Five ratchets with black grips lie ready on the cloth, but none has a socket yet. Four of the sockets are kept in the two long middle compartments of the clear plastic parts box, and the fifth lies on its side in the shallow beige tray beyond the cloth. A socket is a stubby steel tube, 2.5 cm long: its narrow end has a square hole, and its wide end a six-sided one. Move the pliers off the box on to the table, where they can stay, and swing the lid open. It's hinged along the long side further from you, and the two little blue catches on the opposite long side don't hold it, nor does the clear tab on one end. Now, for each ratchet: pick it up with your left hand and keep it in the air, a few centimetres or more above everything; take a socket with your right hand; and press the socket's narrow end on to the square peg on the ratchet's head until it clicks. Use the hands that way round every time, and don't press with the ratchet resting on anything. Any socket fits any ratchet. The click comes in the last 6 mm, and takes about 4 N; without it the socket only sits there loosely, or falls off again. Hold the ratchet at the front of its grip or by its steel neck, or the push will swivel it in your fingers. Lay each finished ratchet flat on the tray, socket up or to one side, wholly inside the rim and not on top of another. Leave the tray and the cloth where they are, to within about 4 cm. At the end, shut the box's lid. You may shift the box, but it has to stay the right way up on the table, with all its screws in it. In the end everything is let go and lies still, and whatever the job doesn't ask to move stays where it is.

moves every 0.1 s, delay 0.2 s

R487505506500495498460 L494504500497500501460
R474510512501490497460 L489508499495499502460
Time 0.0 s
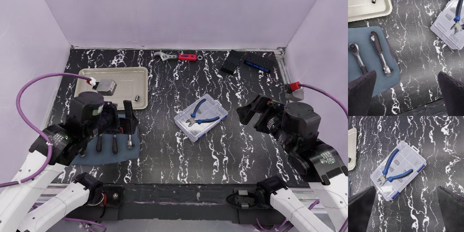C561 R567646336486544589593537497087 L464655332531560574595476481086

R472510513501490497468 L489509499495499502460
R467510516503488496495 L486510498494500502484
R465504519506487497500 L486512498492501502489
R459503522508485497500 L482515498490500503500
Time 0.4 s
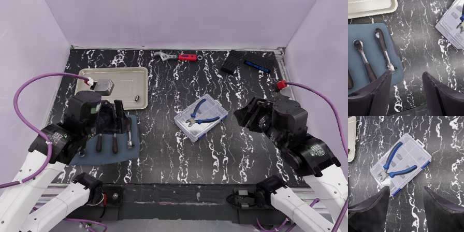C561 R560652339480549585594534503044 L461657333528564572596477484034

R467500518508488498500 L488511497492501502500
R466500518508487498500 L489510495493503502500
R463499518508486498500 L488510496493503502500
R457499520509484498500 L483511496492501502500
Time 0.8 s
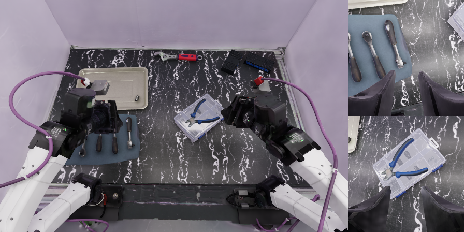C561 R551658344472551581595529514044 L456662333524571566597479488032

R464499516508487499500 L488508497493502502500
R464498516508486499500 L489509496493502502500
R462495517509485500500 L488509496492503502500
R455499520509483498500 L483510497492501502500
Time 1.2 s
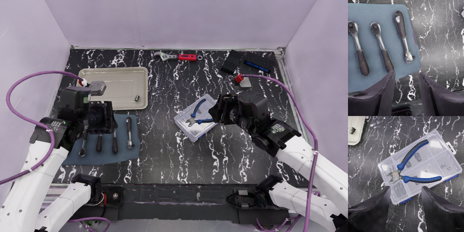C561 R541662348464551578593526526044 L450666332521577560598481491032

R462496516508486499500 L487507498493501501500
R460490517509485500500 L488506498494502501500
R457483520511484502500 L488506498493502501500
R450485523511482501500 L483508498492501502500
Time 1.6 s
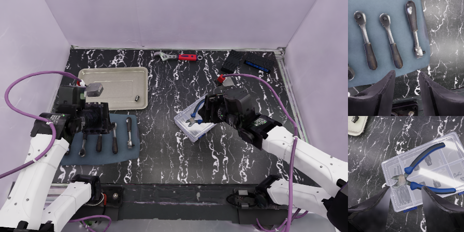C561 R532670352457555572590522537044 L445670332517582554598483494032

R459487517510485501500 L488505499494501501500
R459489516509485501500 L488503499495502501500
R457488517509484501500 L487503499495502501500
R450490522509482501500 L483506499493501502500
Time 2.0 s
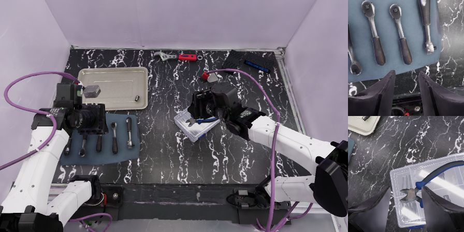C561 R522673357449555567585519549044 L440674331514587547599485497032

R459490516509485501500 L487503500494501501500
R459491514509484501500 L487503500495501501500
R457490515509484501500 L485502501495501502500
R449491520509482500500 L481504502494500502500
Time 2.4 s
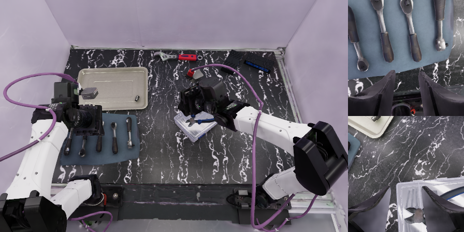C561 R512677362443556561579516560044 L436678330512591539599487498032

R458491515508485501500 L486501502495501502500
R459494513507484500500 L484501502495500503500
R459495513507483500500 L482501502495500503500
R451496517507481499500 L477503502493499504500
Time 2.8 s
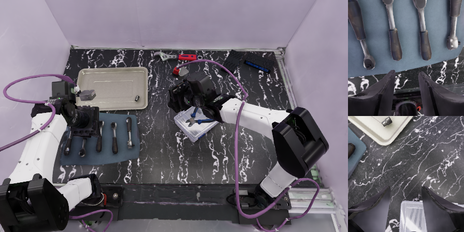C561 R502679367437556554571513570044 L432682330511594532599489500032

R461497510506484499500 L481502502494499504500
R462501507505484498500 L481502501494500504500
R461502506504483497500 L480502501494500504500
R454503512505481497500 L476504501493499505500
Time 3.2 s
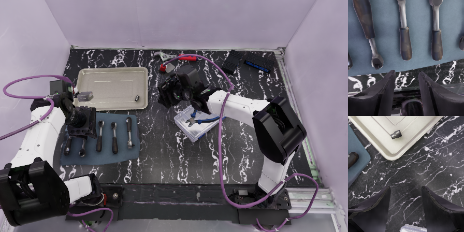C561 R491682373431555547561509579044 L427685330508597524600491501032

R463503507504484497500 L481502501494499504500
R465507503503484496500 L482502502495499504500
R464507503502483496500 L481501503495499504500
R456506508503482496500 L479503503495499505500
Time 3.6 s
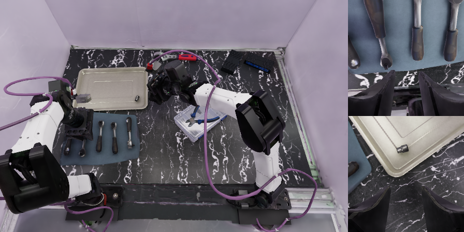C561 R481685378427557539550506586044 L422689329506598517600494503032

R464505504502484497500 L482501503496499504500
R471508499501485496500 L484500504497499504500
R475508496501486496500 L485499505498499504500
R474505499502487497500 L485499505498499504500
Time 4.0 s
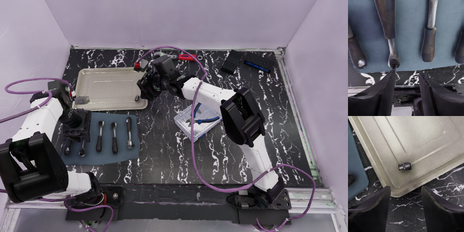C561 R470689383425559530539503592044 L418692329503599510600497504032

R476504497501488498500 L487499505498499503500
R480504494500489498500 L488497505499499503500
R484502493500491498500 L489496506
R487501493501492499500 L491496506
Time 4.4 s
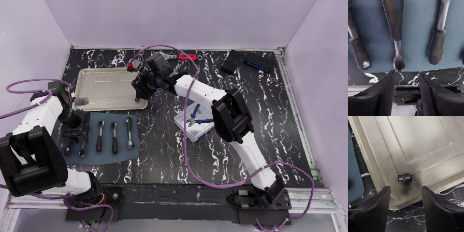C561 R464692386424560525532501595044 L416694329501600506600499504032

R488501492501493499500 L492497505
R488502492501493500500 L493498505
R487502493501493500500 L493499504500499502500
R487502494501493500500 L493501503
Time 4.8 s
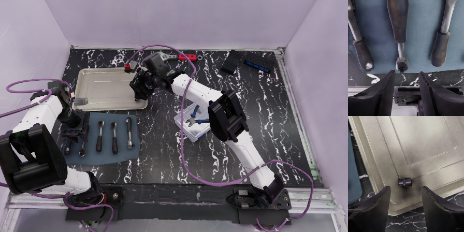C561 R462694386424562522529501596044 L415694329500600507600499504032

R488500494501494500500 L494500502
R490497492501495501500 L495499501
R492495491501495501500 L496498500
R492494491501495501500 L496497500
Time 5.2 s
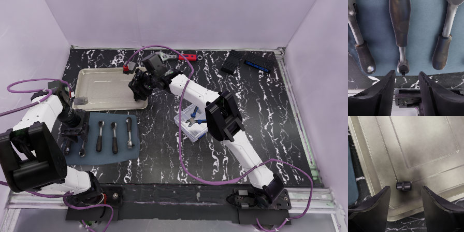C561 R461696387425562520527501596044 L415695330500600507600500504032

R492494491501496501500 L496497500
R492494492501496501500 L496497499
R492494493501496501500 L497497500
R494494495501497501500 L498497500
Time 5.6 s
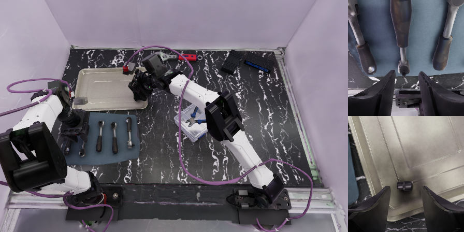C561 R461696386424562519525501597044 L414695330499600507600500505032

R497494499 L499497500
L499497501
R502500502 L499498501
R501500502
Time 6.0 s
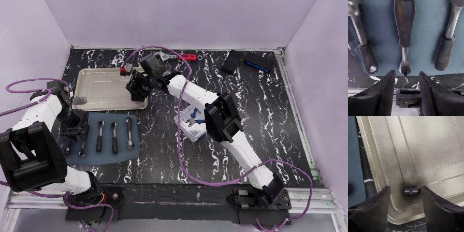C561 R459695384423562517522500598044 L414695330499600507600501505032

R501500502
R501500502
R501500502
R501500502
R501500502
R502501502
R502502501
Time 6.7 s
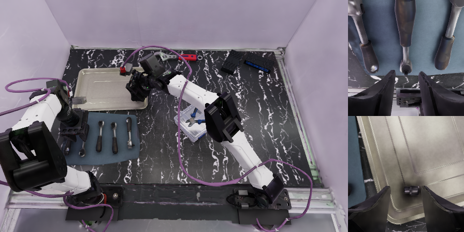C561 R459694384423561517522500598044 L414695330499600507600501505032

R502502501
R503511504499502500500
R504518507
R504521507499503500500
R503525506
R503524505
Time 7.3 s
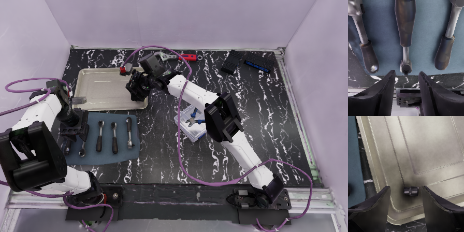C561 R458695384423561517522500598044 L414695330499600507600501505032

R502520505
R502516505
R502512505
R502512505
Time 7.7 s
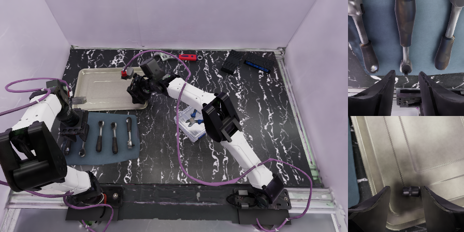C561 R459701384423562517522501598044 L414695330499600507600501505032

R502513505
R502515505
R503515504
R503512504
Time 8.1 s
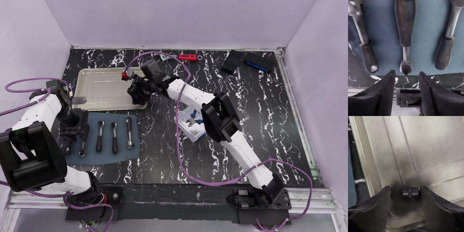C561 R459703385423561517522500598044 L414695330499600507600501505032

R503509504
R503507504
R503507504
R503507504
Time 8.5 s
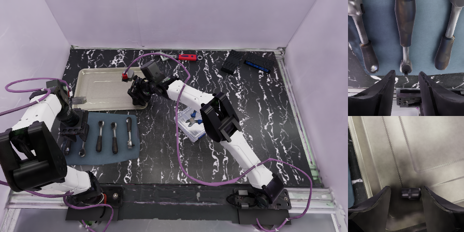C561 R459704385423561517522500598044 L414695330499600507600501505032

R504507503
R503507502
R504507500
R504506499
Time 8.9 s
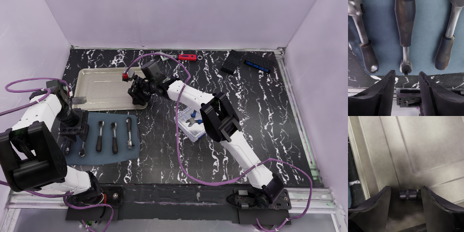C561 R458704386422560519523499597044 L414695330499600507600501505032

R504506498
R504506498
R504506498
R504506497
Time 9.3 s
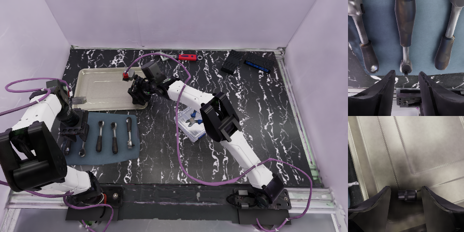C561 R458704386422559519523499597044 L414695330499600507600501505032

R504506497
R503506497
R503506497
R504504499
R505502500
R505502500
R505502500
R505502500
R505502500
R505502500498500498460
R505502500499500498460
R504502498498500498470
R500502495499499499476
R500501496499499499476
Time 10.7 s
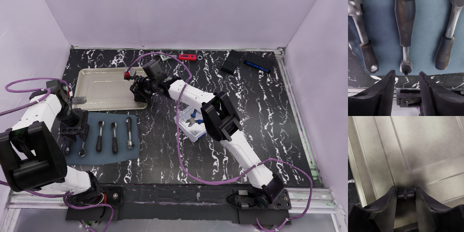C561 R460704387422560520524500597025 L414695330499600507600501505032

R499501496499499499476
R500501496
R499501497
R499484497
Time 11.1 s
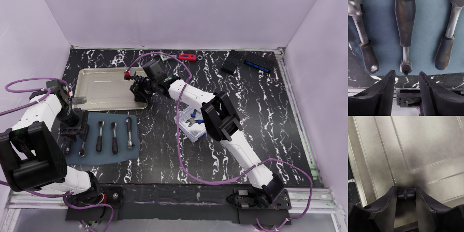C561 R460704387423560519524500597025 L414695330499600507600501505032

R500466496
R505460484501492500490
R508456474503486502490
R507452471505483505490
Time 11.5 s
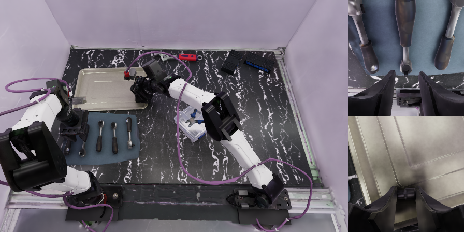C561 R462704385426565516524503597025 L414695330499600507600501505032

R505452466506479508490
R502452467508476512490
R499453468509476513490
R499455467509475514490
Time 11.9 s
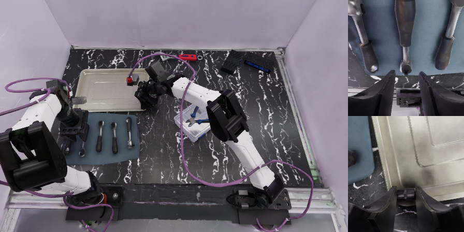C561 R469703373429570502511509599025 L414695330499600507600501505032

R498457466510475515490
R498459467510476515490
R499460466510475515490
R498462463509474514490
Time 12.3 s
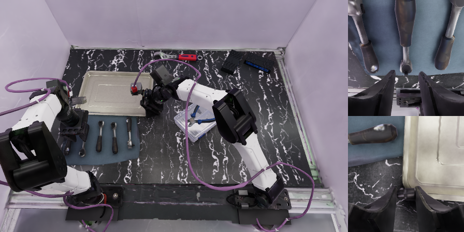C561 R475702361428569487492511599025 L414695330499600507600501505032

R497463464509475515490
R496463461508474515490
R494459460509473518490
R491456464510474519490
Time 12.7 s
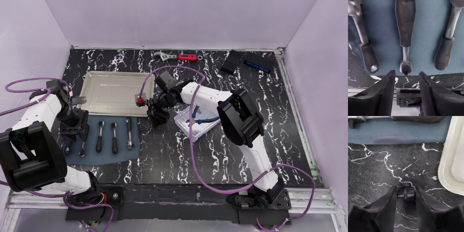C561 R482703348433569471475516596025 L414695330499600507600501505032

R492460462510474519490
R492465462509474519490
R492470465508476519490
R490478472508478519490
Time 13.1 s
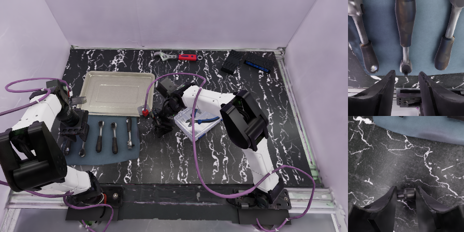C561 R486702336439567458456516588025 L414695330499600507600501505032

R487483480508480519490
R484485487508483519490
R480482493507487518490
R479486497506491517490
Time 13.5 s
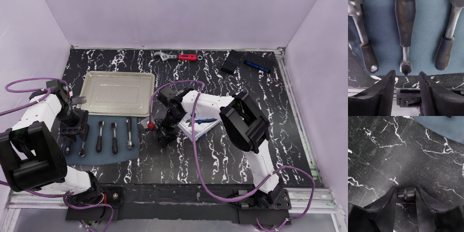C561 R490704327445566448442515580025 L414695330499600507600501505032

R478489499505493516490
R478492501505495515490
R476493502505495515490
R476496503505496515490
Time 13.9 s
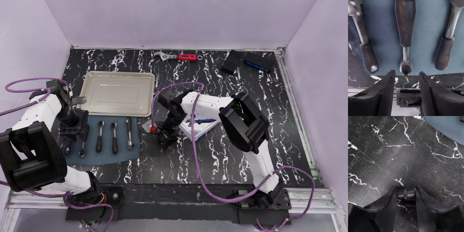C561 R491705326447565446438513577025 L414695330499600507600501505032

R477499503505496514490
R477501503505496514490
R479503504505496513490
R480503504506496512490
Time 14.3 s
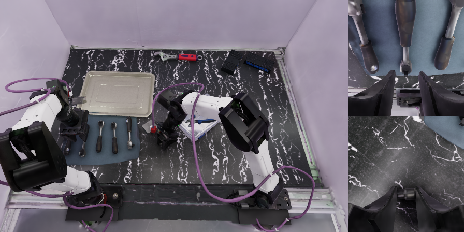C561 R490705325445563445437512577025 L414695330499600507600501505032

R481503505506497511490
R481503505506497510490
R482503505506497510490
R483503505506497509490
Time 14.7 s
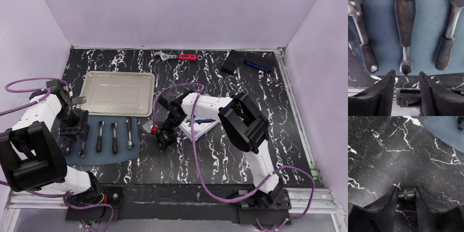C561 R489705325444561445436510577025 L414695330499600507600501505032

R483503505506497509490
R484503505506497509490
R485502505506498507490
R488502505506498506490
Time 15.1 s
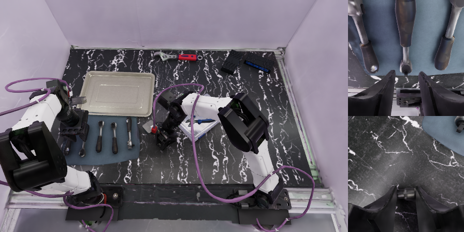C561 R488705325442560445436508576025 L414695330499600507600501505032

R491502505505499504490
R495502505504500502490
R499502504
R501502504
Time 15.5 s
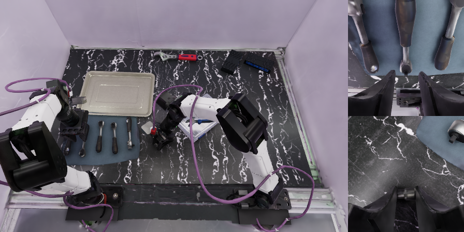C561 R484705326440558445434501575025 L414695330499600507600501505032

R501502504
R502502503
R502502503
R502502503
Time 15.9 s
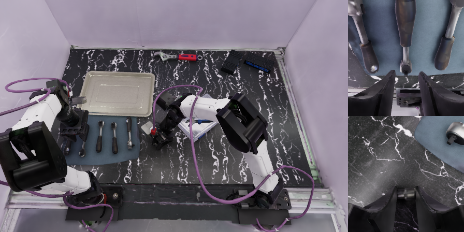C561 R484705326439558446434500575025 L414695330499600507600501505032

R502502503
R502501503
R502502503
R502502503
R502501503501501498519
R502501503501501498519
R503502503501501498518
R503501504
R503501504
R503501504
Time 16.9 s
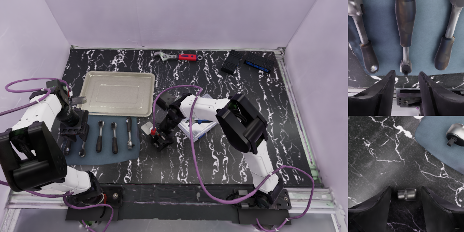C561 R484705325439558445433500575043 L414695330499600507600501505032

R503501504
R503501504
R503501504
R502501504
R503501504
R503493504
R502485504
R503477504
R503469504
R501461509501505498500
R497451514501508498500
R491453525502514498517
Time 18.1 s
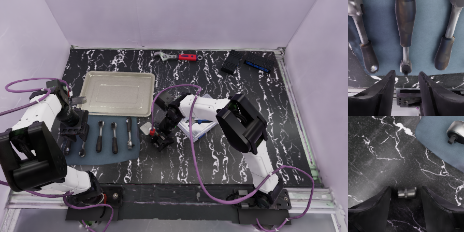C561 R485705326442562447433502575043 L414695330499600507600501505032

R485454535503519498517
R483462541504523498512
R481468546505526498500
R481477546505526498500
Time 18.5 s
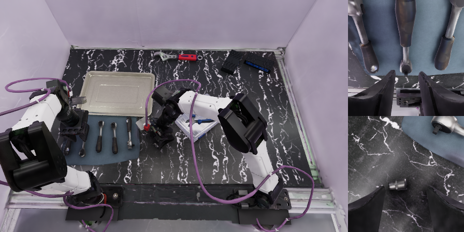C561 R483702333442569456443505582060 L414695330499600507600501505032

R482485544504526498500
R485493535503522500500
R489497527502518501500
R490495519502512504500
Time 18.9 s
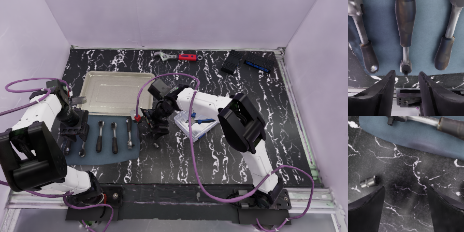C561 R480704343441576473463504593060 L414695330499600507600501505032

R491496513501507505500
R493495508499504505500
R496494505498503504500
R496494507497502504500
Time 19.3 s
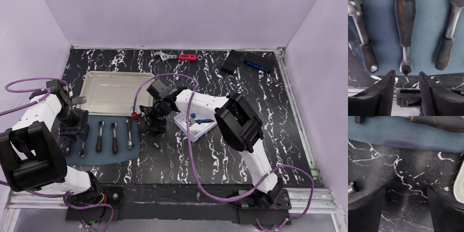C561 R478706347439577481471500596060 L414695330499600507600501505032

R495494511497502503500
R493494515497502503500
R492494518497502503500
R494494518497501502500
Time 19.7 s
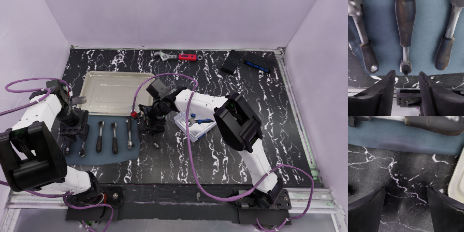C561 R476706349438576482471499596060 L414695330499600507600501505032

R496494518497501501500
R497494519497501501500
R499495519497501501500
R503495515497501501500
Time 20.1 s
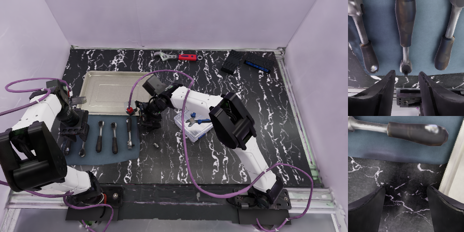C561 R472706353437576482471499596059 L414695330499600507600501505032

R504495514497501501500
R504495513497501501500
R503495515497501501500
R504495514
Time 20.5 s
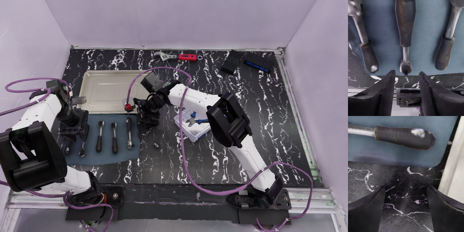C561 R470706356437575482471499596059 L414695330499600507600501505032

R505495513
R505495513
R504495515
R505495513
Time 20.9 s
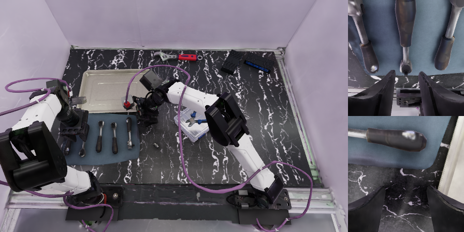C561 R469706358437575481471500596059 L414695330499600507600501505032

R507495510
R508495507
R508496507
R508495507
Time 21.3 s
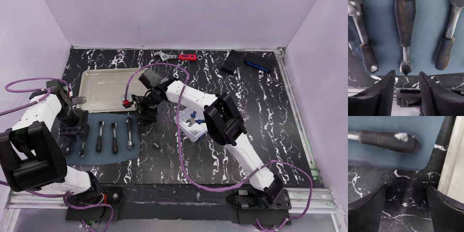C561 R468706359437575481471499596059 L414695330499600507600501505032

R508495507
R508496507
R507496506
R506496505
R503496502
R499497499
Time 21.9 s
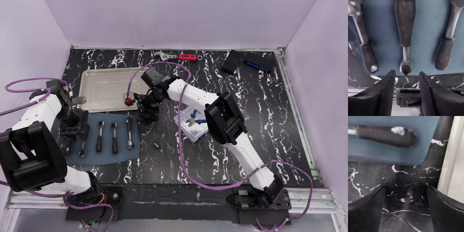C561 R471706361436574480472501596059 L414695330499600507600501505032

R497497498
R497497498
R497497498
R497497498
R497497498
R497497499
R498497499
R499497500
R498497500
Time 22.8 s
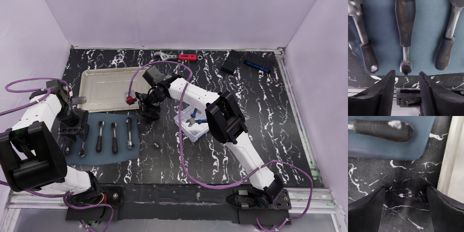C561 R471705362437575480473502596059 L414695330499600507600501505032

R498497500
R501483495
R503469489
R504448489501499499517
R503428489502498498517
R498430493504498500512
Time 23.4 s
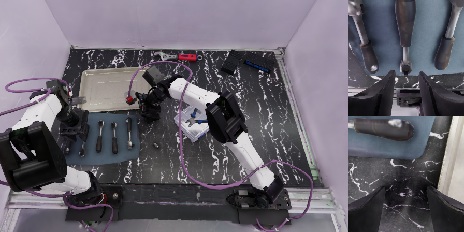C561 R473705361439576480473504596064 L414695330499600507600501505032

R509433492507494496500
R529453485506491487500
R544467484507489483500
R551482485507488482500
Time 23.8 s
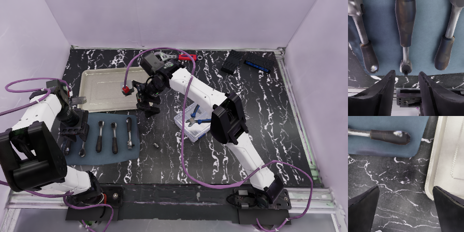C561 R474685362441579484472499596076 L414695330499600507600501505032

R553501484504489481500
R553496489506490483500
R550484495510489487500
R546476498511490490500
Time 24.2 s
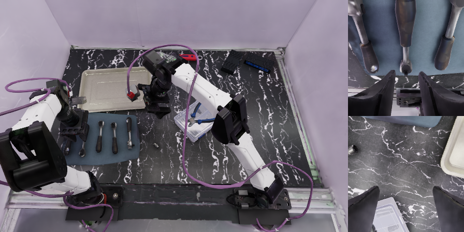C561 R487687357461590480463504593076 L414695330499600507600501505032

R547475501512490491500
R548480502512490490500
R546486501511490490500
R546487501511490489500
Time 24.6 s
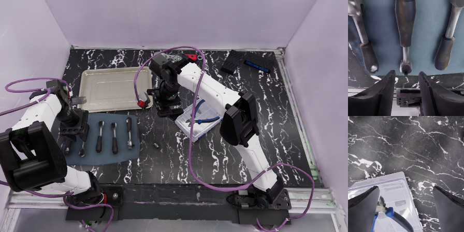C561 R501685355475595484456503590076 L414695330499600507600501505032

R545487502511490490500
R542487503511490491500
R529486505510492495500
R523486506509493496500
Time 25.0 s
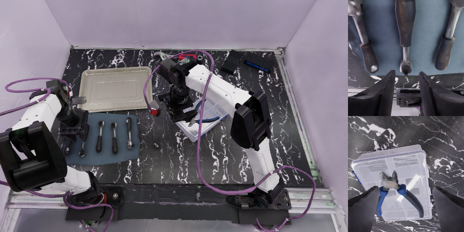C561 R516685353490599487449506586076 L414695330499600507600501505032

R520488506508493497500
R521490503507494497500
R520490503507495497500
R516488504507495499500
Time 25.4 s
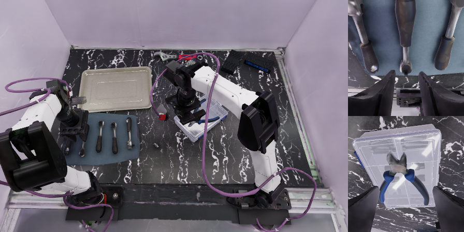C561 R522685353498600491445506583076 L414695330499600507600501505032

R511488504506496500500
R510490503505496500500
R509493503505497500500
R510495502504497500500
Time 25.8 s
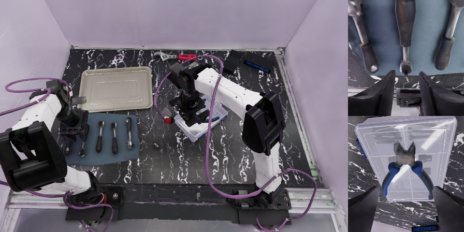C561 R526685354502600494443506582076 L414695330499600507600501505032

R509495502504497501500
R506492503504498502500
R504490503504498503500
R501488502504498503500
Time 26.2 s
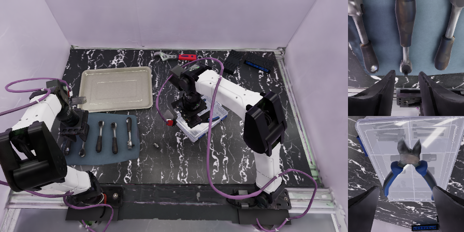C561 R528688353505600495442507581076 L414695330499600507600501505032

R501488501504498503500
R502488501503498503500
R502489501503498503500
R501490501502499503500
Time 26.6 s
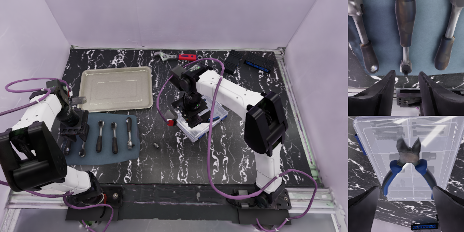C561 R529687354504600496442506581076 L414695330499600507600501505032

R501494501
hold
R500502500
R500503499
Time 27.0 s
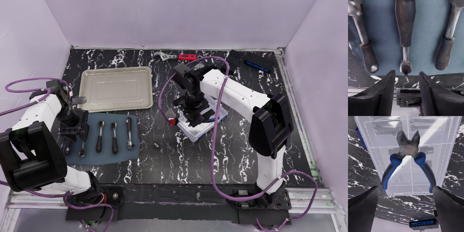C561 R529684354502600499441502581076 L414695330499600507600501505032

R500502499
R500502499
hold
hold
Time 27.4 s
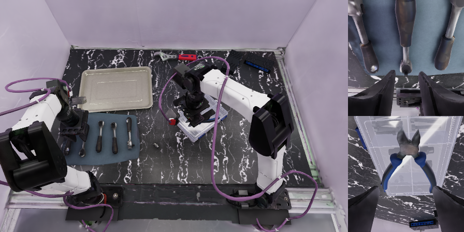C561 R529684354502600499441502581076 L414695330499600507600501505032

R500513503
R501525506
R501533506
R500536506
R497532505
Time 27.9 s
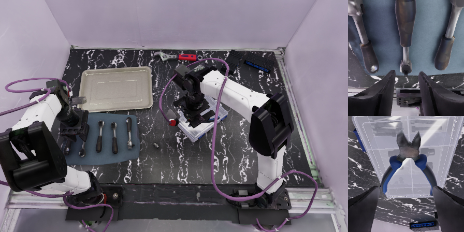C561 R530688354502600498441503581076 L414695330499600507600501505032

R496529505
R497521504
R498516503
R500514500
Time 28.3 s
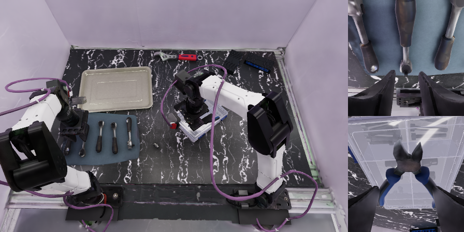C561 R530694355501600500441500581076 L413695330499600507600501505032

R500513500
R500513500
R500513500
R500513500
R500512500
R500512500499499498460
R500512500499500498460
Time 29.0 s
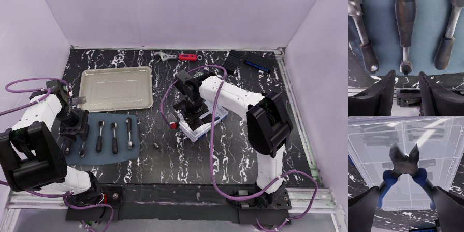C561 R530694355501600500441500581076 L413695330499600507600501505032

R500512499498500499460
R500510497497500499460
R500510497497500499460
R500509497497500499460
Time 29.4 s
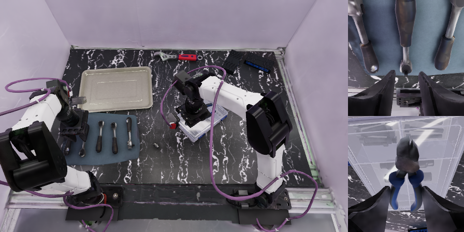C561 R530695356501600501441500581045 L413695330499600507600501505032

R500509497
R500509497
R505496491
R509482486
R519481474
R527481463
R535480454
R526479464
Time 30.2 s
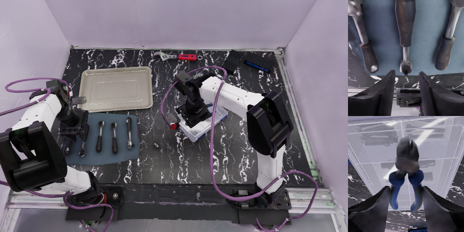C561 R532695353502600500441501580045 L413695330499600507600501505032

R522479468
R521479470502500502490
R525479464503500503490
R520479471503501503490
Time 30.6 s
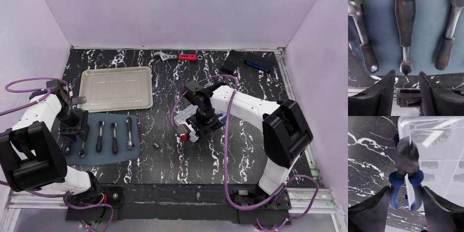C561 R541694341504600496441505580045 L413695330499600507600501505032

R518481474504501503490
R518484473504501503490
R524488466503501503490
R518487472503501503490
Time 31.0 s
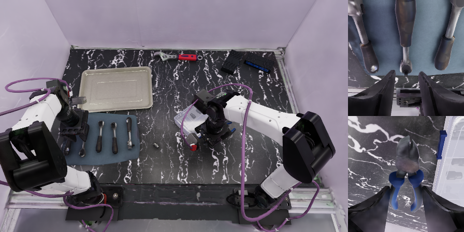C561 R549694332504600496441506580045 L413695330499600507600501505032

R512498479504500503490
R508511484504500503490
R508518484503501502490
R502519491504501503490
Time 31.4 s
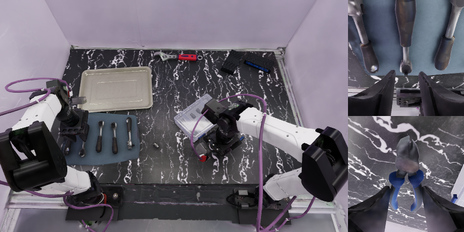C561 R556696323504600496440506580045 L413695330499600507600501505032

R494517502506501504490
R489513507507501505490
R489511508506501504490
R491505506504501503490
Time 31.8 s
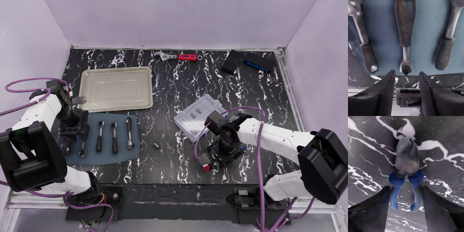C561 R559705319505600495440507580045 L413695330499600507600501505032

R491505506504501504490
R491505506504501504490
R491505506504501504490
R491505506504500504532
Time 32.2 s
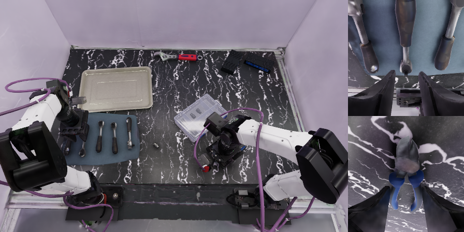C561 R559705319505600496441507580045 L413695330499600507600501505032

R491505506504500504532
R491504506504500504530
R492497505503500503500
R492495505503500503500
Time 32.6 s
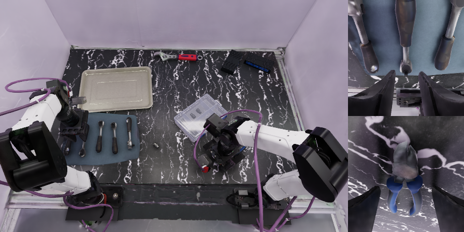C561 R559708320505600496441506581075 L413695330499600507600501505032

R494495503502500502500
R498495499
R500479498499501500495
R500462498499501500495
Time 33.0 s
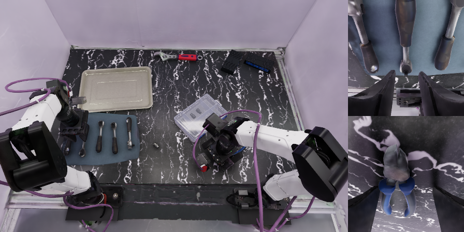C561 R557708321502600499440502580075 L413695330499600507600501505032

R499453499504500504500
R501453498508500506500
R504465497511499508500
R503473500512499509500
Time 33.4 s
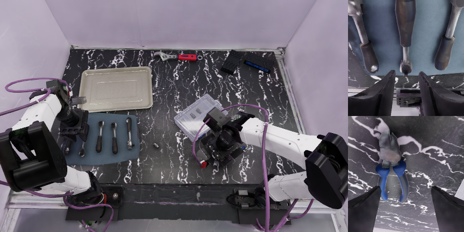C561 R554696324495600507440492580071 L413695330499600507600501505032

R498484508515499511500
R495493513516498511500
R490499520518498512500
R486499527520497514500
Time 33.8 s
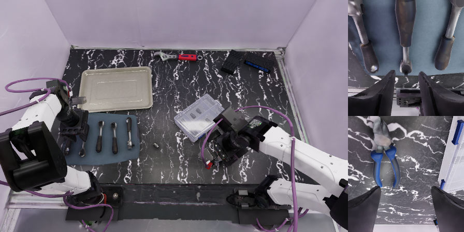C561 R554688324483596520442474577071 L413695330499600507600501505032

R483498531522497515500
R482496533524497516500
R481494534524498516500
R482492532523498515500
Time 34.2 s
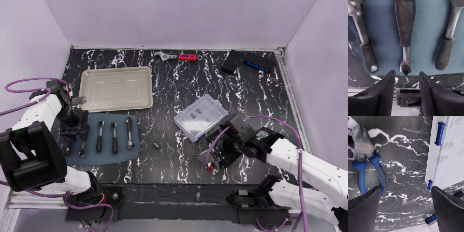C561 R550691329469588537445452568071 L413695330499600507600501505032

R484490530520499514500
R488489524516500511500
R490488522514500509500
R491489520513499509500
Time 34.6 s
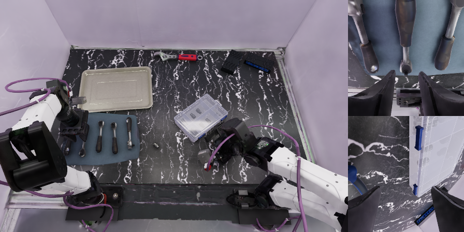C561 R547691334460579547450438561071 L413695330499600507600501505032

R492491519512499508500
R494493517512499508500
R493492516512499507500
R493493516511500507500
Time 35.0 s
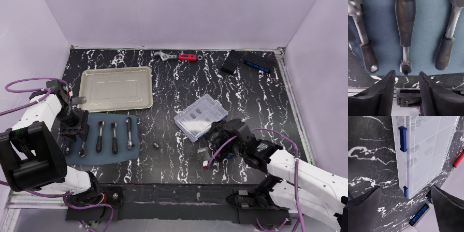C561 R545690337455572553453430555071 L413695330499600507600501505032

R495493514509500506500
R497493512507500504500
R499493509505500503500
R500495508504501502500
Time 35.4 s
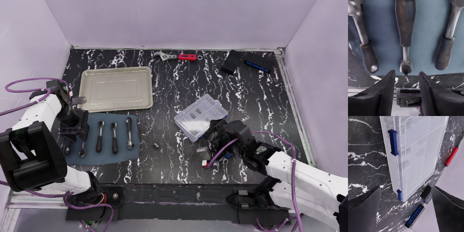C561 R543690339451566557456425550071 L413695330499600507600501505032

R501496507504501501500
R501497507504501501500
R501498505503501500500
R502500503
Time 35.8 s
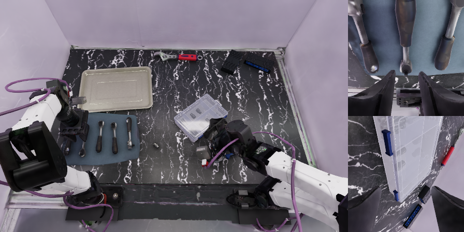C561 R542689340450564558458423548071 L413695330499600507600501505032

R501499502
hold
hold
hold
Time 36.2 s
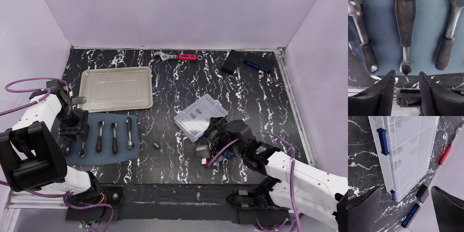C561 R542689341450563559458423547071 L413695330499600507600501505032

R496510506
R492520513
R488521517
R487514518
R484496520504501504500
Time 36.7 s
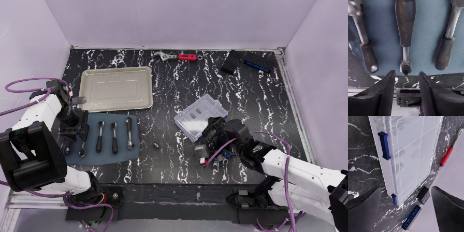C561 R541696342452567556455426550071 L413695330499600507600501505032

R482485522506501505500
R485476518505501505500
R488468514505501504500
R490464510504500504500
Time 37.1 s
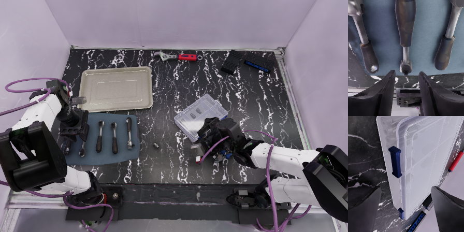C561 R539698346452567557456426550071 L413695330499600507600501505032

R492464508
R491465509
R487462513
R479453522
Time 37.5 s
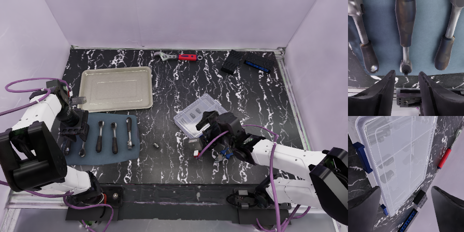C561 R537690349451564559457423548071 L413695330499600507600501505032

R473447529
R467449536
R464456538
R467471535496500498500
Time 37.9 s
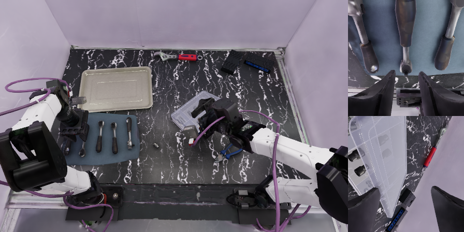C561 R529674359450561561459421545071 L413695330499600507600501505032

R470482532496500498500
R473489529496500498500
R482495517497500498500
R481498519
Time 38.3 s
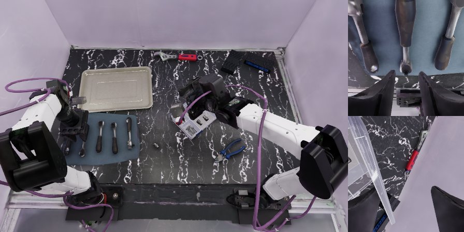C561 R518667372450562561459422546071 L413695330499600507600501505032

R478500521
R471501530
R478500522
R479505520
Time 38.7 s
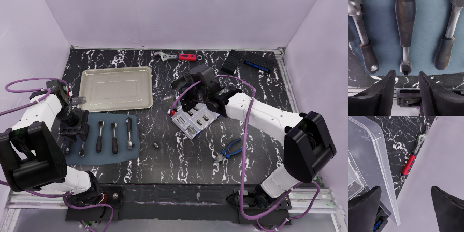C561 R512668380451563560458423547071 L413695330499600507600501505032

R478508520
R478506520
R480507518
R483504514
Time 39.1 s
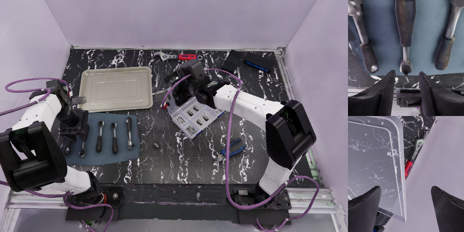C561 R506673387452565559457424548071 L413695330499600507600501505032

R485495511502500503500
R488491508502500503500
R491489503502500503500
R492488502502500503500
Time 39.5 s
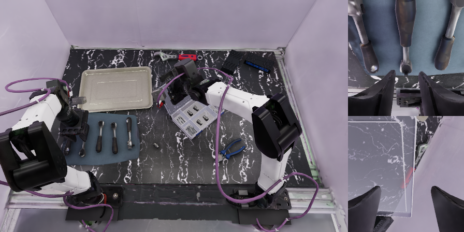C561 R504677390453566558456425549071 L413695330499600507600501505032

R499475493502500503500
R506463485502500503500
R506462474497506505469
R505462465492513506469
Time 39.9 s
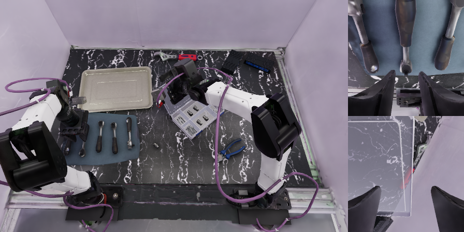C561 R504676390452566558456425549071 L413695330499600507600501505032

R499477458487518508478
R494493455483521507500
R494503457482523508500
R496504460482525508500
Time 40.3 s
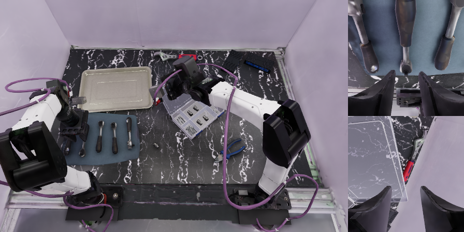C561 R503668382455567559467426558041 L413695330499600507600501505032

R496506463483526508500
R495508464483526508500
R494513464482526507500
R494520463481526506500
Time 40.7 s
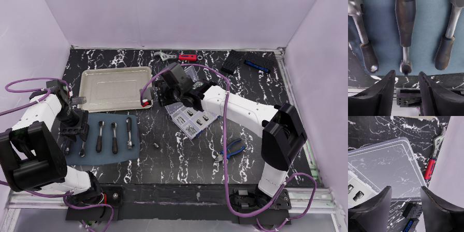C561 R499668372462572558486433573041 L413695330499600507600501505032

R494522463480527506500
R494521462480527506500
R494518462481527506500
R494517461481526506500
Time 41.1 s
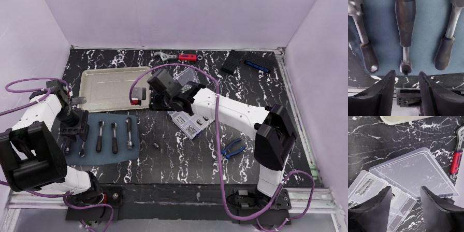C561 R495674363469579553508446584041 L413695330499600507600501505032

R494517461482526505500
R494517461481526505500
R494517460481526505500
R494517460481526505500
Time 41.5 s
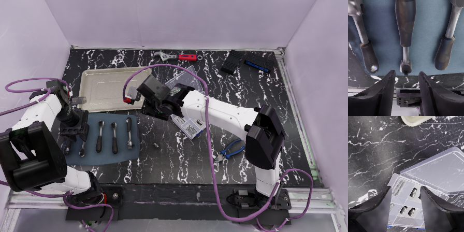C561 R491678354474584547530461587041 L413695330499600507600501505032

R493518459481525505500
R492518458481524506500
R491519458481524506500
R492519459481523505500
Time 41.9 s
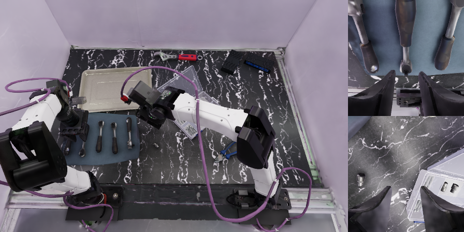C561 R488683346478589540552476582041 L413695330499600507600501505032

R494514468485518504500
R495513472486516503500
R497512475488514503500
R497512477488513502500
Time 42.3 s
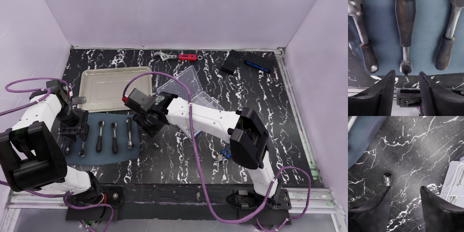C561 R485688339479592532568490573041 L413695330499600507600501505032

R499511479490509500500
R501513482492506499500
R503513484494503498500
R503514486496502498500
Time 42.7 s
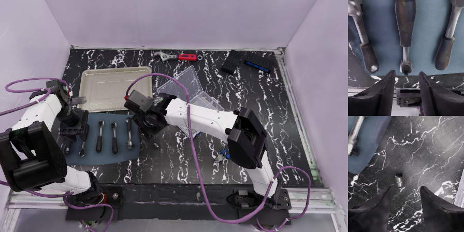C561 R483690336478594528575498566041 L413695330499600507600501505032

R503515487496501497500
R502515488497501498500
R501513488497500498500
R502511488497500498500
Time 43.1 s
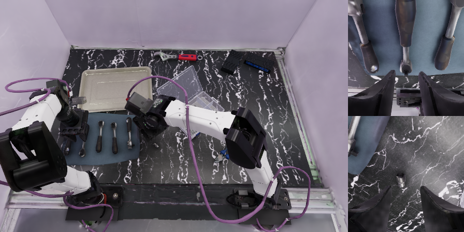C561 R484693336479594527576499565041 L413695330499600507600501505032

R502508489497500498500
R502507489497500498500
R503507489497500497500
R504507488497500497500
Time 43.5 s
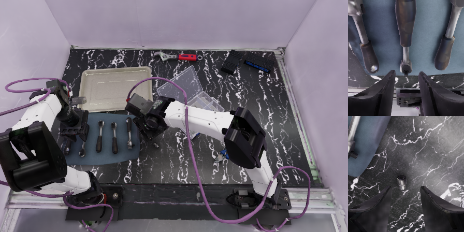C561 R483694336478594527576499565041 L413695330499600507600501505032

R504507489498500497500
R505505492498500497500
R504502496
R503499499
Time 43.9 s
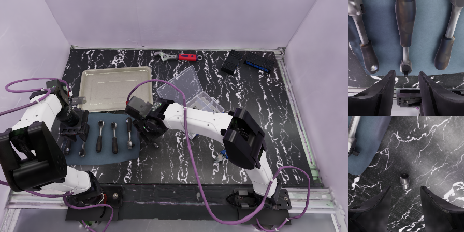C561 R483696333479595525576499565041 L413695330499600507600501505032

R503499500
R502499501
R500499502
R499498502
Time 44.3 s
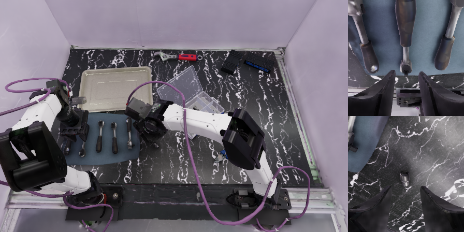C561 R484696332481595524576499565041 L413695330499600507600501505032

R499498502
R499498502
R498497502
R498497502
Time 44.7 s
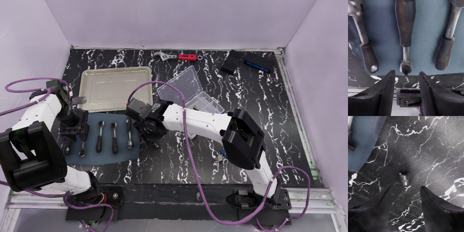C561 R485696332481595524576499565041 L413695330499600507600501505032

R498497502
R499498502
R499499502
hold
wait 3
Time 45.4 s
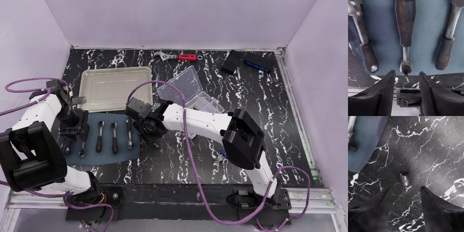C561 R484696332481595524576499565041 L413695330499600507600501505032

hold
R501511498500498500500 L500512500
R502521495500495500500 L500524499
R502529495500495500500 L500533498
R502533496500496500500 L499535500
R498526498500497501500 L497528504
R496522499501497502500 L496523507503500501500
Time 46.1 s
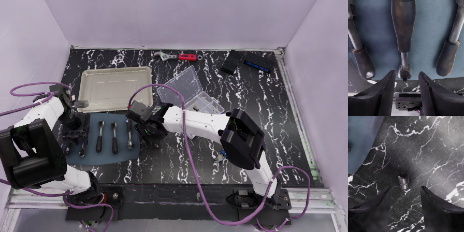C561 R486702331482596523575498566041 L414702328500600504600500505032

R497516498501497502500 L496515506503500501500
R498511498 L497509504
R499507498 L498505503
R499505497 L499504501
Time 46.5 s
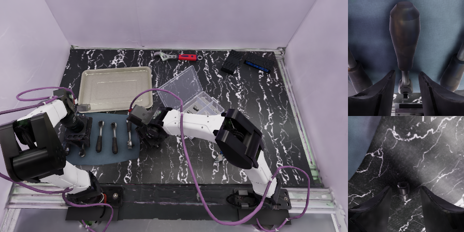C561 R485706332480595524575499566041 L414707329499600505600500505032

R500505497 L499504500
R501506496 L500504499
R501505496 L500503499
R501503497 L500502499
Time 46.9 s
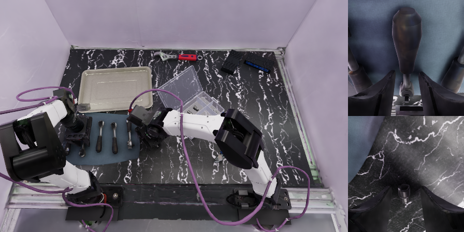C561 R485707332479595524575499567041 L413707330499600506600501505032

R500501497499499500460 L500502499500500500467
R500501497499499500460 L500502499500500500467
R500501497499500500475 L500502499500500500480
R500501497499500500486 L500502499500500500490
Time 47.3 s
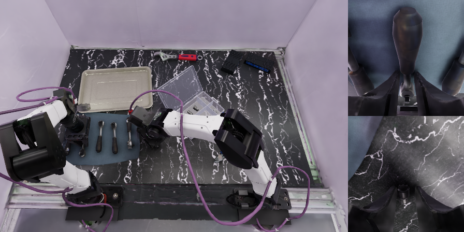C561 R485707332479595525574499567015 L413707330499600506600501505010

R500501497499500500486 L500502499500500500490
R500501498499500499486 L500502499500500500490
R500501498 L500502499
R500501498 L500502499
R500485498500500500490 L500488500
R500469499 L500475500
R497455501505498506490 L514462503496497496490
R492442506512497513490 L527449508494495493490
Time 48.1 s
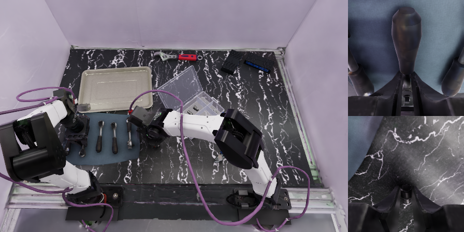C561 R485707331480595523573499568016 L413707330499600506600500505010

R488437511516496517490 L538448514493493491490
R485434515519495520490 L548457513492491489490
R482441519519496519490 L548469504490490488490
R483448520519497518490 L550475501487489487490
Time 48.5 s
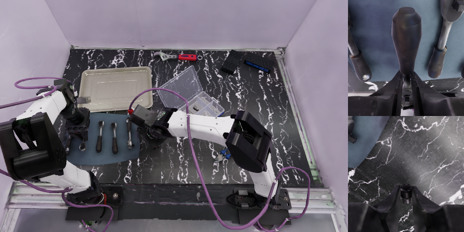C561 R484696330471592527570501571016 L420695335503600503600497507010

R484450520519497517490 L550474504488488487490
R484450520519497517490 L548473508490489488490
R482445520519497519490 L550473509491489487490
R481440521520497520490 L551472508490488487490
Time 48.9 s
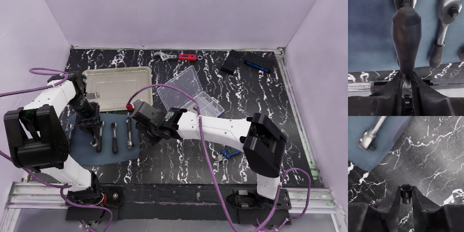C561 R481689332459584535567501575016 L432692336512599492598490514010

R482442521519498520490 L549472507490489487490
R482440521520498520490 L551471508490489487490
R482439520520498520490 L553470507489489487490
R483441519520498520490 L551471506489489487490
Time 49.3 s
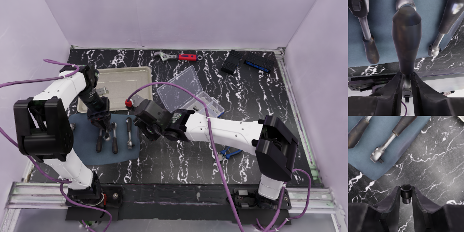C561 R477680334447573542563501578016 L444689339521597485596483522010

R483438519520498521490 L553470506489489487490
R483436519520498521490 L552470506488488486490
R484436519519498521490 L550469506488489487490
R485436518518498520490 L547470505489490487490
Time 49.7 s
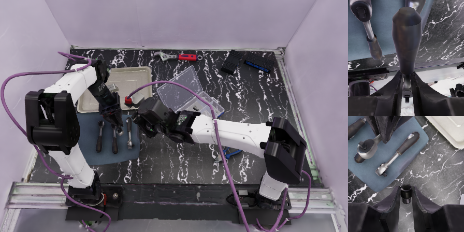C561 R474673337437561548559499580016 L456685343530593480593477530010

R489440516517499519490 L542471502490491489490
R491444515515499518490 L536472500491492490490
R493447513514500516490 L532473500492493491490
R495450512512500515490 L527475500492494491490
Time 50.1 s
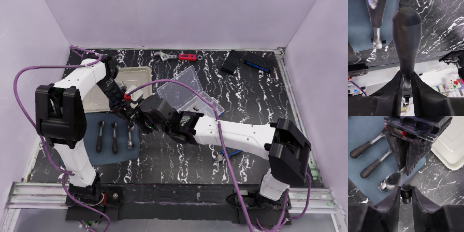C561 R470665339429549551557496582016 L466683345537590476589473537010

R498456511510501513490 L524477499493495492490
R502462509508501512490 L522477499494495493490
R504466507507501511490 L522477498494496493490
R505467507507501510490 L522476499495496493490
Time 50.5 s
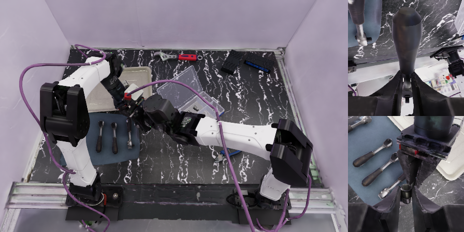C561 R469662340426543552556495583016 L470682346541587474586472542010

R505467507507502510490 L522477499495496493490
R504465508507502510490 L519478498495497493490
R503465509507502510490 L516478498495497494490
R502465509507502510490 L514479497496497494490
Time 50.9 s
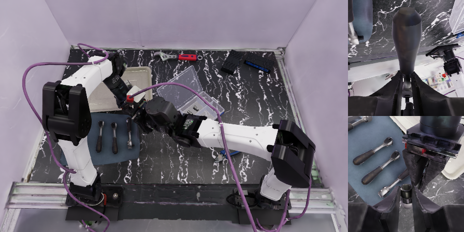C561 R470663339425542552555495583016 L473681347543586473585471544010

R502465509506502509490 L513479497496498495490
R502465509506502509490 L512480496496498495490
R502465509506502509490 L512480496497498495490
R501468508505502508490 L511482496497498495490
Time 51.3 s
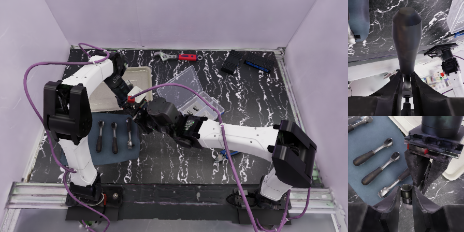C561 R470663339425541552555495583016 L474680347544586473585471545010

R500477507504502506490 L507487496497499497490
R501490507502502503490 L503492497
R501498506 L501495499
R501501504
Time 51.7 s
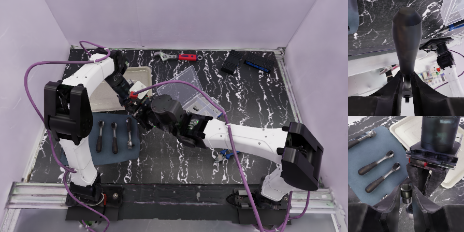C561 R470654340422532554555495583016 L476676347548583471583469547010

R500502502
R499502501
R499502501
R499502500
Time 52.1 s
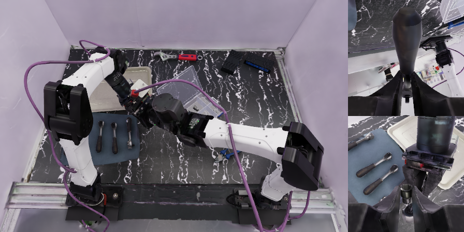C561 R470654341423532555556495582016 L477675346548582470583469547010

R499502500
R499502500
R498502500
R499501500
R499502500
R499504500
R499505499
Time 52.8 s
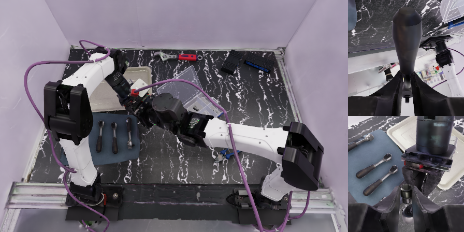C561 R470653341423531555557495582016 L477675346548582470583469547010

R500504500
R500503499
R500502499
hold
hold
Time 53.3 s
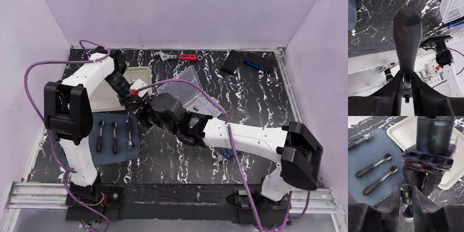C561 R470654341423532555557495582016 L477675346548583470583469547010

R501504502
R502507503
R502509504499500501490
R502508503
R503510502
R504512498
R504513497
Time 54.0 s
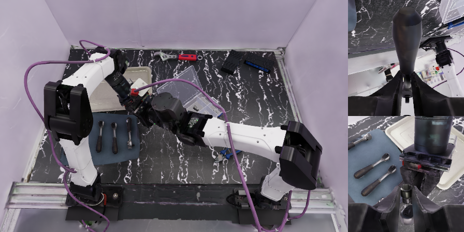C561 R470655342423532556557495582016 L477675346548583470583469547010

R503510497
R502505498
R501503498
R501503498
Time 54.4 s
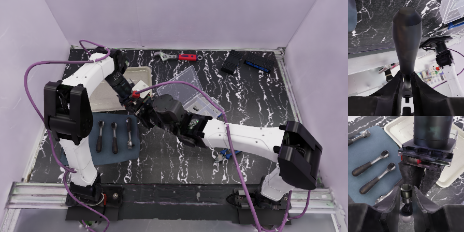C561 R471657342424532556557495582016 L477675346548583470583469547010

R501503498
hold
R500498499
R500497499
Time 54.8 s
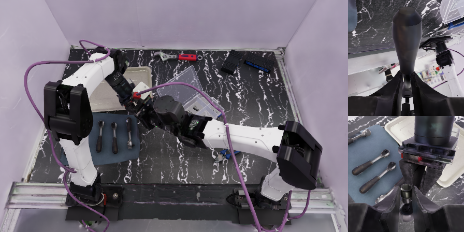C561 R471658342423532555557495582016 L477675346548583470583469547010

R501498499
R501498500
R501498500
R501497500
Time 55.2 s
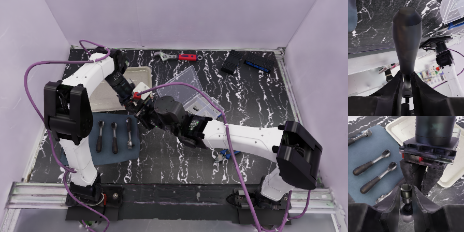C561 R471658341423532555556496582016 L476676346548583470583469547010

R501497500
R501498500
R501498500
R501498500
R501498500
R501498500
R501498500
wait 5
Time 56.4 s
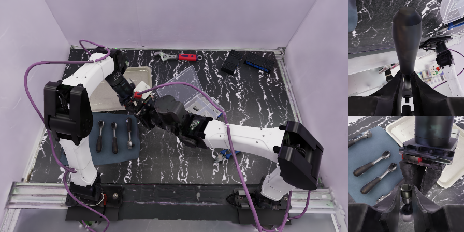C561 R471658341422531555556496582016 L476675346548583470583469547010

R499500500
R498498501
R500499501500501500490
R502499500500502501490
R502498500
R502499500
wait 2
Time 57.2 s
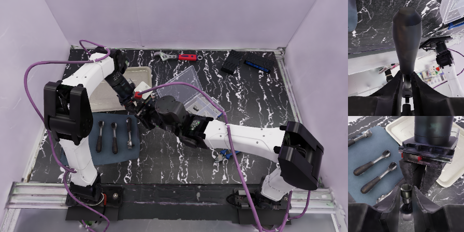C561 R472658341423532555557496582016 L476675346548583470583469547010

hold
R500498501
R500498501
R499498501
R499498500
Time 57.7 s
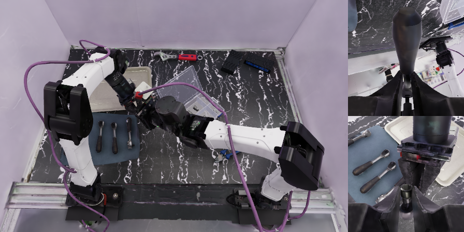C561 R472658342423532556558496582016 L476675346548583470583469547010

R499498500
hold
hold
hold
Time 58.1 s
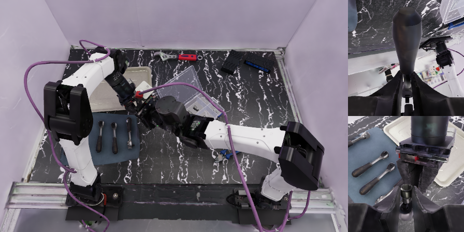C561 R472657342424531557558496581016 L476675346548583470583469547010

R499500499
R499500498
R499500498
R499500498
R499500498
R499500498
R499500498
R499501498
R500503497
R502505496
R503508495
R504508495
R504508497
R505509497
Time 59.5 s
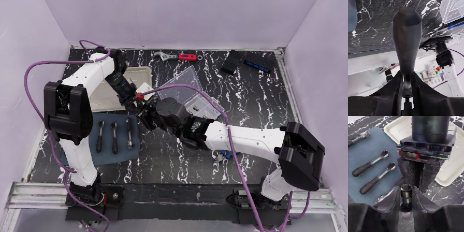C561 R473659341423530557558497581016 L477675346548583470583469547010

R505511497
R506514496
R506514496499500497490
R505514497499500496490
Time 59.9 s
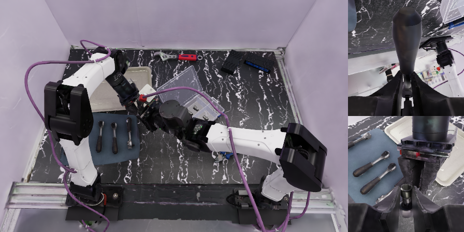C561 R474658341422527557558497581016 L477675346547583470583469546010

R504514497499500495490
R504514497498500495490
R504515497498500495490
R504514498498500495490
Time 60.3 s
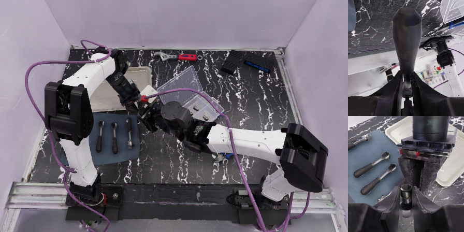C561 R474659340422526557559497581016 L477675346547583470583469546010

R504514498498500495490
R504514498498500495490
R504514498498500495490
R504513498498500495490
R504513498498500495490
R504513498498500495490
R504513498498500495490
R503512498498500496490
R503511498498500496490
R502507499
R502507499
R501506499
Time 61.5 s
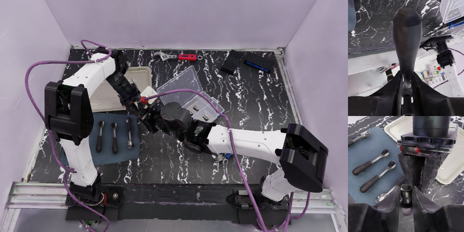C561 R474660340423528557559497581016 L477675346547583470583469546010

R501506499
R501506499
R501506500
R501506500
R501505499
R501505499
R501505499
R501505500
R501505499
R500504500499500498524
R500503500499500498524
R499502501500500498521
R489479505504500508500 L502500498
R480461509507500514500 L505500496
R476454511508500517500 L505500497
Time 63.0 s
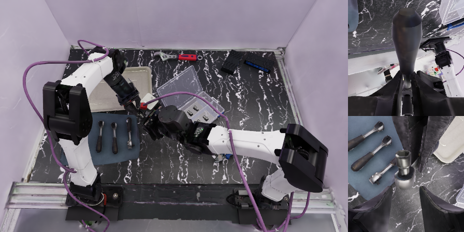C561 R480671337429545554558494581038 L476675347548583471582469548010

R487446506508500517500 L503500497
R498437501507500517500 L503500498
R499434500508500518500 L502500499
R507438509505501515490
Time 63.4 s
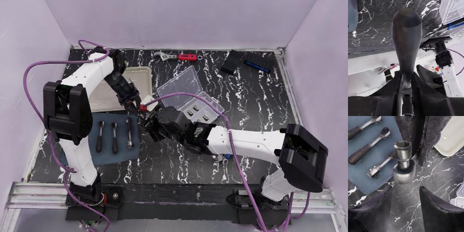C561 R482673336431549553558493581038 L476675347548583471583469547010

R511450520501502511490
R514465527498503507493
R515472535496503505500 L488501503502501502490
R510469537496503506500 L476501507504502503490
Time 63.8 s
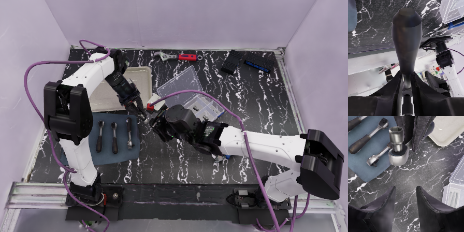C561 R492672336436556552559493580029 L477675346548583470583469547010

R503467537498501507500 L467501509505503505490
R500470538498501506500 L457501514506503506490
R499479539498500504500 L452502516507504508490
R500485541498499503500 L450504515506506509490
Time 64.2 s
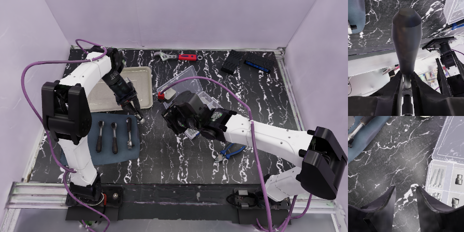C561 R503674342446569548564497577029 L470675348545585473584469544010

R494481537502499506500 L461507510503505508490
R494480538503498506500 L460510509502506508490
R493480541503498505500 L458513509501506508490
R495482548503499504500 L451513513502506509490
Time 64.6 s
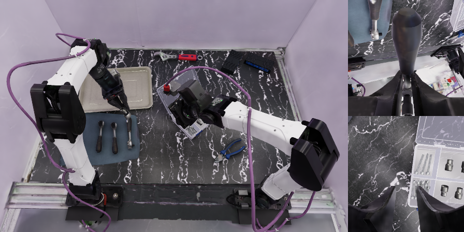C561 R511681347457581540567499574029 L459673352539590480588470538010

R492481546505499506500 L458513512501504508490
R495485545504499504500 L458514512501505508490
R496488545503499503500 L457515512501506508490
R498490552503499502500 L452515514501506509490
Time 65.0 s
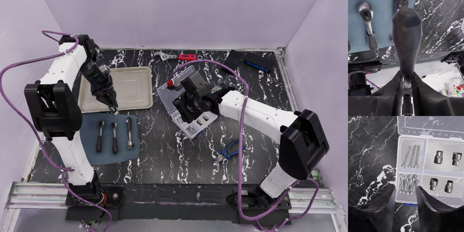C561 R517684351465588532569501573029 L447673356533593483591474533010

R495489548505499504500 L459515512500505508490
R496493545505499504500 L461519516501505508490
R494495543505499504500 L463522521501505508490
R493499548505499503500 L460526527502506509490
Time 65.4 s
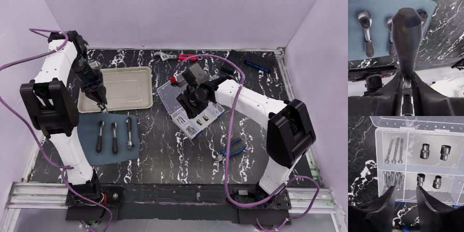C561 R524688357475594524570501571029 L436674360527595487593478528010

R490496546507499505500 L465524523501504508490
R488497542509499507500 L466526524501504508490
R484496538512499509500 L467527528503504508490
R480497538513499511500 L464530535505505509490
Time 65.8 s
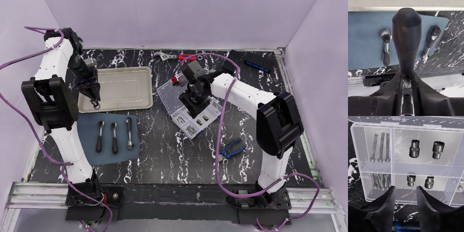C561 R527694359482597515570502571029 L428678366521597489596482523010

R479497539514499511500 L468529528503503508490
R479496539514499512500 L466531529503503509490
R478493539514499512500 L465532531504504509490
R478490540515500512500 L462534536506504510490
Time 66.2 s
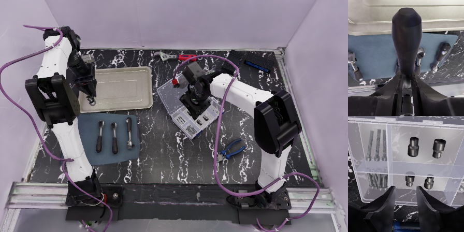C561 R528696358483598514570502572029 L421683374515599492597486518010

R477489541515500512500 L468531529504503508490
R478489541515500512500 L468536526504503509490
R478489539514500512500 L469539527505503509490
R478487535514499511500 L472535524505503509490
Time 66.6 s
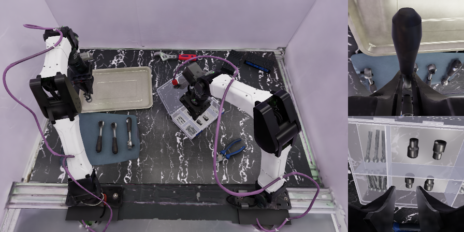C561 R527696360482597515570502571029 L415688382510599497599491513010

R479486530513499510500 L476537521504502508490
R481488523511499508500 L479537518504501507490
R486492517508499506500 L482539514503500506490
R490494512506500505500 L485544508500500504490
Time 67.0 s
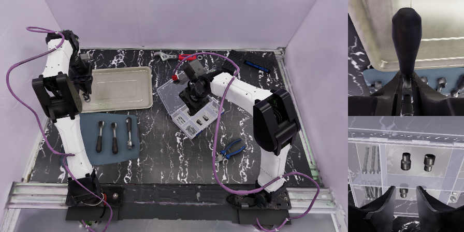C561 R525695366477595522570501572029 L411694386505600501599495509010

R493496508504500503500 L487542506500499504490
R496497504 L487539505500499504490
R499499501 L488533504500498503490
L488526504500498503490
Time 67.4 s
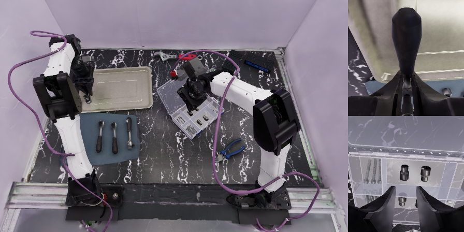C561 R522694369473593526570500572029 L411701387504600502600496508010

L488521504500498503490
L488520503499498503490
L489520501498498503490
L489520501498498503490
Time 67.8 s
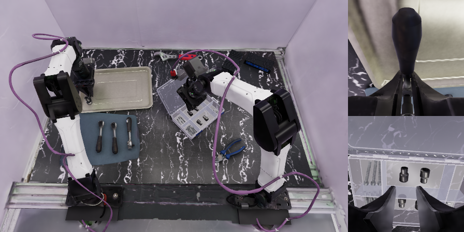C561 R522694369473592527570500572029 L410702388504600503600496508010

L490519501498499502522
L493514500499499502522
L497506500500500501520
hold
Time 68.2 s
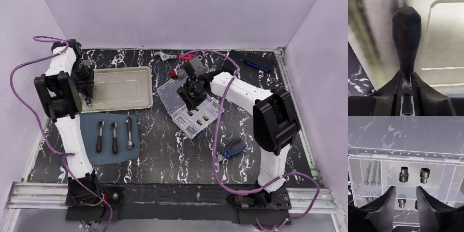C561 R522694369473592527570500572029 L408707388502600501600498510030

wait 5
L502484500
L502470500
L502465500
L511460493
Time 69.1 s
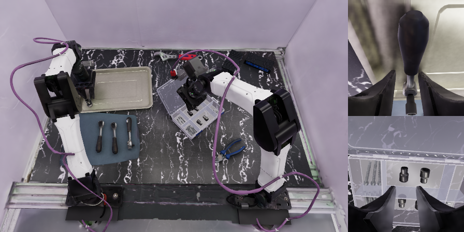C561 R522694369473592527570500572029 L407707388502600501600498510031

L521465481501499500500
L530465470
L524465481503498501500
L525468488507497502500
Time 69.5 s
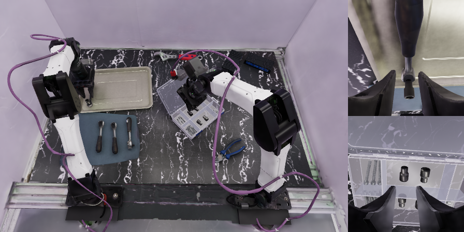C561 R522694369473593526570500572029 L411701382502600497600498509031

L526479486507496502500
L533488475504496501500
L526487483505496501500
L528485488508496501500
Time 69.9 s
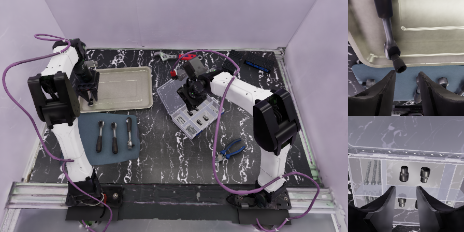C561 R522694369473593526570500572029 L419696374501600498600499509031

L528486487508495502500
L532489479507495501500
L525488485506495501500
L527488487507495501500
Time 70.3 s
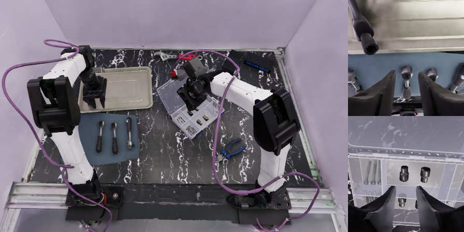C561 R522694369473593526570500572029 L428696366500600500600500509031

L528490486507495501500
L532492478505495501500
L526490484505495501500
L527490485506495501500
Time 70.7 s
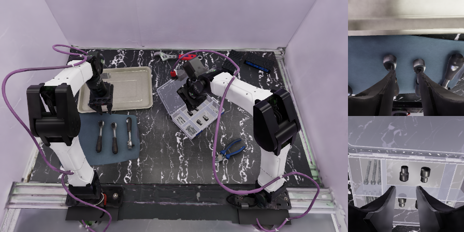C561 R522694369473593526570500572029 L436695358499600502600501509031

L528491484506494501500
L531493476505494501500
L526492483505494500500
L525492486505494500500
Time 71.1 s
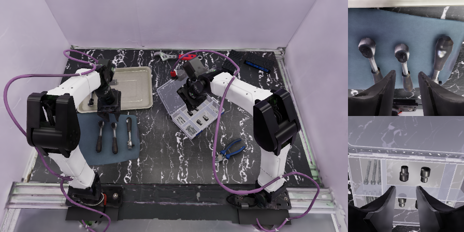C561 R522694369473593526570500572029 L445695350498600504600502509031

L520494489504493500500
L519496488503494501500
L517495489503494500500
L516494492504495500500
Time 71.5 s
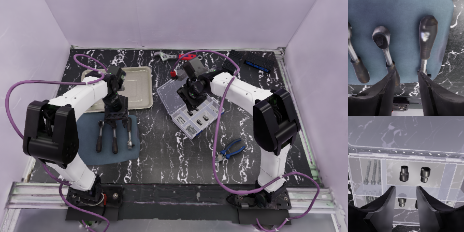C561 R522694369473593526570500572029 L452695344497600506599502511031

L511494495504495500500
L509495498503495500500
L507498499503496500500
L506499499503496500500
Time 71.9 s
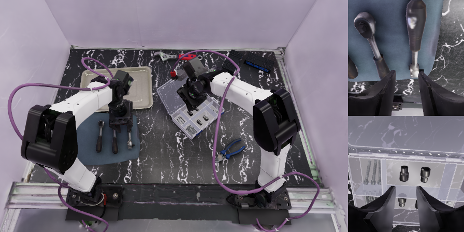C561 R522694369473593526570500572029 L456695340497600507599502511031

L507500498502497500500
L507499499503497500500
L506497501503497500500
L504496501503497500500
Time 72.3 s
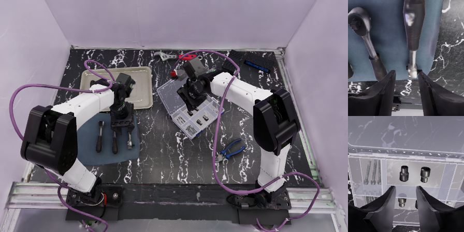C561 R522694369473593526570500572029 L457697339497600507599502512031

L503494503503497500500
L502494504503497500500
L502494503503497500500
L501494503502497500500
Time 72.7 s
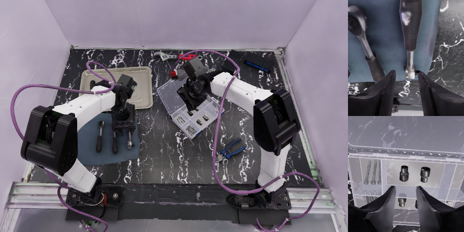C561 R522694369473593526570500572029 L458697339497600507599502512031

L501494503502498500500
L501496502
L501497502
L501497501
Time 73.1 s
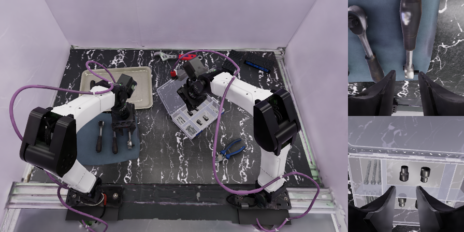C561 R522694369473593526570500572029 L458696339496600509599502515031

L500497502
L500497502
L500497502
L501497502
L501498502
hold
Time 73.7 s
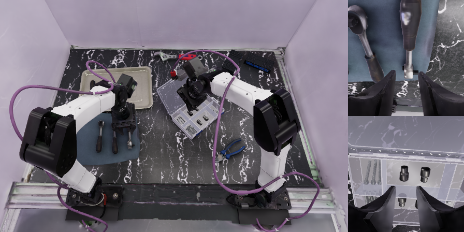C561 R522694369473593526570500572029 L458696339496600509599502515031

hold
hold
R499512499500503500500 L501510500
R499524499500507500500 L501521500
R499531499500507500500 L501528499
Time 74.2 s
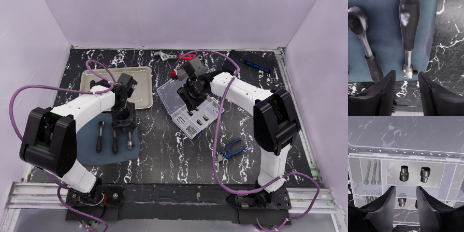C561 R522694368473593526570500572029 L458696340497599510599502515031

R496532502501506501500 L501534496
R493527506503503501500 L500535494
R492526506503502501500 L500533495497501501500
R493522505 L500527495
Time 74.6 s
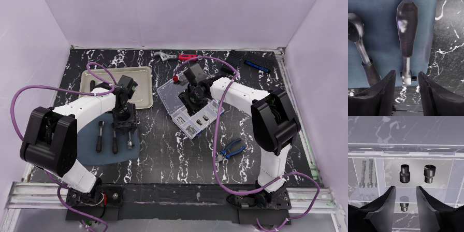C561 R524701367475593526574501567029 L459700340497599512599501515031

R493519504 L499521495
R494517502 L499517494497500501500
R494516501 L498516492497500501500
R495516500 L497516491496500501500
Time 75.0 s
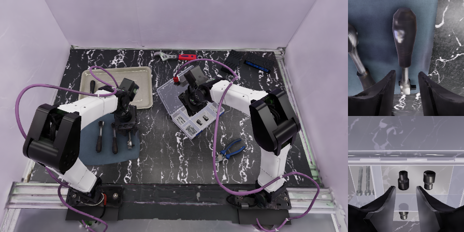C561 R523702368474592529575500566029 L459703341498599513599500514031

R496516499 L497516490496500502500
R497514499 L498513492496500502500
R498508499 L499508495
R499502501500500500471 L500503499499500500468
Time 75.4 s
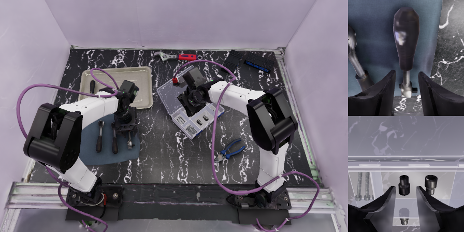C561 R523706368475593528574500567029 L459706339497599510599502514031

R499502501500500500471 L499500500500500500468
R500502500499500500482 L499500500500500500481
R500501499499500500486 L499500500500500500491
R500501499499500500486 L500500500500500500491
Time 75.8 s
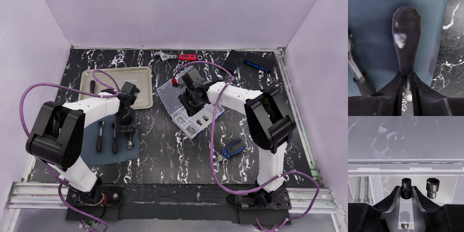C561 R522706368475592529575499567015 L459707339497599509599502514009

R500501499499500500486 L500500500500500500491
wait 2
R500484499 L500489500
R500466499 L500479499
R501452498502495495490 L503466503502500496491
R501441496505491491490 L507453509504501493491
R503441487507485487490 L515445519509501487491
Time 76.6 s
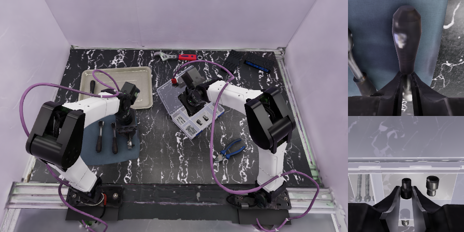C561 R522703368476593527575500566015 L458706338496600507599503514009

R507442478509481483490 L521444526511502483491
R512445470511480481490 L524449526511502480491
R514446468512479480490 L525453526510503480491
R515448468513479480490 L528454527510504479491
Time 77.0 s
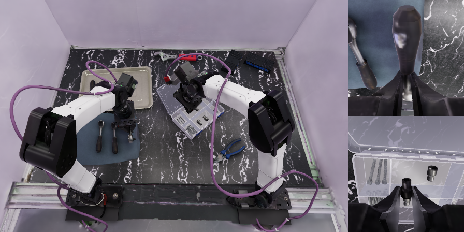C561 R520693363484595527563489577015 L462694343505599515599493514009

R517452468513480479490 L530452530512504478491
R520455468513480478490 L531451532513504477491
R522458467512481478490 L532452533513504477491
R520456470512481477490 L533451536514504477491
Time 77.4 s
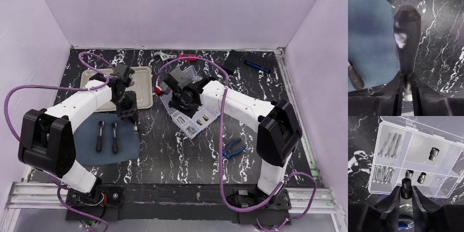C561 R519682353493594534543472586015 L469686349520596520596477513009

R517454474512481478490 L534450538515504476491
R508452489513481478490 L534451539515504476491
R498448504513481479490 L534452539514503475491
R491448519514481479490 L534452539514503476491
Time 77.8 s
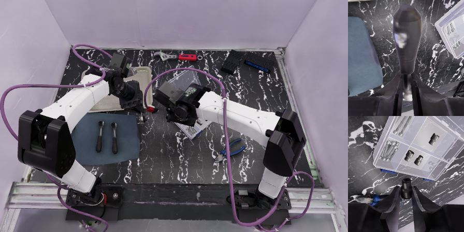C561 R519675343504591541518459590015 L476677357536589527591460508009

R490457525513481476490 L534451539514503475491
R492467524512480473490 L532451537514503477491
R492466523511480472490 L529452535514503478491
R490462523512479474490 L525455530513503481491
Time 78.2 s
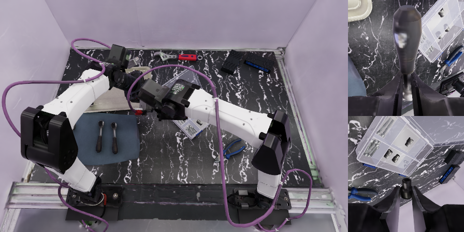C561 R511664349508585552495448586015 L483671364550580533584446504009

R489461522511481476490 L521458526512503483491
R497467516509485479490 L517463521511503486491
R498472514508487481490 L513466517510503488491
R500476511508488482490 L510469514509503490491
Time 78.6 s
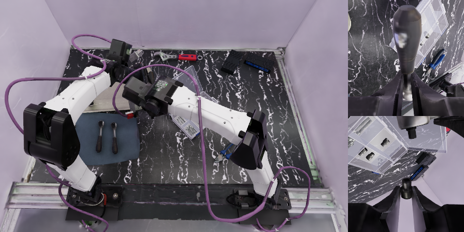C561 R503658356512579560471444578015 L487667369558573536578438502009

R498477510507489484490 L508471513509503491491
R499478509507491486490 L508472513509502492491
R500482506506493489490 L507472513509502492491
R502485504505495491490 L507475511508502493491
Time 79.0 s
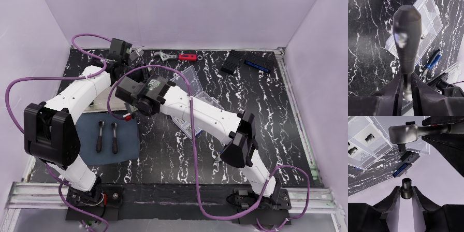C561 R499656358514575564458446573015 L488665370560571536576436501009

R502487503504497493490 L505481507506502495491
R500488503504498495490 L503490503503502497491
R500490503504498495490 L501496499
R503489502504498495490
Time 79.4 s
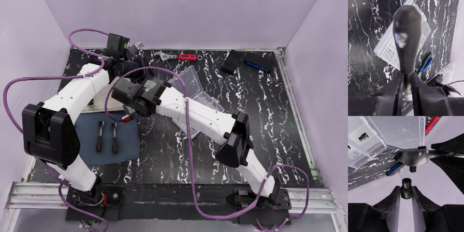C561 R497657359515574566454447571015 L490659373565565540572431495009

R505487501504498495490
R506485501504499496490
R506484502504499497490
R506484502504499497490
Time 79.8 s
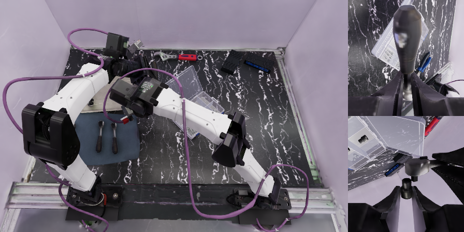C561 R496658359516574566452447570015 L490659373565564540572431495009

R506484502504499497490
R506485501504499497490
R505488500503499498490
R504491499
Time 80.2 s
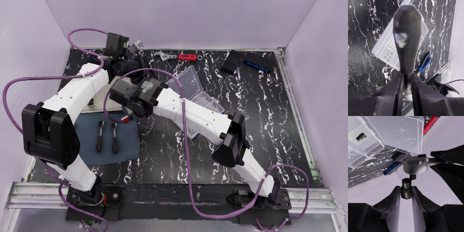C561 R497656360517572567451447569015 L490659373565564540572430495009

R503493499
R503494499
R503495499
R502495499
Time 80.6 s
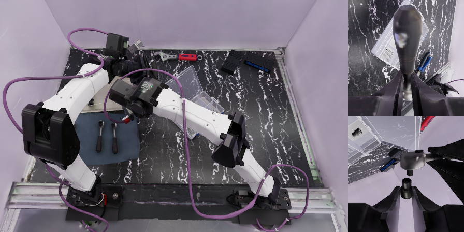C561 R497656360518571568449447568015 L490659373565565540572431495009

R502496499
R501497499
hold
hold
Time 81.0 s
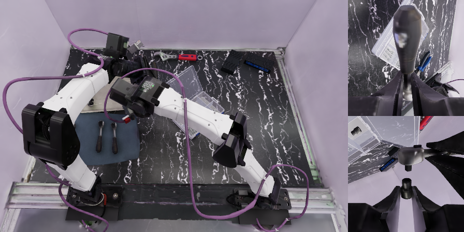C561 R498654360517570569449446567015 L490659373565565539572431496009

R499503500
R500503500
R500502500
R499502500
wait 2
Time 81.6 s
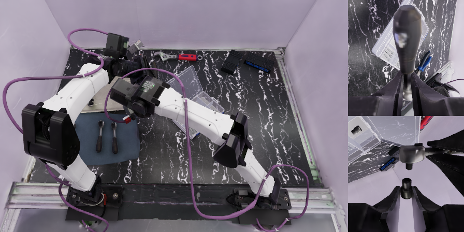C561 R498654360518571569449447568016 L490659373565565539572431495009

R497500501500501498490
R497500501
R497502501
R499512500499501496490
R499517500499501495490
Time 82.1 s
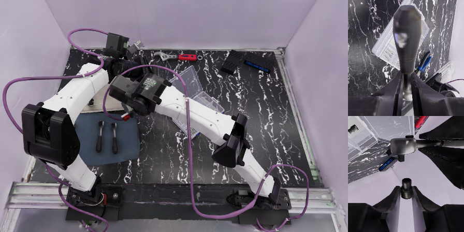C561 R498650360515570570451444567016 L490659373565565539572431495009

R497516501499501496490
R497516501499501496490
R497513501499501497490
R498509501
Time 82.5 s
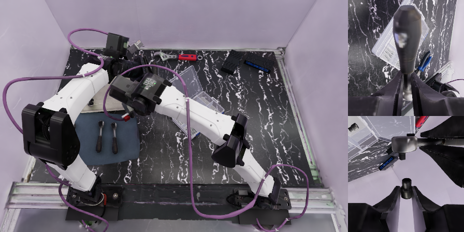C561 R498652360517570569449446567016 L490659373565565539572431495009

hold
R500495500
R500494500
R501495500
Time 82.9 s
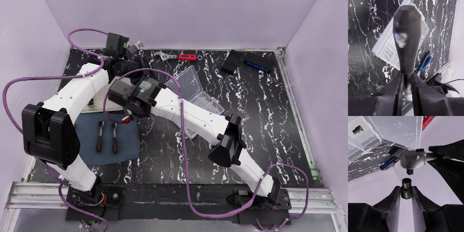C561 R497655360520571568448448568016 L490659373565565539572431495009

R501498500
hold
hold
R501496498501494501490 L500499496495500499491
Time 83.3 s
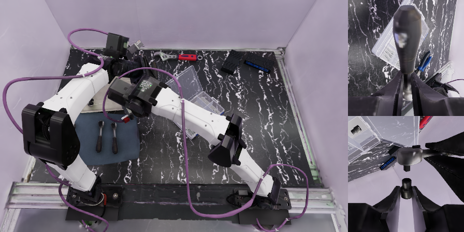C561 R497654360519570569449447568016 L490659373565565539572431495009

R502493496502489502490 L501499491490500498491
R502485493503482505490 L502498485484501497491
R495469494505476512490 L503501479478501495491
R489463495506473516490 L504505475472502494491
R485466496505470515490 L504511473468502494491
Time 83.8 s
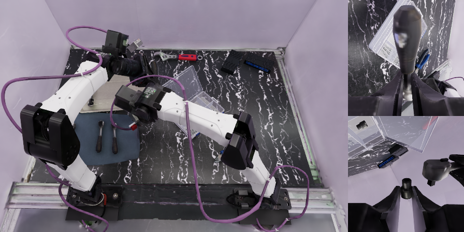C561 R502656357516570569439451563016 L490655371566566536571430498009

R483474496504469513490 L503515473465501494491
R482479496504468511490 L502515471464501493491
R482480496504468511490 L502511470464501493491
R483476496504468511490 L502508470464501493491
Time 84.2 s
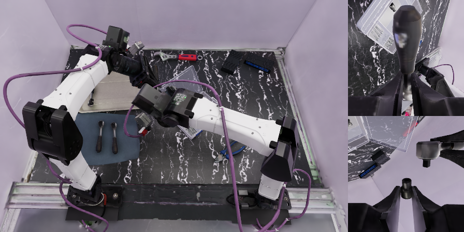C561 R503649354491568573431443545015 L491655365569570520569428511009

R484474496504468512490 L503506471464501492491
R486473496505469512490 L503506470464501492491
R486474493505468512490 L502505469463501492491
R485475490505467511490 L502504470463500492491
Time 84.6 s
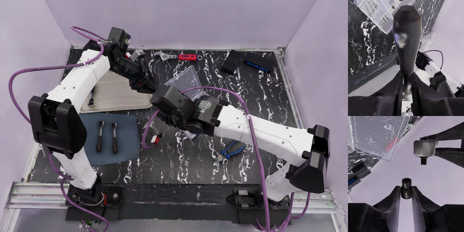C561 R503645351468566568425438525015 L492654358572569502566430527009

R484479493504474509490 L502503477470500494491
R483480492504476509490 L502502478471499494491
R482484491504477509490 L502500481473499494491
R485488492504480508490 L502500483475499494491
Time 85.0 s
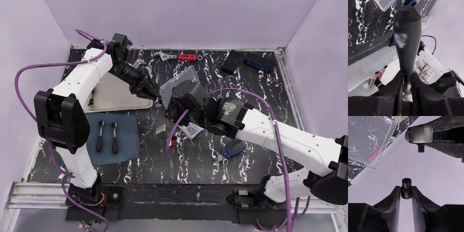C561 R503640348451563560426434508016 L492655353574566488565435539009

R486489493504485507490 L502502487477499495491
R485488494504489507490 L501502489480499496491
R484491494503491507490 L501502491482499496491
R486494495503493506490 L501502491483499496491
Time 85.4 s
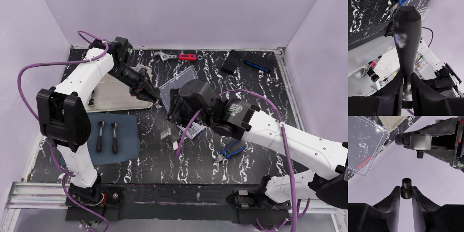C561 R502641346443561555426433499016 L492654350575563481564438546009

R485494493503493506490 L501502492483499496491
R486492494503493507490 L501503493484499496491
R487490495503494507490 L501503494485499496491
R489488496502494506490 L501503495486499496491
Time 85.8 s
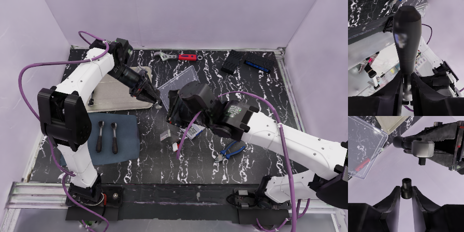C561 R500642345442561554426432497016 L492654348576562478563439548009

R489487497502494506490 L501503496486499497491
R489487497502494506490 L501504496486499497491
R489487497503494506490 L500504497488499498491
R491487497503495506490 L499501497492499498491
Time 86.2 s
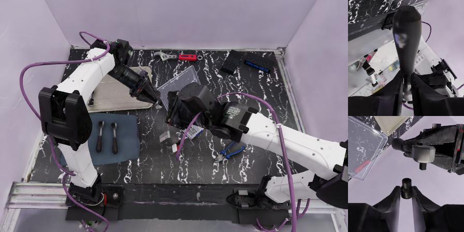C561 R500643345441561553427432497016 L493654348577559475562441551009

R494489498502497505490 L499498496496499499491
R497494499501498503490 L500497497
L500499498
R500503500
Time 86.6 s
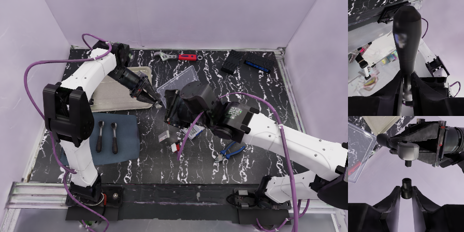C561 R498639344436556552431428492016 L492655348578556472561444556009

R501505501
R501504501
R501504501
R501503501
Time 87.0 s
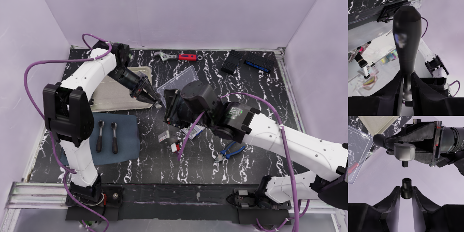C561 R497639344435556552431428491016 L492654348578556472561444556009

R501503501
R501503501
R501503501
R501503501
R500505501500502502490
R499507501501504504490
R497507499501503504490
R494500498501503505490
R493493498502502506490
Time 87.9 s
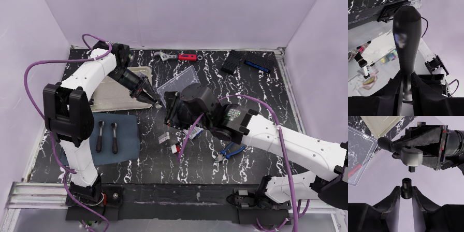C561 R498644344437557552430429493016 L492655348578556471561444556009

R495492499501503505490
R497495500501503504490
R498495501500502503490
R498495501500502503490
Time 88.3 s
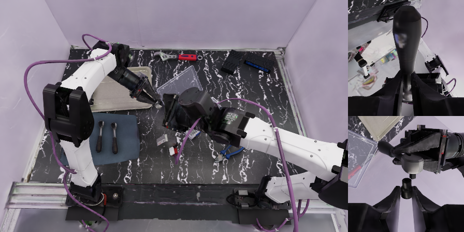C561 R496643343435555553432427492016 L492655348578556472561444556009

R499496500500502503490
R499496500500502503490
R499496500
R499497500
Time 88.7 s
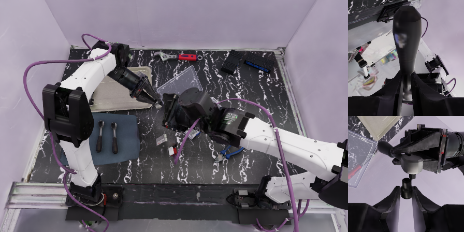C561 R496642343435554554433426493016 L492654348578556472561444556009

hold
hold
hold
hold
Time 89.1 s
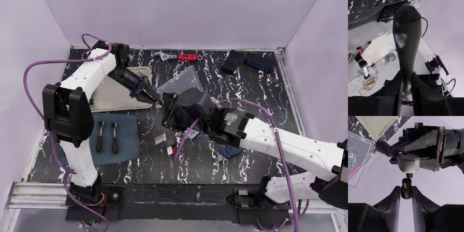C561 R496642343435553554434425494016 L492654348578556472561444556009

R499499499500499500490
R499497498499498500490
R499497498
R499497498
R499497498
R499497498
R500497499
R500497499
R500497500
R501498500
hold
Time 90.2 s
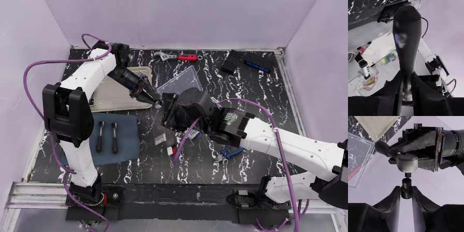C561 R496641343434553553434425493016 L492655348578556472561444556009

hold
hold
R501499501
R501498501
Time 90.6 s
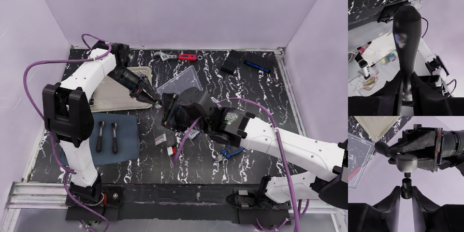C561 R496641343434554553434425493016 L492655348578556472561444556009

R501498501
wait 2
R499500499
R497501498501499501490
R496503497
R495504496
R493506495
R491507493
R491508493
R491511492
R490515491
R491517491
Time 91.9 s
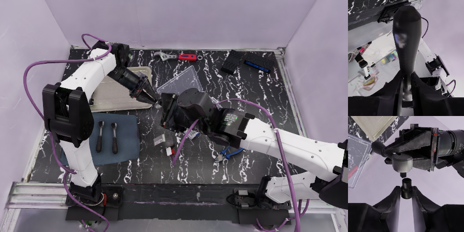C561 R494640342433552554435425492016 L492655348577557472561444556009

R494517495
R495518496
R496518497
R497518497497501498490
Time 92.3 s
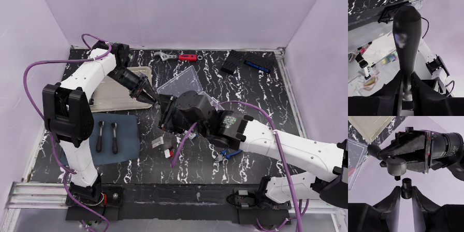C561 R493640340432550553436424490016 L492655348577557472561444556009

R497518497497501498490
R498518498497501498490
R499516500498501497490
R501513501498501497490
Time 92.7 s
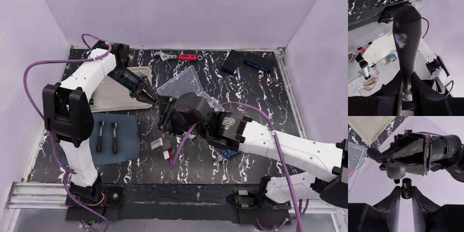C561 R492641339431550553437423490016 L492655348577557472561444556009

R501512500498501497490 L501498499
R501511500498500497490 L501498498
R501510499498500497490 L501497498
R501509499498500497490 L501497498
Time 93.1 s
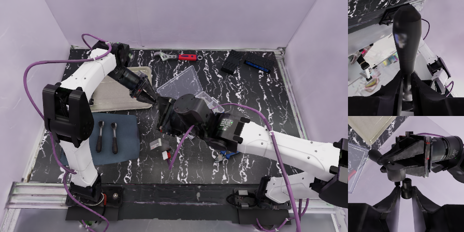C561 R492642340432550553437423491016 L492656348577558473562443555009

R501508499499500497490 L501496498
R501508499 L501496498
R502508499 L501496498
R502508499 L501496498
R502508499 L501496498
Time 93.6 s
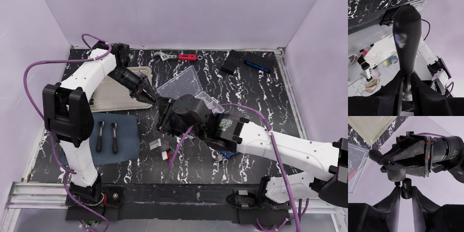C561 R492642340432550554437423491016 L492656348577558473562444555009

R502507499 L501496498
R502507499 L501496498
R502507499 L501496498
R502507499 L501496498
R502507499 L501496498
R502507499 L501496498
R502507499 L501497499
R502508499498499497490 L501497499
R502508500498500497490 L501497500
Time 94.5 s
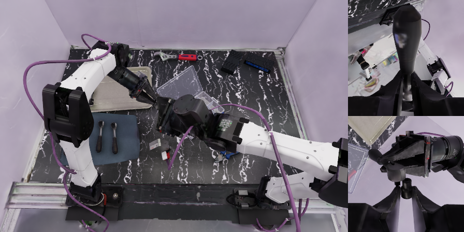C561 R491642340432550554437423491016 L492656348577558473562444555009

R503508500498500497490 L501497500
R503507500499500497490 L501497500
R503508500499500497490 L501497500
R503508500499500497490 L501497500
R503508500499500497490 L501498500
R503508500498500497490 L501498500
R503508500498500497490 L501498500
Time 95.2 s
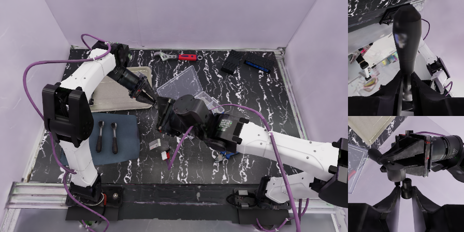C561 R491642340432549554437423491016 L492656348577558472562445556009

R504508500498500497490 L501498500
R504502502498500497490 L501498500
R504496503498500497490 L501498500
R506494506498500497490 L501498500
R507493506499500497490
R509494508
R510494509
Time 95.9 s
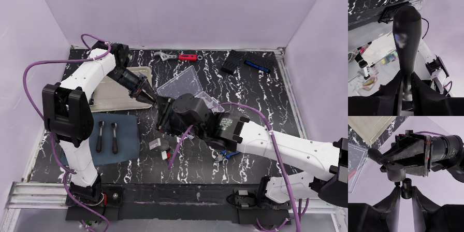C561 R491641340432551553436423491016 L492655348578556472561445557009

R512496510
R514497510
R516498511
R516499510
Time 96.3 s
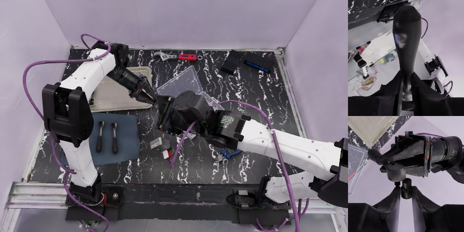C561 R491641340431551551436423491016 L492655348578556472561445557009

R515499510501503498490
R515499510501504498490
R515499510501504498490
R515499510501504497490
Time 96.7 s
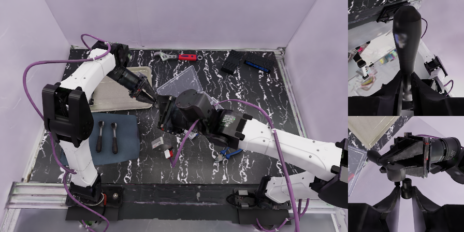C561 R492641340429551549437423490016 L492655348578556472560445557009

R515499510501504497490
R514498509501504498490
R513498507501504498490
R509501504501503498490
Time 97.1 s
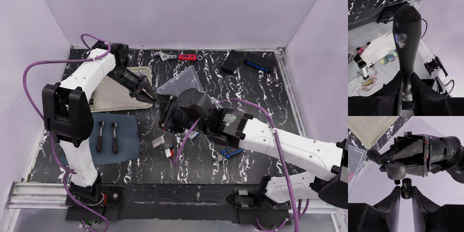C561 R493640341430551550437423490016 L492655348578556473560444557009

R502499500 L498502500
R487480496504497507490 L497508504504500504491
R480465498506496512490 L496512505505501505491
R479464498507496513490 L496513506505501505491
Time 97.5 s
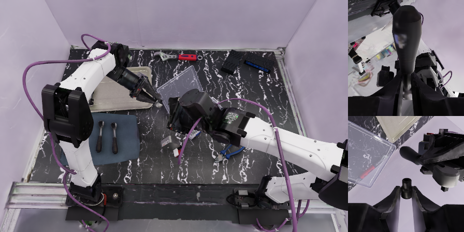C561 R501650343441563551427432499015 L493652346581551471558444559009

R481465499506496513490 L496512505504501505491
R484470501506497511490 L497512505504501505491
R489477502505498509490 L497511503503501505491
R492483502504499507490 L498508503502501503491
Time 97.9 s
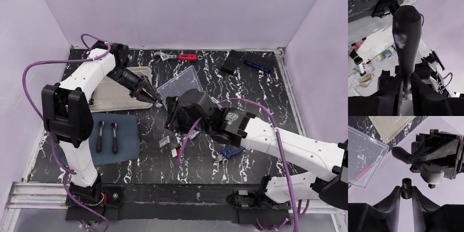C561 R498645343437558552430429496015 L493652347580553472559443558009

R495489501502499505490 L499506502
R497494500501499503490 L500503501
R499497499 L500502501
hold
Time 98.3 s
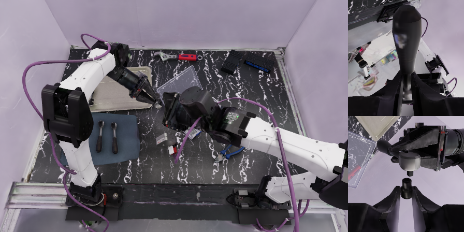C561 R496641343434553553434425493015 L492654347578556472561443556009

hold
hold
hold
hold
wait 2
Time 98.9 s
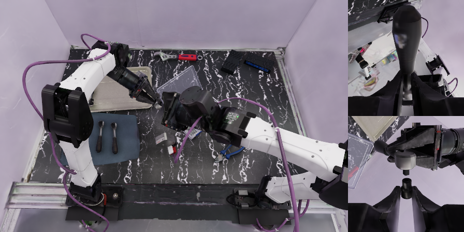C561 R496641343433552553435424492015 L492655348578556472561443555009

hold
L501498499
R501502500 L501498499
R501502500 L501498499
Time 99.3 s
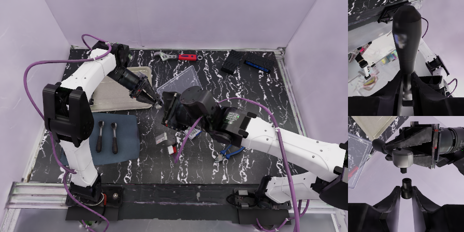C561 R496640343433552553435424492015 L492655348578556472561444556009

R501502500 L500498500
R500505500 L500498500
R499507500501499501490
R499507500
R499507500
R499504500
R499502501
R499502500
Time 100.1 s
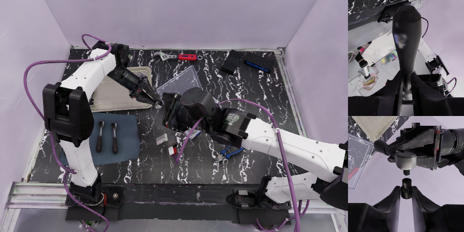C561 R496641343432551553436424492015 L492655348578556472561444556009

R500501500
R500501500
hold
hold
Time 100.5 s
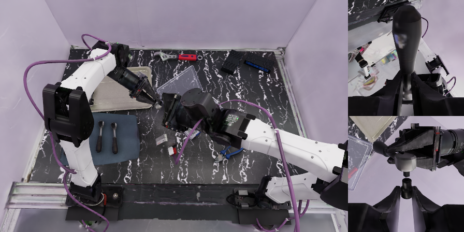C561 R496642343432551553436424491015 L492655348578556472561444556009

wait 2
R500501500
R500502499
R499503499
R499503498
R498502498
R497501498
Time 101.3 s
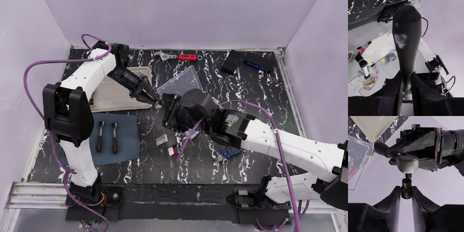C561 R496643343432551553436424491015 L492655348578556472561444556009

R498502498
R498503498
R498504498
R497504497
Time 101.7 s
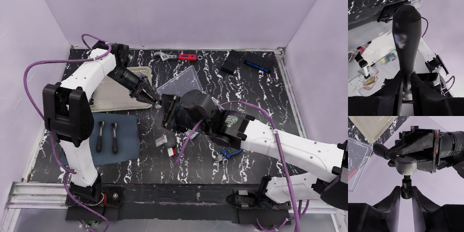C561 R495642342431550552436423490015 L492655348578556472561444556009

R497504497
R497505497
R498504498
R498505498
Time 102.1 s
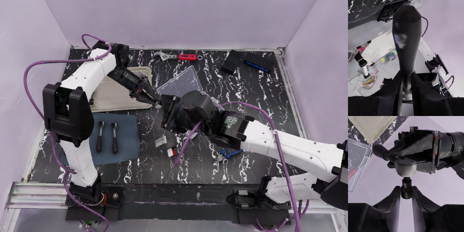C561 R495642342431550552436423490015 L492655347578556471561444556009

R498504498
R498505498
R498504499
R498504499
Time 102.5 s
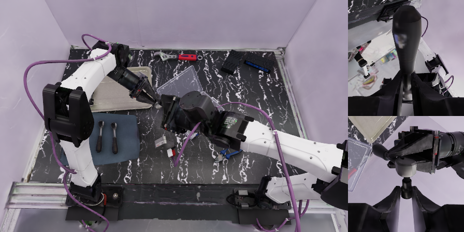C561 R495642342432550553436424490015 L492655347578556471561444556009

R499504500
R499504500
R499504500
R499504500
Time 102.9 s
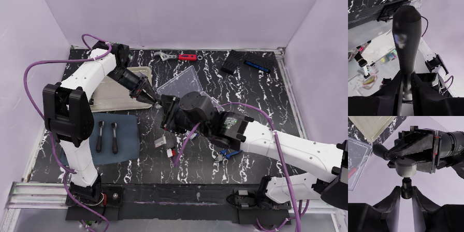C561 R495642342432550553436424490016 L492655347578556471561444556009

R499504500
R499504500
R499503499
R499503499
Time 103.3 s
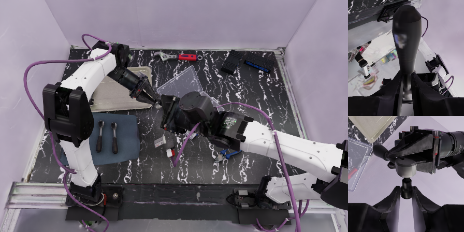C561 R495643342432550553436423491016 L492655347578556472561443556009

R499502499
R499502499
R500502499
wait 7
R498503497
R496505496
R496505495
R496506496
R495506495
R494506495
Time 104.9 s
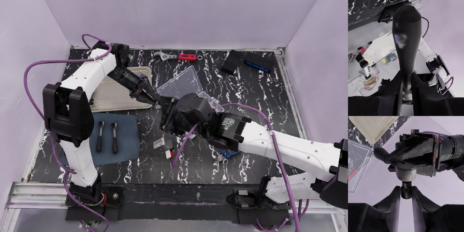C561 R494644341432551553436424491016 L492655348578556472561444555009

R495506495
R495505495 L501498500
R495505495 L501498500
R495505495 L501498500
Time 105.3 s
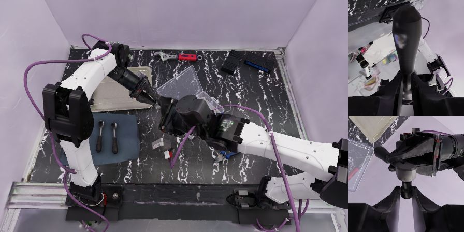C561 R494644341433550555436424491016 L492655348577557472562444555009

R495505495 L501498500
R495504495 L501498500
R495504495 L501498500
R495504496 L501498500
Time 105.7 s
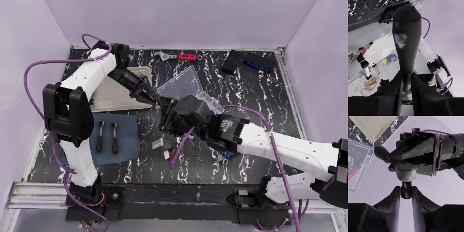C561 R494644341433550555436424491016 L492655348577557472562444555009

R496504496 L501498500
R496504496 L501498500
R497504496 L501498500
R497504495 L501498500
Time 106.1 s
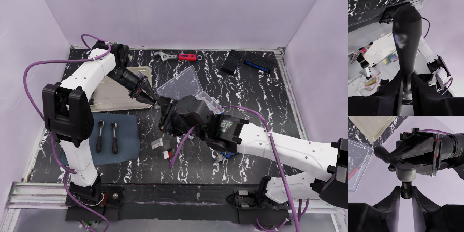C561 R493644341433549556436423491016 L492655348577557472562444555009

R497504495 L501498500
R497504495 L501498500
R497504496 L501498500
R497504496 L501498500
R497504496 L501498500
R497504495498498499490 L501498500
R498503496498498499524 L501498500
R499503497498498499524 L501498500
R499502497498498498521 L501498500
R510492510502504500500 L498505500503501503491
R518481520504508502500 L496509499504502505491
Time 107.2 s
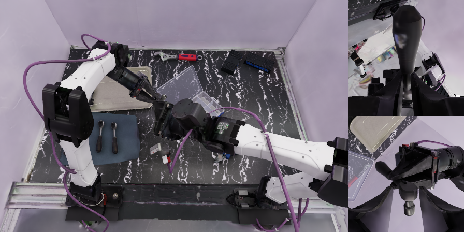C561 R488649335429554545435424489038 L493653348581552472557444560009

R520477523506510502500 L496509499505502505491
R531469531505511503500 L496509498504502505491
R542461538505513503500 L496508498504502505491
R547463542500519506500 L496507498503502505491
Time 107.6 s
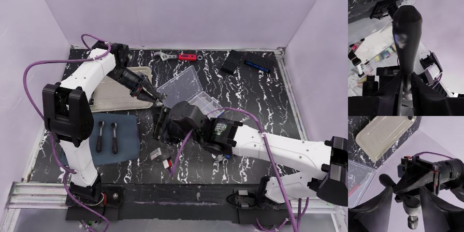C561 R488651334429556543435425490038 L493653348581552472557443559009

R548464543497525509500 L496505497502502503491
R545463544500528508490 L495504496501501503491
R543462545504528507490 L495503496500501503491
R544462546507527505492 L495503496
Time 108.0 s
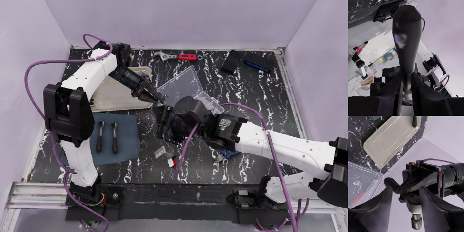C561 R490652334427559535436423497037 L494654348580554473559442557009

R545465547508527503500 L495502496
R545464547509526502500 L495501496
R545464548510526502500 L495501496
R544465547511526502500 L495501496
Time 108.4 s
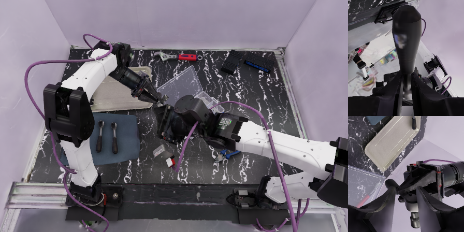C561 R490651334426559534438422500030 L494654349579555473559443556009

R544466547511526502500 L495501496
R544466547512526502500 L495501496
R544466547512526502500 L495501496
R543466548512526502500 L495501496
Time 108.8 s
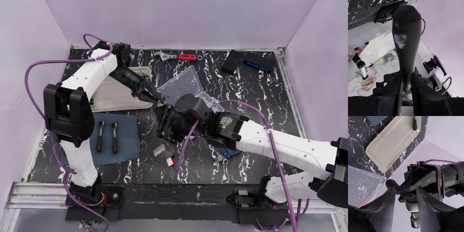C561 R490651333426559533438422501030 L494654349579555473559443557009

R542466548512526502500 L495501496
R546472553507532504500 L482508493502502504491
R546472553507532504500 L482508493502502504491
R546472553508531503500 L483508492502502503491
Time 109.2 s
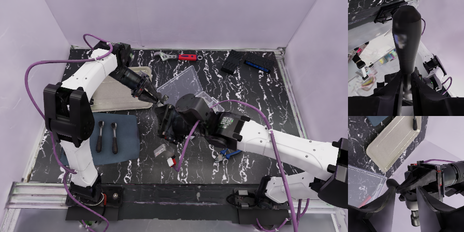C561 R491651333426559533438421502030 L494654349579555473559443557009

R546471554510530502500 L486506491500502503491
R545470553512529501500 L491504489499503502491
R545469554513529501500 L493503488499503502491
R544469554513529501500 L493503488499503502491
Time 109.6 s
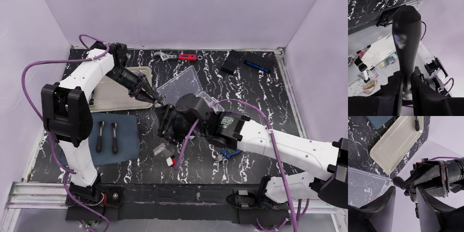C561 R491651333426559532439421507030 L491656350579556475559442556009

R544469554513529501500 L493503488499503502491
R544468554513529501500 L493503488498503502491
R544468554513528501500 L493503488498503502491
R544468554514528501500 L493503488498503502491
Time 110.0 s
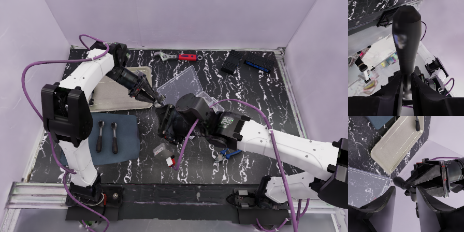C561 R491651333426560532439421508030 L491656350579556475559441555009

R544468554514528501500 L493503488498503502491
R544468554514528501500 L493503488498502502491
R544468554514528501500 L493503488498502502491
R500500500500500500500 L500500500500500500491
hold
R502499503
R505497509502503500500 L501498501
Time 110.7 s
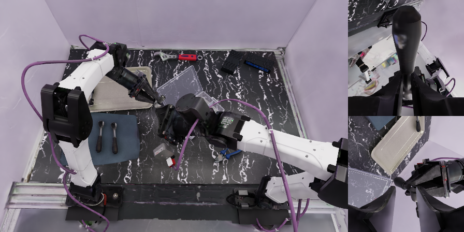C561 R491652332426560530439421509029 L491656350578558475560442554009

R505497510503504499500 L502497501
R506497511504504499500 L502496502
R506497512504505499500 L502497502
R506496512504505499500 L502497502
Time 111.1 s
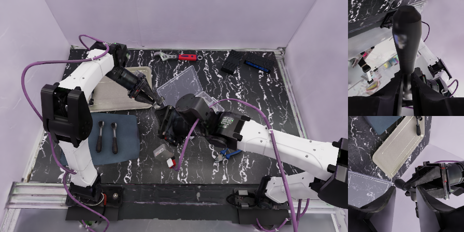C561 R491652331425560528440421509029 L490657349577558475561442554009

R505496510504504500500 L502497501
R503496508503503500500 L502497502
R502496506503502500500 L502497501
R502497506503502500500 L502497501
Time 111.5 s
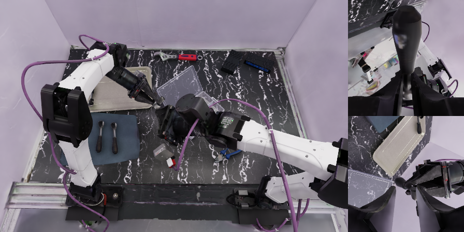C561 R491652332426560530439421509029 L490657349577558475561442554009

R502497505 L502497501
R501497504 L501497500
R501497504 L501498499
R501497503 L501498499
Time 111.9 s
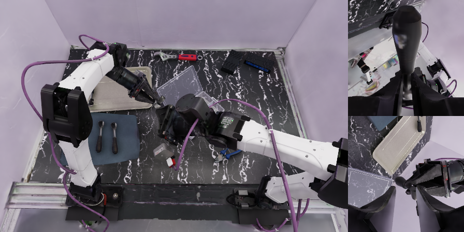C561 R491652333427560531439421509029 L491656350578558476560441554009

R501498503 L501499499
R501498502 L501499498
R502497500 L501499498
R504495497 L501499498
R509492495
R513489493
R519486492
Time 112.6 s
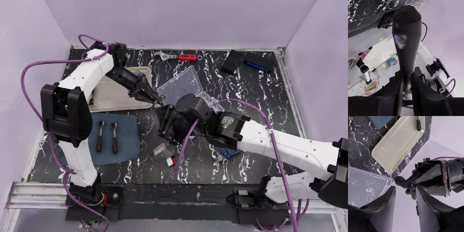C561 R492651333426560532439421508029 L491656350579556476559441555009

R523486489 L498503500
R524494490494501500500 L499503502503500501491
R523501492491503500500 L499504503503500501491
R520513499486509501500 L491504501503501501491
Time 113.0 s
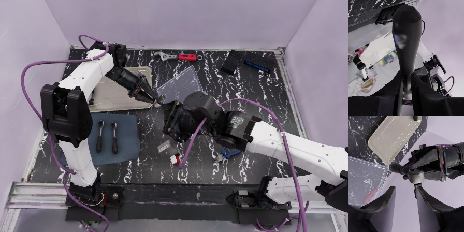C561 R498645334427557538441419508029 L491655349579555475558442557009

R517523503481513502500 L482504498503501501491
R514529506479517503500 L471508502506502504491
R513530508478519505500 L461512506507502508491
R510533509477519505500 L458517512510503512491
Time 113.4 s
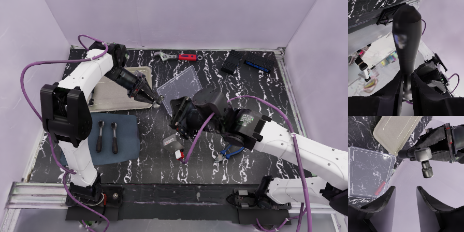C561 R504645338431558543446419523029 L489655349580555475558440555009

R509534510477520506500 L458522516511504514491
R508531511477520506500 L459527519510505516491
R507529510478520507500 L459533521508506517491
R506526511478521508500 L458535523508506518491
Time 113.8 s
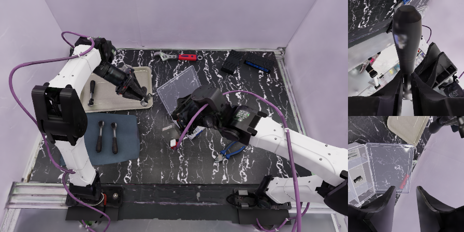C561 R509653344439563548457423547029 L478656354575563483563438547009

R506523511479521509500 L458534523508506518491
R504520512480521510500 L457533522508506518491
R503517512480521510500 L456533522507505519491
R502517512481521510500 L456533522507505519491
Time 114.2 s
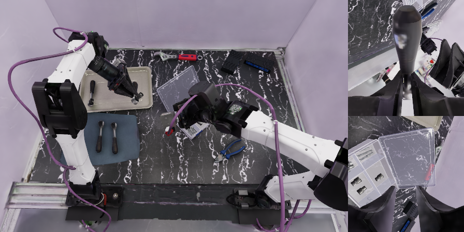C561 R514662350448569550474431568029 L468663362566574487572442537009

R503517512480521510500 L455534523506505519491
R504520511480521509500 L455533524506505520491
R505520510479521509500 L454533525507505520491
R504521509479521509500 L454534524506505521491
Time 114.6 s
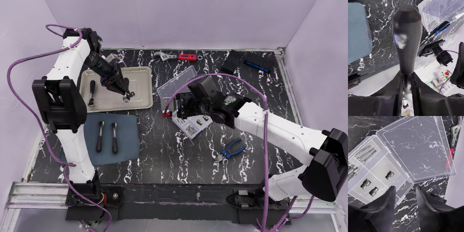C561 R517667358455573552496441580029 L458669369556583492581448529009

R504521508479521509500 L453533525506505521491
R503521507479521509500 L453533527507505521491
R503522507478520509500 L452534528507505521491
R502522507478520509500 L451534528506504522491
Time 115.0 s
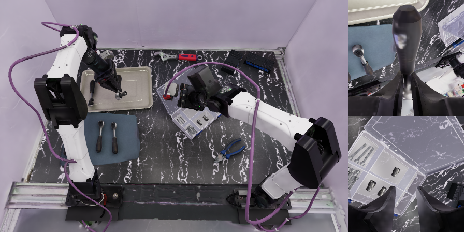C561 R521673365463578551520453586029 L449675376543590497588458522009

R502522506478520510500 L450533529506504522491
R502523505478520510500 L449533529506503523491
R501523503478520510500 L449533528505503523491
R497516497482514508500 L459526521503502519491
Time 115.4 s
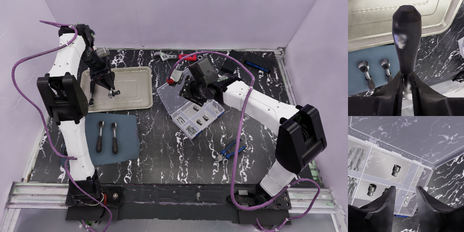C561 R526679372470583548543467584029 L439681383530595501594470516009

R496515496482513508500 L461525520503502518491
R495514495483512508500 L464524517502502517491
R494513496484511508500 L465522517502501516491
R497515497484511508500 L467523516502501515491
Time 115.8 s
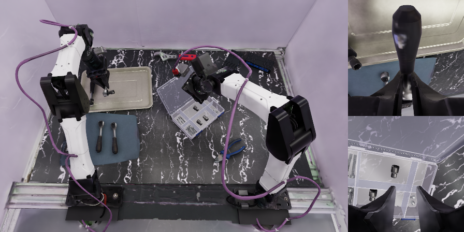C561 R528684376474587543558479578029 L432686388519598503597481512009

R496514494484510507500 L469523514502500514491
R494512493485509507500 L472521512502500513491
R492510492487507507500 L474520511501500513491
R491507489489504506500 L477520508500499511491
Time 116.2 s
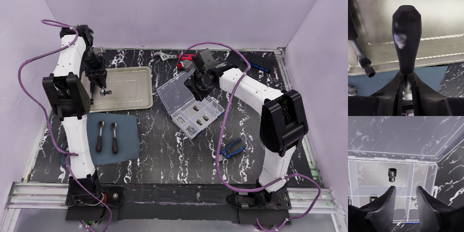C561 R530688380476589539569487571029 L428689391512599506599487510009

R491507488490502506500 L479521506499499509491
R490507489491501505500 L481521505500499508491
R490509490491501505500 L482522504499499508491
R490510490491501505500 L483523502499499508491
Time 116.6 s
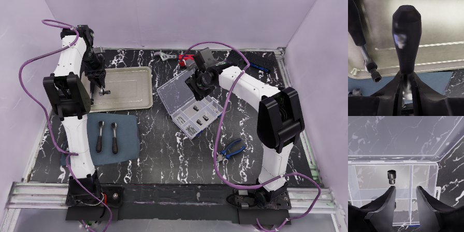C561 R531690380477590537573491568029 L426691392509599507599490509009

R490508490492500505500 L483519502499499507491
R490504490493499505500 L483517502499498507491
R489502490494499505500 L483512502499498507491
R489501490494498505500 L484512502499498507491
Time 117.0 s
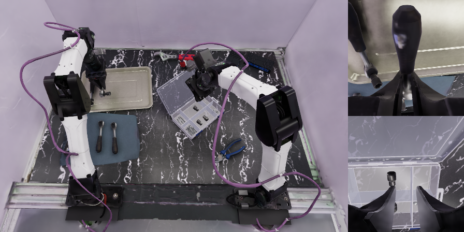C561 R531692380477591535575493566029 L426694392509599507599490509009

R489501490494498505500 L484512501499498507491
R489501490494498504500 L484511501499498507491
R490501490495498504500 L485511501499498506491
R493501491496499502500 L488510500498499505491
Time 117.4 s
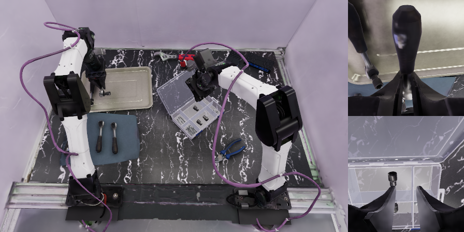C561 R531692380476591534575496566029 L425694393507599508599492509009

R496502493497499501500 L494509499498500503491
R498501496 L499506499
R498501498 L501502499
L502498500
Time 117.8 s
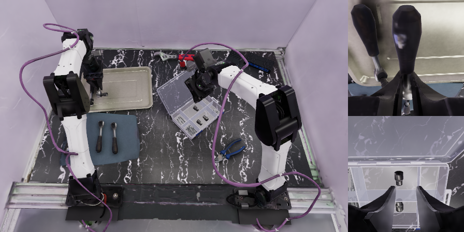C561 R530692378473592530575500566029 L421697393503600506599497511009

L503498500
L503497500
L502497500
L502498500
L502498500
L502498500
L501498500
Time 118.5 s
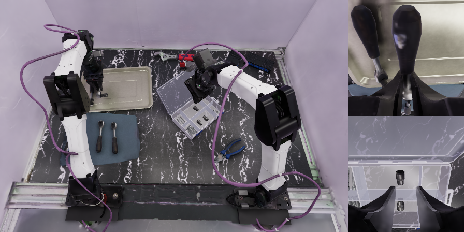C561 R529692378473592530575500566029 L421697393502600506599497510009

L501498500
L501498500
L501506500
L500514499501500500491
L500521499
L500519502
L499510509506500502491
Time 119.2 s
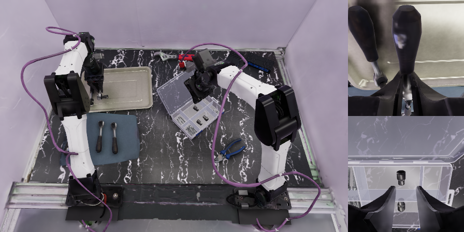C561 R529693378473592530575500567029 L422703390503600501599497510009

L499505512507500502491
L498503512507500502491
L497502511506499502491
L497502511506499501491
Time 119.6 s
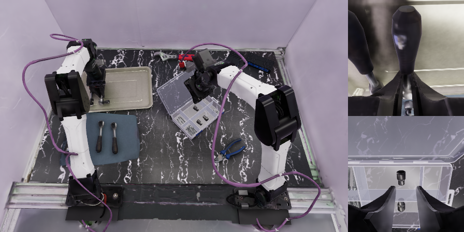C561 R529693378473592530575500567029 L422706390503600502599497510009

L497501510505499501491
L497501509505500501491
L498500509505500501491
L499500507504500501523
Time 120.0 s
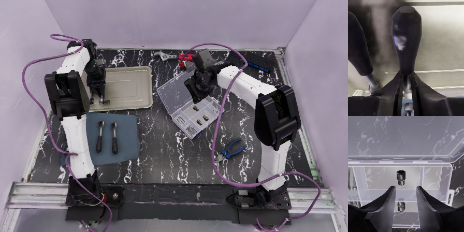C561 R529693378473592530575500567029 L422707391503600503599497510009

L499499506503500501523
L499499506503500501521
L498499501
hold
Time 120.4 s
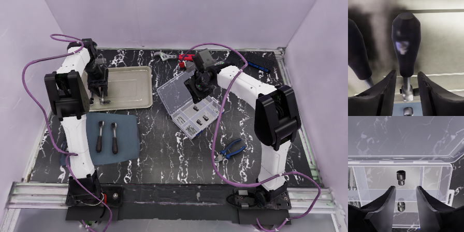C561 R529693378473592530575500567029 L422707392503600507599496510031

hold
L499499498
L499499498
L500499498
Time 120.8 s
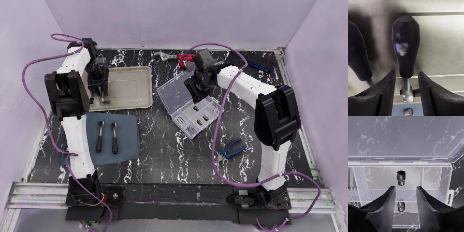C561 R529692378473592530575500567029 L422707393503600508599497510031

L500484498
L500469498
L500468498
L502458495502499500500
L504456488502499500500
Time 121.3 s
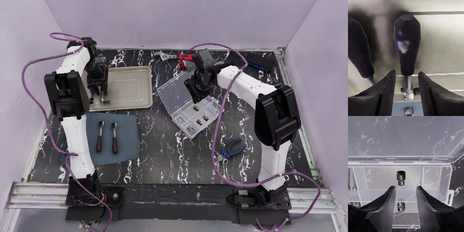C561 R529692378473592530575500567029 L422703394502600509599498510031

L505451484503499500500
L510458472506498501500
L515472461508497501500
L520485454509497501500
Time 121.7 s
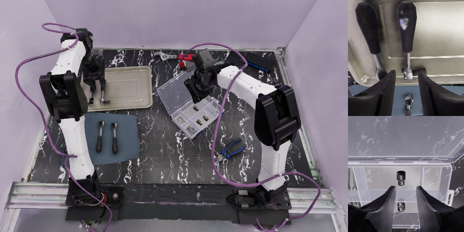C561 R529692378473592530575500567029 L421691392500599515600498510031

L521490466515497501500
L520494475519496502500
L518500477519495502500
L518501476518495502500
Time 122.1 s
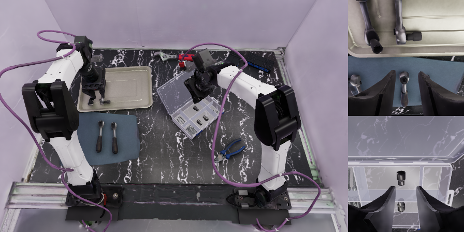C561 R529692378473592530575500567029 L427688373498597522600500509031

L518501477518494501500
L517500477518494501500
L517501475518494501500
L517501475518494501500
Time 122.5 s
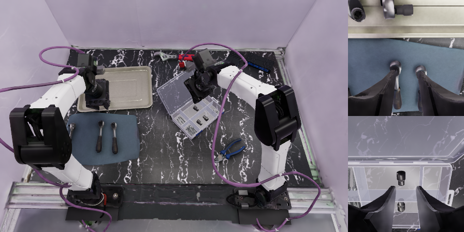C561 R529692378473592530575500567029 L433689361495593537599501511031

L517501475517494501500
L512500487512495500500
L509500490510494500500
L507502492508494500500
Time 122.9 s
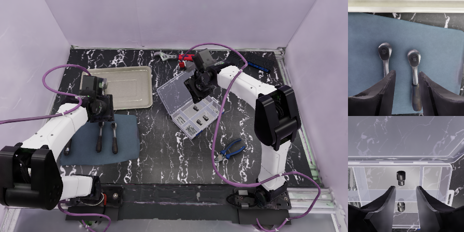C561 R529692378473592530575500567029 L439689349493585551599502511031

L507507486507494500500
L508504487506495500500
L506502492506495499500
L503502496504495499500
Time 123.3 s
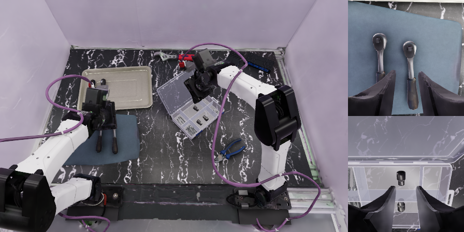C561 R529692378473592530575500567029 L441690344491581558599502513031

L502505497502495499500
L502507497501496499500
L503508497501496499500
L503509497502497500500
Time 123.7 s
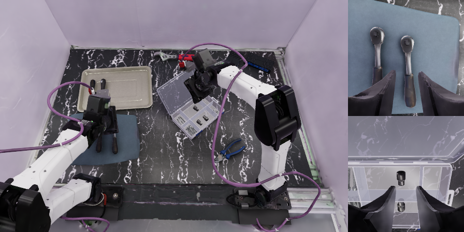C561 R529692378473592530575500567029 L442690342490578561599501514031

L503507498502497500500
L502505500501497499500
L500502502501496499500
L500501503500496499500
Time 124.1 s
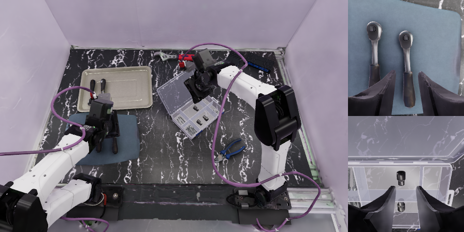C561 R529692378473592530575500567029 L443693340490577562599502514031

L500502503500497499500
L500502502
L500503502
L501503501
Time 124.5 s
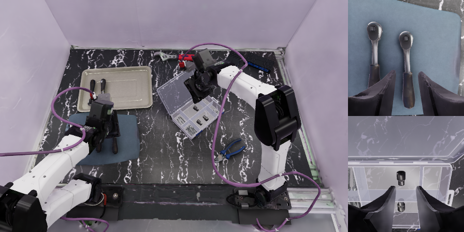C561 R529692378473592530575500567029 L443692341489577563599501515031

L500503501
L500503500
hold
hold
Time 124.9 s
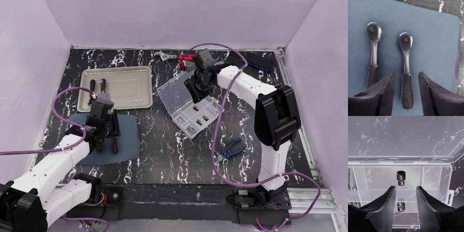C561 R529692378473592530575500567029 L443693341489577563599501517031

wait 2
R498511496501500502500 L500511501500499500500
R496523491503500503500 L500522502500498501500
R497533491503500503500 L500529502
R497532492503500503500 L500528502
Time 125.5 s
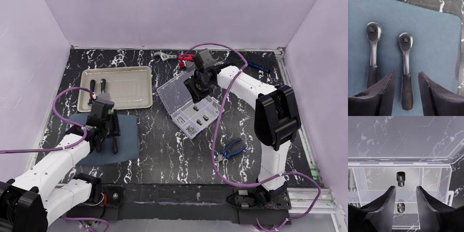C561 R529698376473592530575500567029 L442697341487578561598502518031

R494517502505500504500 L501519506
R493512507506500504500 L501513508504499499500
R495508504504501502500 L501506508504500499500
R498508500 L501502506503500499500
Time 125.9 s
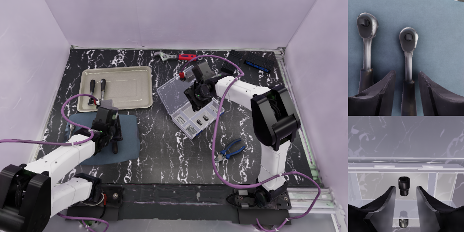C561 R529704376471590532574500567029 L442704340486579560598503519031

R499507497 L501499504
R500508495
R501508494 L500502499
R502509493 L500502498
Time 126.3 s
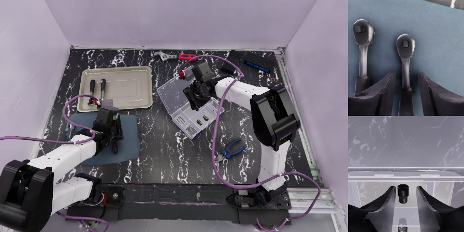C561 R527704377470589535574499567029 L443704342487577563598501519031

R502507494 L500502498
R501505496 L500501498
R501502499499500500471 L501501499499501500468
R501500500500500500471 L501501499499501500468
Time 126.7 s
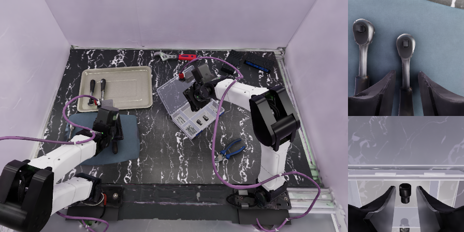C561 R528706375471590533575500567029 L443705342487577562598501519031

R501500500500500500483 L501501499499501500481
R501500500500500500486 L501500499500501500490
R501501500500500500486 L501500499500500500490
R501500500500500500486 L501500499500500500490
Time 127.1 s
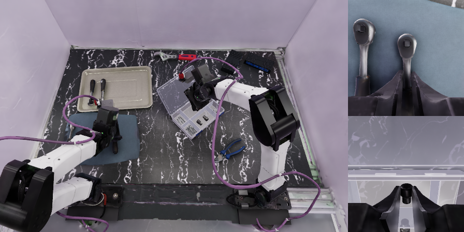C561 R528706376470590533575500567015 L442705342486577562598502519010

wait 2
R500484500 L500488499
R500468500 L500477499
R496452498501497505490 L505468499499503496490
R491438497502494511490 L512459502500507492490
R481433494505491518490 L521459506502511487490
R473433491507488523490 L525464504501514486490
R465440488508486526490 L528471501500515485490
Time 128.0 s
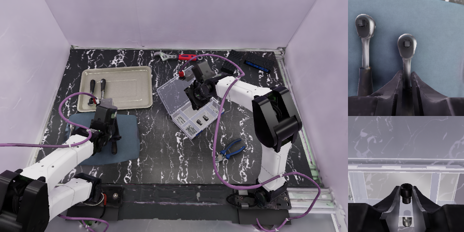C561 R526698374466589531573504568015 L445698340493579561599497515010

R462450484507485526490 L531473500500516484490
R459457482507484527490 L534472502502517483490
R455457482507484527490 L535470504503517482490
R450454481509484529490 L537469505504517482490
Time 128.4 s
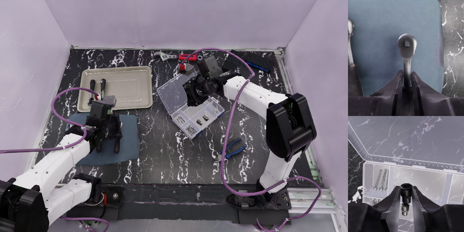C561 R518687370445578530564516575016 L452695338511582557599485503010

R448450481510484530490 L537469505504517481490
R448448481510484531490 L538469505504517481490
R449446482510484531490 L539470505504517481490
R450445482510484532490 L539470505504517481490
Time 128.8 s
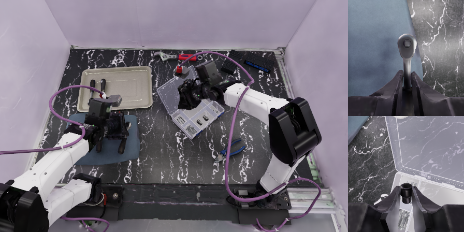C561 R507683364427563524550525583015 L460691336530580553595470490010

R451444480510484532490 L540470506504518480490
R453444479510484531490 L541468507505518480490
R456445480511485529490 L539467508507517480490
R465451484510488525490 L534468509508515483490
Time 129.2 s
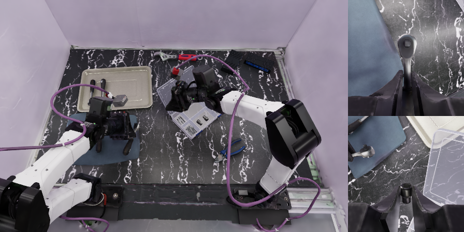C561 R494676358411543517533532589015 L468690334547576544588456481011

R471460486508489521490 L530469509508513485490
R477469487506491518490 L526471509507511487490
R479476488505491515490 L524472509507510488490
R482481487504492513490 L521472510507509489490
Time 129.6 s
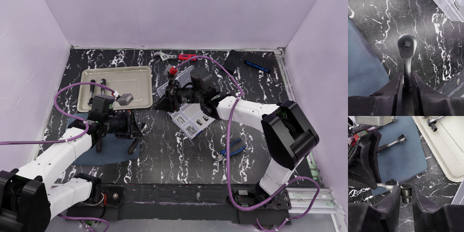C561 R485667355403523512519530593015 L474688334559571539581447474011

R486483490504494510490 L518473510507508490490
R493487492504495508490 L517474510507507491490
R497491493504496506490 L516474509507506491490
R500495494503497504490 L516475509507506491490
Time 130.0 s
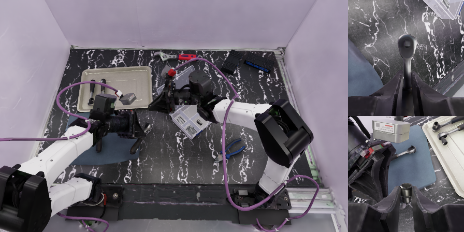C561 R481665352401515508512530595016 L476687333564568537577444471011

R500498494502497504490 L516475509507506491490
R500498494502497503490 L515476509506506491490
R500496496503497503490 L514477508505506492490
R499494497503498503490 L512478508505505493490
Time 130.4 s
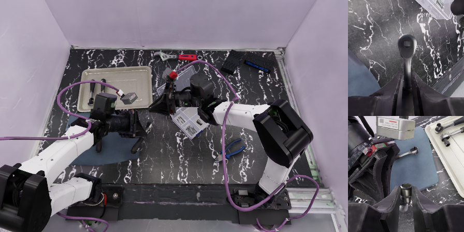C561 R482666351401513507510530595016 L478686334566566536575442468011

R498492498503498503490 L511477509506504494490
R498492499503498503490 L511476509506504494490
R498492499502498502490 L511477509506504494490
R498492499502498502490 L509480508506503494490
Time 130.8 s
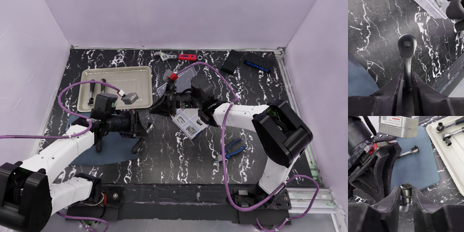C561 R482667350401513506510530595016 L479685334567565535574441468011

R498493499 L506488504504502496490
R498494500 L503495501
R498494500 L501498500
R499495501
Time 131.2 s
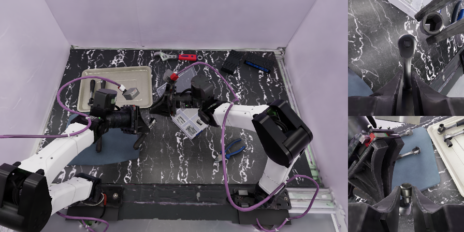C561 R482666350401512505508529595016 L481681336572560536570439463011

R499496501
R499496501
R499496502
R499497501
R499498501
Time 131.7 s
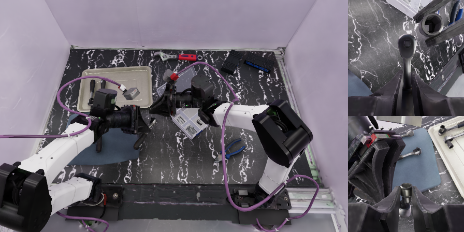C561 R482665350401511505508528596016 L481680336572560536570439462011

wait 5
R496505498
R492508496500500499490
R492508495
R492510496500499498490
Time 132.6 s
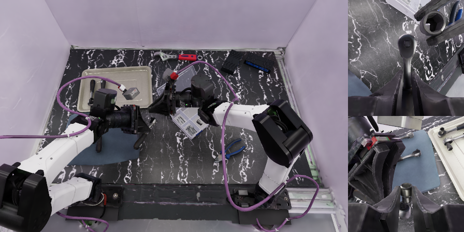C561 R481665349401511504507528596016 L481680336572559536569439462011

R493509498
R494509500
R495510499
R498510499
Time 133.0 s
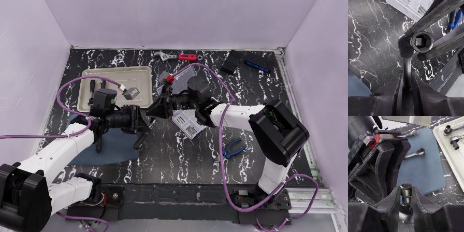C561 R479667347401512502505529596016 L481680336572559536569439462011

R501510500
R503509500
R503510500
R503512500
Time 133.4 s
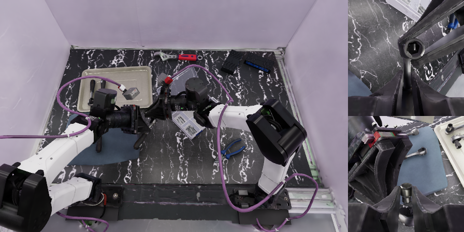C561 R478667347401511501505528596016 L481680336572559536569439462011

R503512500
R503513499
R504512499499501497490
R503511499
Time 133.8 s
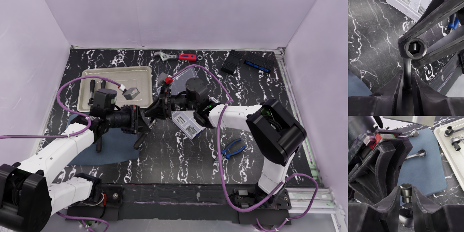C561 R478668347401511502505528596016 L481680336572559536570439462011

R502507500
R501505500
R501504500
R501503500
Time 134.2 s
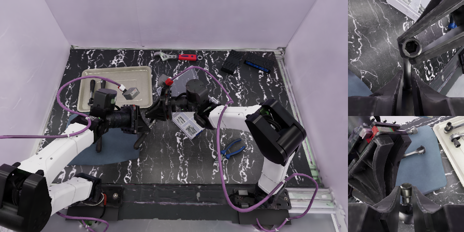C561 R478669347401512502506528596016 L481680336572560536570439463011

R501503500
R501502500
hold
hold
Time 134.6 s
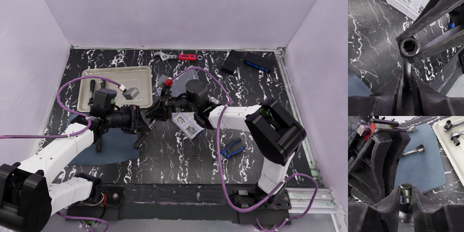C561 R478670347401513502506528596016 L481680336572560536570439463011

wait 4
R500499502
R500499502
R500499502
R500499502
R500499502
R500499502
R500498502
R501500500
R503502499
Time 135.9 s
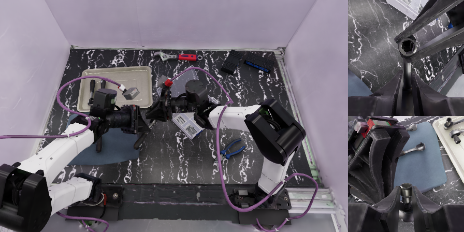C561 R478671347401514502506529596016 L481680336572560536570439463011

R504505498
R506507497
R506508497
R506510496
R506510495
R508512495
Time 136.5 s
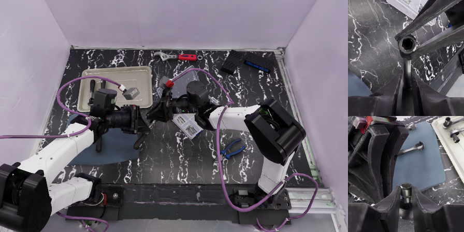C561 R479672347401513503507528596016 L481680336572560536570439463011

R507512495
R506511496
R506511497
R505511497
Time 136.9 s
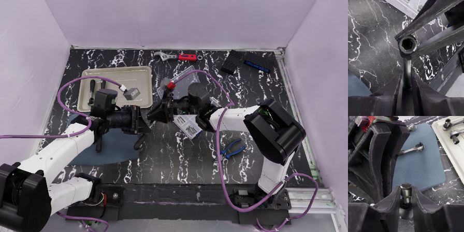C561 R480672346401511503506526596016 L482680335572560536570439462011

R506511497
R505511496498499498490
R505511497498499498490
R504510497498500498490
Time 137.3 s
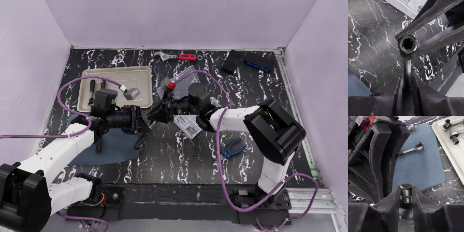C561 R480672346401511503506526596016 L482680335572560536570439462011

R502507499
R502507499
R502507499
R502507499
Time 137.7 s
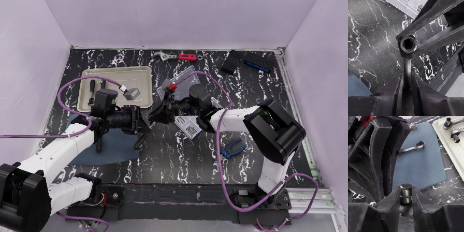C561 R481673345401511503506526596016 L482680335572560535570439462011

R502506499
R502506499
R502506499498500498490
R502506499498500498490
R501506499
R501506499
R501506499
R501506499
R501506499
R501505499
R501505499
R501504499
R501504499
R501505499
R501504500
R501504499
R501504499
R501504500
R501504499
R500503500498500499524
R500502500498500499524
R499501500498500499522
R495491499
R493488499
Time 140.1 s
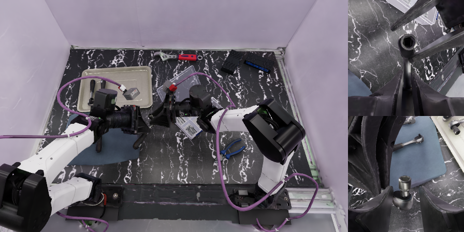C561 R482676346401514504508529595038 L481680335572560536570439462011

R492486500
R506484501501500500500
R520482502501501498500
R531485505499503491500
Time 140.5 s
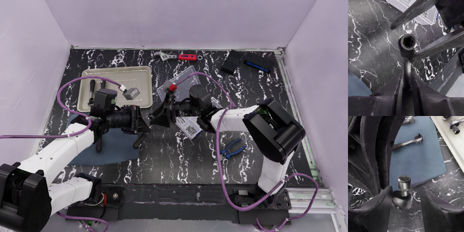C561 R482676346401515503508530595038 L481680335572560536570439462011

R538488508499507485500
R533486512501508483490 L491501510499497504490
R524476512505507485490 L483501520497494508490
R513468514509505491492 L480501523497493509490
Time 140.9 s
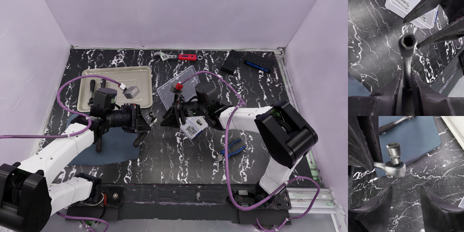C561 R496683346406535506520540590036 L482679337572558538569440460011

R508465519511505493500 L477504527497492512490
R508465523512506494500 L475508525496492513490
R508464525513506493500 L472510528495491515490
R502460526514505497500 L476510522495493513490
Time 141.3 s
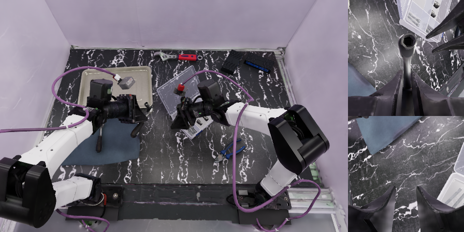C561 R504688344415552505530541586029 L477676348565560546576445465011

R502459527515505497500 L476511523495492513490
R503461528515505496500 L476511523495492513490
R505462530515506495500 L474511530495490515490
R501460530516505498500 L478511523495492513490
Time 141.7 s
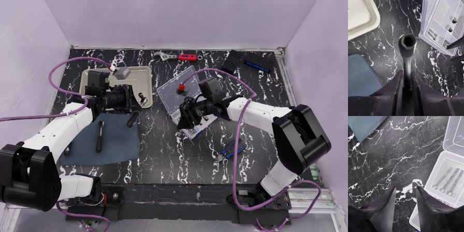C561 R510690345423564505539540583029 L471676358555565552583453471011

R501462530515505497500 L484515525495492513490
R503464530514505496500 L489519527495491513490
R504465533514505494500 L491522535495490515490
R500466532515505497500 L494519527496491513490
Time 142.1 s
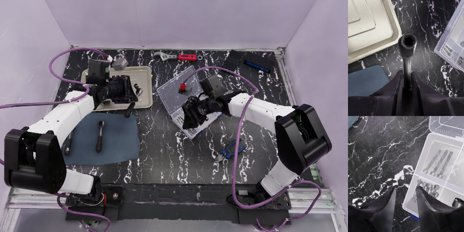C561 R516690346432573506547536581029 L466677369544569557590462478011

R502471531514505496500 L497517529497491512490
R503476530513505494500 L498516532498489512490
R505476533512506492500 L499516541499488513490
R500475535513505495500 L498516532499489512490
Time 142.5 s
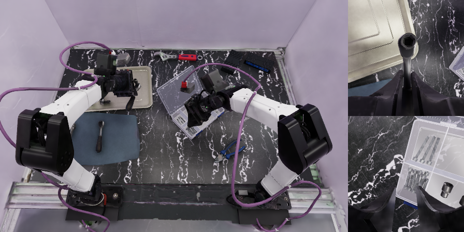C561 R522690347442581507553531579029 L465681380531574560595471486011

R502477534513505494500 L497518530499489512490
R505480533512506493500 L497518531499488513490
R507480534512506491500 L498519540500487514490
R502479534513505494500 L498518530499489512490
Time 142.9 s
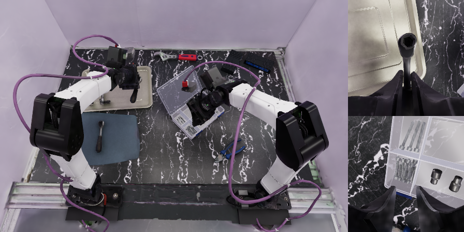C561 R527692349453588507559526576029 L465685392519575563598481493011

R505481535512506492500 L497524526498489512490
R508483536512506490500 L495526523498488513490
R507483537512506491500 L496523522499489512490
R509485537512507489500 L496526513498491511490
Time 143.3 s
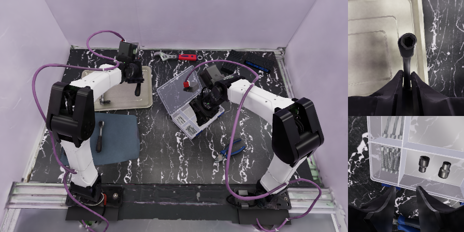C561 R533693351466594506566519573029 L466690403507575566599489501011

R509485535512507489500 L496525505498492509490
R505485535513506491500 L496519503498493507490
R501486534513505494500 L497518502499495506490
R496486532514504497500 L498517501499496505490
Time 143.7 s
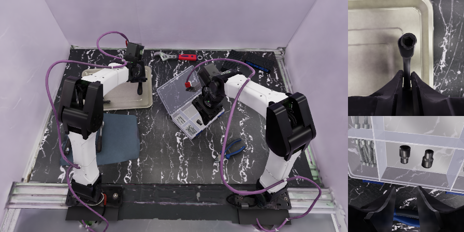C561 R540696353481598503570511570029 L466697407498576565600496507011

R492486533515504500500 L499517499499497504490
R489485533515503502500 L499518496498497504490
R487483533516503503500 L499521494497498504490
R485482533516503504500 L498524491496498505490
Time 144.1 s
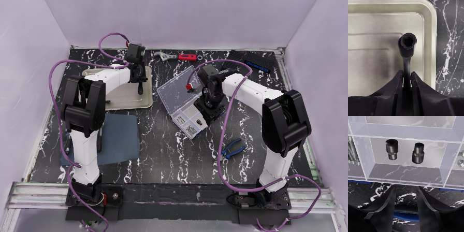C561 R543698353488599502572508569029 L466698409497574567600496508011

R484481532516503505500 L498527490495498505490
R483481532515503505500 L497528488494498505490
R483481532515502505500 L497527486494498505490
R483481532515502505500 L496525485494498505490
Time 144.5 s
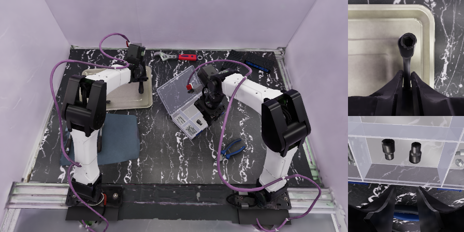C561 R543698353489599502572507569029 L466699411498573569600495509011

R483482530515502505500 L497522485494498505490
R486486524512502505500 L497520486494498505490
R490491516509502504500 L497520487494498505490
R492492510506501503500 L497520486494498505490
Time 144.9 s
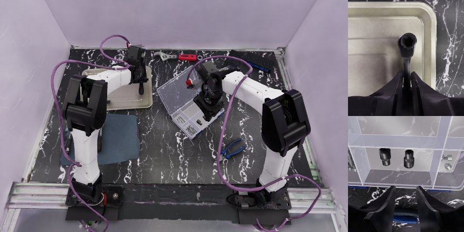C561 R541696359488599510573502568029 L466700411498573569600495509010

R494493506504500503500 L497519487494498505522
R496494503503499502500 L497515489495499504522
R497495500 L497508493496499502520
R498495499 L496506494497499501500
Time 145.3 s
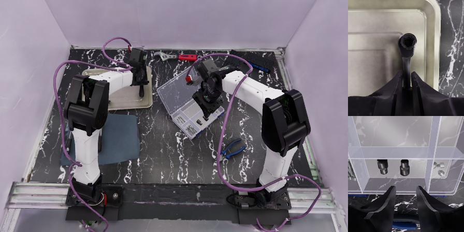C561 R540695362486598514574501567029 L467703409494574567600499510030

R499497498 L497506494497500501500
R499500497 L498505495
R500502497 L499504496
R500502497 L500502498
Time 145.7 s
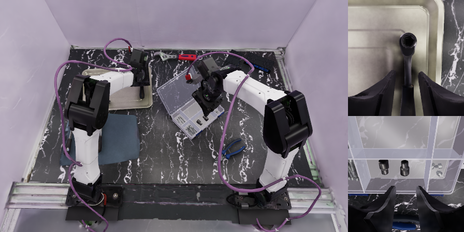C561 R540693362485597516574500567029 L466704408493575566599500510031

R501502497
R501502498
R501502498
R502502498
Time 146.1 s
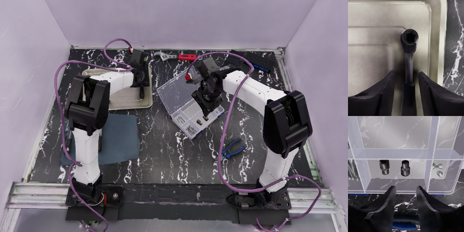C561 R540693362485598516574500567029 L466705407493576565599500510031

R502502498
R502502498
R502502498
R502502498
R502502498
R501502498
R501502498
R501502499
R501502499
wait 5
L500485500
L500470500
L500467501
L498450501
L495436501504500498500
L492428498504500498500
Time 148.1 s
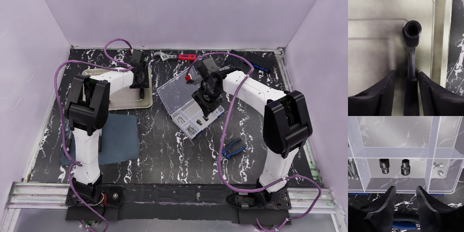C561 R540694362485598516574500568029 L465704405492579561599502510031

L484432490505500498500
L474443482505500498500
L465459473503500499500
L470475476
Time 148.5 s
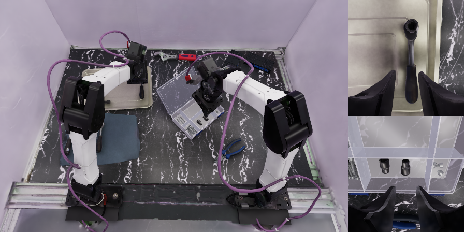C561 R540694362485598516574500568029 L463691402494578562600501508031

L472483476500501500500
L474487475
L469488468501502499500
L474481480504501498500
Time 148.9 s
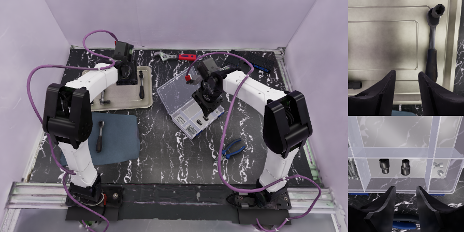C561 R540694362485598516574500568029 L454691393493581558600503508031

L475477485506501498500
L475479485506502498500
L471486475504502499500
L476485482504501499500
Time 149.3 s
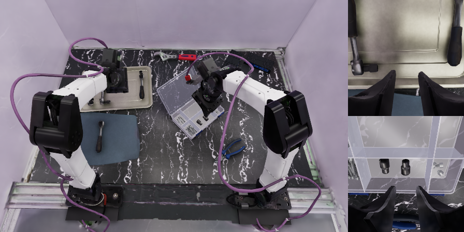C561 R540694362485598516574500568029 L445691385494582557600502508031

L476483483505501499500
L476484483505502499500
L471488474504503499500
L476487481504502499500
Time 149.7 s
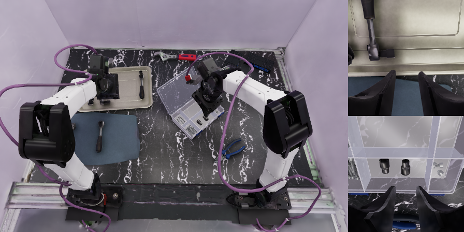C561 R540694362485598516574500568029 L437691377494583555600502508031

L476487482504503499500
L477488481504503499500
L472492472502503499500
L477490479503502500500
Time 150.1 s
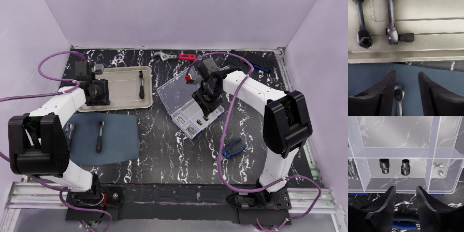C561 R540694362485598516574500568029 L428691369495584554600501507031

L478490479503503500500
L478493476502504500500
L472496468500504499500
L478494475501503499500
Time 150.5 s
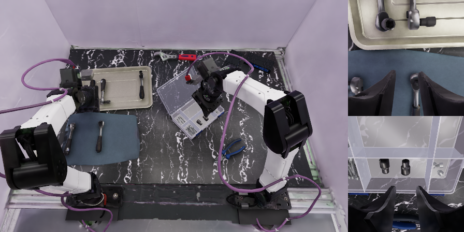C561 R540694362485598516574500568029 L420691362496584555600501507031

L480493476501504499500
L481495474501505499500
L476497468500505499500
L480496474500504500500
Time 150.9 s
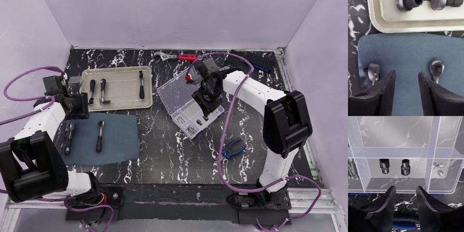C561 R540694362485598516574500568029 L411692354496584554600501506031

L486496478500505500500
L490497482501506499500
L490498481501505498500
L489497482501503499500
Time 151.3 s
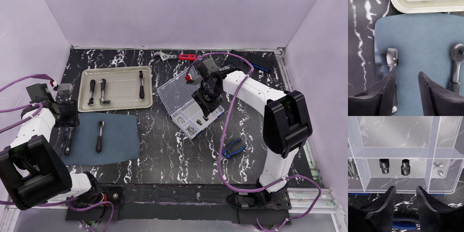C561 R540694362485598516574500568029 L404693347496585552600501505031

L493496486501504499500
L497495490502504499500
L499496492502503499500
L500498493502502499500
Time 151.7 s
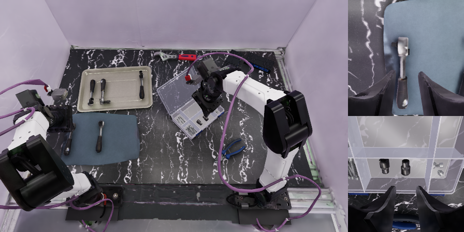C561 R540694362485598516574500568029 L399694342497586551600501504031

L500499494
L499500494
L498499495
L499498497
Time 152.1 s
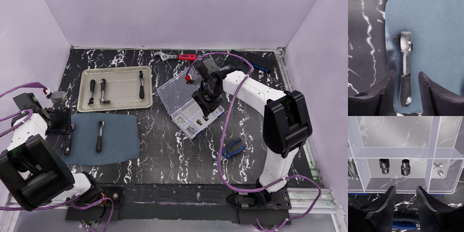C561 R540694362485598516574500568029 L398695340498586550600501503031

L499495500503501499500
L500493503503501499500
L500493503503501499500
L500493503503501499500
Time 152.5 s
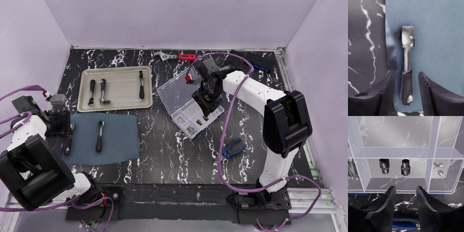C561 R540694362485598516574500568029 L398696338499587550600500503031

L500493503503500499500
L500493503503500500500
L500494503
L499494502
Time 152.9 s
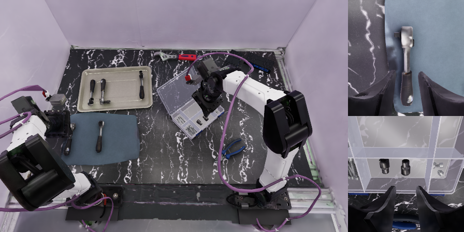C561 R540694362485598516574500568029 L398696338500586551600499502031

L499495502
L499496502
L499498501
L499498501
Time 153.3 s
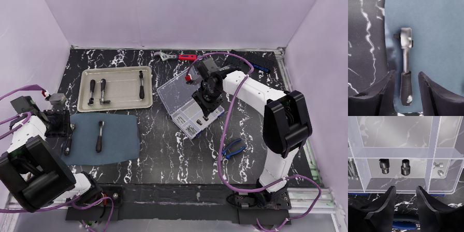C561 R540694362485598516574500568029 L398695339499585552600499502031

L499498501
L499499501
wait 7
R500512500499501499500 L500510501
R500525499497501498500 L500520501
R500533499497501498500 L500526501
R500536499 L502534499
R498527501 L505536496497500497500
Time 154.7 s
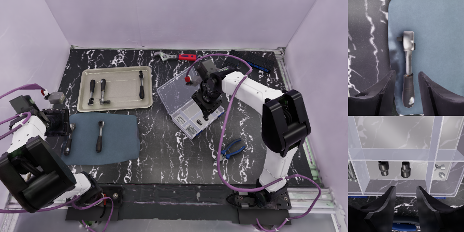C561 R540699361487598512574501568029 L397695341497584555600502502031

R496519504503501501500 L504532497498500498500
R495509506504501501500 L504524497
R496504505503501501500 L504518497
R497501504 L505515496
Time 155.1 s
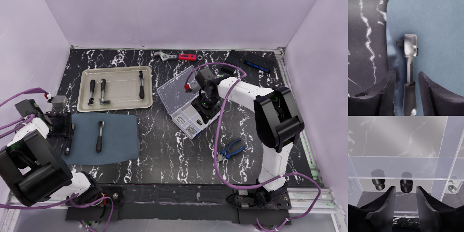C561 R541707360488599511574502567029 L397702341498584554600501502031

R497501503 L506515494497500497500
R497501503 L507516493496500497500
R497501503 L508516492496500497500
R497501503 L507514493497500497500
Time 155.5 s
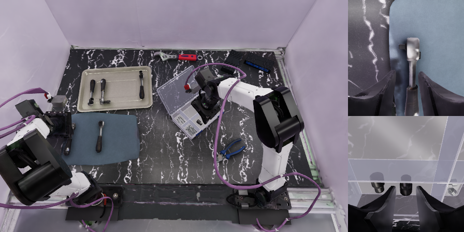C561 R540707360488599511574502567029 L396702341497584555600502502031

R497501503 L505509495
R497501502502501501472 L501503499499500500468
R498501502501500501472 L500500501500500500468
R498501499500500500483 L500500500500500500481
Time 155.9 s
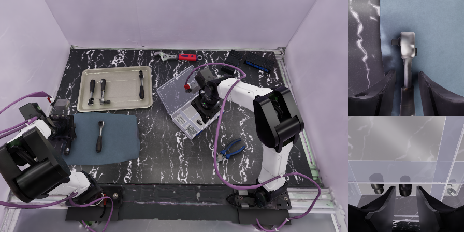C561 R541707361488598513575500567018 L398705339499585552600500502019

R498501498499500501485 L499500499500500500492
R498501498499500501485 L500500500500500500491
R498501498499500501485 L500500500500500500491
R498501498
R498501498
R498484498 L501486500
R498466498 L501472500
R498455498497505504490 L510461502505504503491
R498446499495510506490 L516451504511507507491
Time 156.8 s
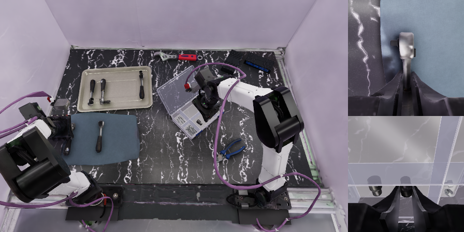C561 R540706361488598513575500566016 L398705339500586552600499502009

R498447497493516509490 L525450509517510510491
R501449493490521510490 L533457509519513511491
R502452491488523511490 L541471506517514509491
R502452491487525512490 L542477506517513508491
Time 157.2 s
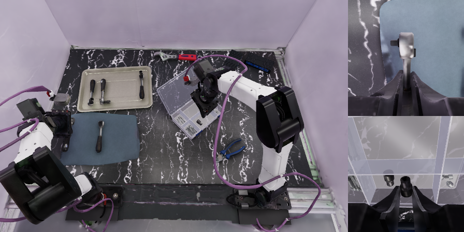C561 R536697362482598510580509559016 L404692341497578563599509495009

R499452491487525512490 L540476509518512508491
R497452490486525512490 L536473512520511510491
R496453489485525511490 L534471514521510511491
R496454489485524511490 L532471514522509512491
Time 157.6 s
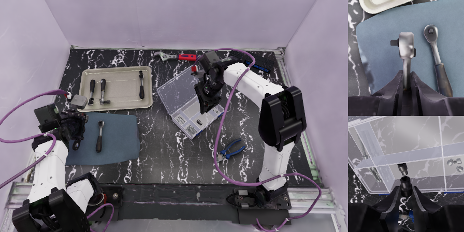C561 R534688362473596504590524537016 L419688340504568573596516479009

R496456489483524511490 L531471514523508511491
R496458488482524510490 L529470514523506511491
R495458488481524510490 L528468515524505511491
R495461488480524510490 L528466516524505511491
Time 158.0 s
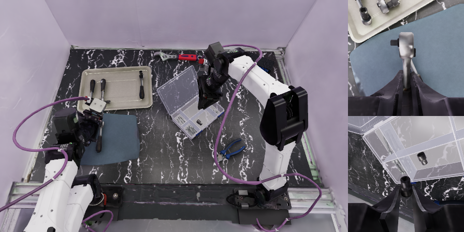C561 R531679361463593500592537514016 L433684341512556582590530467009

R495463488479524509490 L527464516525504510491
R495465489478523509490 L527462517526504510491
R494464489477523509490 L527460517527503509491
R494464489477523509490 L527458518529504509491
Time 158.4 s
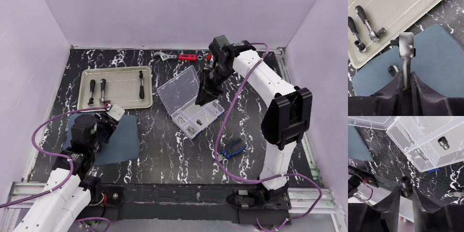C561 R527670360454589495588545488016 L447680343521544587580543459009

R494463489476522508490 L527456518529504508491
R494462490476522508490 L528454518530504508491
R493462491476522508490 L530454517529505508491
R494462490475521508490 L531452517530505507491
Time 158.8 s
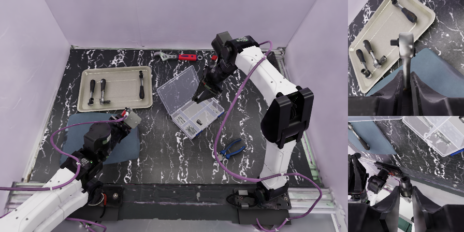C561 R523663358445583490580548463016 L459676344530530591570558458009

R494462490474521508490 L532449516530506505491
R494461491474521508490 L533448515531506504491
R494461491473520507490 L534445514531507503491
R494461491473520507490 L536444512531508503491
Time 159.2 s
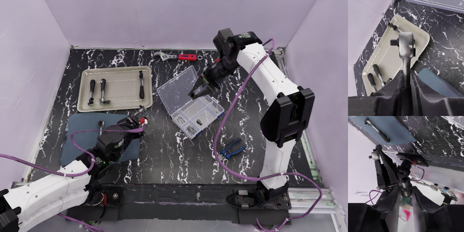C561 R520656357437576485567543440016 L472673347539519590556573460009

R494459491473519507490 L536444511531509502491
R494460491472519507490 L537441510531510501491
R494458490472518507490 L540438510531511500491
R493456490472518507490 L544434509532513500491
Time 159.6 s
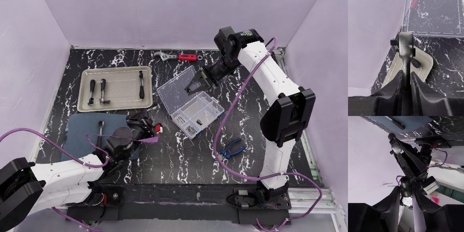C561 R516649356430569480553531421016 L483670349549509587543584468009

R497463491479513506490 L534436508527509496491
R498462491480512505490 L533436507526509496491
R498462490481511505490 L530440505525509496491
R498461489482510505490 L530444505523509497491
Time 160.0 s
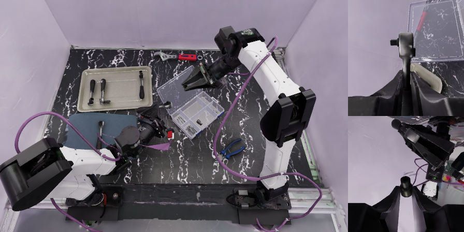C561 R513644356425562477540515410016 L493665351559499581533591477009

R498463488483509505490 L528449504521508497491
R498464487485508505490 L524451502519507496491
R498465486487507505490 L521453502518506495491
R499465485489506505490 L518456502517505495491
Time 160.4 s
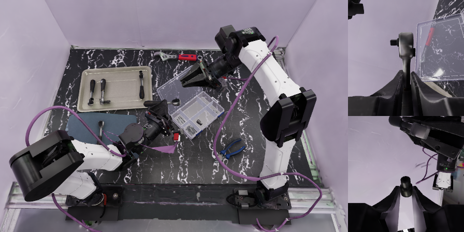C561 R512640356421556476531502405016 L500661352566493575528595484009

R500466486492504505490 L514458502515504495491
R503473486495503505490 L513458502515504494491
R505480486496502504490 L512458502514503494491
R506484486497501504490 L512459502514503494491
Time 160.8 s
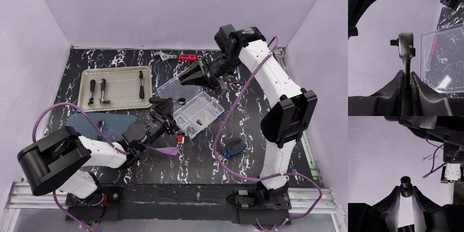C561 R510637356419553475526494404016 L504659353570491571525596488009

R506484487498501504490 L511460502513503494491
R506481489500501504490 L508461502512502493491
R506479489500501504490 L506462502511501493491
R505476490501501504490 L504463502510500492491
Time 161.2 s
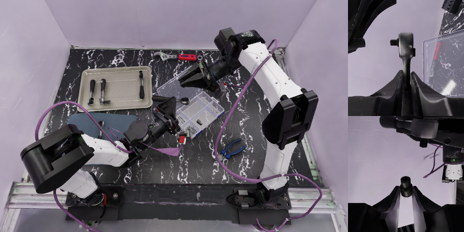C561 R510640355419552474525491404016 L507658353572489568523597491009

R506476489501501504490 L503464502510500492491
R506477489500500503490 L503464502510500492491
R506477489500500503490 L503464502510500492491
R505479490 L502467501509500493491
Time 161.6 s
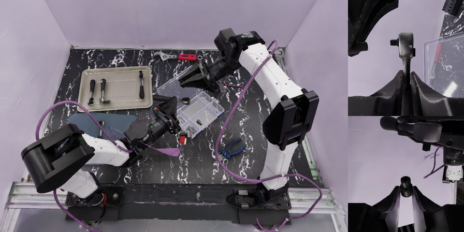C561 R510639355418551475525492403016 L508657353573488568523597492009

R505484493 L500477500506500495491
R503489497 L499489499503500498491
R502497500 L499496499
R501502502 L499498499
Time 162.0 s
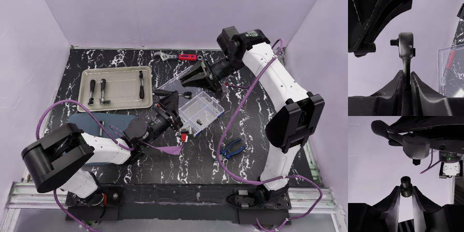C561 R511633351417549474525492404016 L509650353572479566529596499009

R500504503 L499498500
R500504503 L499498500
R500504503 L499498499
R500504503
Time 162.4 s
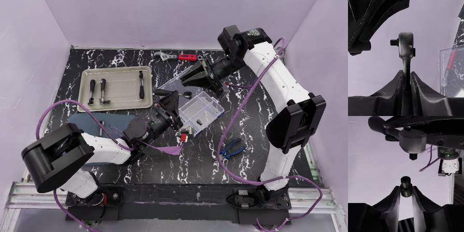C561 R511633351417549474525492404016 L509649353572479566529596499009

R500504503
R500504503 L500502501
R500504502 L500504501
R499504502 L501504501
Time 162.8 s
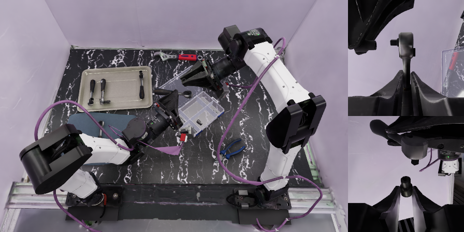C561 R511633351417549474525493404016 L508648353572478566530595500009

R501505499497502501490 L501504500
R502506496496504501490 L501504500
R503507495495505502490 L500504501
R504499493497505503490 L500503501
R504491492499505504490 L500502501
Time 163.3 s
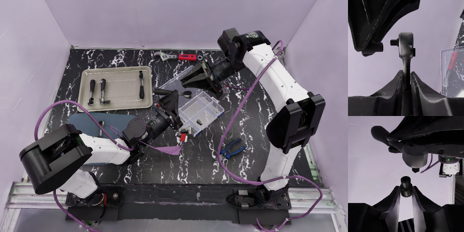C561 R512638351417549473524487404016 L508648353572478566529596500009

R504491493500504504490 L501502500
R504496495500503503490
R502497497
R501497498
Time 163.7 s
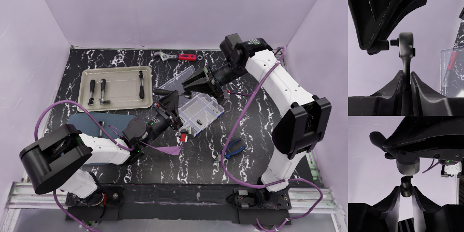C561 R513638350415547476521488403016 L509649353572479566529596499009

R501496497
R501495496
R502495496
R502495496
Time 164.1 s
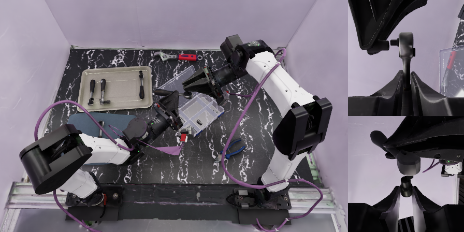C561 R513638350414546476521489403016 L509649353572479566528596499009

R502495496
R501496498
hold
hold
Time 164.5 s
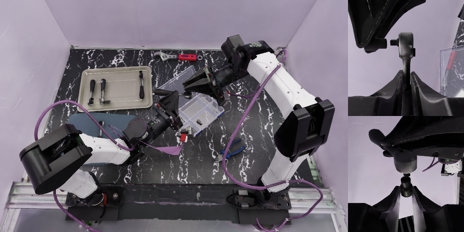C561 R513637349414546477520488403016 L509649353572479566529596499009

hold
hold
hold
hold
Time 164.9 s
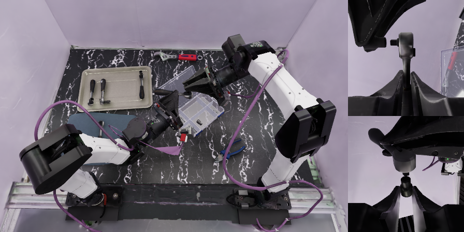C561 R513637349414546477520488403016 L509649353572478566529596499009

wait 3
R501504500
R501506500498500500490
R502508500
R502507500
R502508500
R502508500
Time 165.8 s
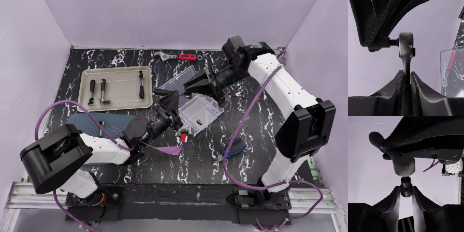C561 R514639349414546477519486403016 L509649353572479566529596499009

R502508500
R503509500 L499498500
R503510499 L499497499
R504512499 L499496499
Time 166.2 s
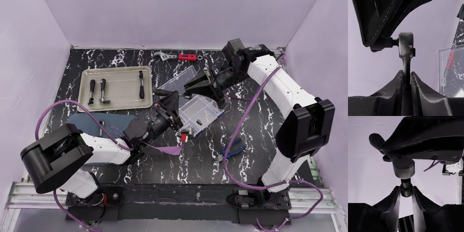C561 R514640349413544476519485403016 L509650353572480566528596498009

R503511499502500498490 L499495499
R503509499503500497490 L499494499
R502507499503500497490 L499493499502500498491
R502505499503500497490 L499495499
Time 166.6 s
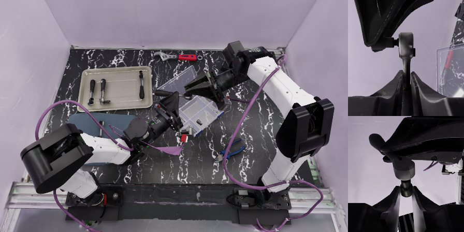C561 R515642349412542476519485403016 L509650353572481566527596498009

R502505499503500497490 L499495499
R502505499502500497490 L499495499
R502505499502500497490 L499495499
R501505500501500497490 L499496500
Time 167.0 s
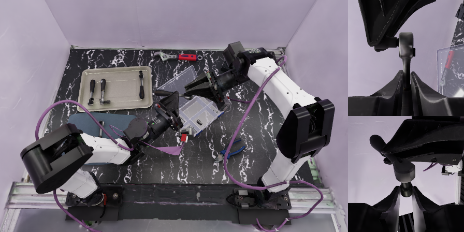C561 R515642349412542477519486403016 L509650353572481566528596498009

R501506500501500497490 L499496500
R501505501500500497490 L499496500
R501505501 L499496500
R501504500 L498496500
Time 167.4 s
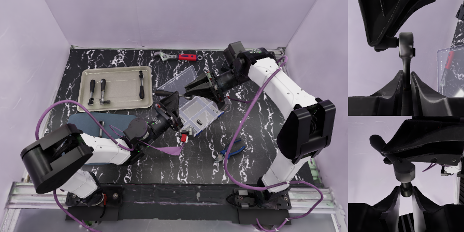C561 R515641349412543477519487403016 L509650353573481566528596498009

R500504501 L499496500
R500504501 L499496500
R500504501 L499496500
R500504501 L499496500
R500504501 L499497500
R500503501 L499496500
R500503501 L499496500
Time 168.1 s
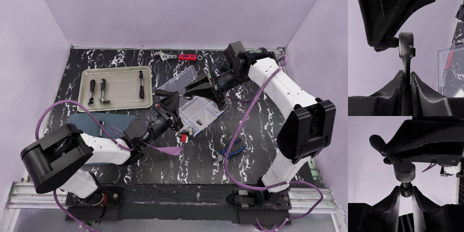C561 R515642349413543477520488403016 L509650353573481566528596498009

R500503501 L499496500
R500503501 L499497500
R500503501 L499497500
R500502501500500499523 L499497500
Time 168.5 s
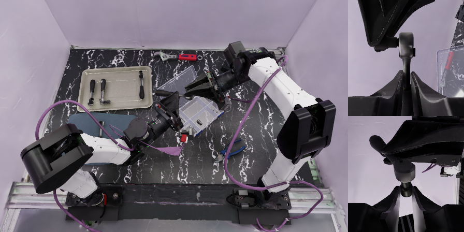C561 R515642349413543477519488403016 L509650353573481566528596498009

R499501501500500499523 L499497500
R499500501500500499522 L499497500
R496489499499499505500 L501510502497500503491
R495481498499499508500 L504518502495500506491
R493476498499499510500 L505520502494500507491
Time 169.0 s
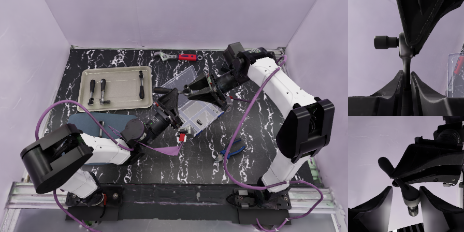C561 R516647349418552478517486402038 L508644353570471565535594504009

R499471500499499510500 L505520502494500507491
R505467502499499511500 L505519502494500507491
R512464503499499511500 L504518502495500507491
R517463503499498511500 L504515501496500505491
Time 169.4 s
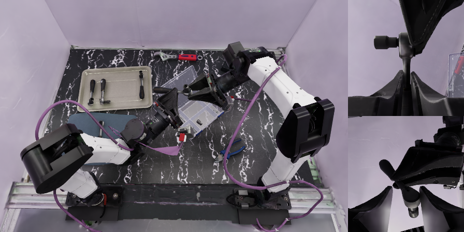C561 R517646350418554478517486402038 L508645353570473566534594503009

R517470501503495511500 L496513504493498501491
R513477499507492510500 L488511507490495497491
R507489495513488508500 L477512513486490493491
R503495495518486507500 L468512516483487489491
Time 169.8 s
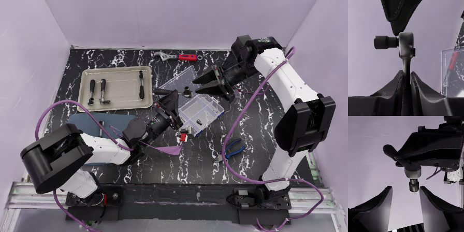C561 R523642353419554479518489402038 L508649353571479567530595498009

R500498496522485507500 L461515520480484488491
R499499499524484507500 L459520521478483487491
R498500500525483507500 L459523521477483487491
R496501502526482506500 L461525520476484487491
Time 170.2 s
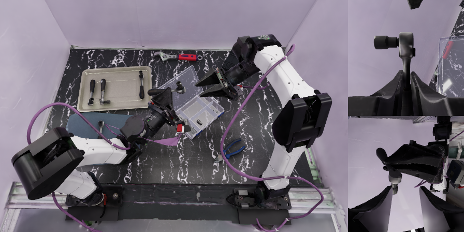C561 R526647352424561476532503405038 L500650358560483578540591489009

R496502503526482506490 L461525520476484487491
R494502503527482506490 L462522520477484486491
R492502503527481507492 L464519520478483486491
R490503502527480507500 L465519519478483486491
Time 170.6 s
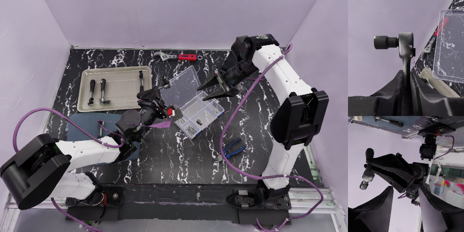C561 R529654353432570479548521415029 L487655365543497590554581477009

R489505502526479506500 L465521519477484486491
R489507502525479506500 L464522518477484486491
R489508502525479505500 L466524519477484486491
R489510501524478505500 L470527520477484486491
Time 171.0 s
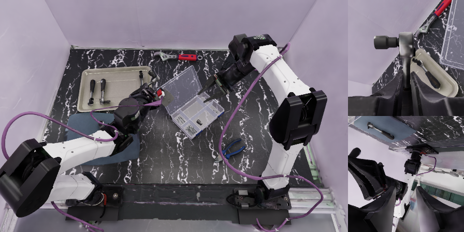C561 R530658354438577483562534429029 L478658370530509595565571473009

R489510501524478505500 L476530522477484485491
R489508502525477505500 L481535524477484486491
R489507502525477505500 L484542525475484486491
R488505503526477505500 L485543524475484487491
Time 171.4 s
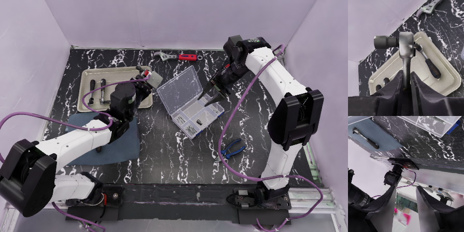C561 R531665355446583486576540449029 L470661378517523596578557473009

R488503502526477505500 L484541524476484486491
R487501503527476505500 L484539524477484486491
R487497503528476505500 L484539523477484486491
R486495505528476505500 L485540522476484486491
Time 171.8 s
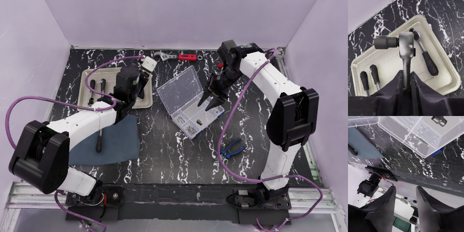C561 R532674355455589490587541471029 L465670387505541591587542476009

R486496505528475505500 L486541520476484486491
R485497506527475505500 L486542518475484486491
R485499506527475504500 L486544516475484486491
R484499507527475504500 L486545515475484486491
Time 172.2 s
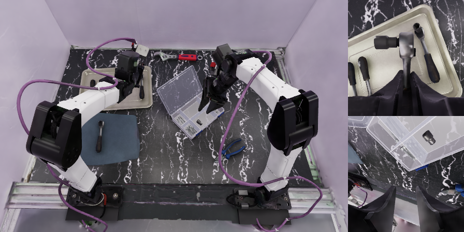C561 R534679355463593499593537498029 L461676396498557582595527484009

R484498508527475504500 L487547512474484486491
R483497509527475503500 L487548510474483486491
R482497510527475503500 L489548505475484487491
R481498511526474503500 L491548499476485488491
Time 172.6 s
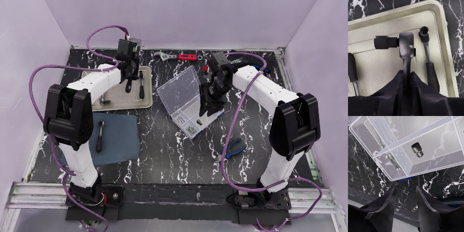C561 R535686355470595507593528523029 L457685405494572569599513494009

R480492510521480506500 L494539492480489491491
R480492511521480505500 L496535489484492493491
R480493511522479504500 L497532488487494494491
R479490509518482505500 L498526491490495496491
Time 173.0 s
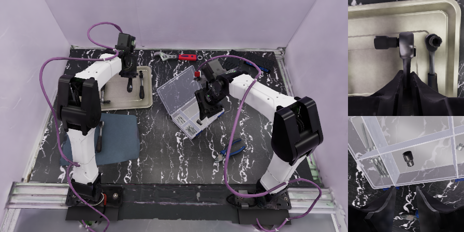C561 R536691355475596516589516542029 L455693408494582557600505504009

R478489509517483506500 L497527493492496497491
R478487510516485507500 L497527493493497498491
R479489508515485507500 L497526493494497498491
R478488506513486508500 L496527493494497499491
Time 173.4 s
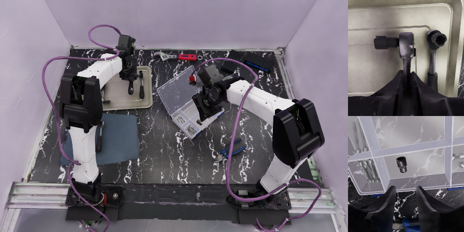C561 R536694356480595524583504555029 L456697407495584553600502506009

R476487507512487509500 L496529493494497499491
R476487507511489510500 L495532493494497499491
R476488506510490510500 L495533492494498499491
R476488505509490511500 L495533491494498499491
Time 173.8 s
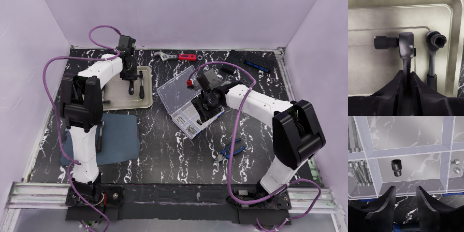C561 R537696357481594528580498561029 L456697408495584554600502506009

R475485505508491511500 L495531489493498500491
R475482505507492512500 L495529489493498500491
R474481505506493512500 L495527489493498500491
R475481504506494512500 L495526489493498500491
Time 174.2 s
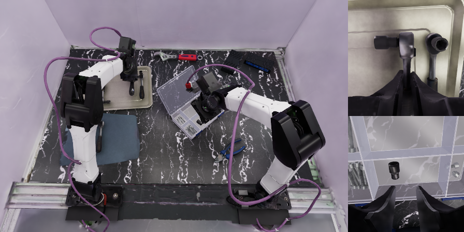C561 R537698357482594529578495563029 L456699408495584554600501506009

R475481503505494512500 L495526489493498500491
R476482502505494512500 L495526489493498500491
R482488501502495510500 L495524489494498500523
R488495499500496507500 L496517491495498500523
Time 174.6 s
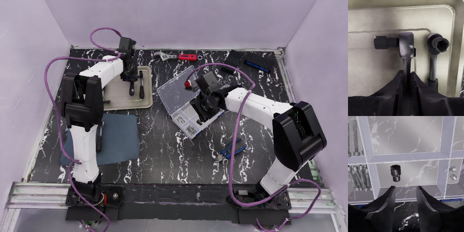C561 R534694358477591534576495564029 L456701408495585553600502507009

R493502497498498504500 L498506496498499499521
R498504497
R500504497
R501503499
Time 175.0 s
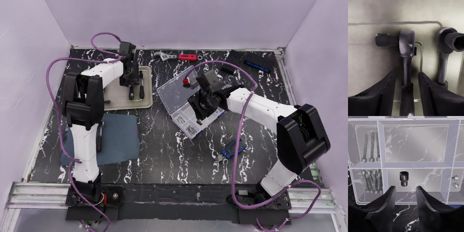C561 R531692358470589534574499567029 L455705406494587550600502508031

R502502500
R502502500
R502502500
R502502500
R502502500
R502502500
R502502500
R502502500
R502502500
R501502500
R501502499
R501502499
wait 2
L500485499
L500470499
L500469500
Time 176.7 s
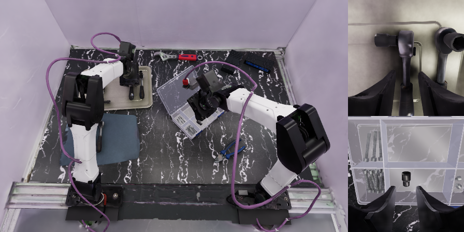C561 R531693358470589533574500567029 L455705405495587549600501508031

L500454502503500500500
L498445499505500500500
L497438496506500500500
L492439486508500500500
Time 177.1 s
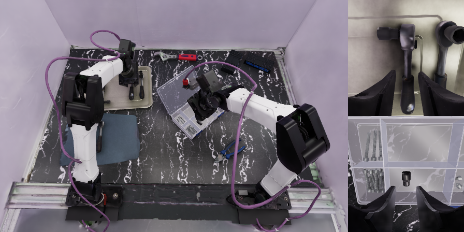C561 R531693358470589533574500567029 L454703403494589544600503508031

L488445477510500499500
L483457467510500500500
L481473462509501500500
L483482467510502500500
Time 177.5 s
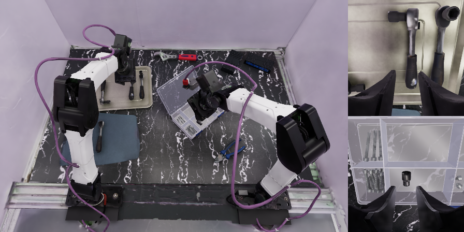C561 R531693358470589533574500567029 L451691395494588546600502509031

L484487469510502500500
L485486471511502500500
L485485473512502500500
L485485473513503500500
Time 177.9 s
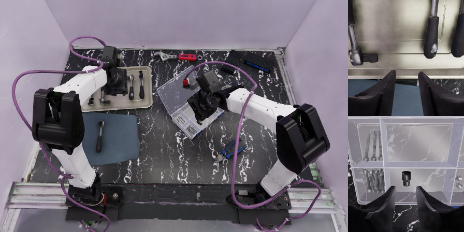C561 R531693358470589533574500567029 L445692380493588547599503510031

L484486473513503500500
L484488472512503500500
L485489472511503501500
L485490471511503501500
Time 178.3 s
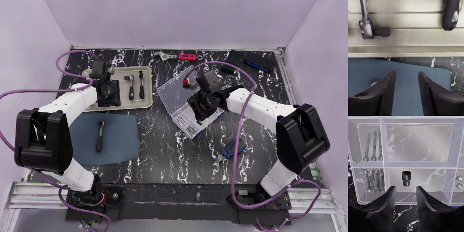C561 R531693358470589533574500567029 L439692367494586551600502510031

L485492470511503501500
L485493471510503501500
L490492483509503501500
L493493487508504501500
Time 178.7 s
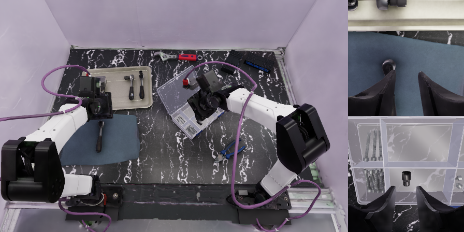C561 R531693358470589533574500567029 L433692354493583556599501510031

L494495489507504501500
L493497486506504501500
L493495489506503501500
L496495492506503501500
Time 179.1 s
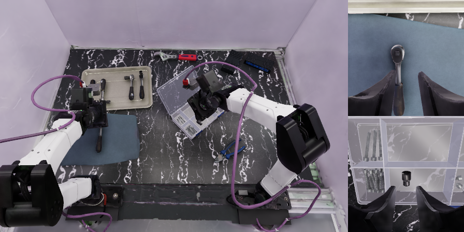C561 R531693358470590533574500567029 L430693347494581559600501510031

L498496494504503501500
L499499495503503501500
L498500497503503501500
L498503496503503501500
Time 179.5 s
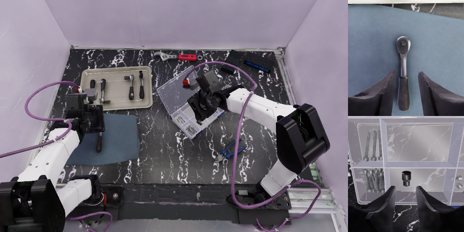C561 R531693358470590533574500567029 L429692345494579561600501509031

L498503497504503501500
L499501499505503501500
L499497504505503501500
L499494506505502501500
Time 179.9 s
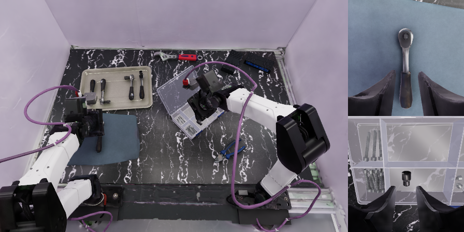C561 R531693358470590533574500567029 L428695341494580559600501509031

L500493508505502501500
L500493508505502501500
L500493508505502501500
L500493507505502501500
L500494506505502501500
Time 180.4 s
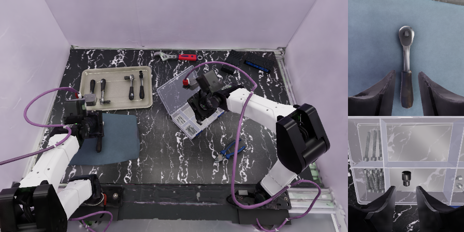C561 R531693358470590533574500567029 L428696341494580560600501508031

L500495505504501500500
L500497503
hold
hold
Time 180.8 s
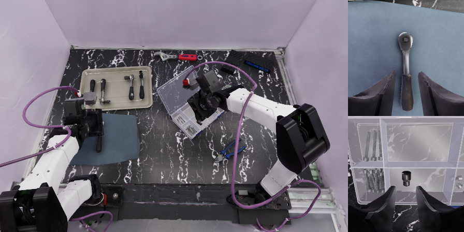C561 R531693358470590533574500567029 L428694343495577564600501507031

L500502498
L500502498
hold
hold
hold
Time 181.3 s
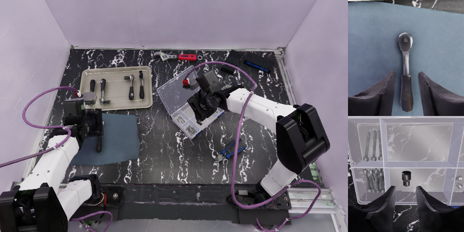C561 R531693358470590533574500567029 L428694343495577564600500507031

hold
R500512500 L499510501499499500500
R500524501 L499521501499498500500
R499532501 L499528502
R496532505 L499529503
R494523509503500502500 L498520506
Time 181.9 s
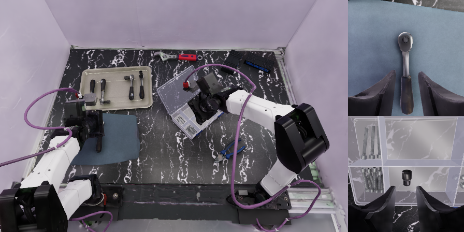C561 R532699356472591530574501567029 L428699342495578562600500507031

R492515512505500503500 L498514509504498501500
R492506512505500503500 L498507509504498501500
R494501510505500503500 L498503507503498501500
R495502507503500502500 L498501504
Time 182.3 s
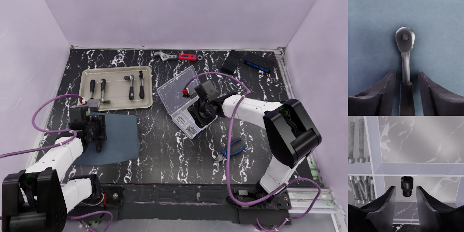C561 R532706356472591530574501567029 L428705342495578563600500507031

R497502505 L499502502
R497502504 L499503501
R497502504 L499503500
R498502503 L499503499
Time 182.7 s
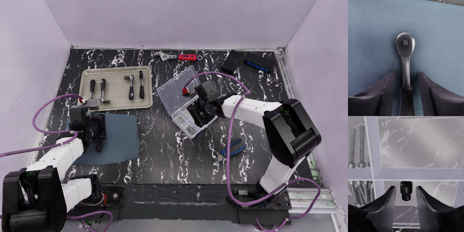C561 R531706357471590532574501567029 L428705344495577564600500507031

R498502502
R499502501500500500472 L499502499499499500468
R500502500500500499472 L500502499499499500468
R500502498499500499483 L501502498499500500481
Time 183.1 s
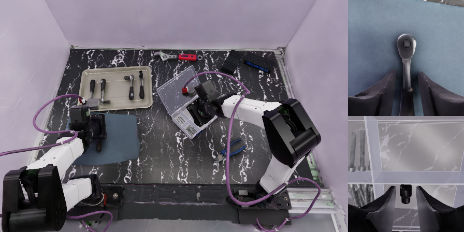C561 R531706358470589534575499567018 L427705344494577564600501509019

R500502498499500499486 L501502498498500500490
R500502497499500500486 L500502498498500500490
R500502497499500500486 L500501498499500500490
R500502497 L500501498
R500502498 L500501498
R501484498 L500486498
R501466498 L500470498
R496452498500498506490 L506454498497504497490
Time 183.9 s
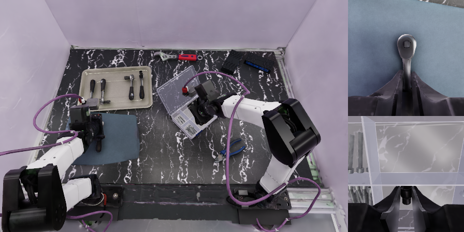C561 R531706359470589534575499567016 L427705344494576564600501509010

R490439500503496513490 L511440502498508494490
R480434503507495522490 L524442507499513490490
R473434505509494527490 L538454504497517486490
R478448507508495522490 L535473498497516488490
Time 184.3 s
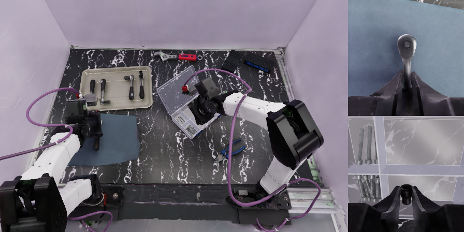C561 R529698356465589530573505568016 L429693344498580560600498507010

R474455507508495523490 L541480497496517487490
R470457505509494525490 L544481500497518486490
R475460505508496522490 L538479505500515488490
R471454507510495525490 L542476508501516486490
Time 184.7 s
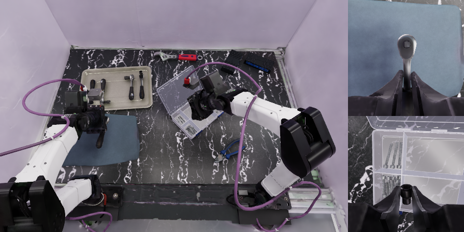C561 R523691356449580531568516571016 L438690341513585551599487495010

R466448510512495528490 L545476507501516484490
R471453509511495524490 L539477508501513486490
R469451508512495526490 L544477508501514484490
R465447508513494528490 L547476507500515483490
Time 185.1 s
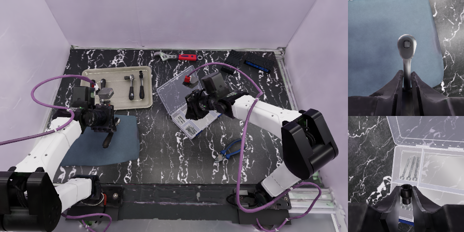C561 R516687356435569531563526573016 L449689340529585544596477482011

R470451507512495524490 L540476507501513485490
R468447507512494526490 L545475507500514483490
R464444507513494528490 L548475506500515482490
R469451504512494524490 L541476507501513484490
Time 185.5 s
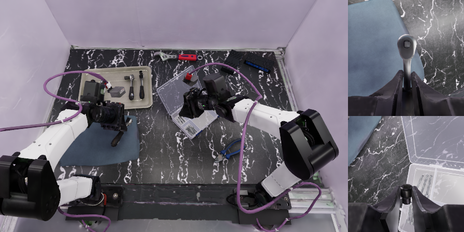C561 R510682358423555532556534575016 L459688340541584535590467473011

R466453502512493525490 L545475506500514483490
R466456501511493524490 L544474506501514482490
R469460500510493523490 L542473508501513482490
R471461499510494521490 L540474507502512483490
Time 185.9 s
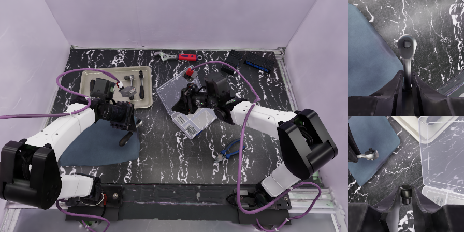C561 R502675359413537533547540579016 L469687339553581524583456466011

R475460499510494520490 L536473507502511484490
R477460499511495519490 L533473508503510484490
R481463498510495517490 L530473509504509485490
R485467498509496514490 L526474508504507486490
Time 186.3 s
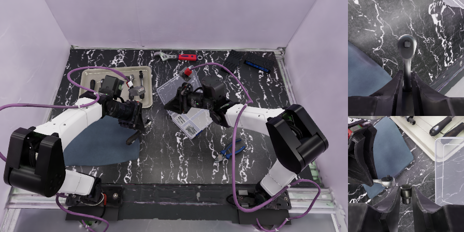C561 R495672359408524530538544581016 L477687339561578515576448462011

R490472496509497511490 L523474508504507488490
R494476495508497509490 L522474508504506488490
R497481493508498507490 L522475508504506488490
R497483493507498507490 L521476507504506488490
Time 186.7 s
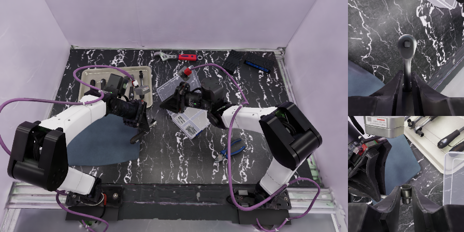C561 R492670358406516529533545583016 L481686339565575512572444460011

R497484494507498506490 L521476507504506488490
R496482496507498506490 L518476508504505489490
R496480498507498505490 L515475508505505490490
R496479499507498505490 L513476508505504491490
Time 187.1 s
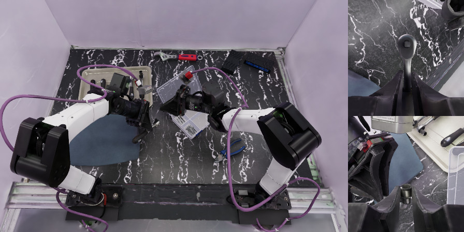C561 R492672356405514529532545583016 L484686339567573509570441459011

R497479499507498505490 L512476507505504491490
R497480499507498505490 L512477506505504491490
R497480499507499504490 L512477506505504491490
R497482499506499504490 L511480505504503492490
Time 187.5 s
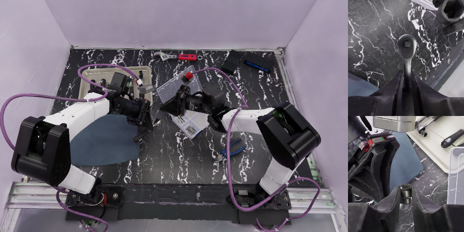C561 R492671356405513529531544584016 L484685339568573509569441458011

R498486499504499503490 L508485503503503494490
R499487500504500502490 L505491500502502496490
R500490500 L502495500
R500491501 L500497500
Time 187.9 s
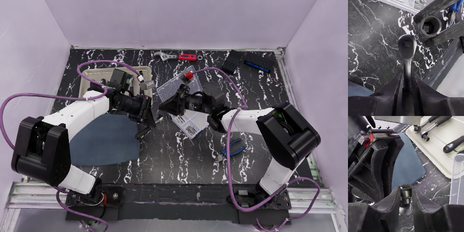C561 R491669356405510528529543586016 L487681341573568509564437455011

R500492501
R500495501
R500498501
hold
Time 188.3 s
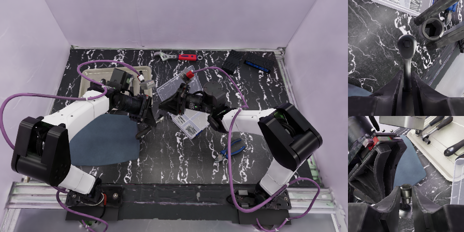C561 R491667356404508528529542586016 L487680341574567509563437455011

hold
hold
hold
hold
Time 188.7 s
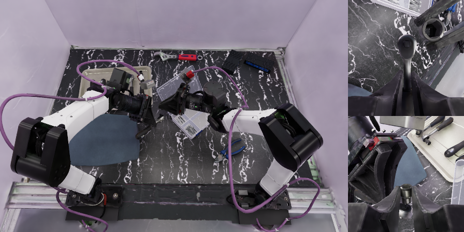C561 R491666355404508528529541586016 L487680341574567509563437454011

hold
R496504500499500500490
R492506499498500500490
R491507500
R491509501
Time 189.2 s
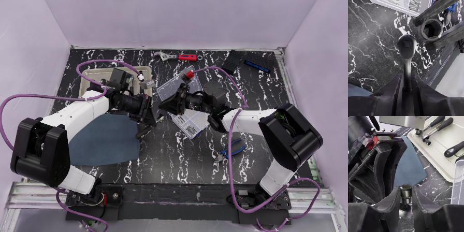C561 R491666355404508527528541587016 L487680341574567509563437454011

R492511503497501500490
R492514504496501500490
R492515504496501500490
R495515503496501500490
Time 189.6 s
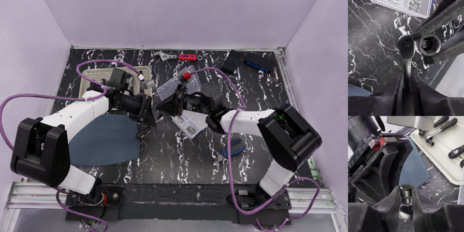C561 R489667354404508527528541587016 L487680341574567509563437454011

R498514502497501500490
R499512502497501500490
R500512502497501500490
R500514502496501500490
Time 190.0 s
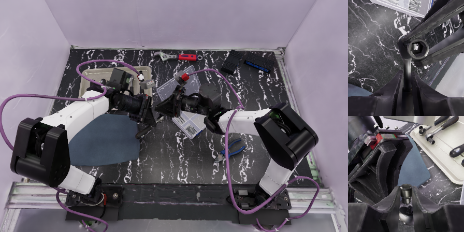C561 R488668354404508526527541587016 L487680341574567509563437454011

R500514502496501500490
R500515501496501499490
R500515501496501499490
R500514501496501499490
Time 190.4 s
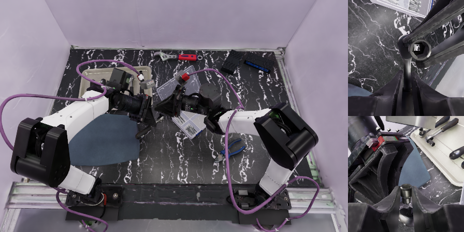C561 R488667354404507526527540588016 L487680341574567509563437454011

R501510500497501499490
R501505499
hold
hold
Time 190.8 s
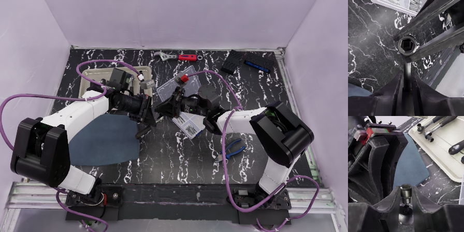C561 R488671354404509527528543586016 L487680341574567509563437454011

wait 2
R501501498
R501503497
R502504496
R502504496
R503505496
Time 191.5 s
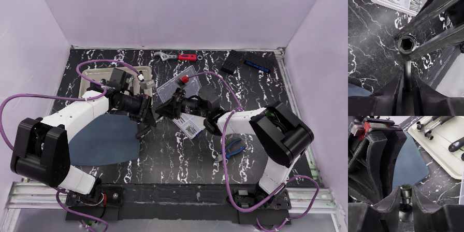C561 R488672353404510527529543585016 L487680341573567510563437454011

R503506495
R503507495
R503510494
R503512494
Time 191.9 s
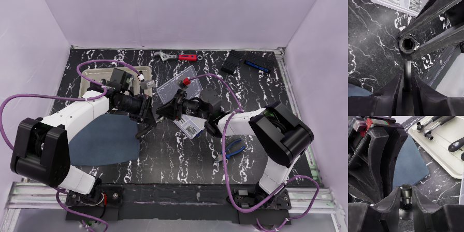C561 R489672353404508528529542586016 L488680340574567509563437454011

R503513493
R503513494497498499490
R502513495497498498490
R502513495496498498490
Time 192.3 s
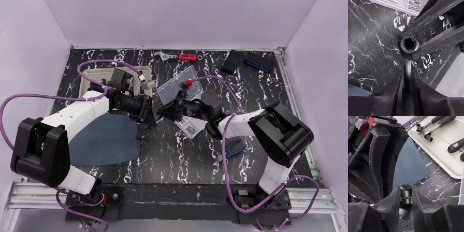C561 R489672352405506529529541587016 L488680340574567509563437454011

R502513496496498497490
R502513496496498497490
R502513496496498497490
R502513496496498497490
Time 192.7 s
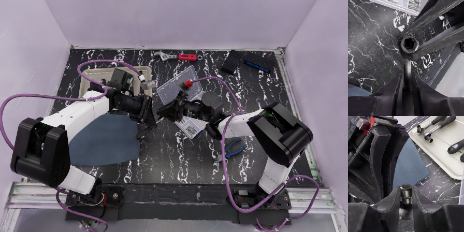C561 R489672352404505529529541587016 L488680340574567508563437454011

R502512496496498497490
R502511497497499497490
R501507498498499498490
R501507498498500498490
R501507498498500498490
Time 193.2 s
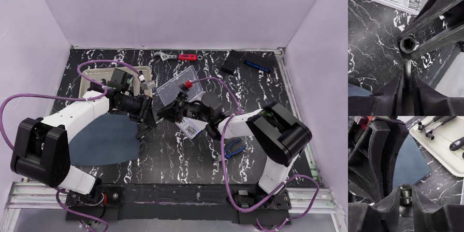C561 R490674351404506528528542586015 L487680340573567508563437454011

R502507499498500498490
R501507499498500498490
R501507499
R501507499
R501507498
R501506499
R501506499
R501506499
R501506499
R501506499
R501505499
R501505499
R501504499
R501504499
R501504499
R501504499
R501504499
R501504499
R501504499
R501504499
R500503500499500498524
R500502501499500498524
R500501501499500499522
R496489503503499502500
R495486503504499502500
R494484505504499502500
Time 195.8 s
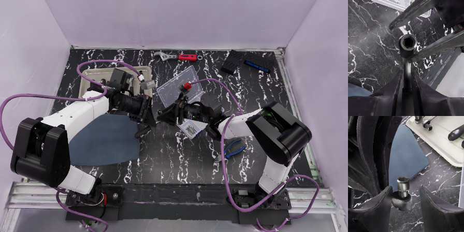C561 R491677351405511528530545584038 L487680340573567509563438454011

R501484503504499503500 L501500499
R508483501504499503500 L502499499
R516481499505499503500 L502499498
R522480495505499503500 L502499499
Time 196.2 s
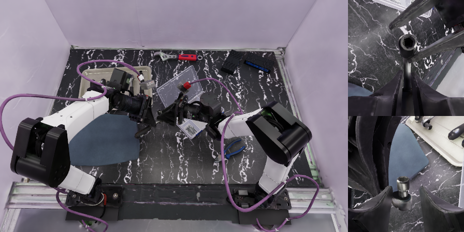C561 R490678351405512528530546584038 L487680341573568509563438454011

R523480501501502502500 L491502511502496503490
R520477509499506502500 L480505522502492507490
R507457518506506507500 L480506517500492508490
R501444524508509510500 L476509522501491511490
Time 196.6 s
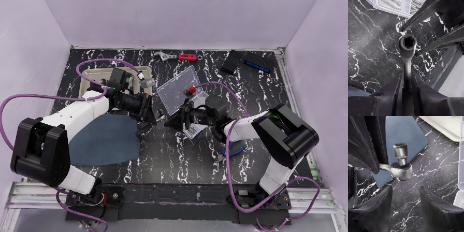C561 R499686346406524525534554577039 L486679344574566514564439453011

R498443527507512510500 L474513523500490513490
R498445531505514509500 L469516527500488515490
R497443536504516508500 L466517531500486516490
R496440540504517508500 L465517532501486516490
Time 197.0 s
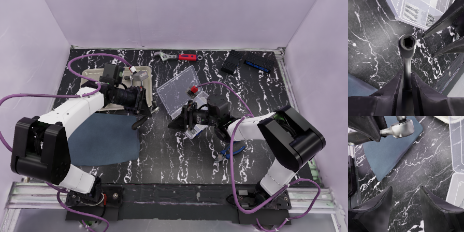C561 R502687346408530527540559570039 L480679353568569525572445457011

R494439538508515510500 L474515521499490513490
R495440538508515510500 L474515521499490513490
R496441538507516509500 L473515523500489514490
R495439541505517508500 L468515530501487515490
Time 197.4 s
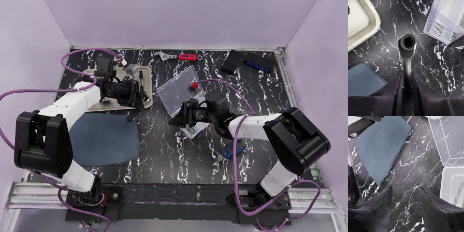C561 R503687349413537532549564559039 L472681363558573535581454463011

R494436540509514510500 L473514522500489513490
R493436536513511511500 L481512512498493510490
R494439535512512511500 L481512512498492511490
R494439537510514509540 L476512520499490512490
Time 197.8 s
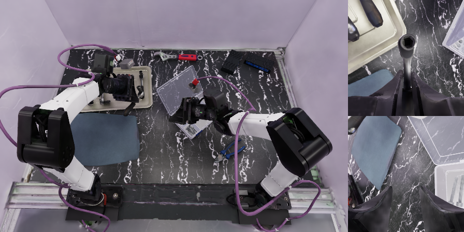C561 R504687352418544536557567548039 L466683371549576544587462469011

R492436538512513510540 L478512518499491511490
R491434536515510512534 L482512511498492509490
R491436532517508513507 L489510502497495507490
R492437535514510511505 L484511510498493509490
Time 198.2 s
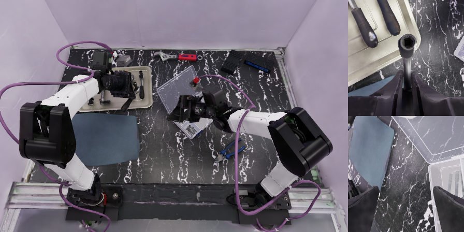C561 R505687354422550538562568539080 L462684376541577548591468474011

R491436535515510511500 L486510509497493508490
R490435535516509512500 L487510507497494507490
R490435534518508513500 L490509502496495506490
R491436536515510512500 L484510509497492508490
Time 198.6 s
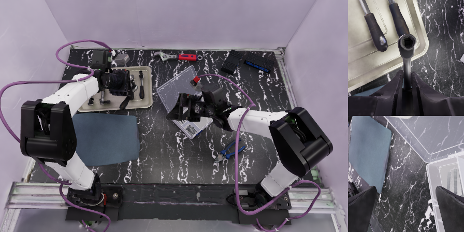C561 R505687354424552538564568534084 L460685379538577551593471476011

R491435536516509512500 L485510508497493508490
R490434536517508512500 L487510506497493507490
R490436534519507512500 L490509501496495506490
R491437536515510511500 L484510510498492508490
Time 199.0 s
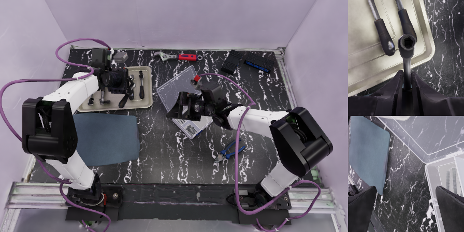C561 R505687355425554538566569530084 L457685382534578553594474478011

R490436537516510511500 L485510509497492508490
R489435537517509512500 L486510507497492507490
R489437534518507512500 L490509502496494505490
R491439536514510511500 L483510510498491508490
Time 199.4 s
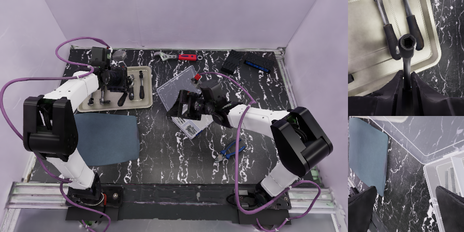C561 R506686356427556539568569527084 L455686385530578555595477481011

R491439536515510511500 L484510510498492507490
R490437537516509511500 L485509508498492507490
R491440539514511510500 L480510513499490508490
R492440541510513509500 L474511521500487511490
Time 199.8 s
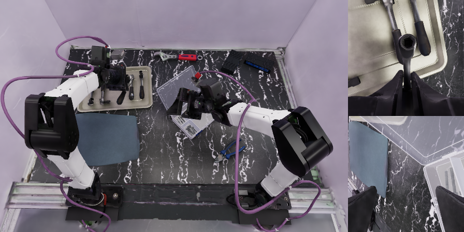C561 R506685357429558540569569522084 L453687388526578557597480484011

R492440541512513509500 L477511520500488510490
R493444542509514508500 L472514524500486512490
R495450541507515507500 L470514524501485512490
R495451545502518505500 L467519530502484514490
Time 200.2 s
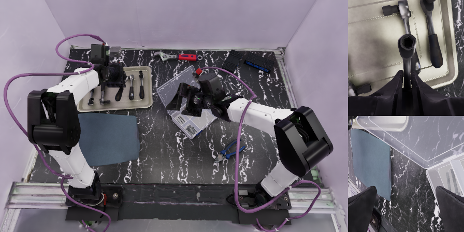C561 R506682360433561541571568515084 L448688393517577561598485490011

R496451549500521504500 L464524532503482515490
R497453550497523503500 L470528523502484513490
R499456549495524502500 L477528515501486511490
R501460547494524501500 L484525507501489508490
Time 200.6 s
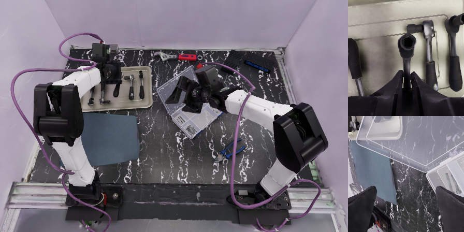C561 R506680365441569541575566497084 L441694403504576565600494501011

R502461546493524501500 L488525502500492506490
R502463545493524500500 L492529497498493505490
R502464544493524500500 L493534492495494505490
R502466544493524499500 L493532489494495505490
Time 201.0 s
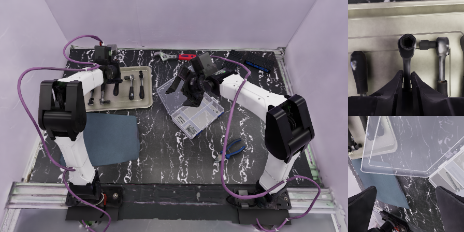C561 R507678372453581536576558471084 L439697407499572569600497505011

R503468542493524499500 L493526488494495505490
R502470541493524498500 L494520488495495505490
R502473539493524498500 L494517489495495505490
R498479538497519499500 L494518488494495504490
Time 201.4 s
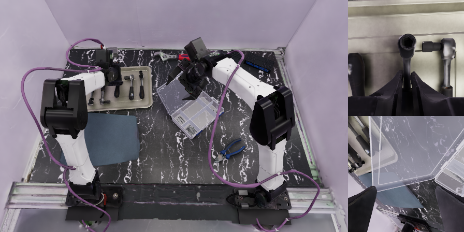C561 R507677379464589527573545448084 L439701407498572569600497506011

R496485535501515500500 L494518487494495504490
R497485530506511501500 L495517488494496504490
R498485527509508501500 L497514490495497503522
R497482527512507502500 L498509494496498502522
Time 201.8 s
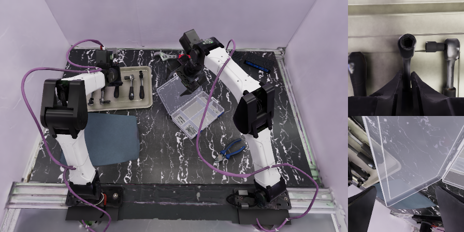C561 R507680383471594517568532434084 L438703406495573568600499509011

R497481528514506502500 L499504496498499501520
R496481529514505502500 L501503496
R497484529514505502500 L502503496
R496486528513504502500 L502503496
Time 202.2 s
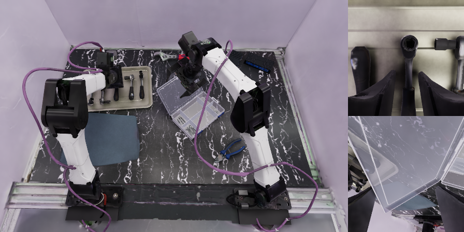C561 R507682383473595515566530432084 L436704406491574567599502511031

R497488528513504501500 L502503496
R496490528513504501500 L501502497
R497490528513504501500 L501502498
R497486527514504501500
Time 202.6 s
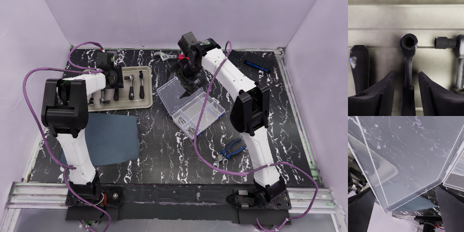C561 R507684383473595514566529431084 L436705405491575566599502511031

R497483527514504502500
R496482528514504502500
R496480528515504502500
R496479528515503502500
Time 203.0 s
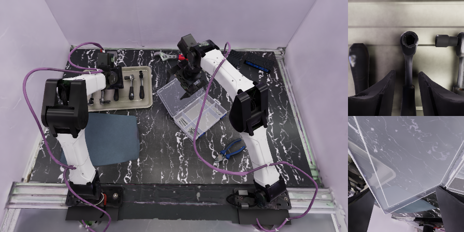C561 R507685383474596513566528430084 L436705404491575566599502511031

R496479528515503502500
R496479528515503503500
R493479525513502504500
R492481520511502505500
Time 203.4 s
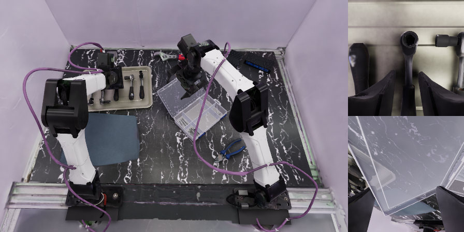C561 R508685385477596517566528431084 L436705404491575566599502511031

R493483515508501505500
R495490509505501503500
R498492503502500502500
R499493501
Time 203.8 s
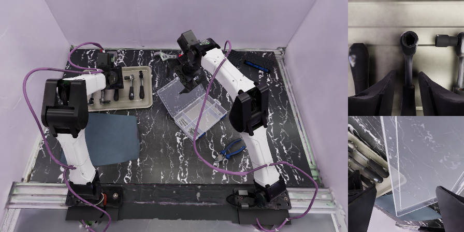C561 R506682390474593525564536432084 L436705404491575566599502511031

R500495499
R500497498
R501498497
R501498497
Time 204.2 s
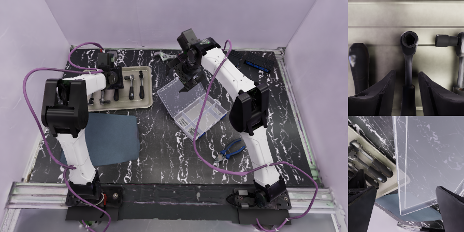C561 R506681390474593527564537433084 L436705404491575566599502511031

R501499497
R501499498
R501499498
R500499497
R500499497
R500499498
R500500498
R500501498
R500501498
R501510498499500499500 L500484500
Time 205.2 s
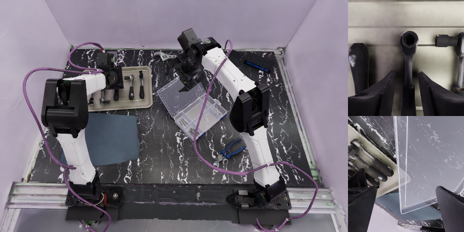C561 R506681390473593526564538433084 L436705404491575566599502511031

R501519498498500498500 L500469500
R500518499 L500469500
R498516503500500499500 L500453503
R497515505501500499500 L499439506505501500500
R498519504 L499428508506501500500
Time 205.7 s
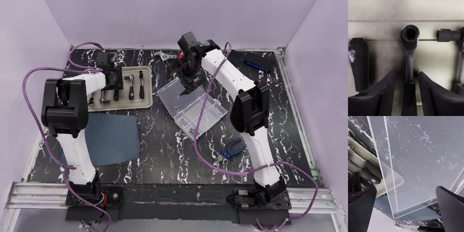C561 R507684388475594523565534432084 L436705402491578562599503511031

R498517504 L492425502508502500500
R498513505 L484430493507503500500
R497507506 L480441485506504500500
R497505506 L471449481505504500500
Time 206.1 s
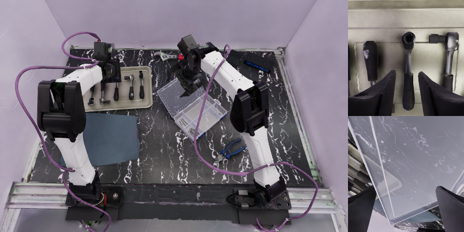C561 R508688388476595522565533431084 L437690403493576565600502509031

R497506505 L466456477505503500500
R498506505 L466464473504504500500
R501504501 L467468470503505500500
R506503497 L469468471503506500500
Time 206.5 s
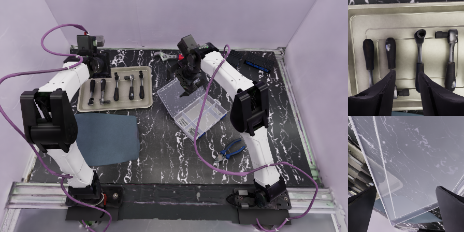C561 R507687389475594523565534432084 L427678398494573568600501508031

R509501493 L470468472504506500500
R509490492 L471469471504506500500
R508479494 L471469469504506500500
R508478495 L476472473504506500500
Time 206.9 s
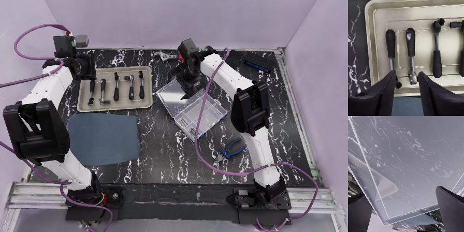C561 R508691386476595521565532431084 L416671391496571570600501506031

R510479493 L479474475503506500500
R513482491 L482476476503506500500
R515484489 L490482482502506499500
R516483488 L495484488502504499500
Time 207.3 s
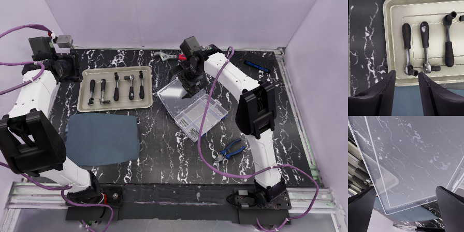C561 R510685384475594524564534431085 L407666385497570572600500503031

R517483486 L501486494503504500500
R518485485 L503486496503503500500
R523487478 L502485497503502500500
R527489474 L501485497503502500500
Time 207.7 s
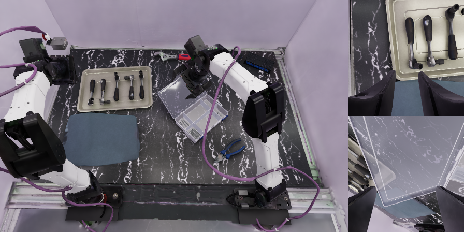C561 R514681381475594524564534431085 L406665382500570571600500501031

R531491469498498498500 L500486497503501500500
R532490470499498498500 L499488499
R530491471498498497500 L498492501
R531497468495497495500 L498496502
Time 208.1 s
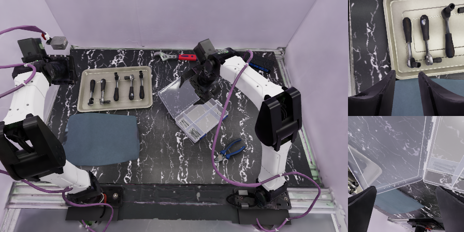C561 R523678372477595522564532430085 L406663381501569573600499499031

R532501466494497494500 L499498502
R535505462491497492500 L498498502
R530506467492498492500 L498498502
R529511469491498492500 L499499502
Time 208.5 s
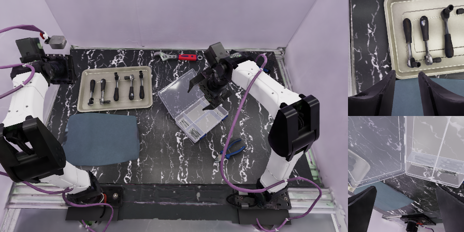C561 R531677362480596519565527429085 L406662381501568573600499499031

R530518469491498491500
R534526465489498489500
R529521471490498491500
R524524476492498492500
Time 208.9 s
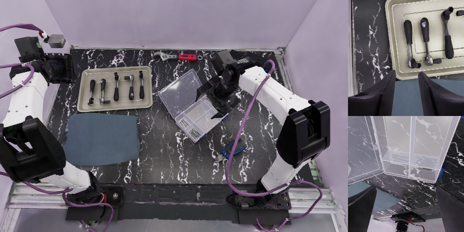C561 R539680354486598512566518428085 L406661381501568574600499499031

R521530479494498494500
R519531481495498494500
R515530488497498496500
R510525496
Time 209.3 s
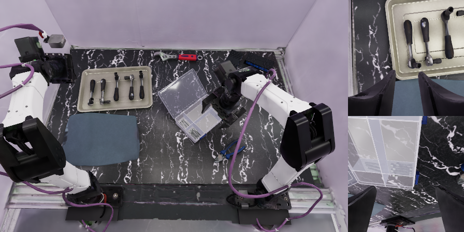C561 R545689346492600503567508427085 L406661381501568574600499499031

R507524499
R507524499
R505516500
R504510501
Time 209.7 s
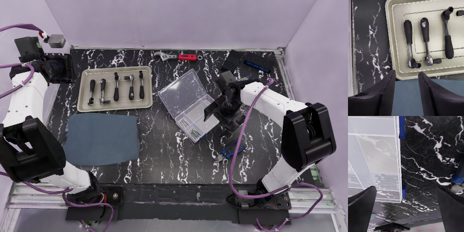C561 R547696344493600503568507427085 L406661381501568574600499499031

R503505501
R504504500
R505504498
R505504497498499498500
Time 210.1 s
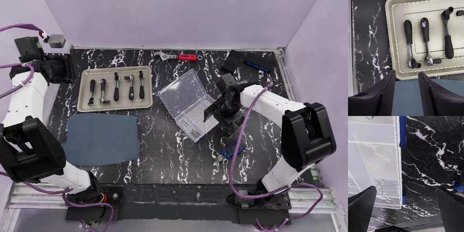C561 R547698345492600505568509427085 L406661381501568574600499499031

R504494497498499498500
R503484496
R502474496
R501467499
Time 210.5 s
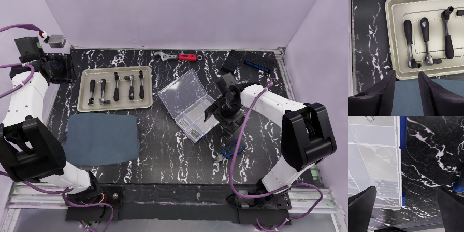C561 R548698344493600504569508428085 L406662381501568573600499499031

R501466499
R502470497
R502476495
R502480496
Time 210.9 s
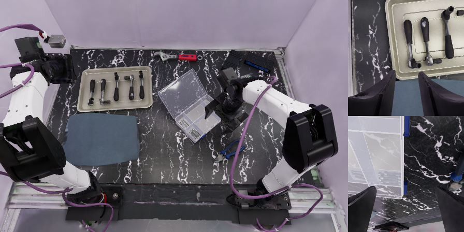C561 R548690345493600505569509428085 L406662381501568573600499499031

R502482497
R501482498
R501482498
R501482498
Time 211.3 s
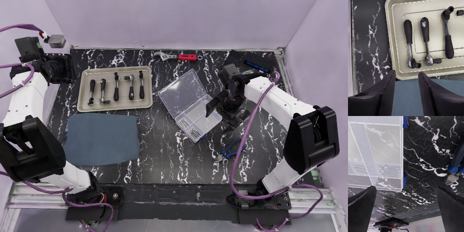C561 R548686345494600504569507428085 L406662381501568573600499499031

R501484498
R501487498
R500489499
R500491499
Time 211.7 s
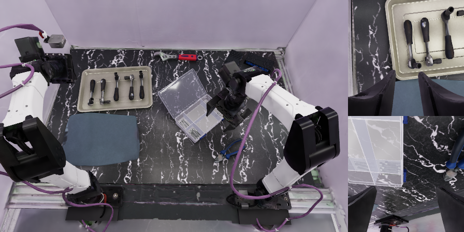C561 R548684344494600503569507428085 L406661382501568573600499499031

R500491500
R500493500
R500495500
R500498500
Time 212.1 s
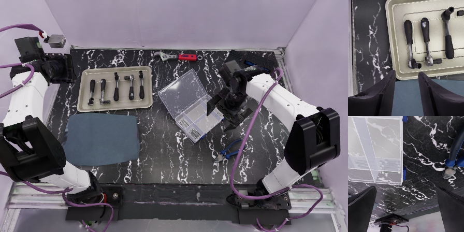C561 R548682344494600504569507428085 L406661382501568573600500499031

hold
hold
hold
R513497494 L511502498499500495540
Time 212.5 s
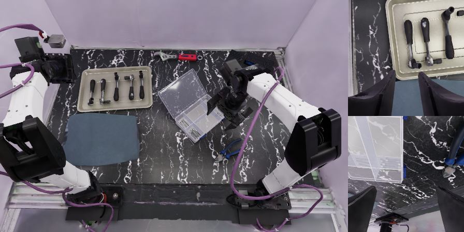C561 R548681344494600504569507428085 L406661382501568573600500499031

R525493487 L522504497498499490540
R525493486 L522504496498499489540
R529494479 L530506494497499485514
R530497475497498499500 L535509491496499482509
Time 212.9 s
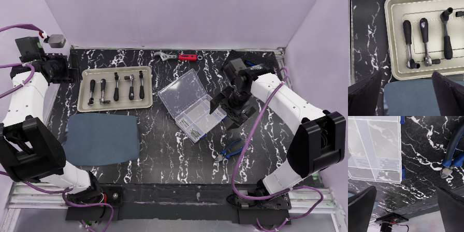C561 R554678344493600506567509426085 L408661382502568573600496501075

R535499472496498499500 L540511489495499480500
R539496471496498499500 L548511487494499476500
R538495471496497500500 L553509487494499473500
R526498476496496500500 L543504487495499477500
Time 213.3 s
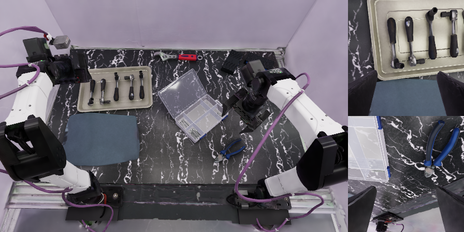C561 R564675338494600508566510426085 L416664382510569571599483503083

R519502479495496501500 L545503486495499476500
R513503481495495501500 L547501487496498475500
R509505485495496502500 L542500487497499479500
R504505488496497502500 L546498488497499477500
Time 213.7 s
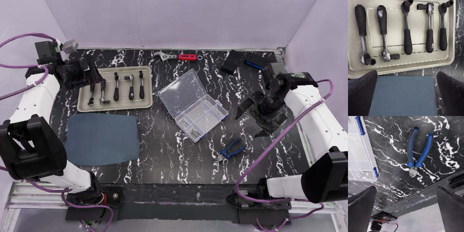C561 R573672333495600508567509427085 L427668379522571567593464507083

R499506491496498502500 L547496490498499476500
R496507493496498502500 L539494492499499479500
R496507494496499502500 L543496491498499478500
R496507494496499502500 L545495491499498476500
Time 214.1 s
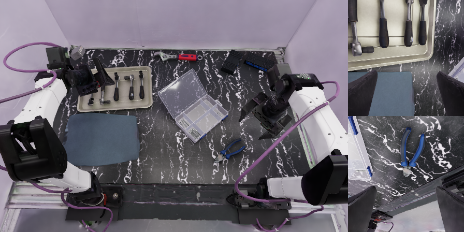C561 R575671332495600507568508427085 L439670377534569564585449511083

R496507495497499502500 L539495491499499479500
R497505497 L543494491499499477500
R498503500 L544491493499498476500
L538492493499499479500
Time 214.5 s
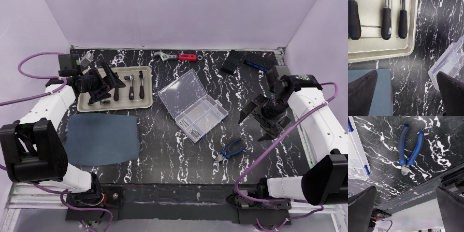C561 R574673330494600504568507427085 L450673375544565563575435515083

R500501502 L541493492499499477500
R500501502 L543492494499499476500
R500501502 L537493493499499479500
R500501502 L539494494499499477500
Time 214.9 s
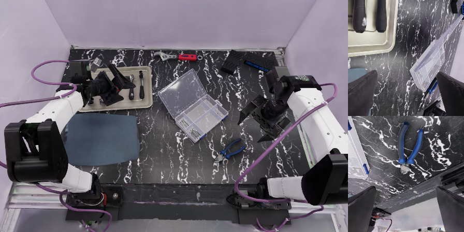C561 R574673330493600504568508428085 L460675374553558562561423520083

R500500502 L541495497499499476500
L534497497499499479500
L533502499498499479500
L528504502498499481500
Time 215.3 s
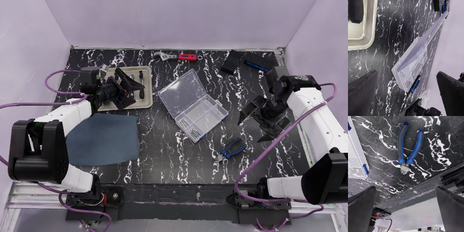C561 R574673330493600503568507427085 L473676372562548562544413523083

L526507502498499481500
L520504501498500485500
L516502501500501489500
L512500501501501493500
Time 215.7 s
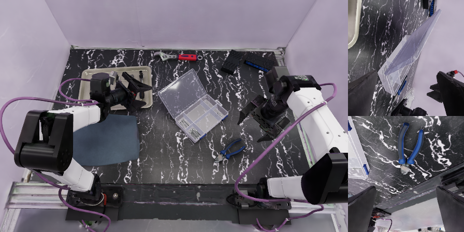C561 R574673330493600504568507428085 L479680374566542562532409527083

L509503501501502495500
L508507499500502497500
L507509499
L507508498
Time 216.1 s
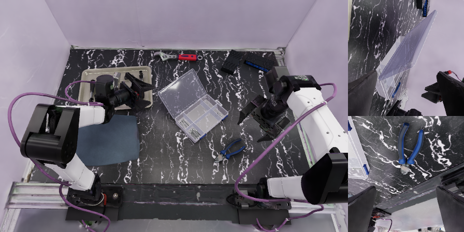C561 R574673330493600504568507428085 L481681376568538563528408526083

L506507499
L505506499
L503504499
L502502498
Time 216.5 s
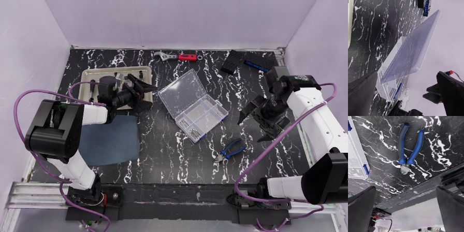C561 R574673330493600504568507428085 L483683376568538562528407526083

L502501498
L502501498
L502501497
L501502497
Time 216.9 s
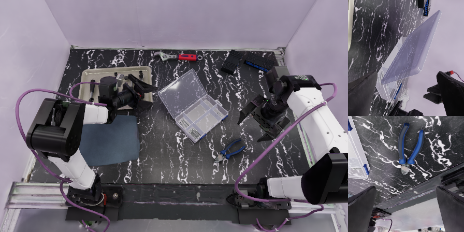C561 R574673330493600504568508428085 L483683376569537562528407525083

L501502497
L500502497
L500503497
L500503497
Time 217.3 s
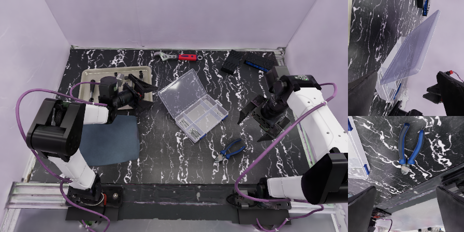C561 R574673330493600504568508428085 L483683376569537562527407525083

L500502498
hold
hold
hold
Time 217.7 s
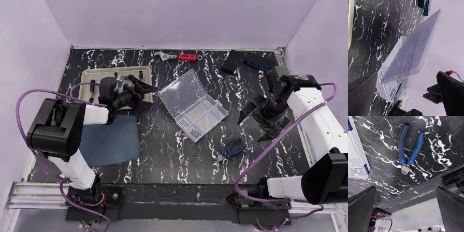C561 R574673330493600504568508428085 L483684376569538562527407526083

L507499505
L514499511
L520498517
L521492525
L518487529503497500500
L515486529503496500500
L508490522502496500500
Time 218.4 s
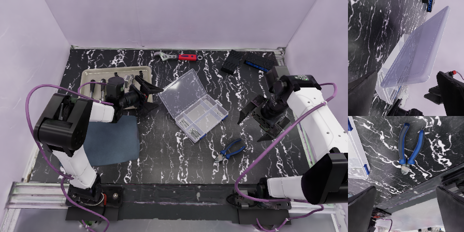C561 R574673330493600504568508428085 L490686378571539559528408527083

L503493516502497500500
L501488509501497500500
L503480506502497500500
L505473503502497500500
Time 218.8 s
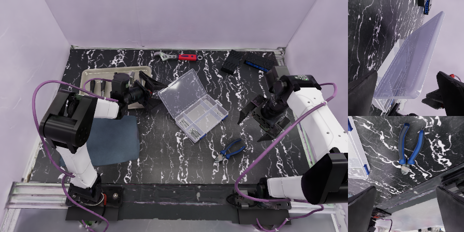C561 R574673330493600504569508428085 L493686380571538560527408527083

L507467500503498500500
L510458497504498500500
L511455495504498500500
L515455489503497500500
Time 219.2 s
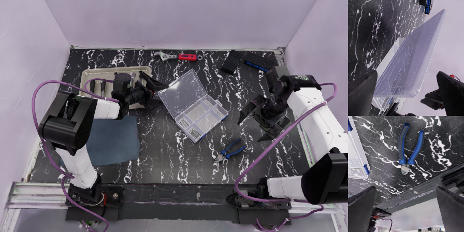C561 R574673330493600504569508428085 L495683379570539559528408528083

L518457485503497500500
L523459479503497500500
L525463475502497499500
L525471473501496500500
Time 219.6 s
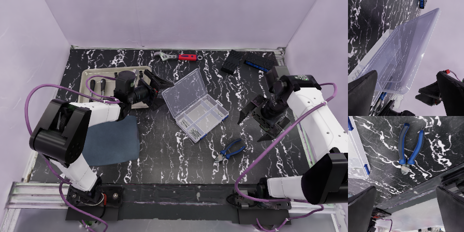C561 R574673330493600504569508428085 L502674373571539559529408526084

L524480472500496500500
L523489472499495501500
L523494472499495501500
L522501473499494501500
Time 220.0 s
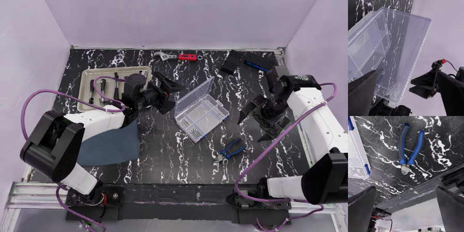C561 R574673330493600504569508428085 L512667363572537559529407524084

L522504475500494500500
L519511478501494500500
L517512482503493498500
L514518488504493498500
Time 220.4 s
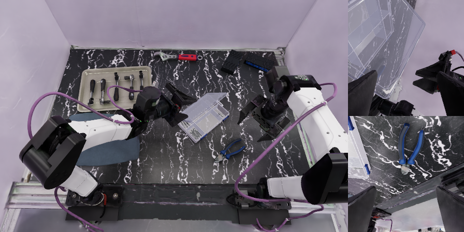C561 R574673330493600504569508428085 L522672351572541556531409526084

L513525492503493498500
L509523497503493498500
L506517501503494497500
L504508504505494496500
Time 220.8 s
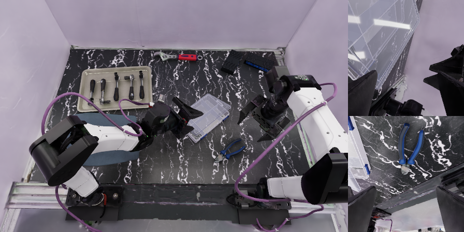C561 R574673330493600504569508428085 L527682343571542557533409527084

L504505504505495496500
L503506503504495497500
L503507502504496497500
L501503503503496498500
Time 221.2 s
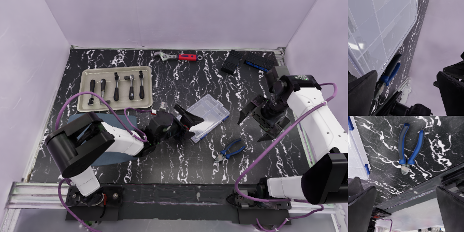C561 R574673330493600504569508428085 L528687342570540559531409526084

L499503504502496500500
L497504503500497502500
L496504503500497502500
L496490503500497502500
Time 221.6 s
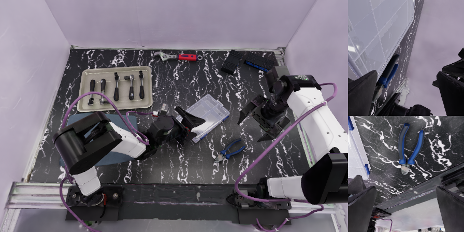C561 R574673330493600504569508428085 L529687342571537560527407524084

L496477503500497502500
L489460496500497502500
L483444491
L478438485
L474446481
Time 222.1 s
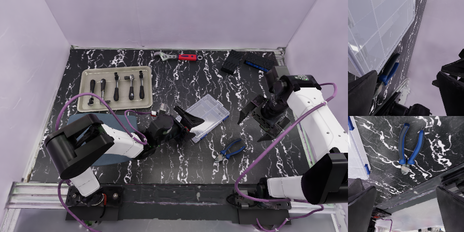C561 R574673330493600504569508428085 L527681340570538561529408525084

L475466482499498503500
L477481484497498505500
L484496490496498506500
L489502495496498505500
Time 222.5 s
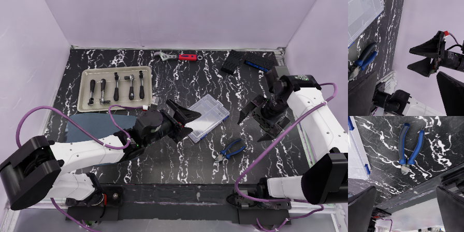C561 R574673330493600504569508428085 L521662335571533562525405521084

L494503499498498504500
L496500501
L497495502
L497494502
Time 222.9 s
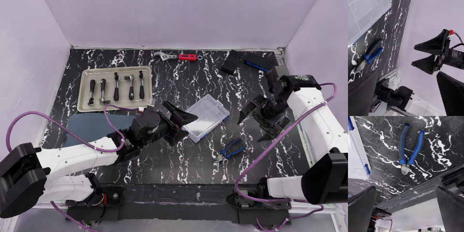C561 R574673330493600504569508428085 L519665333570538561529408525084

L498493502
L499491502
L500492502
L501493501
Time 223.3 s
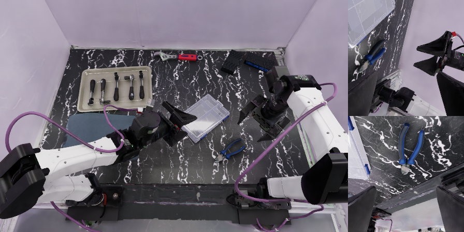C561 R574673330493600504569508428085 L518665333568539562530408526084

L502494501
L502495501
L502495501
L502496501
L501497500
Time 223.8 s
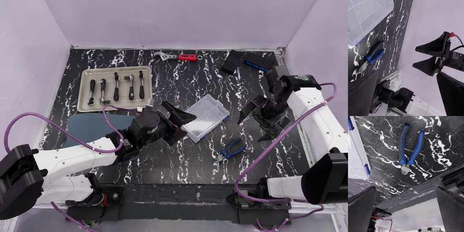C561 R574673330493600504569508428085 L518664334568539562529408525084

hold
hold
hold
hold
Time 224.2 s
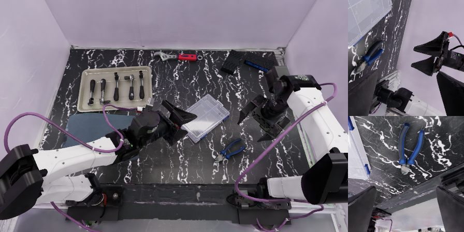C561 R574673330493600504569508428085 L518663334568538562529408525084

hold
hold
hold
hold
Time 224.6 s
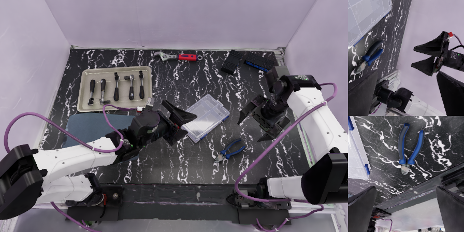C561 R574673330493600504569508428085 L518663334568538562529408525084

hold
hold
hold
hold
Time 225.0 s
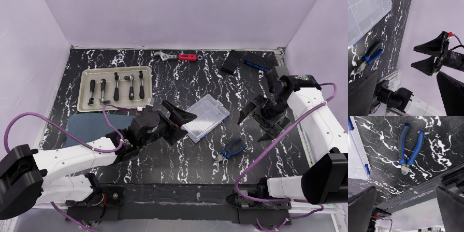C561 R574673330493600504569508428085 L518663334568538562529408525084

hold
hold
hold
hold
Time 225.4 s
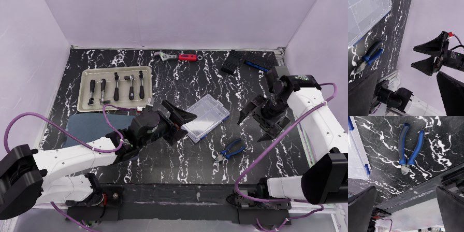C561 R574673330493600504569508428085 L518663334568538562529408525084

done
